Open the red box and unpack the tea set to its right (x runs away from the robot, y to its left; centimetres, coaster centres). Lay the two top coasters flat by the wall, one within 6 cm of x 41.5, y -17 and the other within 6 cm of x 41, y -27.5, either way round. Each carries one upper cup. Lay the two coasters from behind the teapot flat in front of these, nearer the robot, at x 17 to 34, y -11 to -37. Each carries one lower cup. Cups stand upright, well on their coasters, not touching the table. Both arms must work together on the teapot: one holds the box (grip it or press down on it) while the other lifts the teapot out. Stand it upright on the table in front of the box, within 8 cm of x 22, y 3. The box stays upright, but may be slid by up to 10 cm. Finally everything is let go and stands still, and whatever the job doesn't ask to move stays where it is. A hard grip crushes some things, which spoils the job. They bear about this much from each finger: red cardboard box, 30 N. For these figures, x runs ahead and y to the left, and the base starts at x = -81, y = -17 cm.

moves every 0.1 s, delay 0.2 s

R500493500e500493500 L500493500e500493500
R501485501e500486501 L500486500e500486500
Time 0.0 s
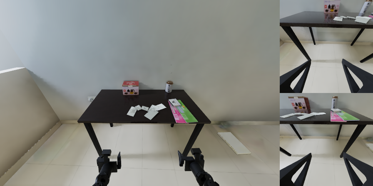C531 R572657327497536593600500503089e570646168 L453661326500539592600498501089e459647168 E500531

R501479501e500480501 L500480501e500480501
R500477501e500478501 L500478500e500478500
R500477501e501478501 L500477500e500478500
R501477501e501478501 L500477500e500478500
R501476500e500477500 L500477501e500477501
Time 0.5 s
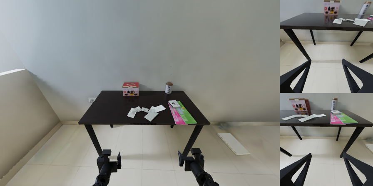C531 R575655327497536593600500503089e574645168 L456658326500539592600498501089e463645167 E500531

R500476500e500477500 L500477501e500477500
R500476501e500477501 L500477500e500477500
R501477501e501478501 L500477500e500477500
R501477501e500478501 L500477500e500478500
R501477500e500478500 L500477500e500478500
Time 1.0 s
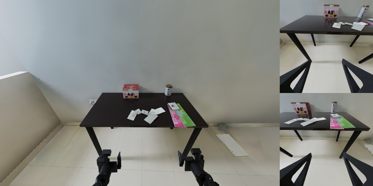C531 R573656325498536593600500502089e571646166 L454660325500539592600498500089e460646166 E500531

R500476501e500478501 L500478500e500478500
R500476501e501477501 L500477500e500477500
R501476501e501477501 L500477500e500477500
R501477500e500477500 L500477501e500477501
R500477500e500478500 L500477501e500478501
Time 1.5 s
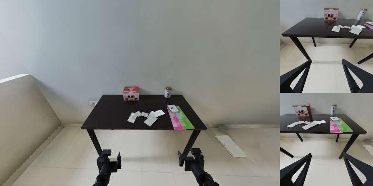C531 R576658327497536593600500503089e575648168 L457661325500539592600498501089e464648167 E500531

R500477501e500478501 L500477500e500478500
R501477501e500478501 L500477500e500477500
R501476501e500477501 L500477500e500477500
R500476500e500477500 L500477500e500477500
R501477500e500478500 L500478500e500477500
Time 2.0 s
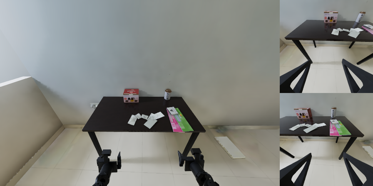C531 R574654327497536593600500503089e573644168 L455658326500539592600498501089e462644168 E500531

R501477501e500478501 L500478500e500478500
R500477501e501478501 L500477500e500478500
R500476501e501478501 L500477500e500477500
R501476501e500477501 L500477500e500477500
R501476501e500477500 L500477500e500477500
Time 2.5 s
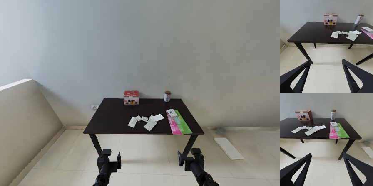C531 R576656328498536593600500502089e574646169 L457660327500539592600498501089e463646168 E500531

R500477500e500477500 L500477500e500477500
R500477500e500478500 L500477501e500478501
R501477501e500478501 L500477500e500478500
R501477501e501478501 L500478500e500477500
R500476501e500477501 L500478500e500477500
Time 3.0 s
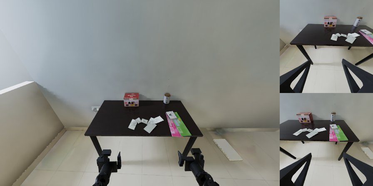C531 R572654328498536593600500502089e569643169 L453657328501539592600498500089e458644169 E500531

R500476500e500477500 L500477500e500477500
R501477500e500478500 L500476500e500477500
R501477501e501478501 L500477500e500478500
R500477501e500478501 L500478500e500477500
R500476501e500477501 L500477500e500477500
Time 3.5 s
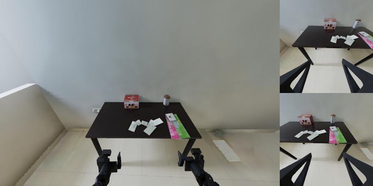C531 R573655325499536593600500501089e570644166 L454658326501539592600498500089e458645167 E500531

R501476500e500477500 L500477500e500477500
R501476501e501478500 L500477500e500478500
R500477501e500478501 L500477500e500478500
R500482501e500483501 L500483500e500483500
R501489500e500490500 L500489501e500490500
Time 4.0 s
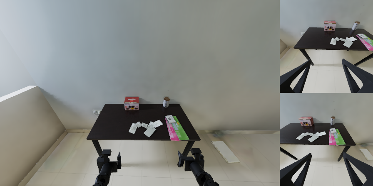C531 R574659325497536593600500503089e572650166 L455663324500539592600498501089e461650165 E500531

R501495500e501495500 L500495501e500495500
R501498501e500497500 L499498500e500497500
R501498501e500497501 Le500497499
R501498501e500497501 Le500497500
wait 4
B505501501
B510502501
B514503500
B518504500
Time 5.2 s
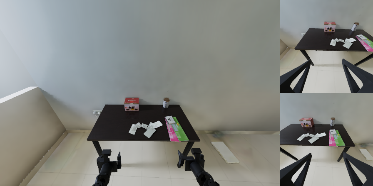C531 R575658326498536593600500502089e573648167 L457661325500538592600498501089e462648167 E500531

B519505500
B519506500
B519506500
B519506500
B519506500
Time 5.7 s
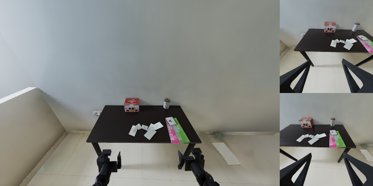C531 R569656326498536593600500502089e566647167 L450660327501538592600498500089e455647168 E500531

B519506500
B520506500
B520506500
B520506500
B519506500
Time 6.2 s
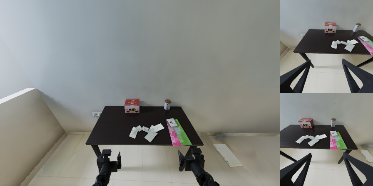C531 R576658327496536593600500504089e577648168 L457661325499538592600498502089e466648166 E500531

B519506500
B519506500
B519506500
B519505500
B519505500
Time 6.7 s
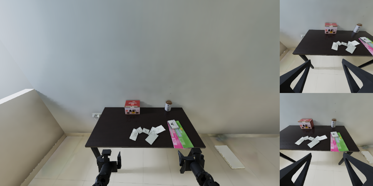C530 R575656328497536593600500503089e574646169 L456659327500538592600498501089e463646168 E500531

B519505500
B520506500
B520506500
B520506500
B520506500
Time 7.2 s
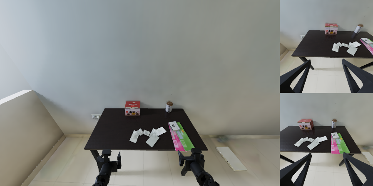C530 R571655332498536593600500502089e569646173 L452659332500538592600498501089e458646173 E500531

B519506500
B519506500
B519506500
B519506500
B519506500
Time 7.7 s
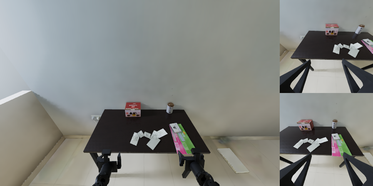C531 R576656326497536593600500503089e575646167 L457659325500538592600498501089e464646166 E500531

B519506500
B519506500
B519506500
B520506500
B520506500
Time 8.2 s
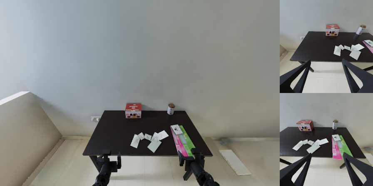C531 R576653323498536593600500502089e574643164 L457657322500538592600498501089e463644164 E500531

B520506500
B520506500
B519505500
B519505500
B519505500
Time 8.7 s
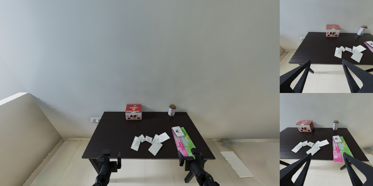C531 R573656328498536593600500502089e570647169 L454660328501538592600498500089e459647169 E500531

B519506500
B519506500
B519506500
B519506500
B519506500
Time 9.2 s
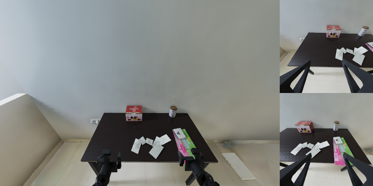C531 R573658331497536593600500504089e573648172 L454661329499538592600498502089e462648171 E500531

B520506500
B520506500
B520506500
B519506500
B519506500
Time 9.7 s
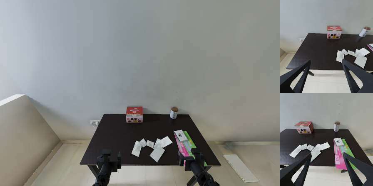C531 R575658328497536593600500503089e573648169 L456661327500538592600498501089e462648168 E500531

B519506500
B519506500
B519506500
B519506500
B520506500
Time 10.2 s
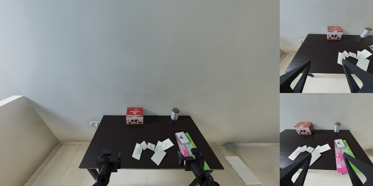C531 R575660325498536593600500503089e573651166 L456664325500538592600498501089e462651166 E500531

B520505500
B520505500
B520505500
B519506500
B519506500
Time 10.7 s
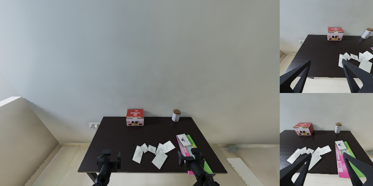C531 R575658328498536593600500503089e573648169 L456661327500538592600498501089e462648169 E500531

B519506500
B519506500
B519506500
B519506500
B519506500
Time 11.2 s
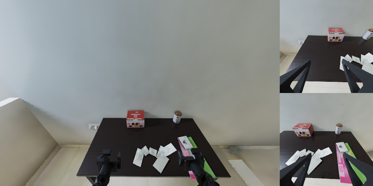C531 R572659327498536593600500502089e569650168 L453663327501538592600498500089e458650168 E500531

B519506500
B520506500
B520506500
B520506500
B519506500
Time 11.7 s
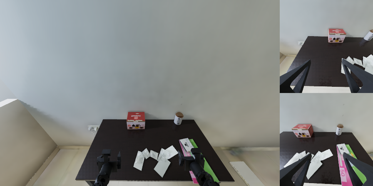C530 R574655330498536593600500502089e571646171 L455659330500538592600498500089e460646171 E500531

B519506500
B519506500
B519505500
B519505500
B519506500
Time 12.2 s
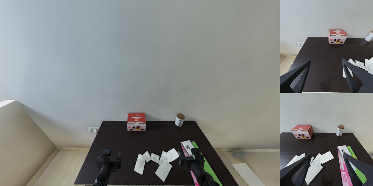C531 R575656327499536593600500501089e571646168 L456659328501538592600498500089e460646169 E500531

B519506500
B520506500
B520506500
B520506500
B520506500
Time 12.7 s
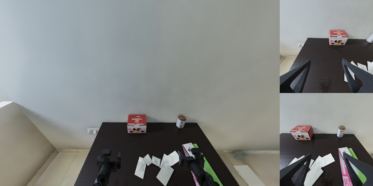C530 R574657331498536593600500502089e571648172 L455661330500538592600498500089e460648171 E500531

B519506500
B519506500
B519506500
B519506500
B519506500
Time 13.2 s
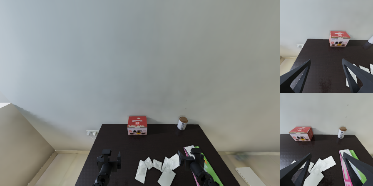C531 R573656329498536593600500502089e570646170 L454659330501538592600498500089e459646171 E500531

B519505500
B519505500
B520505500
B520506500
B520506500
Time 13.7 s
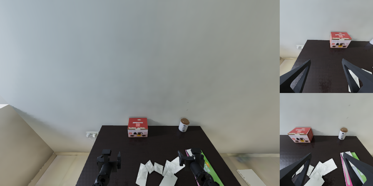C531 R576656328497536593600500503089e574647169 L457660327500538592600498501089e463647169 E500531

B519506500
B519506500
B519506500
B519506500
B520506500
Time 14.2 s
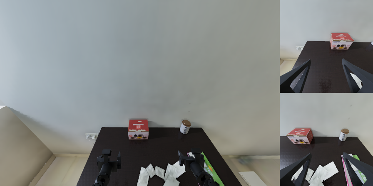C531 R574657326498536593600500502089e572647167 L455660326501538592600498500089e461647167 E500531

B520506500
B520506500
B519506500
B519506500
B519506500
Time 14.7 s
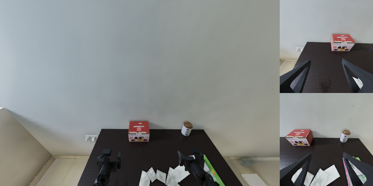C531 R572656327498536593600500502089e570646168 L453659327501538592600498500089e459647168 E500531

B519506500
B519506500
B519506500
B519505500
B519505500
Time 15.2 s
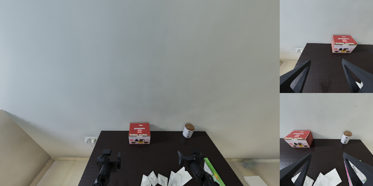C532 R575660321499536593600500501089e571651162 L456664323502538592600498499089e460651164 E500531

B520505500
B520506500
B520506500
B520506500
B519506500
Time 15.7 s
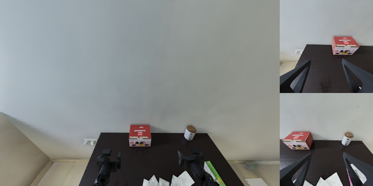C531 R574658327497536593600500503089e573649168 L455662325500538592600498501089e462649167 E500531

B519506500
B519506500
B519506500
B519506500
B519506500
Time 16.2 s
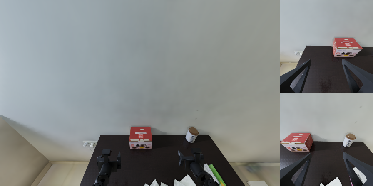C530 R578651327498536593600500503089e576641168 L459654326500538592600498501089e465641167 E500531

B519506500
B519506500
B520506500
B520506500
B520506500
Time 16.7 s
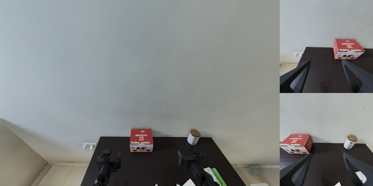C531 R573657326498536593600500502089e569648167 L454661326501538592600498500089e458648168 E500531

B519506500
B519506500
B514504500
B510503500
B505502500
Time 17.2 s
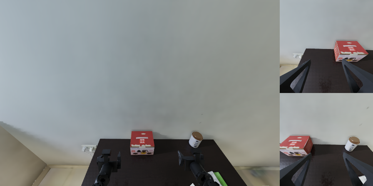C531 R576657328497536593600500503089e575647169 L457661327500538592600498501089e464648168 E500531

hold
hold
hold
E491644
E491644
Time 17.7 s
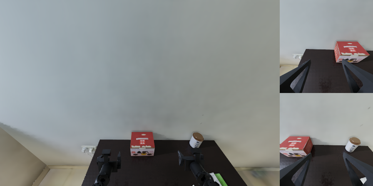C530 R575655329497536593600500503089e573645170 L456659328500538592600498501089e462646169 E500537

E494601
E499527
hold
hold
R488504501500500500495 L500503500500502506495
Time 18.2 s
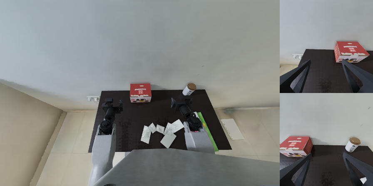C560 R573650328495536593600500506089e575640169 L454653324497538592600498504089e463640165 E499560

R476509502501499500495 L500506500501504512495
R458518504502498501491 L498512499501508522491
R450523506502499501491 L496518499501510528491
R444525507502499501491 L496521498501511531491
R444524508502499501491e489504512 L496521498501511531491
R445524508502499500491e493505514 L497520498501511531491
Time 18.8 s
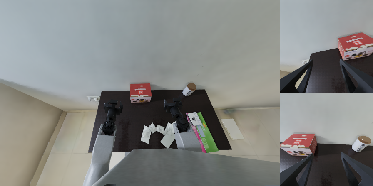C560 R553660329493535593600499508074e571641170 L454658325495535594593535492074e450639165 E499560

R467513506502498500491e506504512 L497512499500507518491e469493504
R493503504501499500491e516503508 L497505500500502506491e487496502
R507496503501501499491e524502507 L497499500500500500491e498499500
R481507504502499499491 L501507499500505512491
R476507503502498500491e506503511 L500507500501504512491e484496504
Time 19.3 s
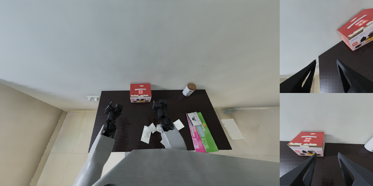C560 R540667331492534594600500508056e570643175 L452664323495533594579559484055e434636166 E499560

R485505502500499501491e510502510 L500505500500503506491e489497503
R500497502500501500491e520502509 L494499502500499501491e498499501
R506497504501501498491e524501510 L500498501500500500491e500499501
R481507505502499499491 L501505500501505512491
R477508504502498500491e502503513 L500506500501505512491e485495504
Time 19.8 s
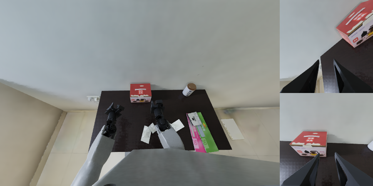C560 R534669332492532594600500509039e576644179 L452667323495532594571567481037e430635166 E499560

R484506501500499501491e509502512 L498505500500502506491e490497503
R499496502500500501491e521501511 L494500501500499501493e498499501
R486508505501501499491 L498506501501504512500
R482508504502500499491e505503516 L500507500500505512500e485495506
R484505501500499501491e509502515 L498505500499502506500e489496504
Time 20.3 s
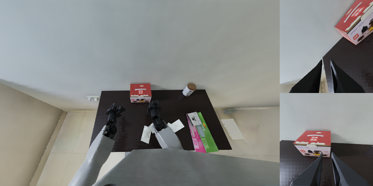C560 R528672333491531595599499510021e580646184 L453668323496530595560577479023e426634167 E499560

R498496502501500501492e520500513 L493499501e497498501
R487508506502501499494 L498506501501504513500
R485509505501500499495e503503518 L499507500501504513500e486495506
R487506501499500500495e508502516 L498506500500503506500e490496504
R497496501e518500515 L493500502e497498501
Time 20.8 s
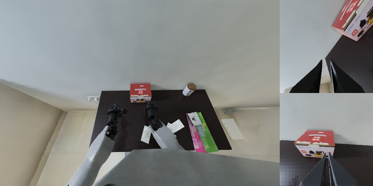C560 R519678333489530595599499512003e583647191 L455671323498529596545586475023e422633169 E499560

R483507505502500499500 L497507500500504513500
R486508506e502502518 L499508499500504513500e487495506
R491506502e507501516 L498505500500502506500e491496504
R486502502 L492505502501503512500
R492503503e504501515 L497505501501504512500e488495507
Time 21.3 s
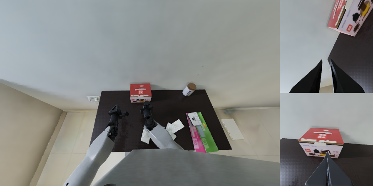C560 R510679333488529595599500513000e584649198 L453674322498528596534590474023e417632172 E499560

R486509504 L497511500500506517500
R491504503e504500515 L494506501500503512500e487495508
R493505502501500500500 L498507500500504511500
R495502502 L496507501500504512500
R499502502 L497506501501503511500
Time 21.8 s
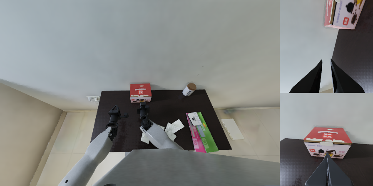C560 R504681334487528595599500513000e583649203 L453677322499526596512596474023e411630175 E499560

R501502500 L496504501500502507500
R502500500 L497501501
R503500500e499499498
R503500500e499499498
R502500499
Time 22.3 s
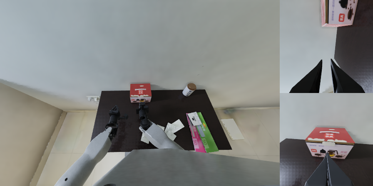C560 R504683335487528595599499513000e583649204 L453678323500526597501597474023e408629177 E499560

hold
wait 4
R500498508492498498500
R499496516485496497500
R498491527478494496500
R498484538476493495500
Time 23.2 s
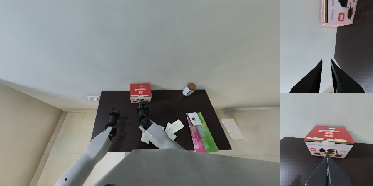C560 R504685335486539591599498516000e582650208 L452679323500526597501597474023e408629177 E499560

R496482539475493495500
R495482536476493496500
R494490526483495497500
R494498518489497498500
R496511508494498499500
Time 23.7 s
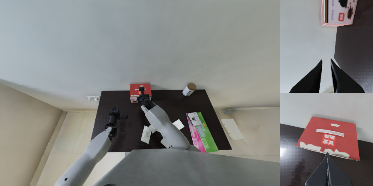C560 R505680352483574565596499527000e576650224 L452679323500526597501597474023e408629177 E499560

R498524499496499500500e513497512
R500517492e519498505
R507508490
R507504486
R502503483
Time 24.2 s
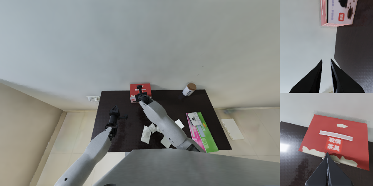C560 R502684352481576562596501528000e576649230 L452679323500526597501597474023e408629177 E499560

R500507482e515499494
R500510483e518498498
R504510490501500499540
R508508498503501499540
R503505496510504501540
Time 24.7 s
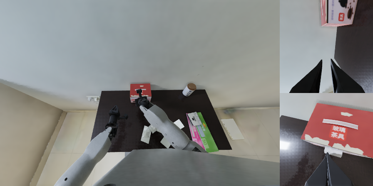C560 R501689344481577560596501529008e581650227 L452679323500526597501597474023e408629177 E499560

R502502493517507502540
R500503485522509503535
R501505481525510504522
R502502486524509504507
R502500491522509503500
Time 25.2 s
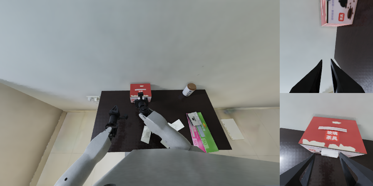C560 R502686343487550585599499515074e583650220 L452679323500526597501597474023e408629177 E499560

R501498496516507502500e480501480
R499497499511505501500e477501482
R496497499505503502500
R492501495
R499501498
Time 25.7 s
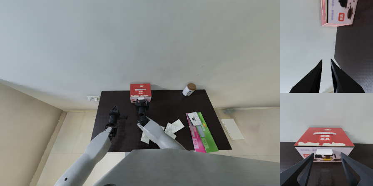C560 R504686342497525597600499504075e579650211 L452679323500526597501597474023e408629177 E499560

hold
hold
hold
hold
hold
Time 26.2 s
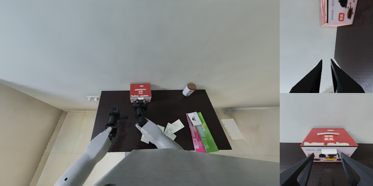C560 R502686341496526597600500504075e577650211 L452679323500526597501597474023e408629177 E499560

hold
R501499503501500500500
R501499506503501500500
R501499507504501500500
R501499508504501500500
R501497509504501500500
R500496510504501500500e490500502
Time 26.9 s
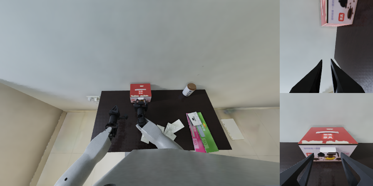C560 R504688341497523597600499504075e577650211 L452679323500526597501597474023e408629177 E499560

R500497509504502500500e486500499
R499497508504502501500
R496498505503501501500
R498498506
R499498507502500500500
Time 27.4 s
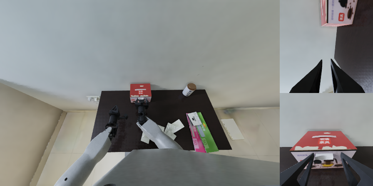C560 R506687346500517599600499500075e574651213 L452679323500526597501597474023e408629177 E499560

R499496508
R498495508e488499500
R497496508e486499497
R497497506
R497498505
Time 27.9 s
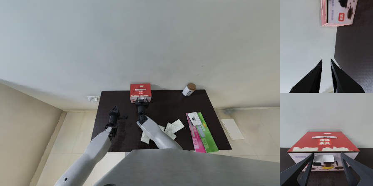C560 R506687350499514599600499501075e572651213 L452679323500526597501597474023e408629177 E499560

R499498506
R500499507
R500500507
R500499509e491499503
R501498510e491499503
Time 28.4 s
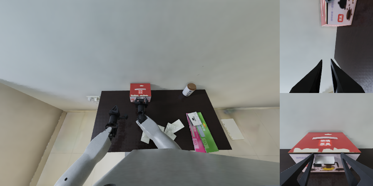C560 R505687350499514599600499502075e570651213 L452679323500526597501597474023e408629177 E499560

R501497510
R500500500
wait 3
R500499502e505499506 Le501499499
R500498499
R499497500e507499506 Le501499499
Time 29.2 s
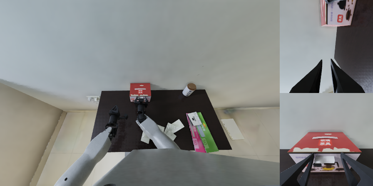C560 R504688350500514599600500500075e568651213 L452679323500526597500597474023e408629177 E499560

R500496496501501500500
R499494497
R494492498
R495494499
R497497498
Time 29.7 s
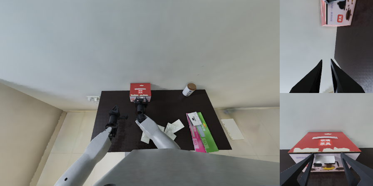C560 R504687350501514599600500499075e569651214 L452679323500526597500597474023e408629177 E499560

R498498498
R498498498
R498498498
R498498498
R498498499
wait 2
R500499501
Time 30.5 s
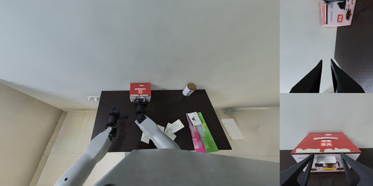C560 R503686350500514599600500500075e569651214 L452679323500526597500597474023e408629177 E499560

R500498504500498501500
R500498505
R500497507e494499500
R501497507e491499500
R502499507
R502499508
R500500500
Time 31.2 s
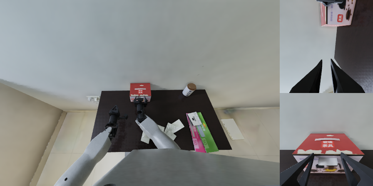C560 R503686351498513599600500502075e568651214 L452679323500526597500597474023e408629177 E499560

hold
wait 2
R500500504
R500500507
R500499508
R500498508
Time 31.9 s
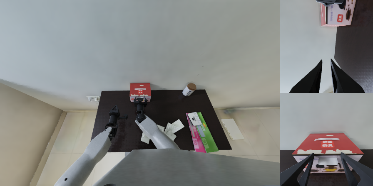C560 R502686351499513599600500501075e567651214 L452679323500526597500597474023e408629177 E499560

R501490509
R501482510
R501471512
R501460514
R502451516504500502500
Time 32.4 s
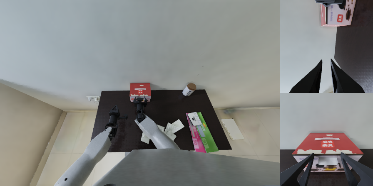C560 R502685351499519598600498501075e568651214 L452679323500526597500597474023e408629177 E499560

R502447518505500502500
R502461516504500502500e502500510 Le501500499
R502478498e504500496
R503494492e510500497 Le500500500
R501501492e515500502 Le500500500
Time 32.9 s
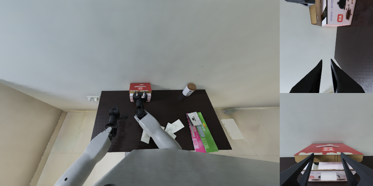C560 R502667355498513599600501502075e569651215 L452678323499526597500597474023e408629177 E499560

R500501481
R504498486e514500494 Le500500500
R503496489
R501500494e508500499 Le500500500
R500514492
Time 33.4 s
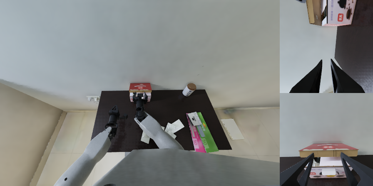C560 R502666350498513599600501501075e573651214 L452678323499526597500597474023e408629177 E499560

R500513494e506500500 Le500500500
R501519493
R501511496e505500501 Le499500500
R501515495e499500496
R501511496
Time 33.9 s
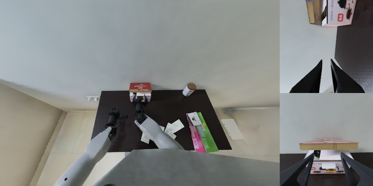C560 R502673347498514599600501501075e575651213 L452678323499526597500597474023e408629177 E499560

R500514496
R500515497
R500514499
R499510500
R498506500
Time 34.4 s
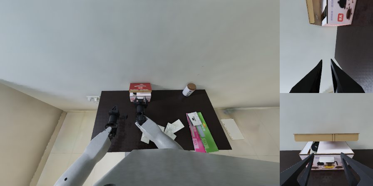C560 R504681345499515599600500501075e575651213 L452678323499526597500597474023e408629177 E499560

R498505500
R498505500
R498506499
R499505499
R499502500
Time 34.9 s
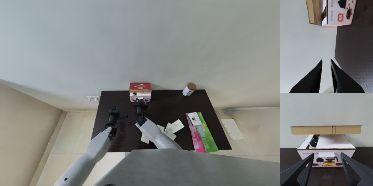C560 R504686345499515599600500501075e574651213 L452678323499526597500597474023e408629177 E499560

hold
R498497501
R498496501
R499497501
R499497500
R499498500
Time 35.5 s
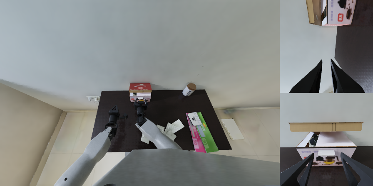C560 R503687345499515599600500501075e574651213 L452678323499526597500597474023e408629177 E499560

hold
R499503506497500499500
R498507512494501499500
R497509515492502499500
R498507516493502500500
R499504509496501500495e485499501
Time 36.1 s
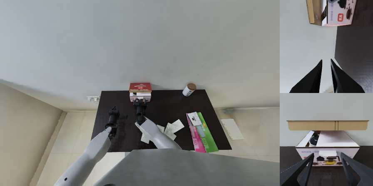C560 R502689348500520598600499500075e572651214 L452678323499526597500597474023e408629177 E499560

R500501503498500500495e490499496
R501500500499501500491
R501501499499501500491
R500501499500500500491
R500501499500500500491
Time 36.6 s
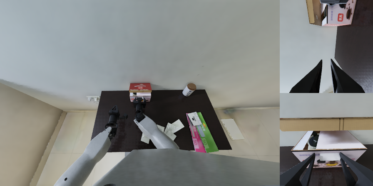C560 R502690350501524597600500499066e567651215 L452678323499526597500597474023e408629177 E499560

R501501500499500500491
R500501500499500500491
R498499500500499500491
R498499500500499500491
R498499500500499500495
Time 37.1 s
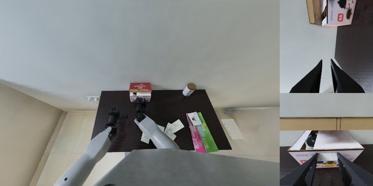C560 R503690350502524597600499498054e568651215 L452678323499526597500597474023e408629177 E499560

R498499500500499500495
R499499500500499500495e506499506 Le501499500
R498499496501499500506
R497498496e508499504 Le501499500
R499499493502500500500
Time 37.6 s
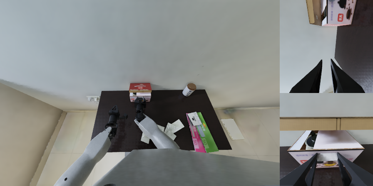C560 R503690350501524597600499499054e569651216 L452678323499526597500597474023e408629177 E499560

R499500493e507499500 Le500499500
R500500487503500500500
R500499488e511499499 Le500499500
R500499482505500500500
R501499488504500500500e512499500 Le500499500
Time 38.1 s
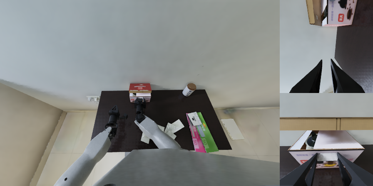C560 R502690348501521598600499500054e572651217 L452678323499526597500597474023e408629177 E499560

R502499484504501500500
R502499489e511499501 Le500499500
R503499484504501500500
R502498488504500500500e512498502 Le500499500
R503498484505500500500
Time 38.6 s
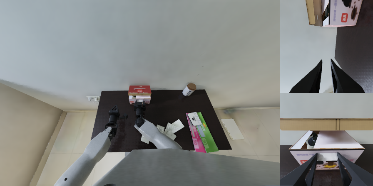C560 R501690342500516599600499500054e577651216 L452678323499526597500597474023e408629177 E499560

R502498489504500500500e511498502 Le500499500
R503498485505501500500
R503498489503501500500e510498503 Le500499500
R503498487504501500500
R503498491503501500500e510498505 Le500499500
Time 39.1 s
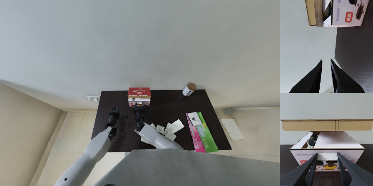C560 R501691335499510600600500501054e580650216 L452678323499526597500597474023e408629177 E499560

R503498489504501500500
R503498492
R504498496
R503497498
R502497498
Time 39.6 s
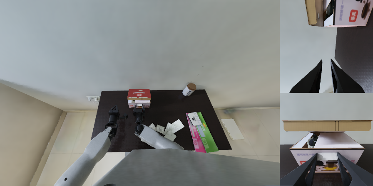C560 R500691332499506600600500501054e583650217 L452678323499526597500597474023e408629177 E499560

R502497499
R502497500
R502497501
R501498501
R501498500
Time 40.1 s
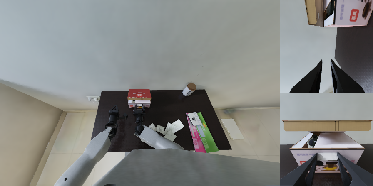C560 R501691331499505600600500501054e583650217 L452678323499526597500597474023e408629177 E499560

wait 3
R500499500500500500521
R500499500500500500521
R499501500499500500515
R500503500
R500502500
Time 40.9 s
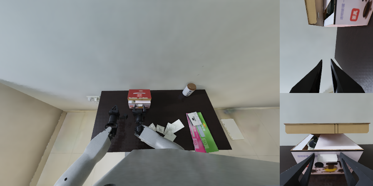C560 R501689331500504600600500500072e583650217 L452678323499526597500597474023e408629177 E499560

hold
hold
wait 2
Re505498506 Le501499500
R503495488
R503495489e515497502 Le501499500
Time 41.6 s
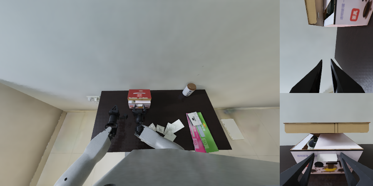C560 R501690331500505600600500500072e584650217 L452678323499526597500597474023e408629177 E499560

R505495496
R502500499
hold
R500498501
R500498501
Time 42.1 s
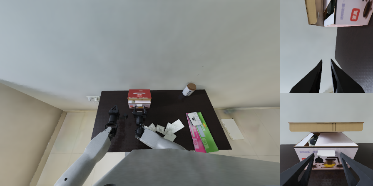C560 R502689327499505600600500501072e587649217 L452678323499525597500597475023e408629177 E499560

hold
hold
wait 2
R501485500 L500499500500500500495
R502472500 L500499500500500500495
R518471498e515496479 L500499500500500500491
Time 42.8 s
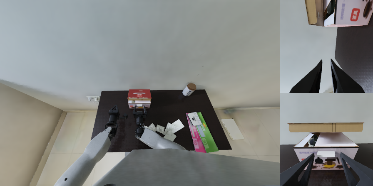C560 R501688328500505600600500500073e589649216 L452678323499525597500597475021e408629177 E499560

R534480496e521495469 L500499500500500500492
R552491488 L500499500500500500493
R559497484498499498500 L500499500500500500495
R564493486e539484457 L500499500500500500495
R567489490e531482451
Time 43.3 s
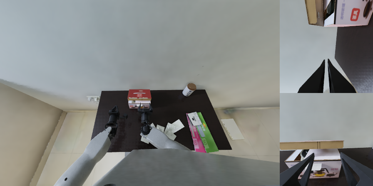C560 R517676327500504600600501500073e598646207 L452678323499525597500597475003e409629177 E499560

R568488484e530479448 L513500497
R563490473e538474450 L526501495
R562494474e539472458 L544503492499501499500
R561494480e538472467 L554503491499502498500
R538496486 L555499497
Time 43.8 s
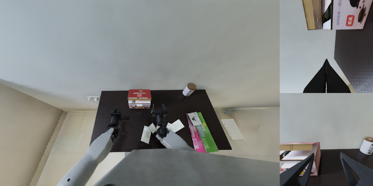C560 R547671323500504600600500500073e613639192 L460681320500527596499596473000e412631177 E499560

R519496490 L555499500500501499500
R504497495 L555500507
R501498497e493499489 L553501512
Re489501489 L546501515
R500501497 L541499515e541515511
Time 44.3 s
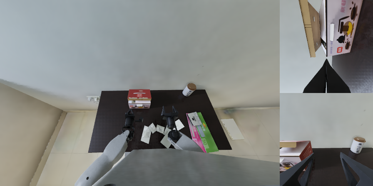C560 R559669320499504600600498501073e623632185 L488683320503528596499596472000e426639180 E499560

R495501496 L528500511e534510504
R498500498 L520500507
L512500502
Re494500495
Re495500495 L498498502
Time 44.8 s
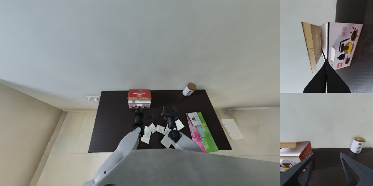C560 R559669320500504600600499500073e621633183 L503683323503528596501596472000e440645184 E499560

L498498501
hold
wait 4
L497493511
L494487522501499500500
R500498501501496499495 L493486528
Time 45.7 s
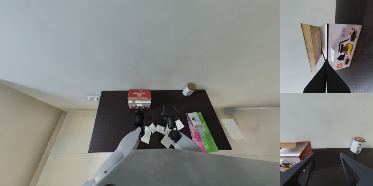C560 R559669320500504600600499500073e620633182 L502684324502529596500596471000e440645186 E499560

R501497502503493498495 L497490528e512505515
R503495505508486496491 L501496523e514505513
R506493509511481493491 L502496521
R509494512513478489491 L507484515498500499500
R510489515515476488491e535483530 L503471514497500500500
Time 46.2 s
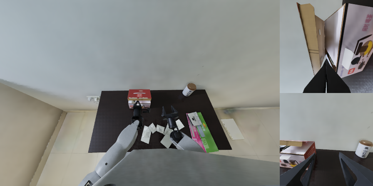C560 R557669320481497598598495519062e626630185 L498680337501527596499596473000e441647193 E499560

R509489514515475487491 L502457521495500500500
R509491513514476486491 L503453527491500500500e500502531
R509490515513476485491 L500454536490500500500e505503542
R509488516514477484491 L500454542490500499500
R509487516514478482491 L503462547489500499500
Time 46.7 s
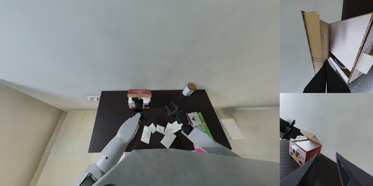C560 R559665325439484578577467554044e641622200 L498667346500543590499590457000e442648205 E499560

R508488516513479481491 L504465551489500500500
R508489515513479480491 L503474554489500500500
R509487516513480480491 L502483555488501500500e517490565
R509487517512481478491 L502488546490500500500e516490554
R508487517512482477491 L503491536493500500500e513490542
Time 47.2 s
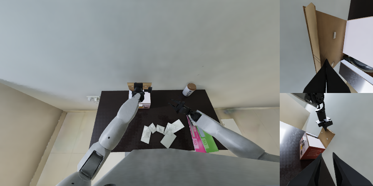C560 R560662329411496545536434566027e650615216 L498657367499561579499579439000e445647229 E499560

R509486517513484477491e510483527 L504484507
R508486516512485476491 L503476483
R507488514511486475494 L500479466499508499520
R507486515511487474500 L491484463499514500520
R507484518512489474500 L480497464499520501515
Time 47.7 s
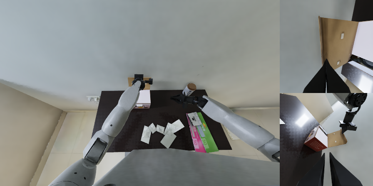C560 R563660334407530519484418555010e655608229 L501647370503566575497575434005e445645239 E499560

R505487513508494485500 L483503476500515502500
R504488511507494484500 L484509476499517502500
R503496505504496488500e506486511 L491506482499513501500
R503493507506496483500e506484514 L493512481499519500500
R508486515509496477500 L491523482499526501500
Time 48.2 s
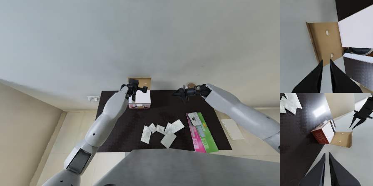C560 R565658338420559512450423540010e657602238 L494647356525568569477574436019e426642230 E499560

R509482519512495472500 L488538479498530502500
R505481519511496473500 L484545481498529504500
R504486515510498472500 L489546481498530503500
R503486515510499473500 L491545481498530502500
R498487512508499480500 L490537487498525501500
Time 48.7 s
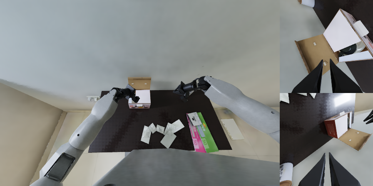C560 R571654345455587520417451526010e658598245 L491664346554569548447572455019e411636226 E499560

R496489509506500485500 L491527492499520501500
R499492507504501491500 L495516495500513501500
R499494505503500495500 L498511496500509501500
R500495504502500496500 L501504498500504499500e490490509
R501496503502501496500 Le489489509
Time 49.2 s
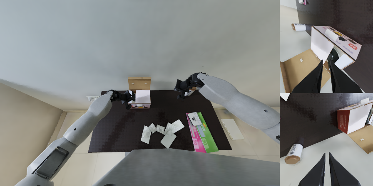C560 R571652348478593528407472522010e654600251 L488678340565571527434570473019e403630229 E499560

R499496502 L498498502
R499497501 L495496504
L500497502
R501498501
hold
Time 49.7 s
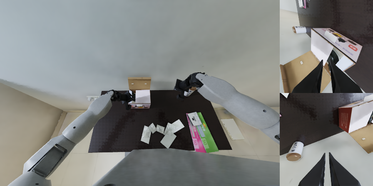C560 R571651349482594530406474523010e654600252 L488678340565571526434570474019e401628232 E499560

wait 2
L504509501
L508518502499501501500
L507521502
L508515501
L507508501e499497507
L509505501e498495508
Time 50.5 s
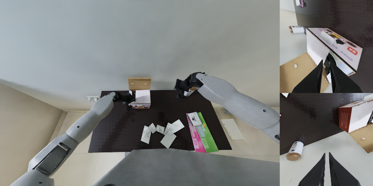C560 R571651349482594530406474523010e654600252 L491685341565571525434570473019e403630233 E499560

L508498502
L505492505
L506481503501500500507
L506470501501500500507
L513455502501500499511
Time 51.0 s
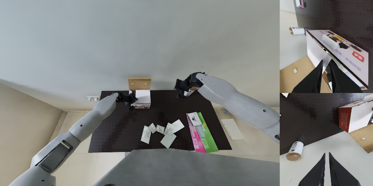C560 R571651349482594530406474522010e654600252 L495686341565572525433569473022e404629236 E498560

L518450503501500499508e495492512
L526450503501501500511e502495517
L530452503501501500508
L538459503501500500506
L547463501
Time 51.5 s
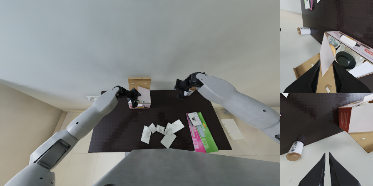C560 R571651349482594530406474522010e654600252 L502667341565572525433569473036e404628239 E498560

L555471499
L556477499
L557489500
L557497500
L552508500
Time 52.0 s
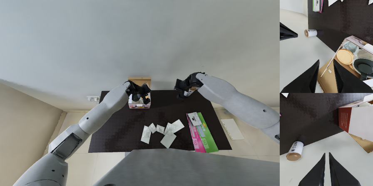C560 R571651349482594530406474522010e654600252 L527653342565571526434570473040e418633249 E498560

L547515500
L534515501
L524512501
L497505501500501507511
L471502502499502514511
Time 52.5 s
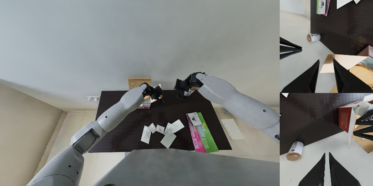C560 R571651349482594530406474522010e654600252 L549659340566571525434571474040e431636254 E498560

L448498503498503522507
L437496502497504527500
L434496502498505529500
L436497501498505529500
L436503500497505530500
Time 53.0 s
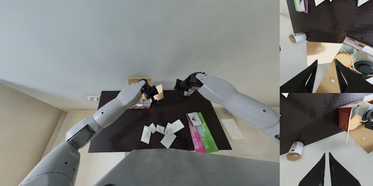C560 R571651349482594530406474522010e654600252 L525662340535592518411538475050e425631260 E498560

L437507500496505530500
L440515500496505530500e479471522
L441523501497504531500e481470523
L444527503497504530500e486474521
L450524507498503527500
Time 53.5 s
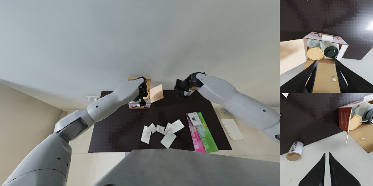C560 R571651349482594530406474522010e654600252 L496670336485599509402487484050e417621269 E498560

L468516507500502518500
L478508507500501512500e495475521
L488499508501500506500e497483514
L495494508
L499494507
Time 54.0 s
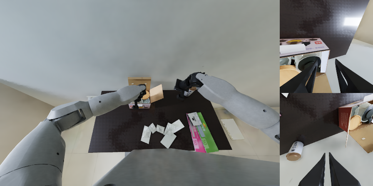C560 R571651349482594530406474522010e654600252 L481679336457590506410458489050e413612277 E498560

L500498501
hold
hold
L497508497
L495516493500499499500
L495518493e495490504
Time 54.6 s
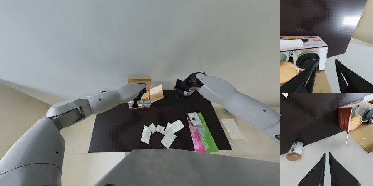C560 R571651349482594530406474522010e654600252 L481678338457590508410458488050e413609279 E498560

L494517494e495485509
R486500500 L494509501
R472500500 L495504506
R450500500500499500500 L492504502
R438499500 L490502499e493487505
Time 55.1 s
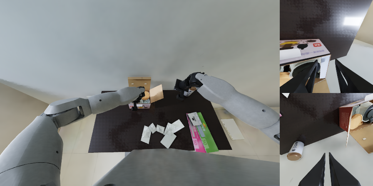C560 R568651349484594530406476523010e650603254 L479685337458590508410459487050e411606280 E498560

R433498501500498502500 L489497498e491483507
R436498502 L490491501
R453507503501499501500 L493485503
R466515502 L493486501
R486527500 L489484501
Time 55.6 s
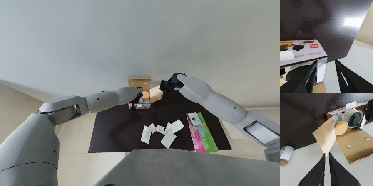C560 R540653349482594529405475521010e636614263 L475686335458591507410459487050e408603281 E498560

R501534501 L486483501
R521537499 L481488501e484483499
R533535496 L477493502e483484497
R539539497 L477499502
R538545499e512501479 L481502502
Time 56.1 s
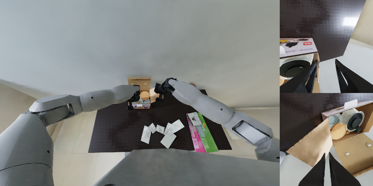C560 R538665349480593530406473520010e631618262 L469681335457590507410458487050e403599280 E498560

R525551498e500508483 L488489500
R513556494 L491472500
R495555494 L485467506503496495495
R485553495 L476467517508491490495
R474544498 L459477522511484485491
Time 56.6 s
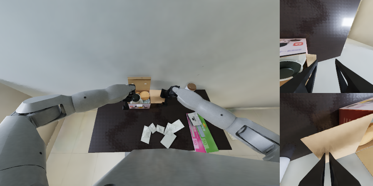C560 R553691350483594531405476521010e633621255 L463675335460591507409461486049e395593276 E498560

R468538498 L450486522512481482491
R470526499 L451491519511482484491
R476516499 L455494514509484486492
R490492501499505499540 L470497507506490490495
R498474502498511499540 L482499504503494494500
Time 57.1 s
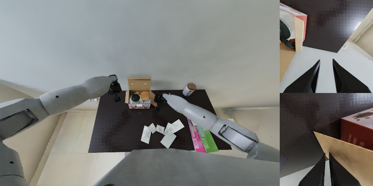C560 R541707349483594530405476521010e623628256 L445666348481597518410491458033e381586265 E498560

R503453503498517499540 L494499502501497497500
R506443503497520498540
R500441504497523497538
R492445504497525497523
R466460503497525497508
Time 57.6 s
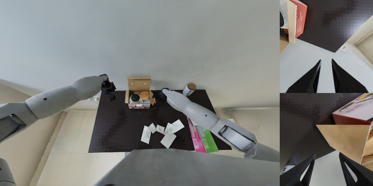C560 R545688349499596527415485550081e618629258 L438665349487597521413499450030e376583259 E498560

R446472503497525498500
R432487502496524497500e430511530
R426493501496524497500e426506532
R426497502496524497500e426500533
R426495504497525497500e428491537
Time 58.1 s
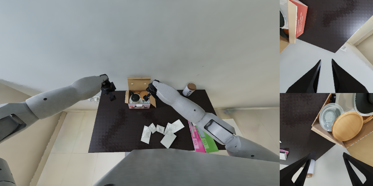C560 R528678350515597518441494580088e600631268 L438665349487597521413499450030e376583259 E498560

R437499504497522497500e447480542
R450502504498518498500e463474541
R473507506499514498500e477480528
R494510509500512497500
R503508507500507498500
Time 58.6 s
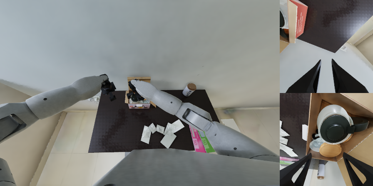C560 R501680349523597508468500595088e579628280 L438665349487597521413499450030e376583259 E498560

R501507499
R499502497
hold
hold
hold
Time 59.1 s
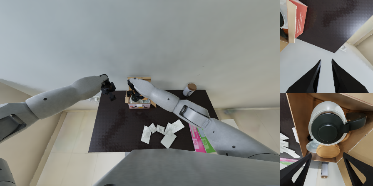C560 R504682352526596506474500597088e576626283 L438665349487597521413499450030e376583259 E498560

R497507499500501501500
R495514499500502501500
R497517498
R497514497
R498507499
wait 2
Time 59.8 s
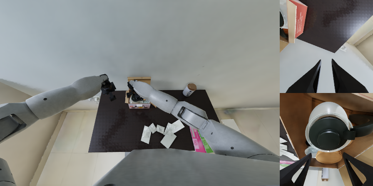C560 R503689351526596506475500597088e574628281 L438665349487597521413499450030e376583259 E498560

hold
R498501502
R496502503
R497505502
R497507500
R500506500
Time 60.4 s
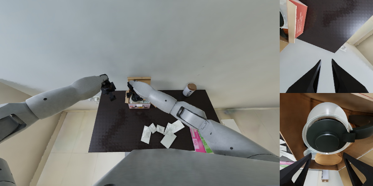C560 R502690352526596506476500597088e573628281 L438665349487597521413499450030e376583259 E498560

R500503498
R504500500499495501500
R508499502500490501500
R513499502500487500500
R518501503500486499500
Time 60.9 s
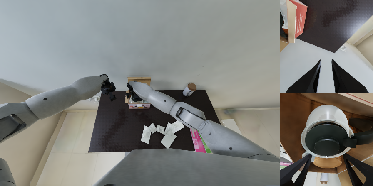C560 R501691352523597508469500595088e574628281 L438665349487597521413499450030e376583259 E498560

R519502503500486499500e526492506
R517501502500486499500e526490508
R515499503500489499500
R512497503500492500500
R507498502500495500500
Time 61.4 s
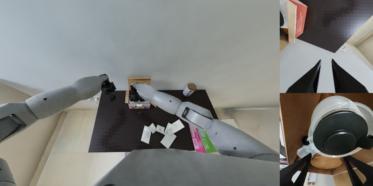C560 R507693352521597512448501585088e581627281 L438665349487597521413499450030e376583259 E498560

R503498501
R502499501500500499482
R501499501500500499482
R501499501500500500484
R502499501500500500484
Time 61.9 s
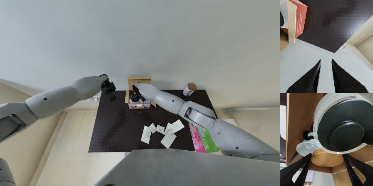C560 R509692353520597513444500583087e584626281 L438665349487597521413499450030e376583259 E498560

R501499501500500499484
hold
hold
hold
hold
R501494500497500506490
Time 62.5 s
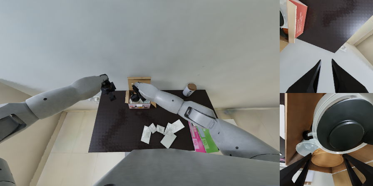C560 R509692353520597513444500583087e585626282 L438665349487597521413499450030e376583259 E498560

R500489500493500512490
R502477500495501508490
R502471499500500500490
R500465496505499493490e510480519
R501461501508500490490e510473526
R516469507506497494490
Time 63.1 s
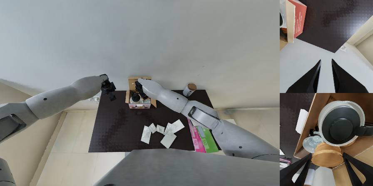C560 R509683351515599508444502583087e590624283 L438665349487597521413499450030e376583259 E498560

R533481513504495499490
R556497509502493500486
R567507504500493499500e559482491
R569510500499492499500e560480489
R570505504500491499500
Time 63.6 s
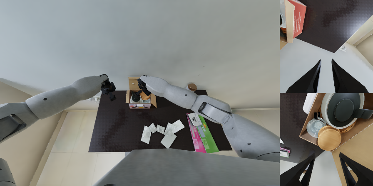C560 R524675354518597516436499577068e602616286 L438665349487597521413499450030e376583259 E498560

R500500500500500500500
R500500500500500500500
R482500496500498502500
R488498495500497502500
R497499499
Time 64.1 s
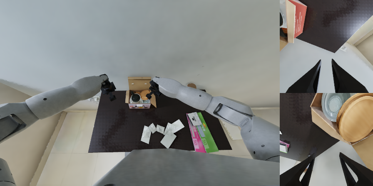C560 R536678354518597517431500572068e616612283 L438665349487597521413499450030e376583259 E498560

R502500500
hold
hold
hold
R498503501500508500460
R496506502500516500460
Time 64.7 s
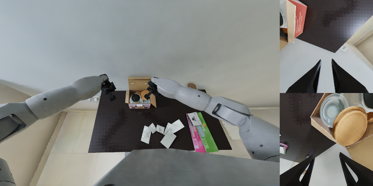C560 R535678354518597517431500572068e614613284 L438665349487597521413499450030e376583259 E498560

R494512502500525500464
R487514501500528500484
R486513500499524501500e477503509
R488510500500520501500e483499509
R490505501500511500500
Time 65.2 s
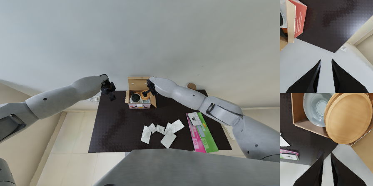C560 R534684355523597509464501593019e608616285 L438665349487597521413499450030e376583259 E498560

R489499506501504500500
R488498505
R488498502
R486498500
R485497501
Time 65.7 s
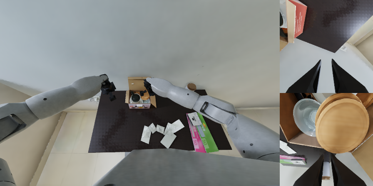C560 R531687355525597506474501597019e603616287 L438665349487597521413499450030e376583259 E498560

R486496501500500500540e491494508
R486497501500500500540e492494508
R477492501502499501540
R470488498502499501539
R466489493500499501528
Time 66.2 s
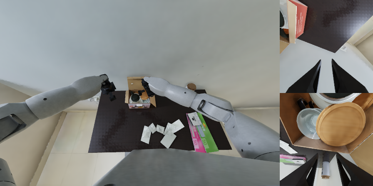C560 R526684357525597507474500597062e598615290 L438665349487597521413499450030e376583259 E498560

R464491494500499501513
R461495492
R459496494
R464497494e474495509
R471498494e479495508
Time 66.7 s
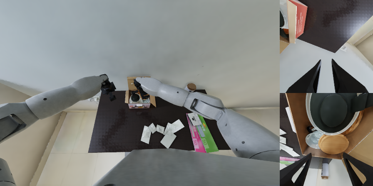C560 R510683352524597506474501597088e589615292 L438665349487597521413499450030e376583259 E498560

R485496499
R493496502
R501498503
R501499502
R500498502
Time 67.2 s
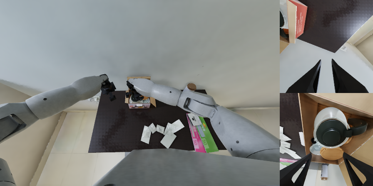C560 R502683349524597505472502596088e582615294 L438665349487597521413499450030e376583259 E498560

R500498501
R500498501
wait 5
R499503507500495499500
R497507514500491499500
R498511511500493499500
R497513502
R495508496
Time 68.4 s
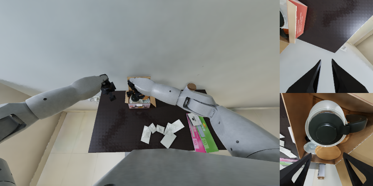C560 R504685356526596509467500595088e581614294 L438665349487597521413499450030e376583259 E498560

R496503496
R498502496
R499501497
R499501497
R499501498
hold
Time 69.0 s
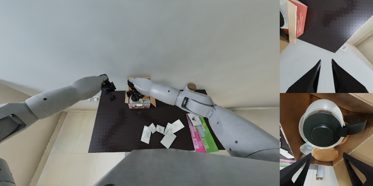C560 R503686356525596509466500594088e580615294 L438665349487597521413499450030e376583259 E498560

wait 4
R498501497
R497503494
R496505493
R497506494
R498508497
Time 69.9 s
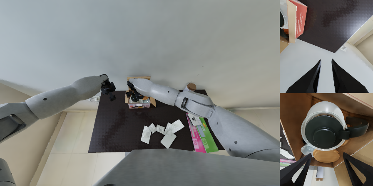C560 R502688354525597508466501594088e579616294 L438665349487597521413499450030e376583259 E498560

R499509499
R501506500
R501502500
R505499502500496501500
R509499504500491501500
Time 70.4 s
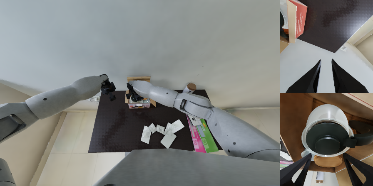C560 R501691353525597508466501594088e579617292 L438665349487597521413499450030e376583259 E498560

R512499504500489500500
R517500506501490499500
R517500506501490499500
R515499506501489500500
R512498505500491500500e516490506
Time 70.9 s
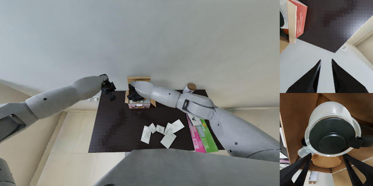C560 R504692353522597512450501586088e583616292 L438665349487597521413499450030e376583259 E498560

R511498504500492500500e514489507
R508495507501496500500
R504496505
R502497502501500500482
R501497502501500500482
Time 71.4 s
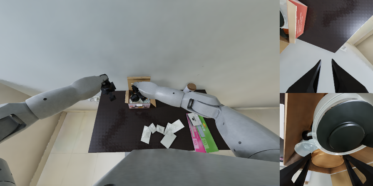C560 R508692354520597514440501580088e588614293 L438665349487597521413499450030e376583259 E498560

R501497502500500500486
R502498502500500499486
R501498502500500499486
R500498502
hold
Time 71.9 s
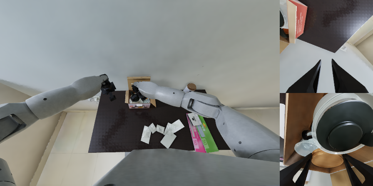C560 R507692354520597514440500580085e588614293 L438665349487597521413499450030e376583259 E498560

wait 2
R500494501497500505490
R500489500493500511490
R502482500494501509490
R505480500498501503490
R500474498503500497490
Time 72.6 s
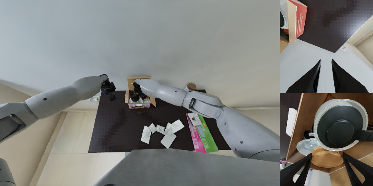C560 R507689354512599508440501580085e590614293 L438665349487597521413499450030e376583259 E498560

R498467498505500493490
R495467500506500493490
R495472500505500495490e500475518
R497485499503500497490e501482513
R498491500
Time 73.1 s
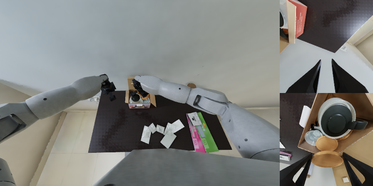C560 R508676354520597514440501580085e593608297 L438665349487597521413499450030e376583259 E498560

R498495503
R499501498
R499502497
R500501497
R500501498
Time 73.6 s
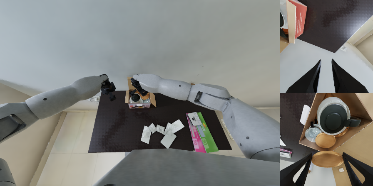C560 R508673355521597516440500580085e593604300 L438665349487597521413499450030e376583259 E498560

hold
hold
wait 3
R511499500500498500490
R522500501500496500490
R540501501500494500490
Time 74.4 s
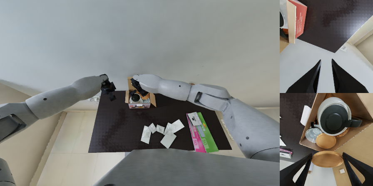C560 R507673354520597516440500580085e596604299 L438665349487597521413499450030e376583259 E498560

R559504505499494500490
R568505504499493499490e556483487
R567505503500493499490e554482485
R565502503500492499490
R562497507501493500490
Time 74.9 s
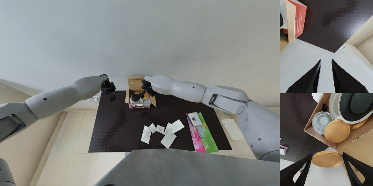C560 R531677353519597517430501571085e614601294 L438665349487597521413499450030e376583259 E498560

R563498506500493500490
R563500504500492500490
R563502504500492499490
R563503503500493499490
R558513504500492499490e529492474
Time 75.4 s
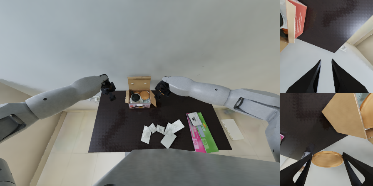C560 R559678356514597520420500560085e634594284 L438665349487597521413499450030e376583259 E498560

R555521505500490500490e523497475
R543539503500490500490
R533553497498490499490
R514559497498491499490
R501556501499491500490
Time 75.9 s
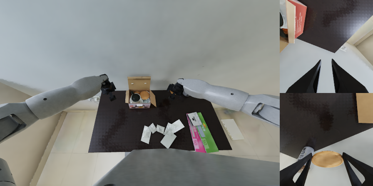C560 R585691360512597523412500547085e644593275 L438665349487597521413499450030e376583259 E498560

R494549502499492500490
R494541502499493500490e479524500
R496527502500496500490e485519498
R498520498499498500490
R498511495
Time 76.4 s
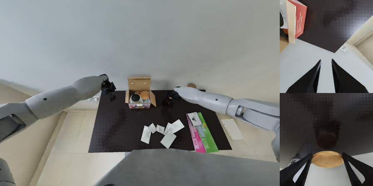C560 R585713362509596525407500536085e637601276 L438665349487597521413499450030e376583259 E498560

R499502501
R499498502
R499497503
R500497503
R500497503
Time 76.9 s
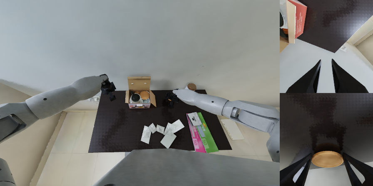C560 R585717359509597522406501535085e635604275 L438665349487597521413499450030e376583259 E498560

R500497502
R499497501
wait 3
R500502500
R500505500
R500506500
R499507499
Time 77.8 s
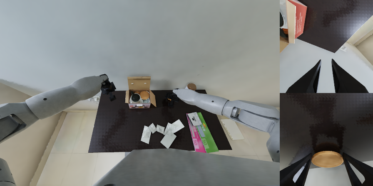C560 R585717360509597523406501535085e635604275 L438665349487597521413499450030e376583259 E498560

R498507498
R499506498
R499507498
R500508498
R499508496
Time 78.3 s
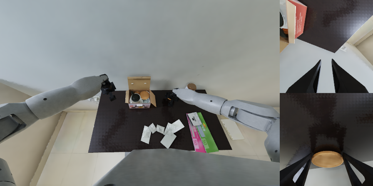C560 R585718362509597524406500535085e634605276 L438665349487597521413499450030e376583259 E498560

R500500500
hold
R500500500
hold
R500501498500500500514
R500501498500500500506
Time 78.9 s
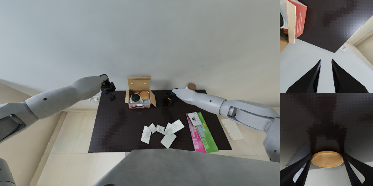C560 R585719362509597523406500535085e633605276 L438665349487597521413499450030e376583259 E498560

R500500499500500500505
hold
hold
hold
R500489496
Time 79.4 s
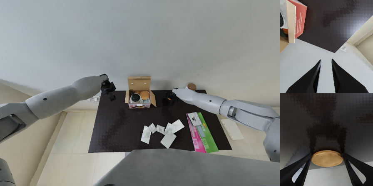C560 R584719362509597524406500534088e634604276 L438665349487597521413499450030e376583259 E498560

R498479492
R495460494
R502446499
R504434507
R500431509
R485438504502503501500e512486497
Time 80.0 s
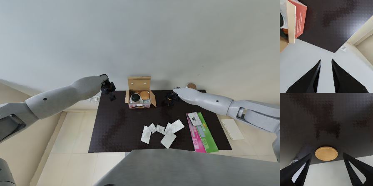C560 R582703357509597522406501534088e640600274 L438665349487597521413499450030e376583259 E498560

R472445499501506500500e502495501
R456463496501513501500
R439480490500518502500
R431489493500519502500
R428493494500518502500
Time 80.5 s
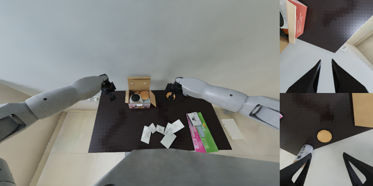C560 R572679358516596522415502552088e640596277 L438665349487597521413499450030e376583259 E498560

R430495496500518502500
R433496495500518502500
R433496494500518501500
R433495495500518501500
R432494496501518501500
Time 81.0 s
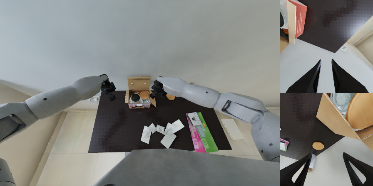C560 R541678355521597515437501577088e618606287 L438665349487597521413499450030e376583259 E498560

R431492497501519501500
R434493496501518501500
R437494496501518501500e444498519
R450499499501513501500e455496514
R463503501500509501500
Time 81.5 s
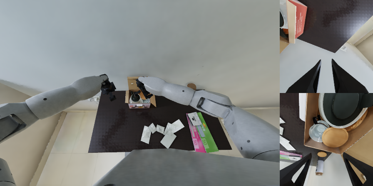C560 R513678352525596508466501594088e594611294 L438665349487597521413499450030e376583259 E498560

R480510501500505501500
R494517501
R500513499
R499505497
R498499499
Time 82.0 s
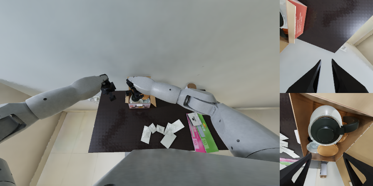C560 R503683353526596507473500596088e581612296 L438665349487597521413499450030e376583259 E498560

R499498500
R500497501
R500498500
R499498500
hold
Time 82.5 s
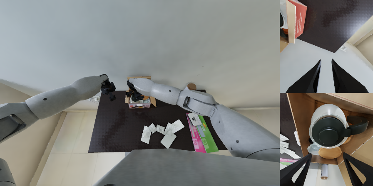C560 R503684351525597506473501596088e581613295 L438665349487597521413499450030e376583259 E498560

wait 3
R500507502500501500500
R500515504500503501500
R501518503
R499518496
R498512494
R498505495
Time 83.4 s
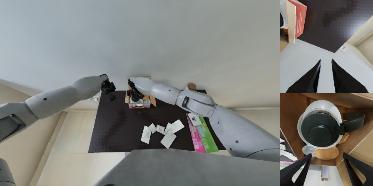C560 R504688355525597506477499597088e580614294 L438665349487597521413499450030e376583259 E498560

R499501498
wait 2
R499503497
R498504495500499499500
R498506496
R498507497
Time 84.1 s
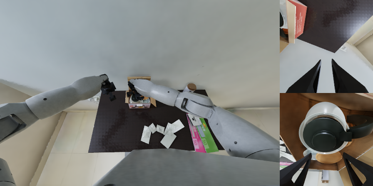C560 R503690353525597506477500597088e579616293 L438665349487597521413499450030e376583259 E498560

R499509498
R500510498
R500507498
R499503498
R503500501500494500500
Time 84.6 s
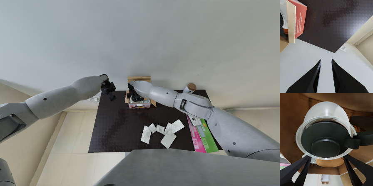C560 R503694352526596506476500597088e578617292 L438665349487597521413499450030e376583259 E498560

R508500503500488500500
R512499504500485500500
R516501505500485499500
R519502505500485499500
R519502505500485499500
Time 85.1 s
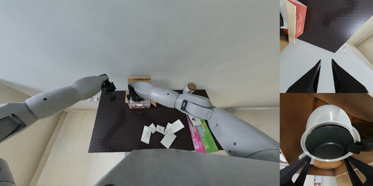C560 R503694353522597511457500590088e581617292 L438665349487597521413499450030e376583259 E498560

R518501505500488499500
R514500505500490499500
R506499502500494499500
R504498502
R501498501500500500481
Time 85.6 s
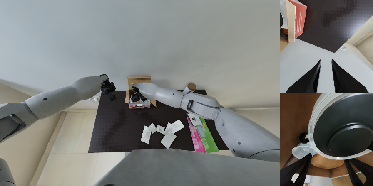C560 R509695354520597515440500580089e588616292 L438665349487597521413499450030e376583259 E498560

R501499501500500500481
R502499501500500500483
R501499500500500500484
R501499501500500500484
R502499501
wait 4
R500495500497501505490
R500491500493501509490
R503486501493500509490
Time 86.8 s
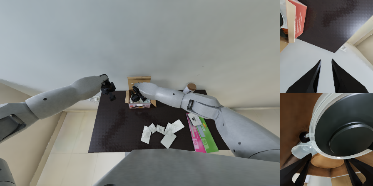C560 R509695354519597513439501579088e589615292 L438665349487597521413499450030e376583259 E498560

R502484500495500507490
R500478498500500500490
R499473498504500495490
R497468499506500493490
R495466501506500494490
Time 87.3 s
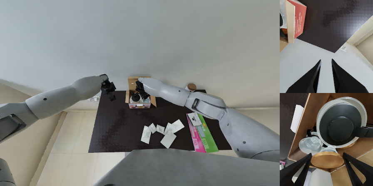C560 R509687354511599507439501579088e593614293 L438665349487597521413499450030e376583259 E498560

R496471501505500495490e501477517
R495475502504500496490e500476518
R497484503502500498490
R497491504
R497498500
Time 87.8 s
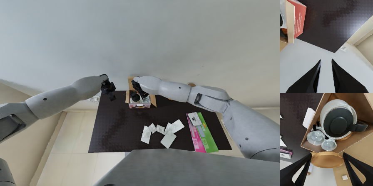C560 R509675353521597514439502579088e594606299 L438665349487597521413499450030e376583259 E498560

R498500498
R498500498
R498500498
R498500498
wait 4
R514500501500497500490
R528501503500495500490
R550504505500492500490
R566506507500491499490
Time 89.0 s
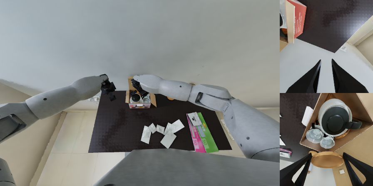C560 R510673354519597516436500577088e599604298 L438665349487597521413499450030e376583259 E498560

R572506505500490499490e559482484
R571506506500489499490e556481482
R567512506500488499490
R563516509501488499490
R551532507500487499490
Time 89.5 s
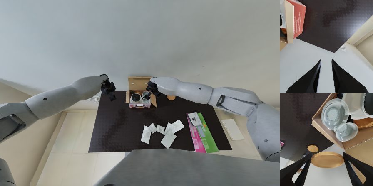C560 R540679356516597519422500563087e620600291 L438665349487597521413499450030e376583259 E498560

R541546504499486499490
R524557503499487499490
R510561500499488499490
R499555501499489500490e481527492
R495546501499491500490e479527492
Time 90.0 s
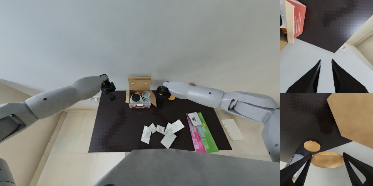C560 R559700361512596524410500544087e628601285 L438665349487597521413499450030e376583259 E498560

R496534498499494500490
R498525495498496500490
R499509501
R500499505
R500496504
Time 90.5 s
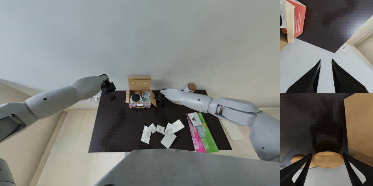C560 R558717359509597523406500535087e622609282 L438665349487597521413499450030e376583259 E498560

R500497503
R500497502
R500498502
hold
hold
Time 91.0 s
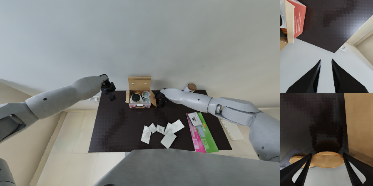C560 R558716360509597523406500535087e622609283 L438665349487597521413499450030e376583259 E498560

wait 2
R500502499
R500505500
R500505499
R499506498
R499508498e495508495
R498507498e495508494
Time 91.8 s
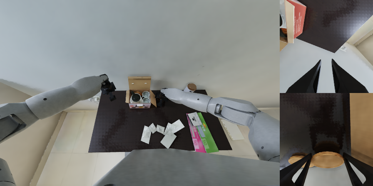C560 R559717361509597524406500535087e621609283 L438665349487597521413499450030e376583259 E498560

R499510494
R499511492
R499509495
R499507497
R500500500
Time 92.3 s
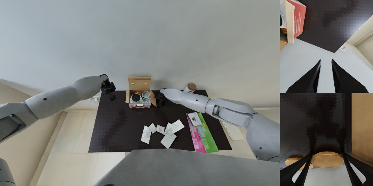C560 R558719362509596525406500535087e620611282 L438665349487597521413499450030e376583259 E498560

R500500500
R500500499
hold
R500501498500500500514
R499501498
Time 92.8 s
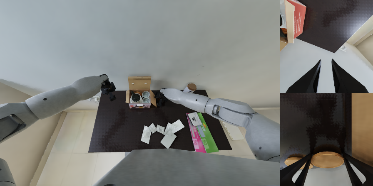C560 R558719362509597524406500535087e619612282 L438665349487597521413499450030e376583259 E498560

R499501497
R500501497
hold
hold
R499490496
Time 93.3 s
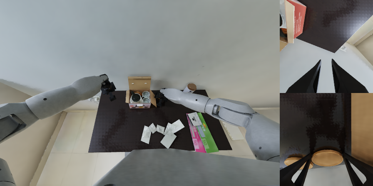C560 R558719362509597524406500535088e620611282 L438665349487597521413499450030e376583259 E498560

R498481493
R497462495
R500449499
R502438505
R502433509
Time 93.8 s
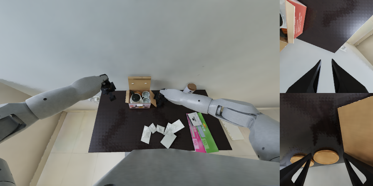C560 R555710356509597522405501533088e624608281 L438665349487597521413499450030e376583259 E498560

R491439503501501500492
R481445497500501501492e505490503
R465456493496505503485e491500507
R451465488492507506485
R442480483490507506485
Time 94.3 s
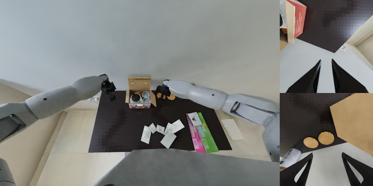C560 R551680359509597522407500538077e629601284 L438665349487597521413499450030e376583259 E498560

R439486483490506506485
R439488486491507506485
R440489487492507505485
R449498487492507505485
R455506488492506505485
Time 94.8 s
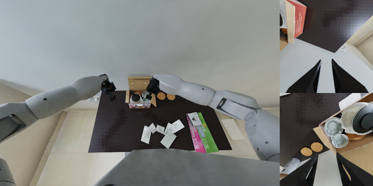C560 R524674351501600505413499549046e615606290 L438665349487597521413499450030e376583259 E498560

R469521491491506504485
R478531494491506504486
R489529497494505503491
R495522498496504501500
R497509499
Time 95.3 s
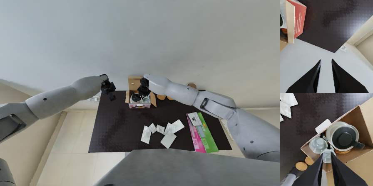C560 R509684347494599492419500558019e601612291 L438665349487597521413499450030e376583259 E498560

R499502501
R498497500
R497496501
R498496501
R499497501
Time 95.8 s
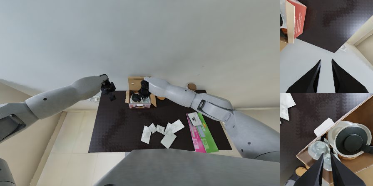C560 R510688346494599490420502560019e600615290 L438665349487597521413499450030e376583259 E498560

R500498501
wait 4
R500503503
R500508506
R500511506500499501500
R500512504
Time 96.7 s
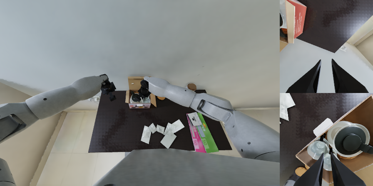C560 R509688347494599490420501560019e599615290 L438665349487597521413499450030e376583259 E498560

R501512501
R501512500
R500512499
R500514497
R500510497499499499495
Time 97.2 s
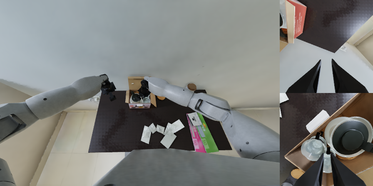C560 R509693350492599490420499560019e597615290 L438665349487597521413499450030e376583259 E498560

R500505497499499499495
R501504497500500499493
R502504497500500500494
R502504498500500500495
R501503498500500500495
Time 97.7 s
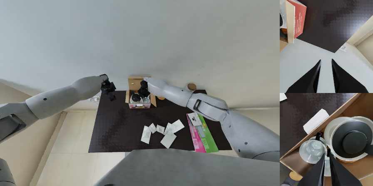C560 R508694350492599490419500559008e596616290 L438665349487597521413499450030e376583259 E498560

R501503498
R502502498
hold
R500496502
R499497502
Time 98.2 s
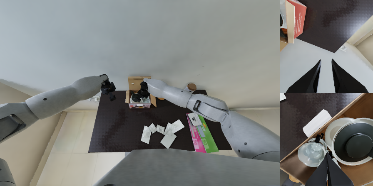C560 R509696349492599489419500559000e596616289 L438665349487597521413499450030e376583259 E498560

R499497501
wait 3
R500490500
R500482500
R500479500
R502480504
R503487504500501500518
R502495502500501500518
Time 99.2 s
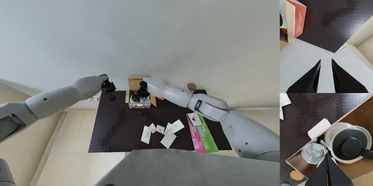C560 R507690348492599489418500558000e597616290 L438665349487597521413499450030e376583259 E498560

R501499500500500500514
hold
hold
hold
hold
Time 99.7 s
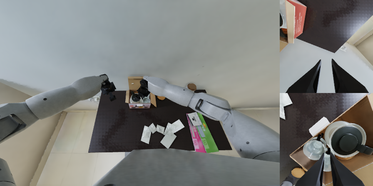C560 R508689348492599490419500558016e598615290 L438665349487597521413499450030e376583259 E498560

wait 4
R503504499500501499500
R507509498
R506513498
R504515499
R502516498
R500515498
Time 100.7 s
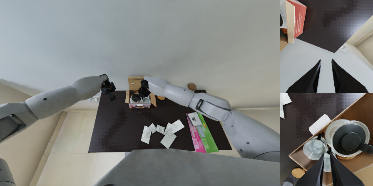C560 R510691349492599490420500559016e598615290 L438665349487597521413499450030e376583259 E498560

R500509499500500500495
R499503499500500500495
R498500499500499500494
R498500500500499500495
R498499500500499500495
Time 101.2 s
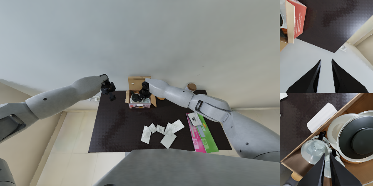C560 R512696349493599490420501560011e598616289 L438665349487597521413499450030e376583259 E498560

R498499500500500500495
R499499500500500500495
R499499500500500500495
R500499500500500500495
R500499500500500500506
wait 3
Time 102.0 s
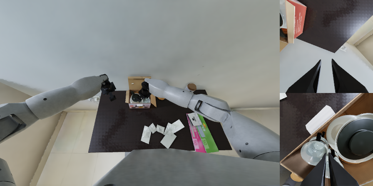C560 R511696349493599490420500560007e598616289 L438665349487597521413499450030e376583259 E498560

R499488501
R498476502
R498459502
R497447504
R496438508
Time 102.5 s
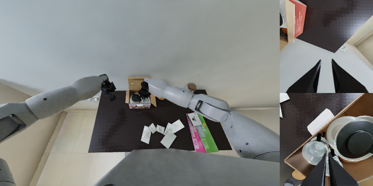C560 R510691347495599489420502559006e599614290 L438665349487597521413499450030e376583259 E498560

R499440511502501501496
R511457511501499500500
R500500500500500500500
R500500500500500500500
R500501494
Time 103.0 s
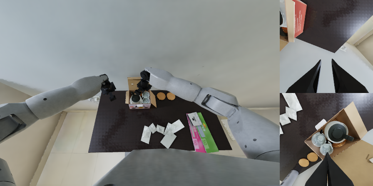C560 R509667352492599491419499559000e602608294 L438665349487597521413499450030e376583259 E498560

R499494497499499500506
R500496502
R500496502
R500497501
R500498501
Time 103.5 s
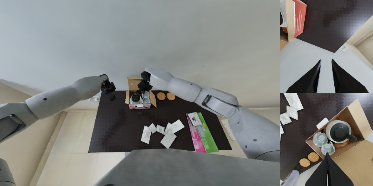C560 R510670350494599489419501558000e602609294 L438665349487597521413499450030e376583259 E498560

R500498501
R499512499501501501520
R499526497501501501520
R499536494500501500515
R499542489
R498535490
R498526495
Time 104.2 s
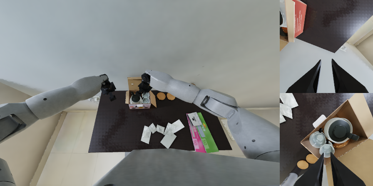C560 R510680350492599491420500560018e601611292 L438665349487597521413499450030e376583259 E498560

R499520498
R499518499
R499511499
R499505498
hold
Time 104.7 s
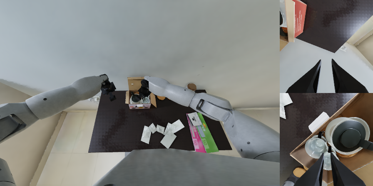C560 R509690349493599490420500560018e599615290 L438665349487597521413499450030e376583259 E498560

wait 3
R499505497
R499510496
R499513495
R500514496
R500513498
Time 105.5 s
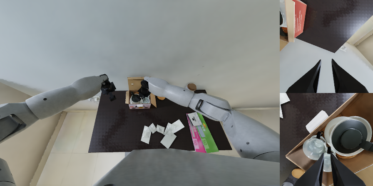C560 R509692348492599490420500560018e598615290 L438665349487597521413499450030e376583259 E498560

R500512499
R500507499500500499495
R500503499500500499495
R500501499500500500492
R501500500500500500493
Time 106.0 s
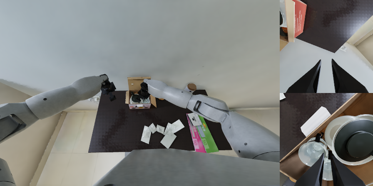C560 R509697348493599490419500559015e596617289 L438665349487597521413499450030e376583259 E498560

R501500501500500500495
R501500501500500500495
R501500502500501500495
R501500502500500500495
R501500502501500500506
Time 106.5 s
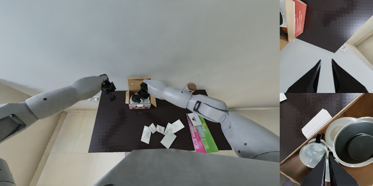C560 R509697347493599489419501559006e596617289 L438665349487597521413499450030e376583259 E498560

R501500502
R501499502
R500499502
hold
hold
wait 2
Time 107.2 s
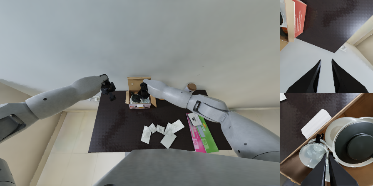C560 R509697347493599490419501559006e596617289 L438665349487597521413499450030e376583259 E498560

R499487502
R498475503
R497457502
R497443503
R496434506
R497434508
R508450509500499500500
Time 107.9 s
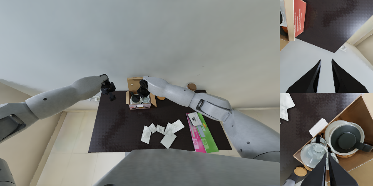C560 R507681347493599490418500558005e600613291 L438665349487597521413499450030e376583259 E498560

R518466509499498500500
R537486515498496499500e525478506
R551498520498494499500e530477503
R560505524499494498500
R561502528500494499500
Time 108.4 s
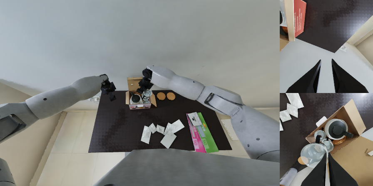C560 R516668353493599488415500552005e607605295 L438665349487597521413499450030e376583259 E498560

R557505526500493499500
R555509524499493499500
R548521520499492499500
R542531518499492499500
R530544509499492499500
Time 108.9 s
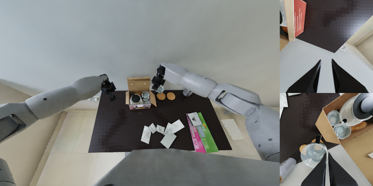C560 R543674367494599489409499541005e616601293 L438665349487597521413499450030e376583259 E498560

R519551504499492499500
R503550497498492500500
R495547493497493500500
R493530496498496500500
R496518498
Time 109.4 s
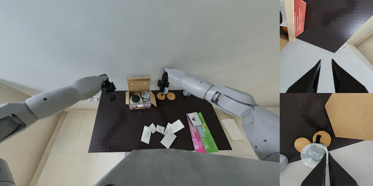C560 R553697371496599489404500528005e613604292 L438665349487597521413499450030e376583259 E498560

R497504501
R498497501
R500496500
R501496500
R502497500
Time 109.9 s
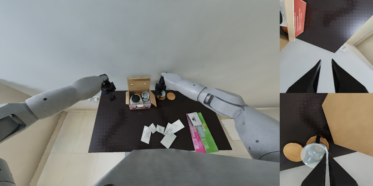C560 R550703369496599488404499527005e608607292 L438665349487597521413499450030e376583259 E498560

R502497500
R501497501
R500497501
R500497501
R500498500
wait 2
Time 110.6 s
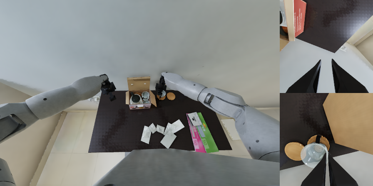C560 R551702370497599488404500527005e608607292 L438665349487597521413499450030e376583259 E498560

hold
R500502499500499500500
R500505498
R500506497
R499507497
R499508497500499500500
R500507498
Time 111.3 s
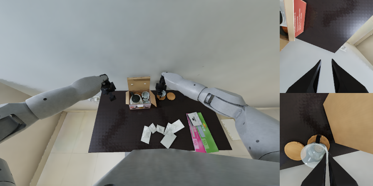C560 R551703370496599488404500526005e608607293 L438665349487597521413499450030e376583259 E498560

R500507498e498496504
R499508498e497495504
R499506499
R498505501
R498507500
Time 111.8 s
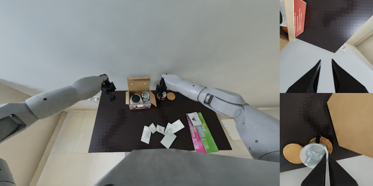C560 R553707369497599488403500525006e608607293 L438665349487597521413499450030e376583259 E498560

R500500500
R500500500
hold
R498502499
R500502498
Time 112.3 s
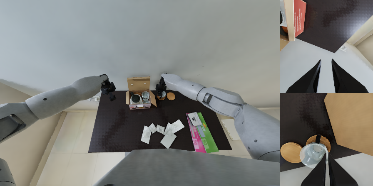C560 R552707370496599488403500526006e607606293 L438665349487597521413499450030e376583259 E498560

R500502498500500500515
R500501498500500500515
R499501498500500500511
hold
hold
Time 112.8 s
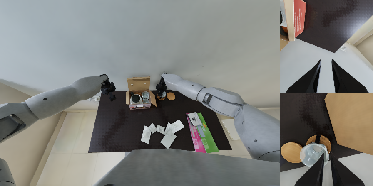C560 R552707370497599488403500526018e607606293 L438665349487597521413499450030e376583259 E498560

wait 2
R500485500
R500471501
R499455500
R504443506
R502438506
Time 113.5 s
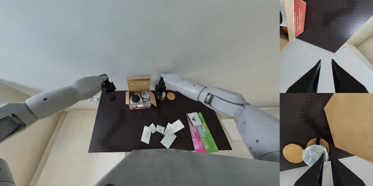C560 R550700367497599486403500523018e611604293 L438665349487597521413499450030e376583259 E498560

R497439502
R486454494502509499520
R479468489503517497520
R472482484503523496512
R465491478503526496500
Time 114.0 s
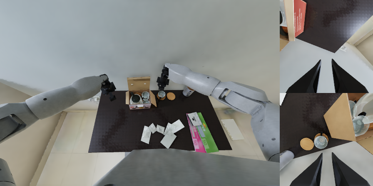C560 R548674369498600492407501538035e619597294 L438665349487597521413499450030e376583259 E498560

R461498475503528496500
R458501473503528496500
R457503474503528496500
R457503475503528496500
R463510480504528495500
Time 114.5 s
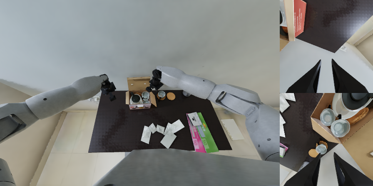C560 R531672358504600498438504578036e614601294 L438665349487597521413499450030e376583259 E498560

R467518484504529495500
R477526489503526496500
R485532491502523496500e475517495
R492527494501517497500
R495519497500511498500
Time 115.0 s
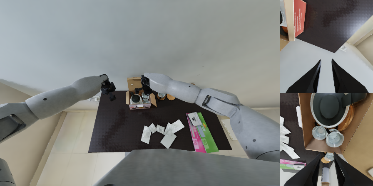C560 R517681352511599501481501598036e602609294 L438665349487597521413499450030e376583259 E498560

R498508500500506499500
R499502502
hold
R500498501
R501498501
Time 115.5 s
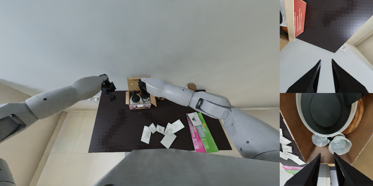C560 R516687350514599499491502600036e598613292 L438665349487597521413499450030e376583259 E498560

hold
R501505504500498501500
R502511507501495501500
R502515505500496500500
R501517499
R498518496e491514489
R496516496e490516487
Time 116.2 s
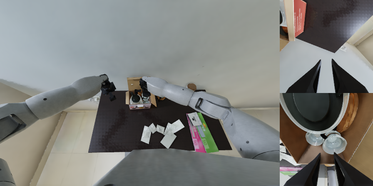C560 R518691354514599502489500599036e597614291 L438665349487597521413499450030e376583259 E498560

R497512494499500501495
R498506494499499500495
R499501497499499500492
R499499499500500500492
R499499499500500500492
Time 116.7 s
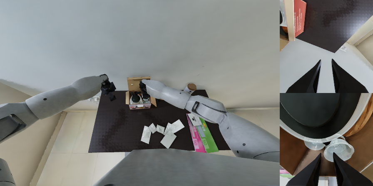C560 R518696353514599501489500599031e594618288 L438665349487597521413499450030e376583259 E498560

R499499499500499500492
R499499499500499500492
R500499500500500500492
R500499500500500500493
R500499500500500500494
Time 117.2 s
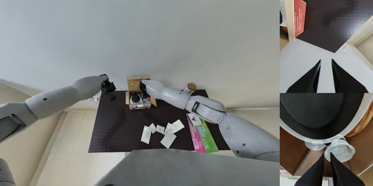C560 R518696353514599501488500599015e594619288 L438665349487597521413499450030e376583259 E498560

R500499500500500500495
R500499500500500500495
R500499501500500500495
hold
hold
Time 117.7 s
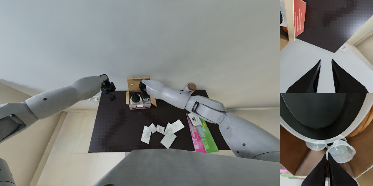C560 R518696352514599501489501599005e594618288 L438665349487597521413499450030e376583259 E498560

hold
R500499500500500500506
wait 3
R498487497
R497475493
R497457496
R498446501
R500440506
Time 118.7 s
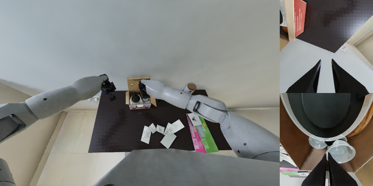C560 R516689349514599500487502599005e597615290 L438665349487597521413499450030e376583259 E498560

R503440507e515473516
R516456507e521478509
R526471505501499500500
R545489506500498500500
R559501506500498500500
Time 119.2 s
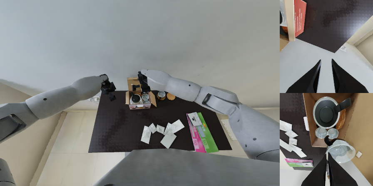C560 R517664352512599503486499599005e605605295 L438665349487597521413499450030e376583259 E498560

R567509505500498499500
R568510503499498498500e546489479
R565508503499498499500e542486480
R564506505499498500500
R564503507500498500500
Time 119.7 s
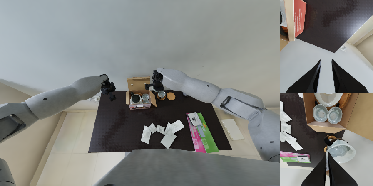C560 R546668354513599502480501598005e624601287 L438665349487597521413499450030e376583259 E498560

R565505506500498499500
R564510503500497499500
R562514503499497499500
R556527501498498499500
R549536502499498499500
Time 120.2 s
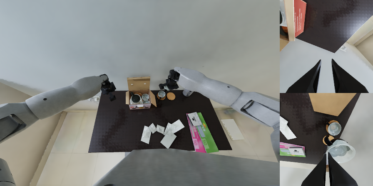C560 R574670359513599504473499596005e638597279 L438665349487597521413499450030e376583259 E498560

R533548499499497499500
R519556496499496500500
R504554495499496500500
R498550493498497500500
R497534496
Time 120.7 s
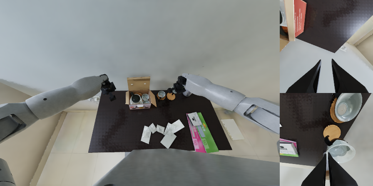C560 R591691361513599505468499595005e641600273 L438665349487597521413499450030e376583259 E498560

R498522497
R500507501
R501500502
R502499501
R503499500
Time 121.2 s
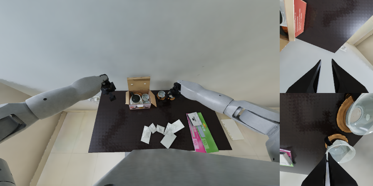C560 R587703358512599503466501594005e636606273 L438665349487597521413499450030e376583259 E498560

R502499500
hold
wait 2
R502502500
R504504500
R504503501
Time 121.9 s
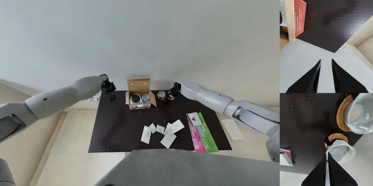C560 R588702359513599504466501594005e636606273 L438665349487597521413499450030e376583259 E498560

R503504501
R502505501
R501505500
R500506499
R499507499
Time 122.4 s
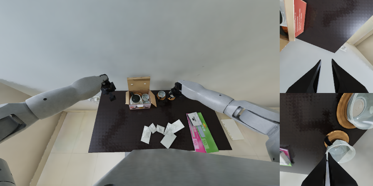C560 R591704360513599504467500594005e636606273 L438665349487597521413499450030e376583259 E498560

R499506499
R498507499
R496508499
R495507499
R496507499
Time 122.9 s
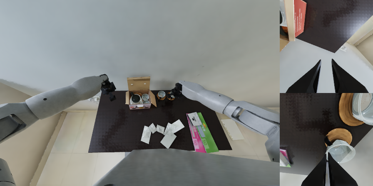C560 R593706360513599504467500594005e635606273 L438665349487597521413499450030e376583259 E498560

R500500500
R500500500
hold
R498501499
R499501498500500500516
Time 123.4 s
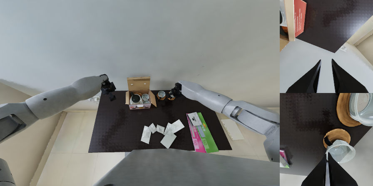C560 R593706361513599505467500594005e635607273 L438665349487597521413499450030e376583259 E498560

R500502498500501500516
R500501498500500500512
hold
hold
hold
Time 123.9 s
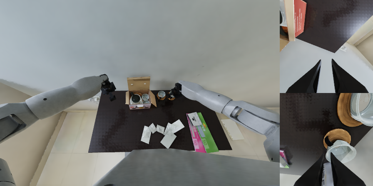C560 R593707361513599505467500594019e635606273 L438665349487597521413499450030e376583259 E498560

hold
R499485500
R500471500
R499454501
R505444504
R504436505
R498437502
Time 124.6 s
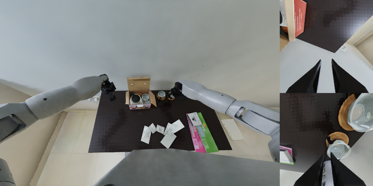C560 R590695358513599503465502594019e639603272 L438665349487597521413499450030e376583259 E498560

R486453491502500508495
R479467484503500516495
R475483475504502523492e522500465
R476497466502503526494e522505459
R482505471501502519495e515505468
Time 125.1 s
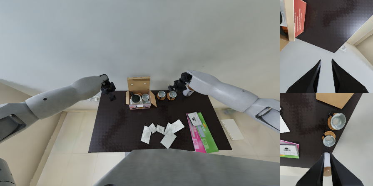C560 R582671357494599510468488594013e649595267 L438665349487597521413499450030e376583259 E498560

R478506467500504519495e514504469
R483502478500504514495
R480501477501504515500
R484502482501504512500
R479500477501506515500
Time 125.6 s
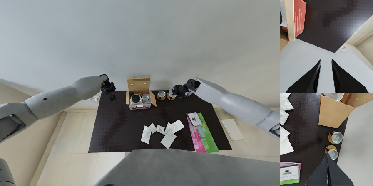C560 R572673346465592514480478595000e655597254 L438665349487597521413499450030e376583259 E498560

R484502480500506512506
R479504473499507514500
R483502480500506511500
R478501477500508514500
R483501481499508511500
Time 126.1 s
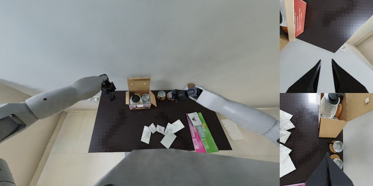C560 R562672337446581522497472596000e657599245 L438665349487597521413499450030e376583259 E498560

R479502476498509513500
R483502480499508510500
R477502478498512512500 L514501502500499500507
R482502483498510509500 L514501503500499500507
R476503479497511512500e492517477 L526502505500500499505
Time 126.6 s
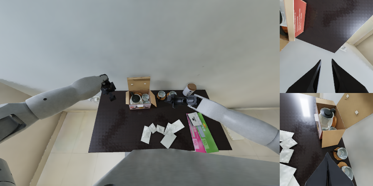C560 R552672330435569533520474594000e658602236 L439665349487597521414499449032e377584260 E498560

R482502486498509509500e493515481 L517501503
R469505489497516513500e483528478 L531504506500498500500
R458512485494521516500 L548506510500497500500
R454516491492521515500 L566508513500497499500
R465511494494513510500 L549504508
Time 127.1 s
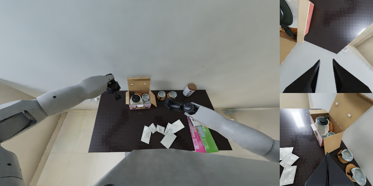C560 R543674326434557549548483586000e653610227 L450667353485597521416498445036e384588266 E498560

R472508504496513507500 L545504507500499499500e530519518
R483504510497512505500 L522503505e518513509
R478508513497510504500 L530508507
R470510515497508504500 L542509507500498500500
R468510519498505503500 L542517507
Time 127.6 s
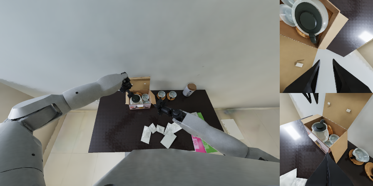C560 R530679327439553559568496574000e639626222 L470669357487597521417501444036e398597277 E498560

R470508520 L534523504500500500500
R484505520 L514527500
R494506515 L500526500
R500510506 L496514500
R502513504 L499504500
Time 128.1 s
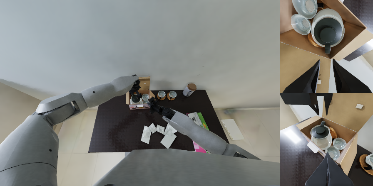C560 R518685333439552560570501571000e626635225 L484680359486597520418500443036e409602282 E498560

R505512502e495503497
R505511499498500498500e496502496
R505512496497500498500
R504511496498500498500
R503510496498500498500
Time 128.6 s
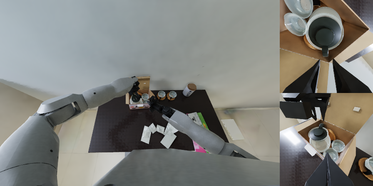C560 R518685336439549561571500571000e625635226 L483681359485597520418499443036e409603281 E498560

R503510496498500498500
R504510496497500498500
R504510496497500498500
R504510496498501497500 L499507504500501499500
R504510496498501497500 L499515507499502499500
R504510495497500498500 L497518505
R504510495497500498500 L498518500
R504510496498500498500 L502517497
R503510496498500498500 L502517498
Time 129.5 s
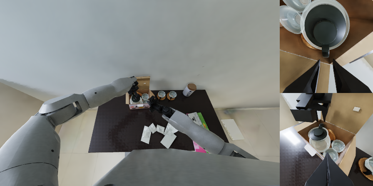C560 R518685336439549562571500571000e625636226 L481686361486597521418500443036e410604281 E498560

R503510496497500498500 L499515499500500501493
R504510496497500498500 L499514499500500501493
R504510496498500498500 L500509498499500500467
R504510496498500497500 L500504498499500500472
R504510496497500498500 L500501499499500500481
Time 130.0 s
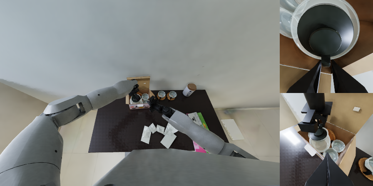C560 R518685336439549562571500571000e625636226 L482693361486597521418500443020e412606281 E498560

R503510496497500498500 L499501499499500500481
R504510496498500498500 L499501499499500500481
R504510496498500498500
R504510496497500498500
R503510496497500498500
R504510496498500498500
R504510496498500498500
R504510496498500498500
R503510496497500498500
R503510496497500498500
R503510496498500498500 L500493499
R504510496498500498500 L500486499
R504510496497500498500 L501477500
R504510496497500498500 L505470499
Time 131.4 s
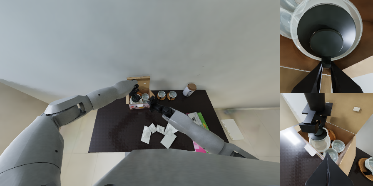C560 R518685336439549562571500571000e625636226 L482692361486597521418500443020e412606281 E498560

R504510496498500498500 L505464499
R504510496498500498500 L505457504
R503510496498500498500 L505454506
R503509496497500498500 L505454507
R503509496497500498500 L504455507
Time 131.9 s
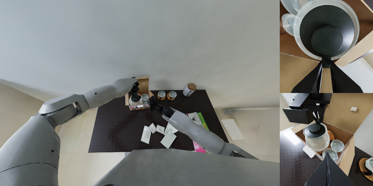C560 R517685336438549561570500571000e625636226 L482681358486597518418498443020e409603281 E498560

R503509496498500498500 L503456506
R503508496498500498500 L503455506
R503508496498500498500 L503455507
R503508496498500498500 L504461507
R502508496498500498500 L503468506
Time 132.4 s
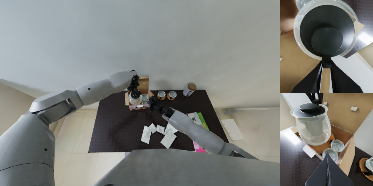C560 R517685336438549561571500571000e625636226 L483665359486597518417498444020e406598283 E498560

R502508496498500498500 L503480504
R502508496498500498500 L502487503
R503509496498500498500 L503490503
R503509496498500498500 L503490503
R503508496498500498500 L503490503
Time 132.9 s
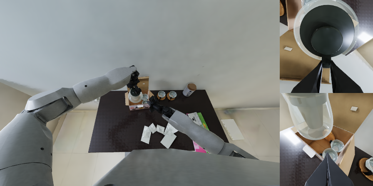C560 R517685336438549561571500571000e625636226 L483659360486597519417499444020e405595284 E498560

R503508496498500498500 L503490503
R503509496498500498500 L502491503
R502508496498500498500 L501494502
R502508496498500498500 L500497501
R502508496498500498500
R503509496498500498500
R508497494498499496525 L502499487500496500490
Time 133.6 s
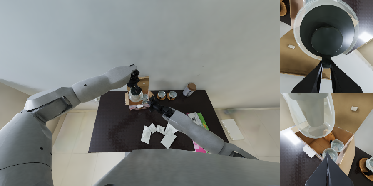C560 R517685336438549561571500571000e625635226 L484657361487597520417500444020e404595284 E498560

R512485492498499495525 L503499474500491500490
R524478496500492486519 L506501456499486499490
R532476505504486478500 L507502446499483498490
R540471518507484472500 L507503440498483498490e486500488
R542463528509485473500 L507504439498483499490e487496491
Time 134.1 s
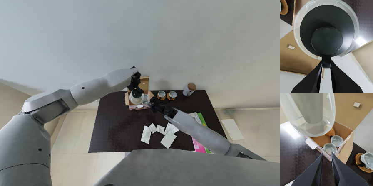C560 R523684330442561554564493576024e631631227 L485655350485597518427501432020e402595282 E498560

R540464524507484473500 L505501442498482500490
R539468519506483472500 L508496449501482498490
R537469519506484473500e524458536 L506511461501487498490
R535470518506485474500e521459533 L504525467499492499490e497505493
R528474516505489481500e516467525 L500540481498496500490e502509493
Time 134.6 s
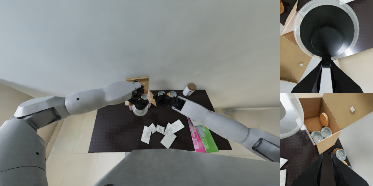C560 R539674337459578547534465587024e645615244 L489656323483598511452502412020e398597277 E498560

R520475516505493487500e511475519 L498544492
R509482513504497495500 L500544503
R500489507 L499547501
R497497498 L502546496
R497498498 L503542494
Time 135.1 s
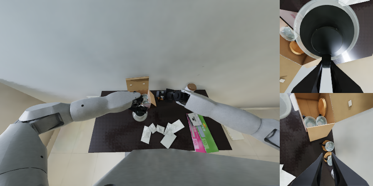C560 R550667343473583548514454588024e651604253 L487677317482598509459501409020e398603271 E498560

R497497500 L502532495
R498497500 L501522496e507516489
R499497500 L502510498e505511492
R499498500 L502504499
L502502497
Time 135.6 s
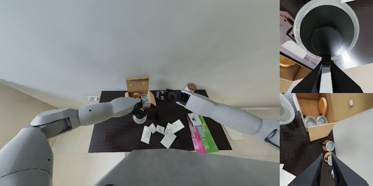C560 R550667342472584547513455588024e651604252 L487690316482598509458500409020e401610267 E498560

L502501498
L502501498
L502501498
L501501498
L500501498
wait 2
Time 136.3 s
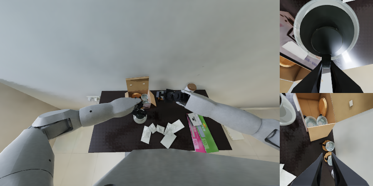C560 R550667342472584547513455588024e651604252 L487691315482598508458500409020e402611267 E498560

hold
L500502500
L500505500
L500506500
L501506499
L500507499e504508493
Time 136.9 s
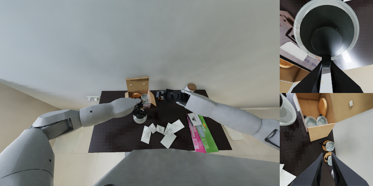C560 R550667342472584547513455588024e651604252 L487692316482598509458500409020e402612266 E498560

L500507499e504510491
L500507499
L499510496
L500500500500500500490
L500500500
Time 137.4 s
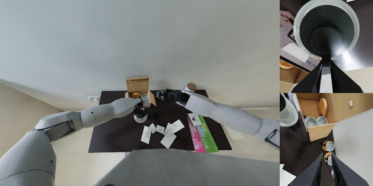C560 R550667342472584547513455588024e650605253 L488693318483598509458501409020e403614265 E498560

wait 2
R487500503501499500500 L499501500500500500517
R475501506502497500500 L499501500500500500517
R456503509503495501500 L499501499500500500516
R445500514504493501500
R440499517504493500500 L499486499
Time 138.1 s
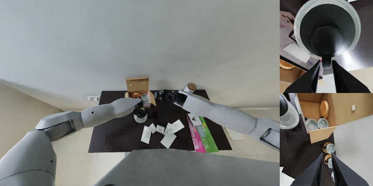C560 R542669342470583547510453588024e645608256 L488693318483598510458502409035e403614265 E498560

R439499516503494500500 L499472500e495494500
R440501517503494500500e454520527 L491462500e486488498
R441504517503494499500e453519525 L481460503
R448512517502494499500 L458466499
R453517517501494499500 L447470499
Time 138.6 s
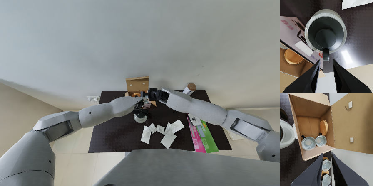C560 R515672351466580549500448585024e627617269 L488682316485598509457502410036e399611263 E498560

R465522523501495499500 L442471498
R473526525501496498500 L442471498
R484529518501497498500 L444471497
R490529511e478511498 L445471497
R495525504e485511493 L452475498
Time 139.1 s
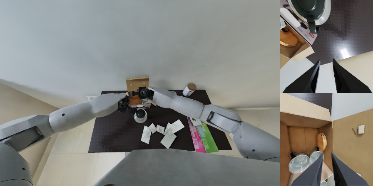C560 R497684359463581546491448585024e609622276 L463669314484598508457501410036e382598253 E498560

R499524499 L460478498
R499516495 L473485499
R500506498 L485489499
L495494500
R498498499 L499496500
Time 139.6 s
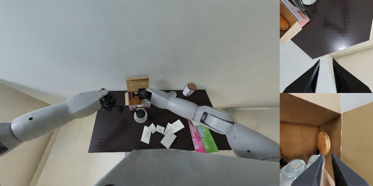C560 R498693360464581546490448585024e605625275 L445661313482598508458500409036e371587244 E498560

R498499499 L500497501
L501497501
L501497501
L501497501
L500498501
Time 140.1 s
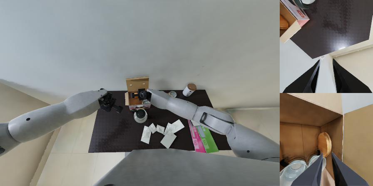C560 R497693360464581546490447585024e604626275 L445661313483598508458500409036e370586243 E498560

hold
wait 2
R497505504
R493510507499500500500
R493511505
R494509501
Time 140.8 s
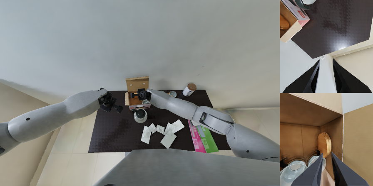C560 R497695362464581546491448585024e603626275 L445661313483598508458500409036e370586243 E498560

R497508500
R500510500
R501507497
R501506494
R501506491
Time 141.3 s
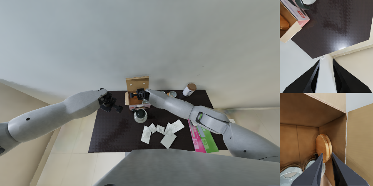C560 R495697364464580548491446584024e600627276 L445660313483598508458500409036e370586243 E498560

R501506489
R502506487
R502506487
R501501489
R503496493
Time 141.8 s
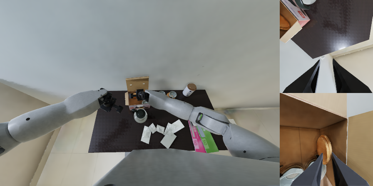C560 R493697360462579547490446583024e600627275 L445660313483598508458500409036e370586243 E498560

R504495499
R503498500
R502506499494500499500
R502512498488500498500
R502511500487500498500
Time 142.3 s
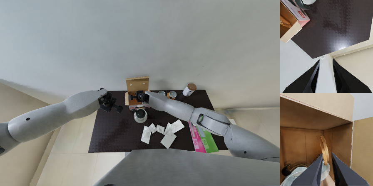C560 R494699357463582543489450586024e601627274 L445660313483598508458500409036e370586243 E498560

R500505504490500499500
R495499503495500500495
R496498502499500500495
R499499500500500500490
R501499500500500500490
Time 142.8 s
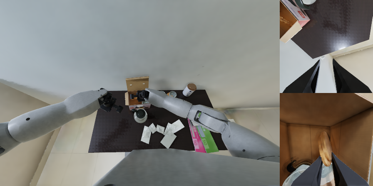C560 R495703357466589531489463592021e598626277 L445660313483598508458500409036e370586243 E498560

R502500500499500500491
R501500499499500500493
R501500499499500500495
R501500499500500500495
R500500500500500500505
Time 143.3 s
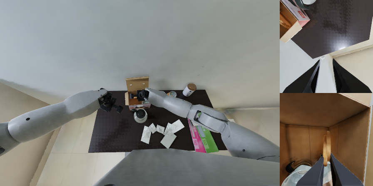C560 R495702358465588532489463592015e598626277 L445660313483598508458500409036e370586243 E498560

R500499500
hold
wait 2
R496489495
R493478491
R493465489
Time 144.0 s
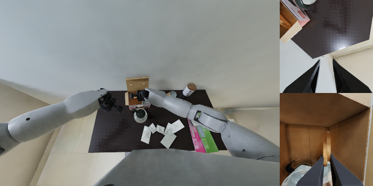C560 R495702357465588531489463592015e599626277 L445660313483598508458500409036e370586243 E498560

R497456493
R504446495
R509439498
R511437497
R512439496e522485503
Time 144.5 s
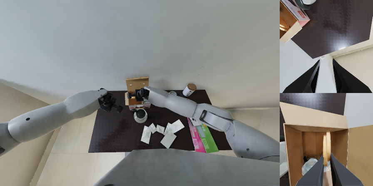C560 R493685350465589529488465593015e604623279 L445660313483598508458500409036e370586243 E498560

R525457494495502508500e529495486
R537473493488503515500
R554498487482505519500
R563511483480507520500
R561511481481510523500e542508441
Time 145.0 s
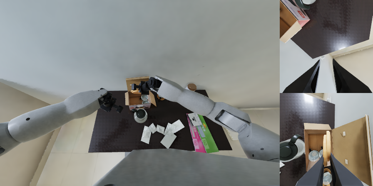C560 R505660348450584520498476597015e619618273 L445660313483598508458500409036e370586243 E498560

R558509482482511522500e536506444
R544506487487509516500e525503458
R543505487487510516500e523502459
R531506489491507511500
R531507489491508512500
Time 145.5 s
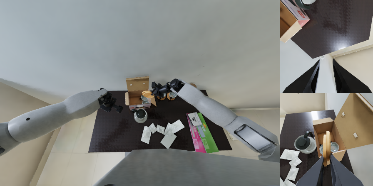C560 R528662343427568509516504599015e634620254 L445660313483598508458500409036e370586243 E498560

R523504491492506510500
R530499495492510511500
R524504492493508508500
R532502493492510511500
R525505492493508508500
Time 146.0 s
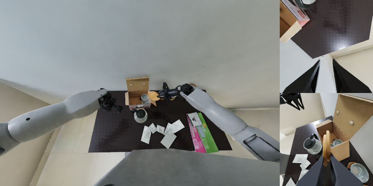C560 R540662340416553511526522594015e640621241 L445660313483598508458500409036e370586243 E498560

R530504492492511510500
R524504492493509507500
R529501493492511510500
R524504493493509507500
R529502494492512509500
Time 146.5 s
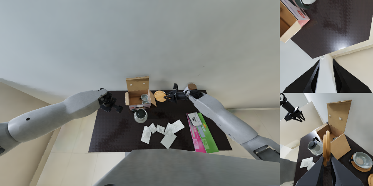C560 R553663337411542518536540584015e645620229 L445660313483598508458500409036e370586243 E498560

R523504493493510507500
R528504492491512508500e501501470
R523504493493510506500e499501475
R528503494491514509500
R517507491492510507500
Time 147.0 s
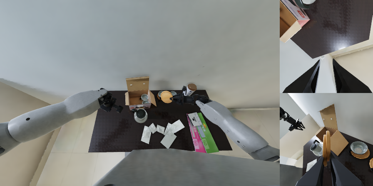C560 R567662336411532532545554571015e647619218 L445660313483598508458500409036e370586243 E498560

R521508489490513508500
R516506492492510506500
R523504494490515509500
R526511491486520511500
R531516491484524512500
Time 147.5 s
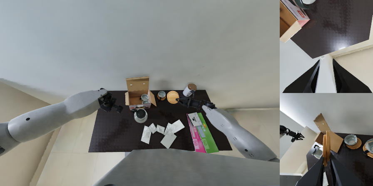C560 R577665333415526546549570551015e645620205 L445660313483598508458500409036e370586243 E498560

R525527484482522512500
R518534485482522512500e463520462
R516536489483523512500e456524467
R511542492482525512500e451526473
R506545494482525512500
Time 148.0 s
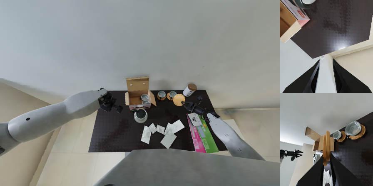C560 R592677330434529570547588508015e634626190 L445660313483598508458500409036e370586243 E498560

R500530495488516508500
R499529497489515508500
R503534499486519508500
R506537499486519507500
R497530499490514507500e462515500
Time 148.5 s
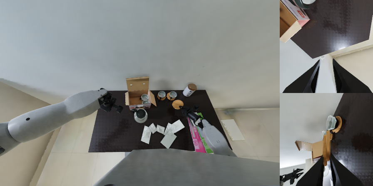C560 R595696327455542579530590469015e616635183 L445660313483598508458500409036e370586243 E498560

R496521501496506504500e476510504
R498516504
R500508504
R504501504
R502496503
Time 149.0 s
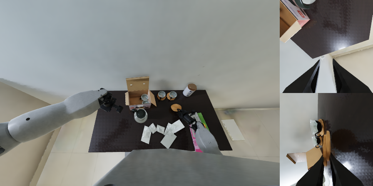C560 R594709326463546580519589457015e604640183 L445660313483598508458500409036e370586243 E498560

R502496503
R502496502
R502496502
R501496502
R500497501
R500498501
hold
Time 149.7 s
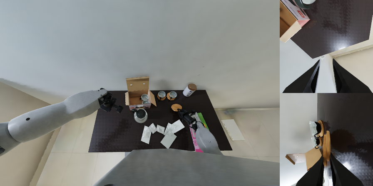C560 R594708327463546581519589458015e605640184 L445660313483598508458500409036e370586243 E498560

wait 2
R500503500
R500505500
R500506500
R499507499
R499507499
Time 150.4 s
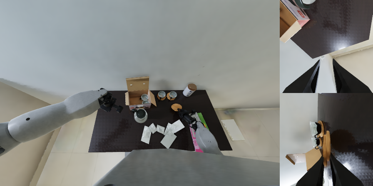C560 R595709327463546581519589459015e604641184 L445660313483598508458500409036e370586243 E498560

R498507499
R499509498
R499511498
R500500500500500500500
R500500500
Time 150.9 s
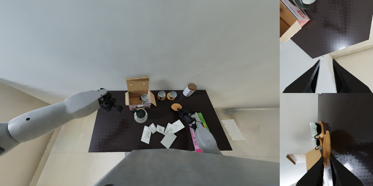C560 R595710328462543582518590461015e604641185 L445660313483598508458500409036e370586243 E498560

hold
R499502498
R499502498
R499503498500500500540
R500502498500500500540
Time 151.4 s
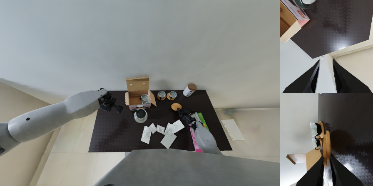C560 R595710329463543582518590461015e604641186 L445660313483598508458500409036e370586243 E498560

R500501498500500500540
R499499500500500500526
R500499500500500500514
R500498500500500501505
hold
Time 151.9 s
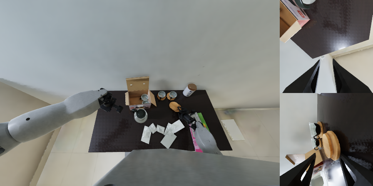C560 R595711328463544582519590460068e604641186 L445660313483598508458500409036e370586243 E498560

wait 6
R503499492
R507499484
R508494481
R509491480
R505473487500499499521
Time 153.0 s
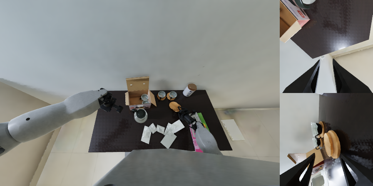C560 R596709325463543582518590461068e605640183 L445660313483598508458500409036e370586243 E498560

R501458492501498498521
R497463498508489493514
R494478500514480487500
R497492500514477483500
R499490503514477483500
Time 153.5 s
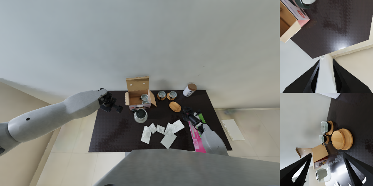C560 R595695322455537581530592475088e613634178 L445660313483598508458500409036e370586243 E498560

R498487506515477483500
R497486509516477483500e534487525
R498486510517478484500e531487526
R497486509517479485500
R496488507516478484500
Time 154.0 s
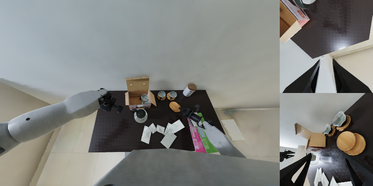C560 R592690322435533569555582513088e630628186 L445660313483598508458500409036e370586243 E498560

R498488507516477483500
R500487509516477483500
R500486510516478484500
R499489509516478484500
R499492507515477483500
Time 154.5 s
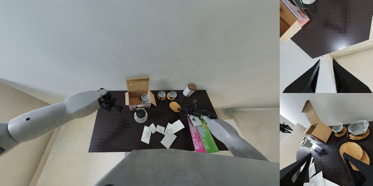C560 R588685324419536546558554561088e644620201 L445660313483598508458500409036e370586243 E498560

R499493507515477483500
R500492509515478482500
R500493509514478482500
R499495506513477482500
R498496506513478482500
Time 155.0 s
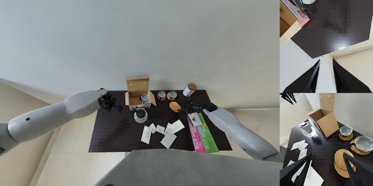C560 R586685325418552523538520590088e651614215 L445660313483598508458500409036e370586243 E498560

R498497507513478481500
R498499505512478480500
R498500505512478480500
R498502505512479479500
R499505504511480479500
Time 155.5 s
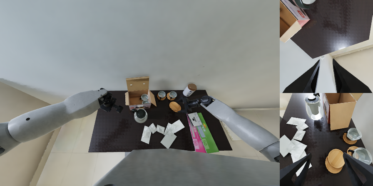C560 R584687326434575506501493600088e654610226 L445660313483598508458500409036e370586243 E498560

R498507503510480478500
R499508503510481477500
R498508503510482477500
R498509503509483476500
R498510502508484475500
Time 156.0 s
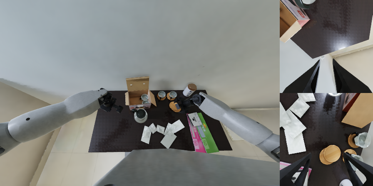C560 R585693325469595503460484590088e653609234 L445660313483598508458500409036e370586243 E498560

R494509503509484476500
R493509503509485477500
R495509503508487477500e483515511
R495512503506492484500e484515507
R493517502503496492500
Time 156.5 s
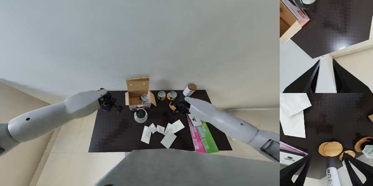C560 R586700324512598514432498573088e649613239 L445660313483598508458500409036e370586243 E498560

R497520501501499497500
R501520503
R501511502
R502504501
hold
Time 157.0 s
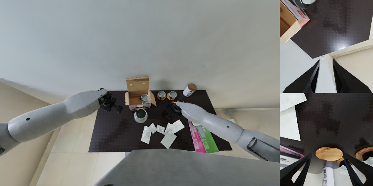C560 R583708324518597517429501571088e644618241 L445660313483598508458500409036e370586243 E498560

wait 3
R502499503500493500500
R504500505500486500500
R508500507500479499500
R512499511501475499500
R513499511501476499500
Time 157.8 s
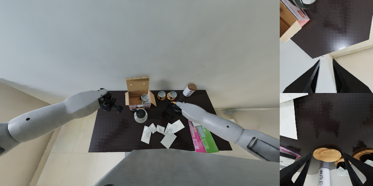C560 R582709325513597520418500557088e645616241 L445660313483598508458500409036e370586243 E498560

R514499511500478499500
R510501508500485499500
R507502506500490499500
R504506503500495499500
R502510500
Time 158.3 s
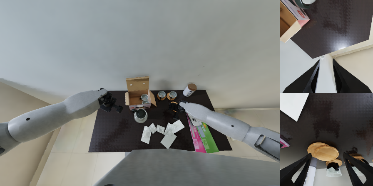C560 R587710330507597525404500527088e649611243 L445660313483598508458500409036e370586243 E498560

R501507500
R499503500
R498500500
hold
hold
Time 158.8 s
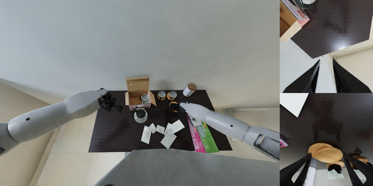C560 R589713330508597524403501526088e649611243 L445660313483598508458500409036e370586243 E498560

hold
R496502499
R493505498
R493509498
R496510499
R500506500
R501502500
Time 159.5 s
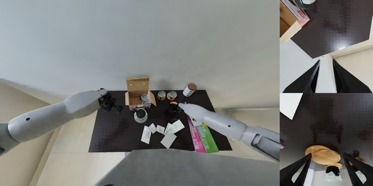C560 R586715330507597524403501525088e647612244 L445660313483598508458500409036e370586243 E498560

R502500504
R503499507
R503499509
R502498511
R501498511
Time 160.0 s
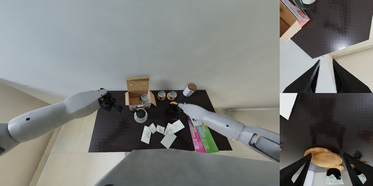C560 R587717331508597524403501526088e646613244 L445660313483598508458500409036e370586243 E498560

R502498511
R501498507
R500498504
R499498501500501501492
R499498501500501501492
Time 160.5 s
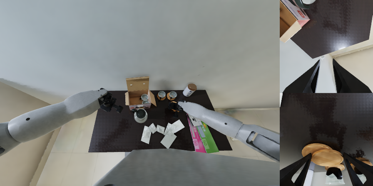C560 R588717334508597524403501526088e645614246 L445660313483598508458500409036e370586243 E498560

R500498501500500500484
R500499500500500500492
R500499499500500500492
R500499499500500500492
hold
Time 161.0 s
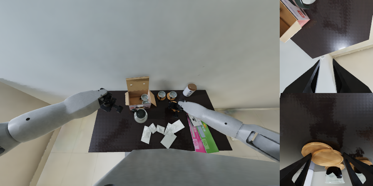C560 R588716335507597524403501526087e645614246 L445660313483598508458500409036e370586243 E498560

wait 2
R500492500
R500484500
R492482498
R487484497
R475491493
R463496490
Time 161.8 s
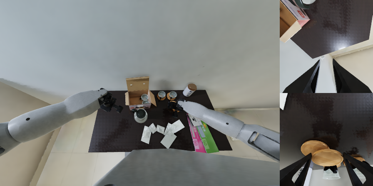C560 R585712333507597524403501525087e645614246 L445660313483598508458500409036e370586243 E498560

R457499488
R450499487
R459503489
R470507492
R484514494
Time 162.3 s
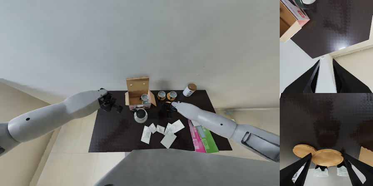C560 R567710329506597525403500525087e640618247 L445660313483598508458500409036e370586243 E498560

R493519496
R499513498
R501504499
hold
R500498501
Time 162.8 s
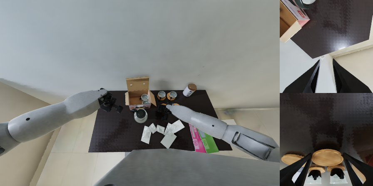C560 R562716327506597524403500525087e635623248 L445660313483598508458500409036e370586243 E498560

R500498501
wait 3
R501502501
R501505501
R500505500
R501506499
R500507499
R500507499
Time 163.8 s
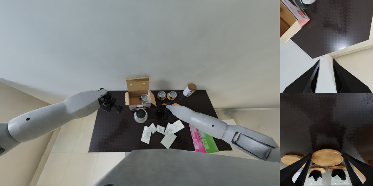C560 R563717328507597525403500525087e635623248 L445660313483598508458500409036e370586243 E498560

R499507498
R498508497
R500500500
R500500500500500500490
hold
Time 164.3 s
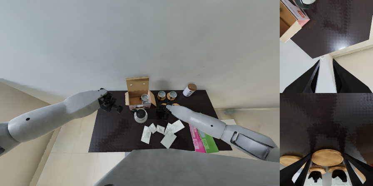C560 R564719329507596526403501525087e634623248 L445660313483598508458500409036e370586243 E498560

R499501498
R500501498500500500514
R500501498
hold
hold
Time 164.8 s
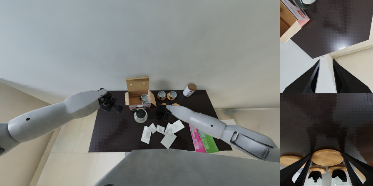C560 R564719329507596526403500526088e634623248 L445660313483598508458500409036e370586243 E498560

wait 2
R499490496
R498481493
R497462494
R502450498
R504441503
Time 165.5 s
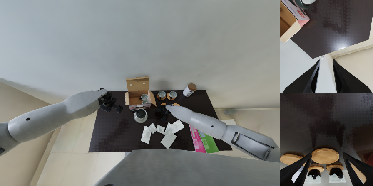C560 R560713326506597525403500525088e636622248 L445660313483598508458500409036e370586243 E498560

R503440503
R499438505
R496439505
R483446508498497500492
R470453511496495501492
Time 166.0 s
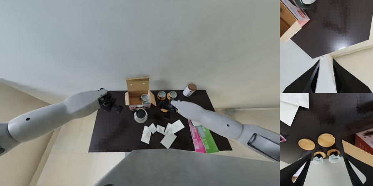C560 R561686325507597525404500526088e641616250 L445660313483598508458500409036e370586243 E498560

R456467519493493502484e468512533
R442479521491491503484
R437490521490491502484
R436494521490491502484
R436494522491491502484e448501549
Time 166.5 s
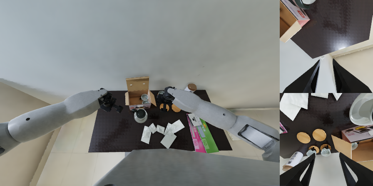C560 R544674331505599511401503516063e631617263 L445660313483598508458500409036e370586243 E498560

R436494523491491502484e448493551
R440495524491491502486e449489549
R445497526491491502491e449488544
R458506519493492502500
R471517511494493501500
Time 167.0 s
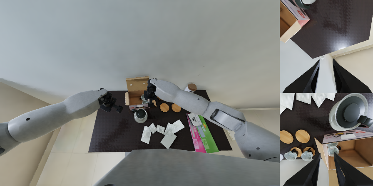C560 R517676339501600493400502501034e609619281 L445660313483598508458500409036e370586243 E498560

R482521502494495501500e481491516
R493522498495497499500e491488514
R499507504
R499491513
R499492507
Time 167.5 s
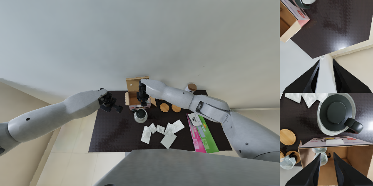C560 R509687339502599484400501494034e598616289 L445660313483598508458500409036e370586243 E498560

R500496502
R500497501
R500497501
R499498501
R500498500
hold
R499513501
R497527501
R498539500
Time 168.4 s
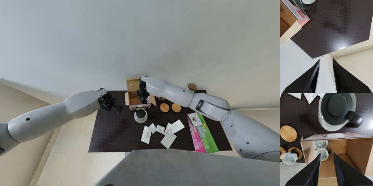C560 R508684342501599486400500493034e597615290 L445660313483598508458500409036e370586243 E498560

R496544493e488507497
R497537494e490503499
R500525499
R500514503
R499511503
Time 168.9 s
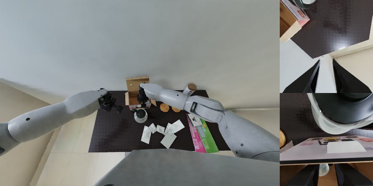C560 R508703340502599485400501493034e593618288 L445660313483598508458500409036e370586243 E498560

R498512500
R498512499
R499508499500500501495e499496504
R499504498500500501495e501495504
R501499501500500500492
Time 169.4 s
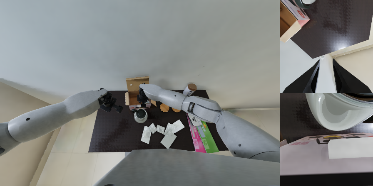C560 R508709342501599486400500493033e590619288 L445660313483598508458500409036e370586243 E498560

R500495504500501500492
R500496503500501500492
R500498501500501500492
R500499500500500500492
R500499500500500500492
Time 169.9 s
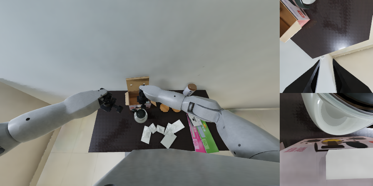C560 R507709341501599485400500492018e590619289 L445660313483598508458500409036e370586243 E498560

R500499500500500500494
R500499500500500500495
R500499500500500500495
R500499500500500500495
R500499500500500500495
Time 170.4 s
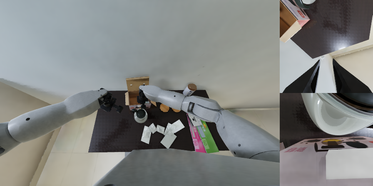C560 R507709341501599485400500492006e590618289 L445660313483598508458500409036e370586243 E498560

R500499500500500500495
R500499500500500500506
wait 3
R495487501
R490475501
R490456504
R494443507
R496435508
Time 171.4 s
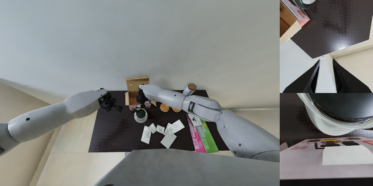C560 R505702340502599484400501492006e591616291 L445660313483598508458500409036e370586243 E498560

R502435509
R504440507
R503442505e517466520
R516459503501501500500e526467515
R532471504
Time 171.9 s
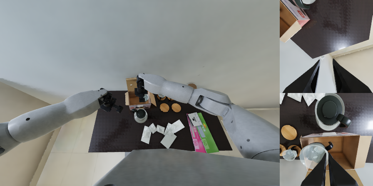C560 R503673341500599484400499492006e599607296 L445660313483598508458500409036e370586243 E498560

R553487503501504499500
R565500499501505499500
R570509493500504499500e557484479
R569510490499504499500e555482477
R569505493500504499500
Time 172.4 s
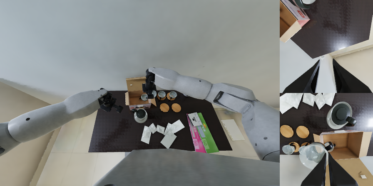C560 R525666341499599486400499497006e617598294 L445660313483598508458500409036e370586243 E498560

R566499498501504500500
R567501497500503500500
R567505493500503499500
R566507492500504499500
R566508491500504499500
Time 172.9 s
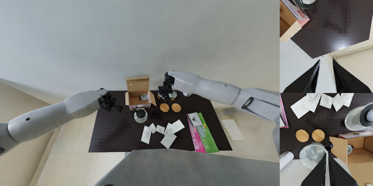C560 R556669339499599486400500503006e639591282 L445660313483598508458500409036e370586243 E498560

R560518493500504500500
R555527494500504499500
R540544493499504499500
R526555493498504499500
R509556492498503500500
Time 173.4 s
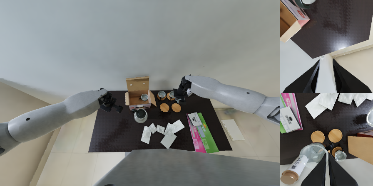C560 R584679338499599488401500511006e651588269 L445660313483598508458500409036e370586243 E498560

R500552493
R496536496499501501500
R496524498
R498509501
R499501502
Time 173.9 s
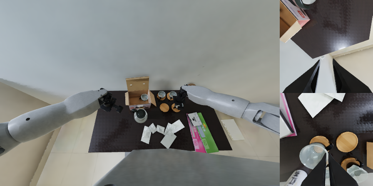C560 R585702334498599485401500513006e648596268 L445660313483598508458500409036e370586243 E498560

hold
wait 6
R501502500
R503505500
R503506500
R502506500
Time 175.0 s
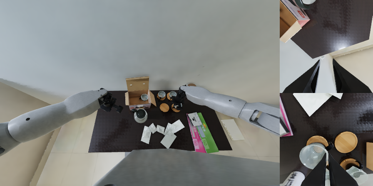C560 R585703336498599486401500514006e647597268 L445660313483598508458500409036e370586243 E498560

R501506499
R501506498
R500507498e498496506
R500508498e497496507
R499506499
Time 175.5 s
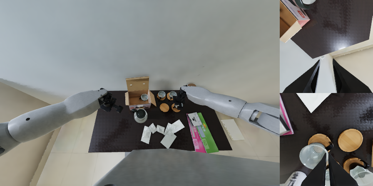C560 R588706335498599486401500514006e646597268 L445660313483598508458500409036e370586243 E498560

R500500500500500500500
R500500500
hold
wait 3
R499499500500500500515
R499499500500500500515
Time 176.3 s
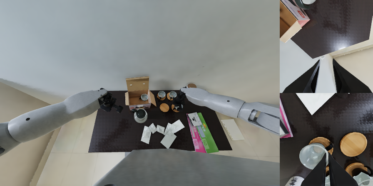C560 R589708334498599485401501514006e646597269 L445660313483598508458500409036e370586243 E498560

R499499500500500500511
hold
hold
hold
hold
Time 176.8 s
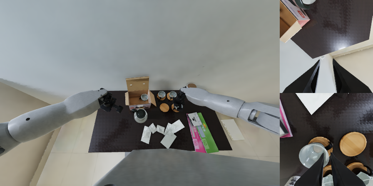C560 R588708334498599485401500514018e647596269 L445660313483598508458500409036e370586243 E498560

R500485500
R500470500
R499453501
R505443505
R503440506
R495440505
R476454508502509500520
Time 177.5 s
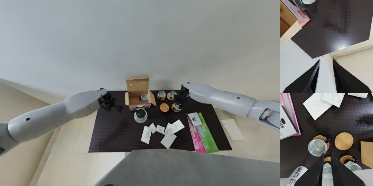C560 R587687334499599484401501513018e650590269 L445660313483598508458500409036e370586243 E498560

R462466512504518499520
R446482512504522498512
R437492511503523499500
R435499511502522499500
R435501510502522499500
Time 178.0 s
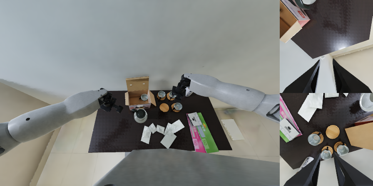C560 R570671341498600491410502543036e647588275 L445660313483598508458500409036e370586243 E498560

R437501512502523498500e457528523
R437501511502522498500e454527522
R436503509502522499500
R436503508501522498500
R442505509501522498500
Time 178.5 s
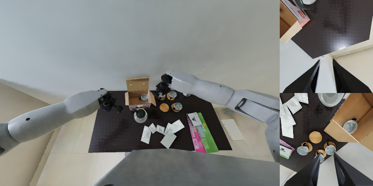C560 R541671348499600497435502576036e628598286 L445660313483598508458500409036e370586243 E498560

R446506511503522498500
R457516507503520499500
R468526502501517499500
R482529497500513498500
R492526496500510498500
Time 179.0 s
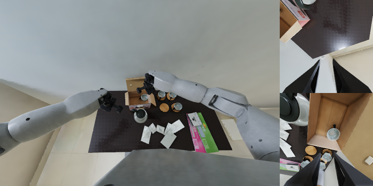C560 R516676353501600501467499594036e608606293 L445660313483598508458500409036e370586243 E498560

R498514498500505499500
R500506499
hold
hold
hold
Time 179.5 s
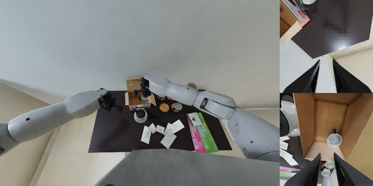C560 R515684351503600500475501597036e602612292 L445660313483598508458500409036e370586243 E498560

hold
R502514501
R503529501
R503540500
R500547493
R495540491
R495529494e485517487
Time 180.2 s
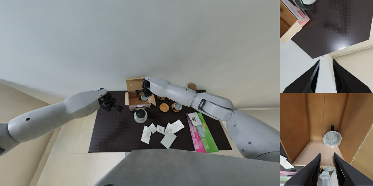C560 R518696354504600502477499597036e599615289 L445660313483598508458500409036e370586243 E498560

R498520497e489513489
R500518497
R499517495
R500515497
R499509497499500500495
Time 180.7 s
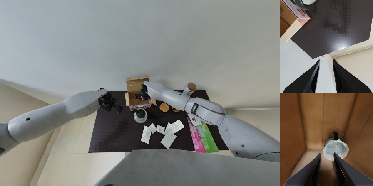C560 R516706353503600501476499597036e594621285 L445660313483598508458500409036e370586243 E498560

R500504497500500500495
R500501498500500500492
R500501498500500500492
R499501498499500501492
R499500498499500500492
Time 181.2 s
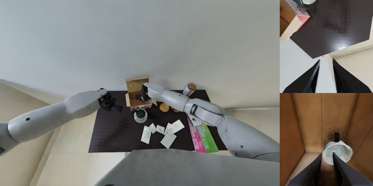C560 R517708353504600501477500597029e593622285 L445660313483598508458500409036e370586243 E498560

R500500498500500500492
R500499500500500500492
R500500500500500500493
R500499500500500500494
R500499500500500500495
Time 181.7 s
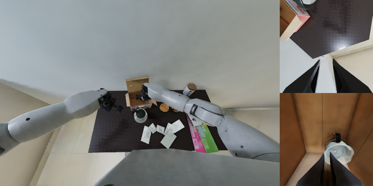C560 R517709353504600501476500597012e593622284 L445660313483598508458500409036e370586243 E498560

R500499501500500500495
R500499501500500500495
hold
hold
R500499500500500500506
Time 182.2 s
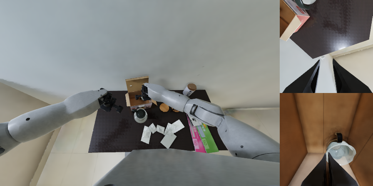C560 R517709353504600500476500597005e594622285 L445660313483598508458500409036e370586243 E498560

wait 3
R496488496
R493478491
R492461492
R495450498
R500439506
R503435510e518480512
R502435507e515480512
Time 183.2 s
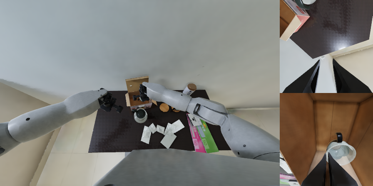C560 R512693347503600498475502597005e598618287 L445660313483598508458500409036e370586243 E498560

R499439504
R506452498
R514462497
R534482489501498500500
R548496483501497500500
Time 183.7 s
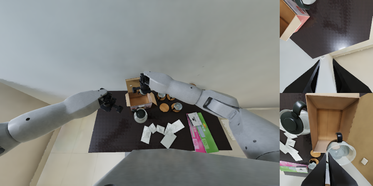C560 R514666348502600501474500597005e608609290 L445660313483598508458500409036e370586243 E498560

R558507476499497499500
R561510473498497499500e554489470
R559507474499497500500e552487469
R559505476500497499500
R559507477500497499500
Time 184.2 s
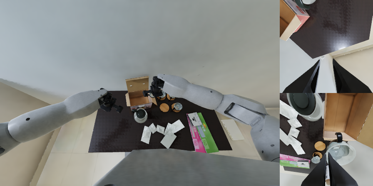C560 R538668338503600500469501595005e628605280 L445660313483598508458500409036e370586243 E498560

R559511476500497500500
R551525476499496500500
R545536476499496499500
R531548484499496499500
R517554488498496500500
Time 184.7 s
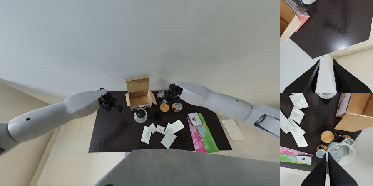C560 R565676330503600503464498593005e645601266 L445660313483598508458500409036e370586243 E498560

R505551492498496500500
R498545495499497500500
R495530498e488517496
R495519499e491513496
R497507500
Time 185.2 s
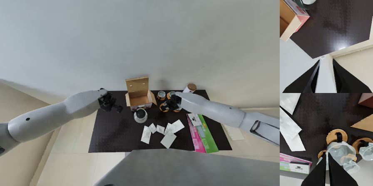C560 R570700325504600500459501591005e646606260 L445660313483598508458500409036e370586243 E498560

R498502500
hold
R499498500
R500498500
R500498500
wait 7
R498501501
R496503502500499500500
R496504502
R495505502
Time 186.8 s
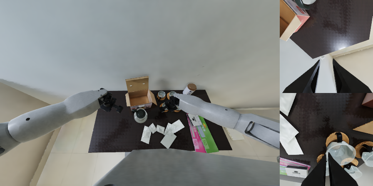C560 R569703326503600501458501591005e643609259 L445660313483598508458500409036e370586243 E498560

R495505502
R496504502
R497506501
R499507500
R500507499
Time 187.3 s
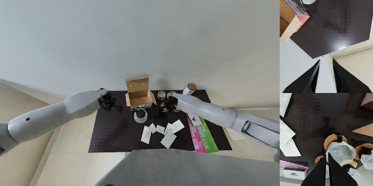C560 R567705327503600501458500591005e641610260 L445660313483598508458500409036e370586243 E498560

R500507499
R499507499
R499507500
R499508498
R500508498
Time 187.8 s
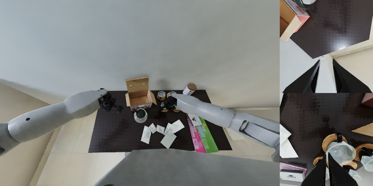C560 R567707328503600502458500591005e640611261 L445660313483598508458500409036e370586243 E498560

R500500500
R500500500
hold
hold
R500501498500500500516
R500501498500500500516
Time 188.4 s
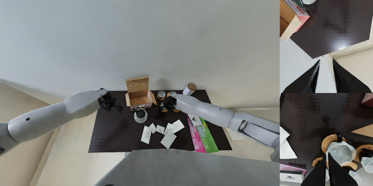C560 R567707329503600502458500591005e640611261 L445660313483598508458500409036e370586243 E498560

R500501499500500500511
hold
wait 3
R500486500
R501472499
R505457494
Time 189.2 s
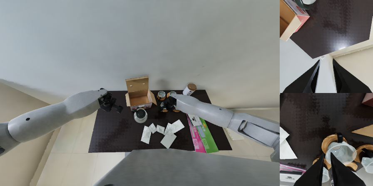C560 R566707328503600502458499591018e641610260 L445660313483598508458500409036e370586243 E498560

R514449493
R518449493
R517455491
R511468491
R508478494
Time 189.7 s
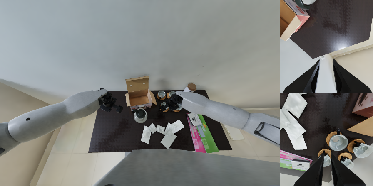C560 R569686323502600502456499590018e649603258 L445660313483598508458500409036e370586243 E498560

R505489498
R502495499
R501497500
R501498500
R501498500
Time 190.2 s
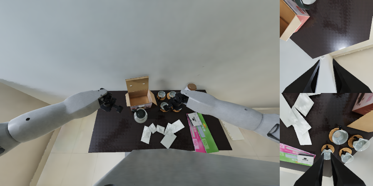C560 R571682321503600502457499590018e653598257 L445660313483598508458500409036e370586243 E498560

R501498500
R501498500
hold
hold
hold
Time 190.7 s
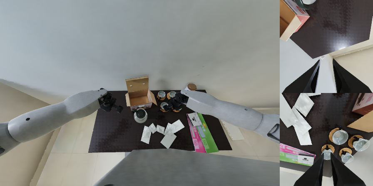C560 R571681321503600502457500590018e653598257 L445660313483598508458500409036e370586243 E498560

hold
hold
hold
hold
hold
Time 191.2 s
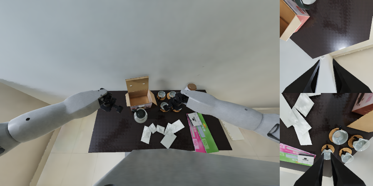C560 R571681321503600502457500590018e653598257 L445660313483598508458500409036e370586243 E498560

done
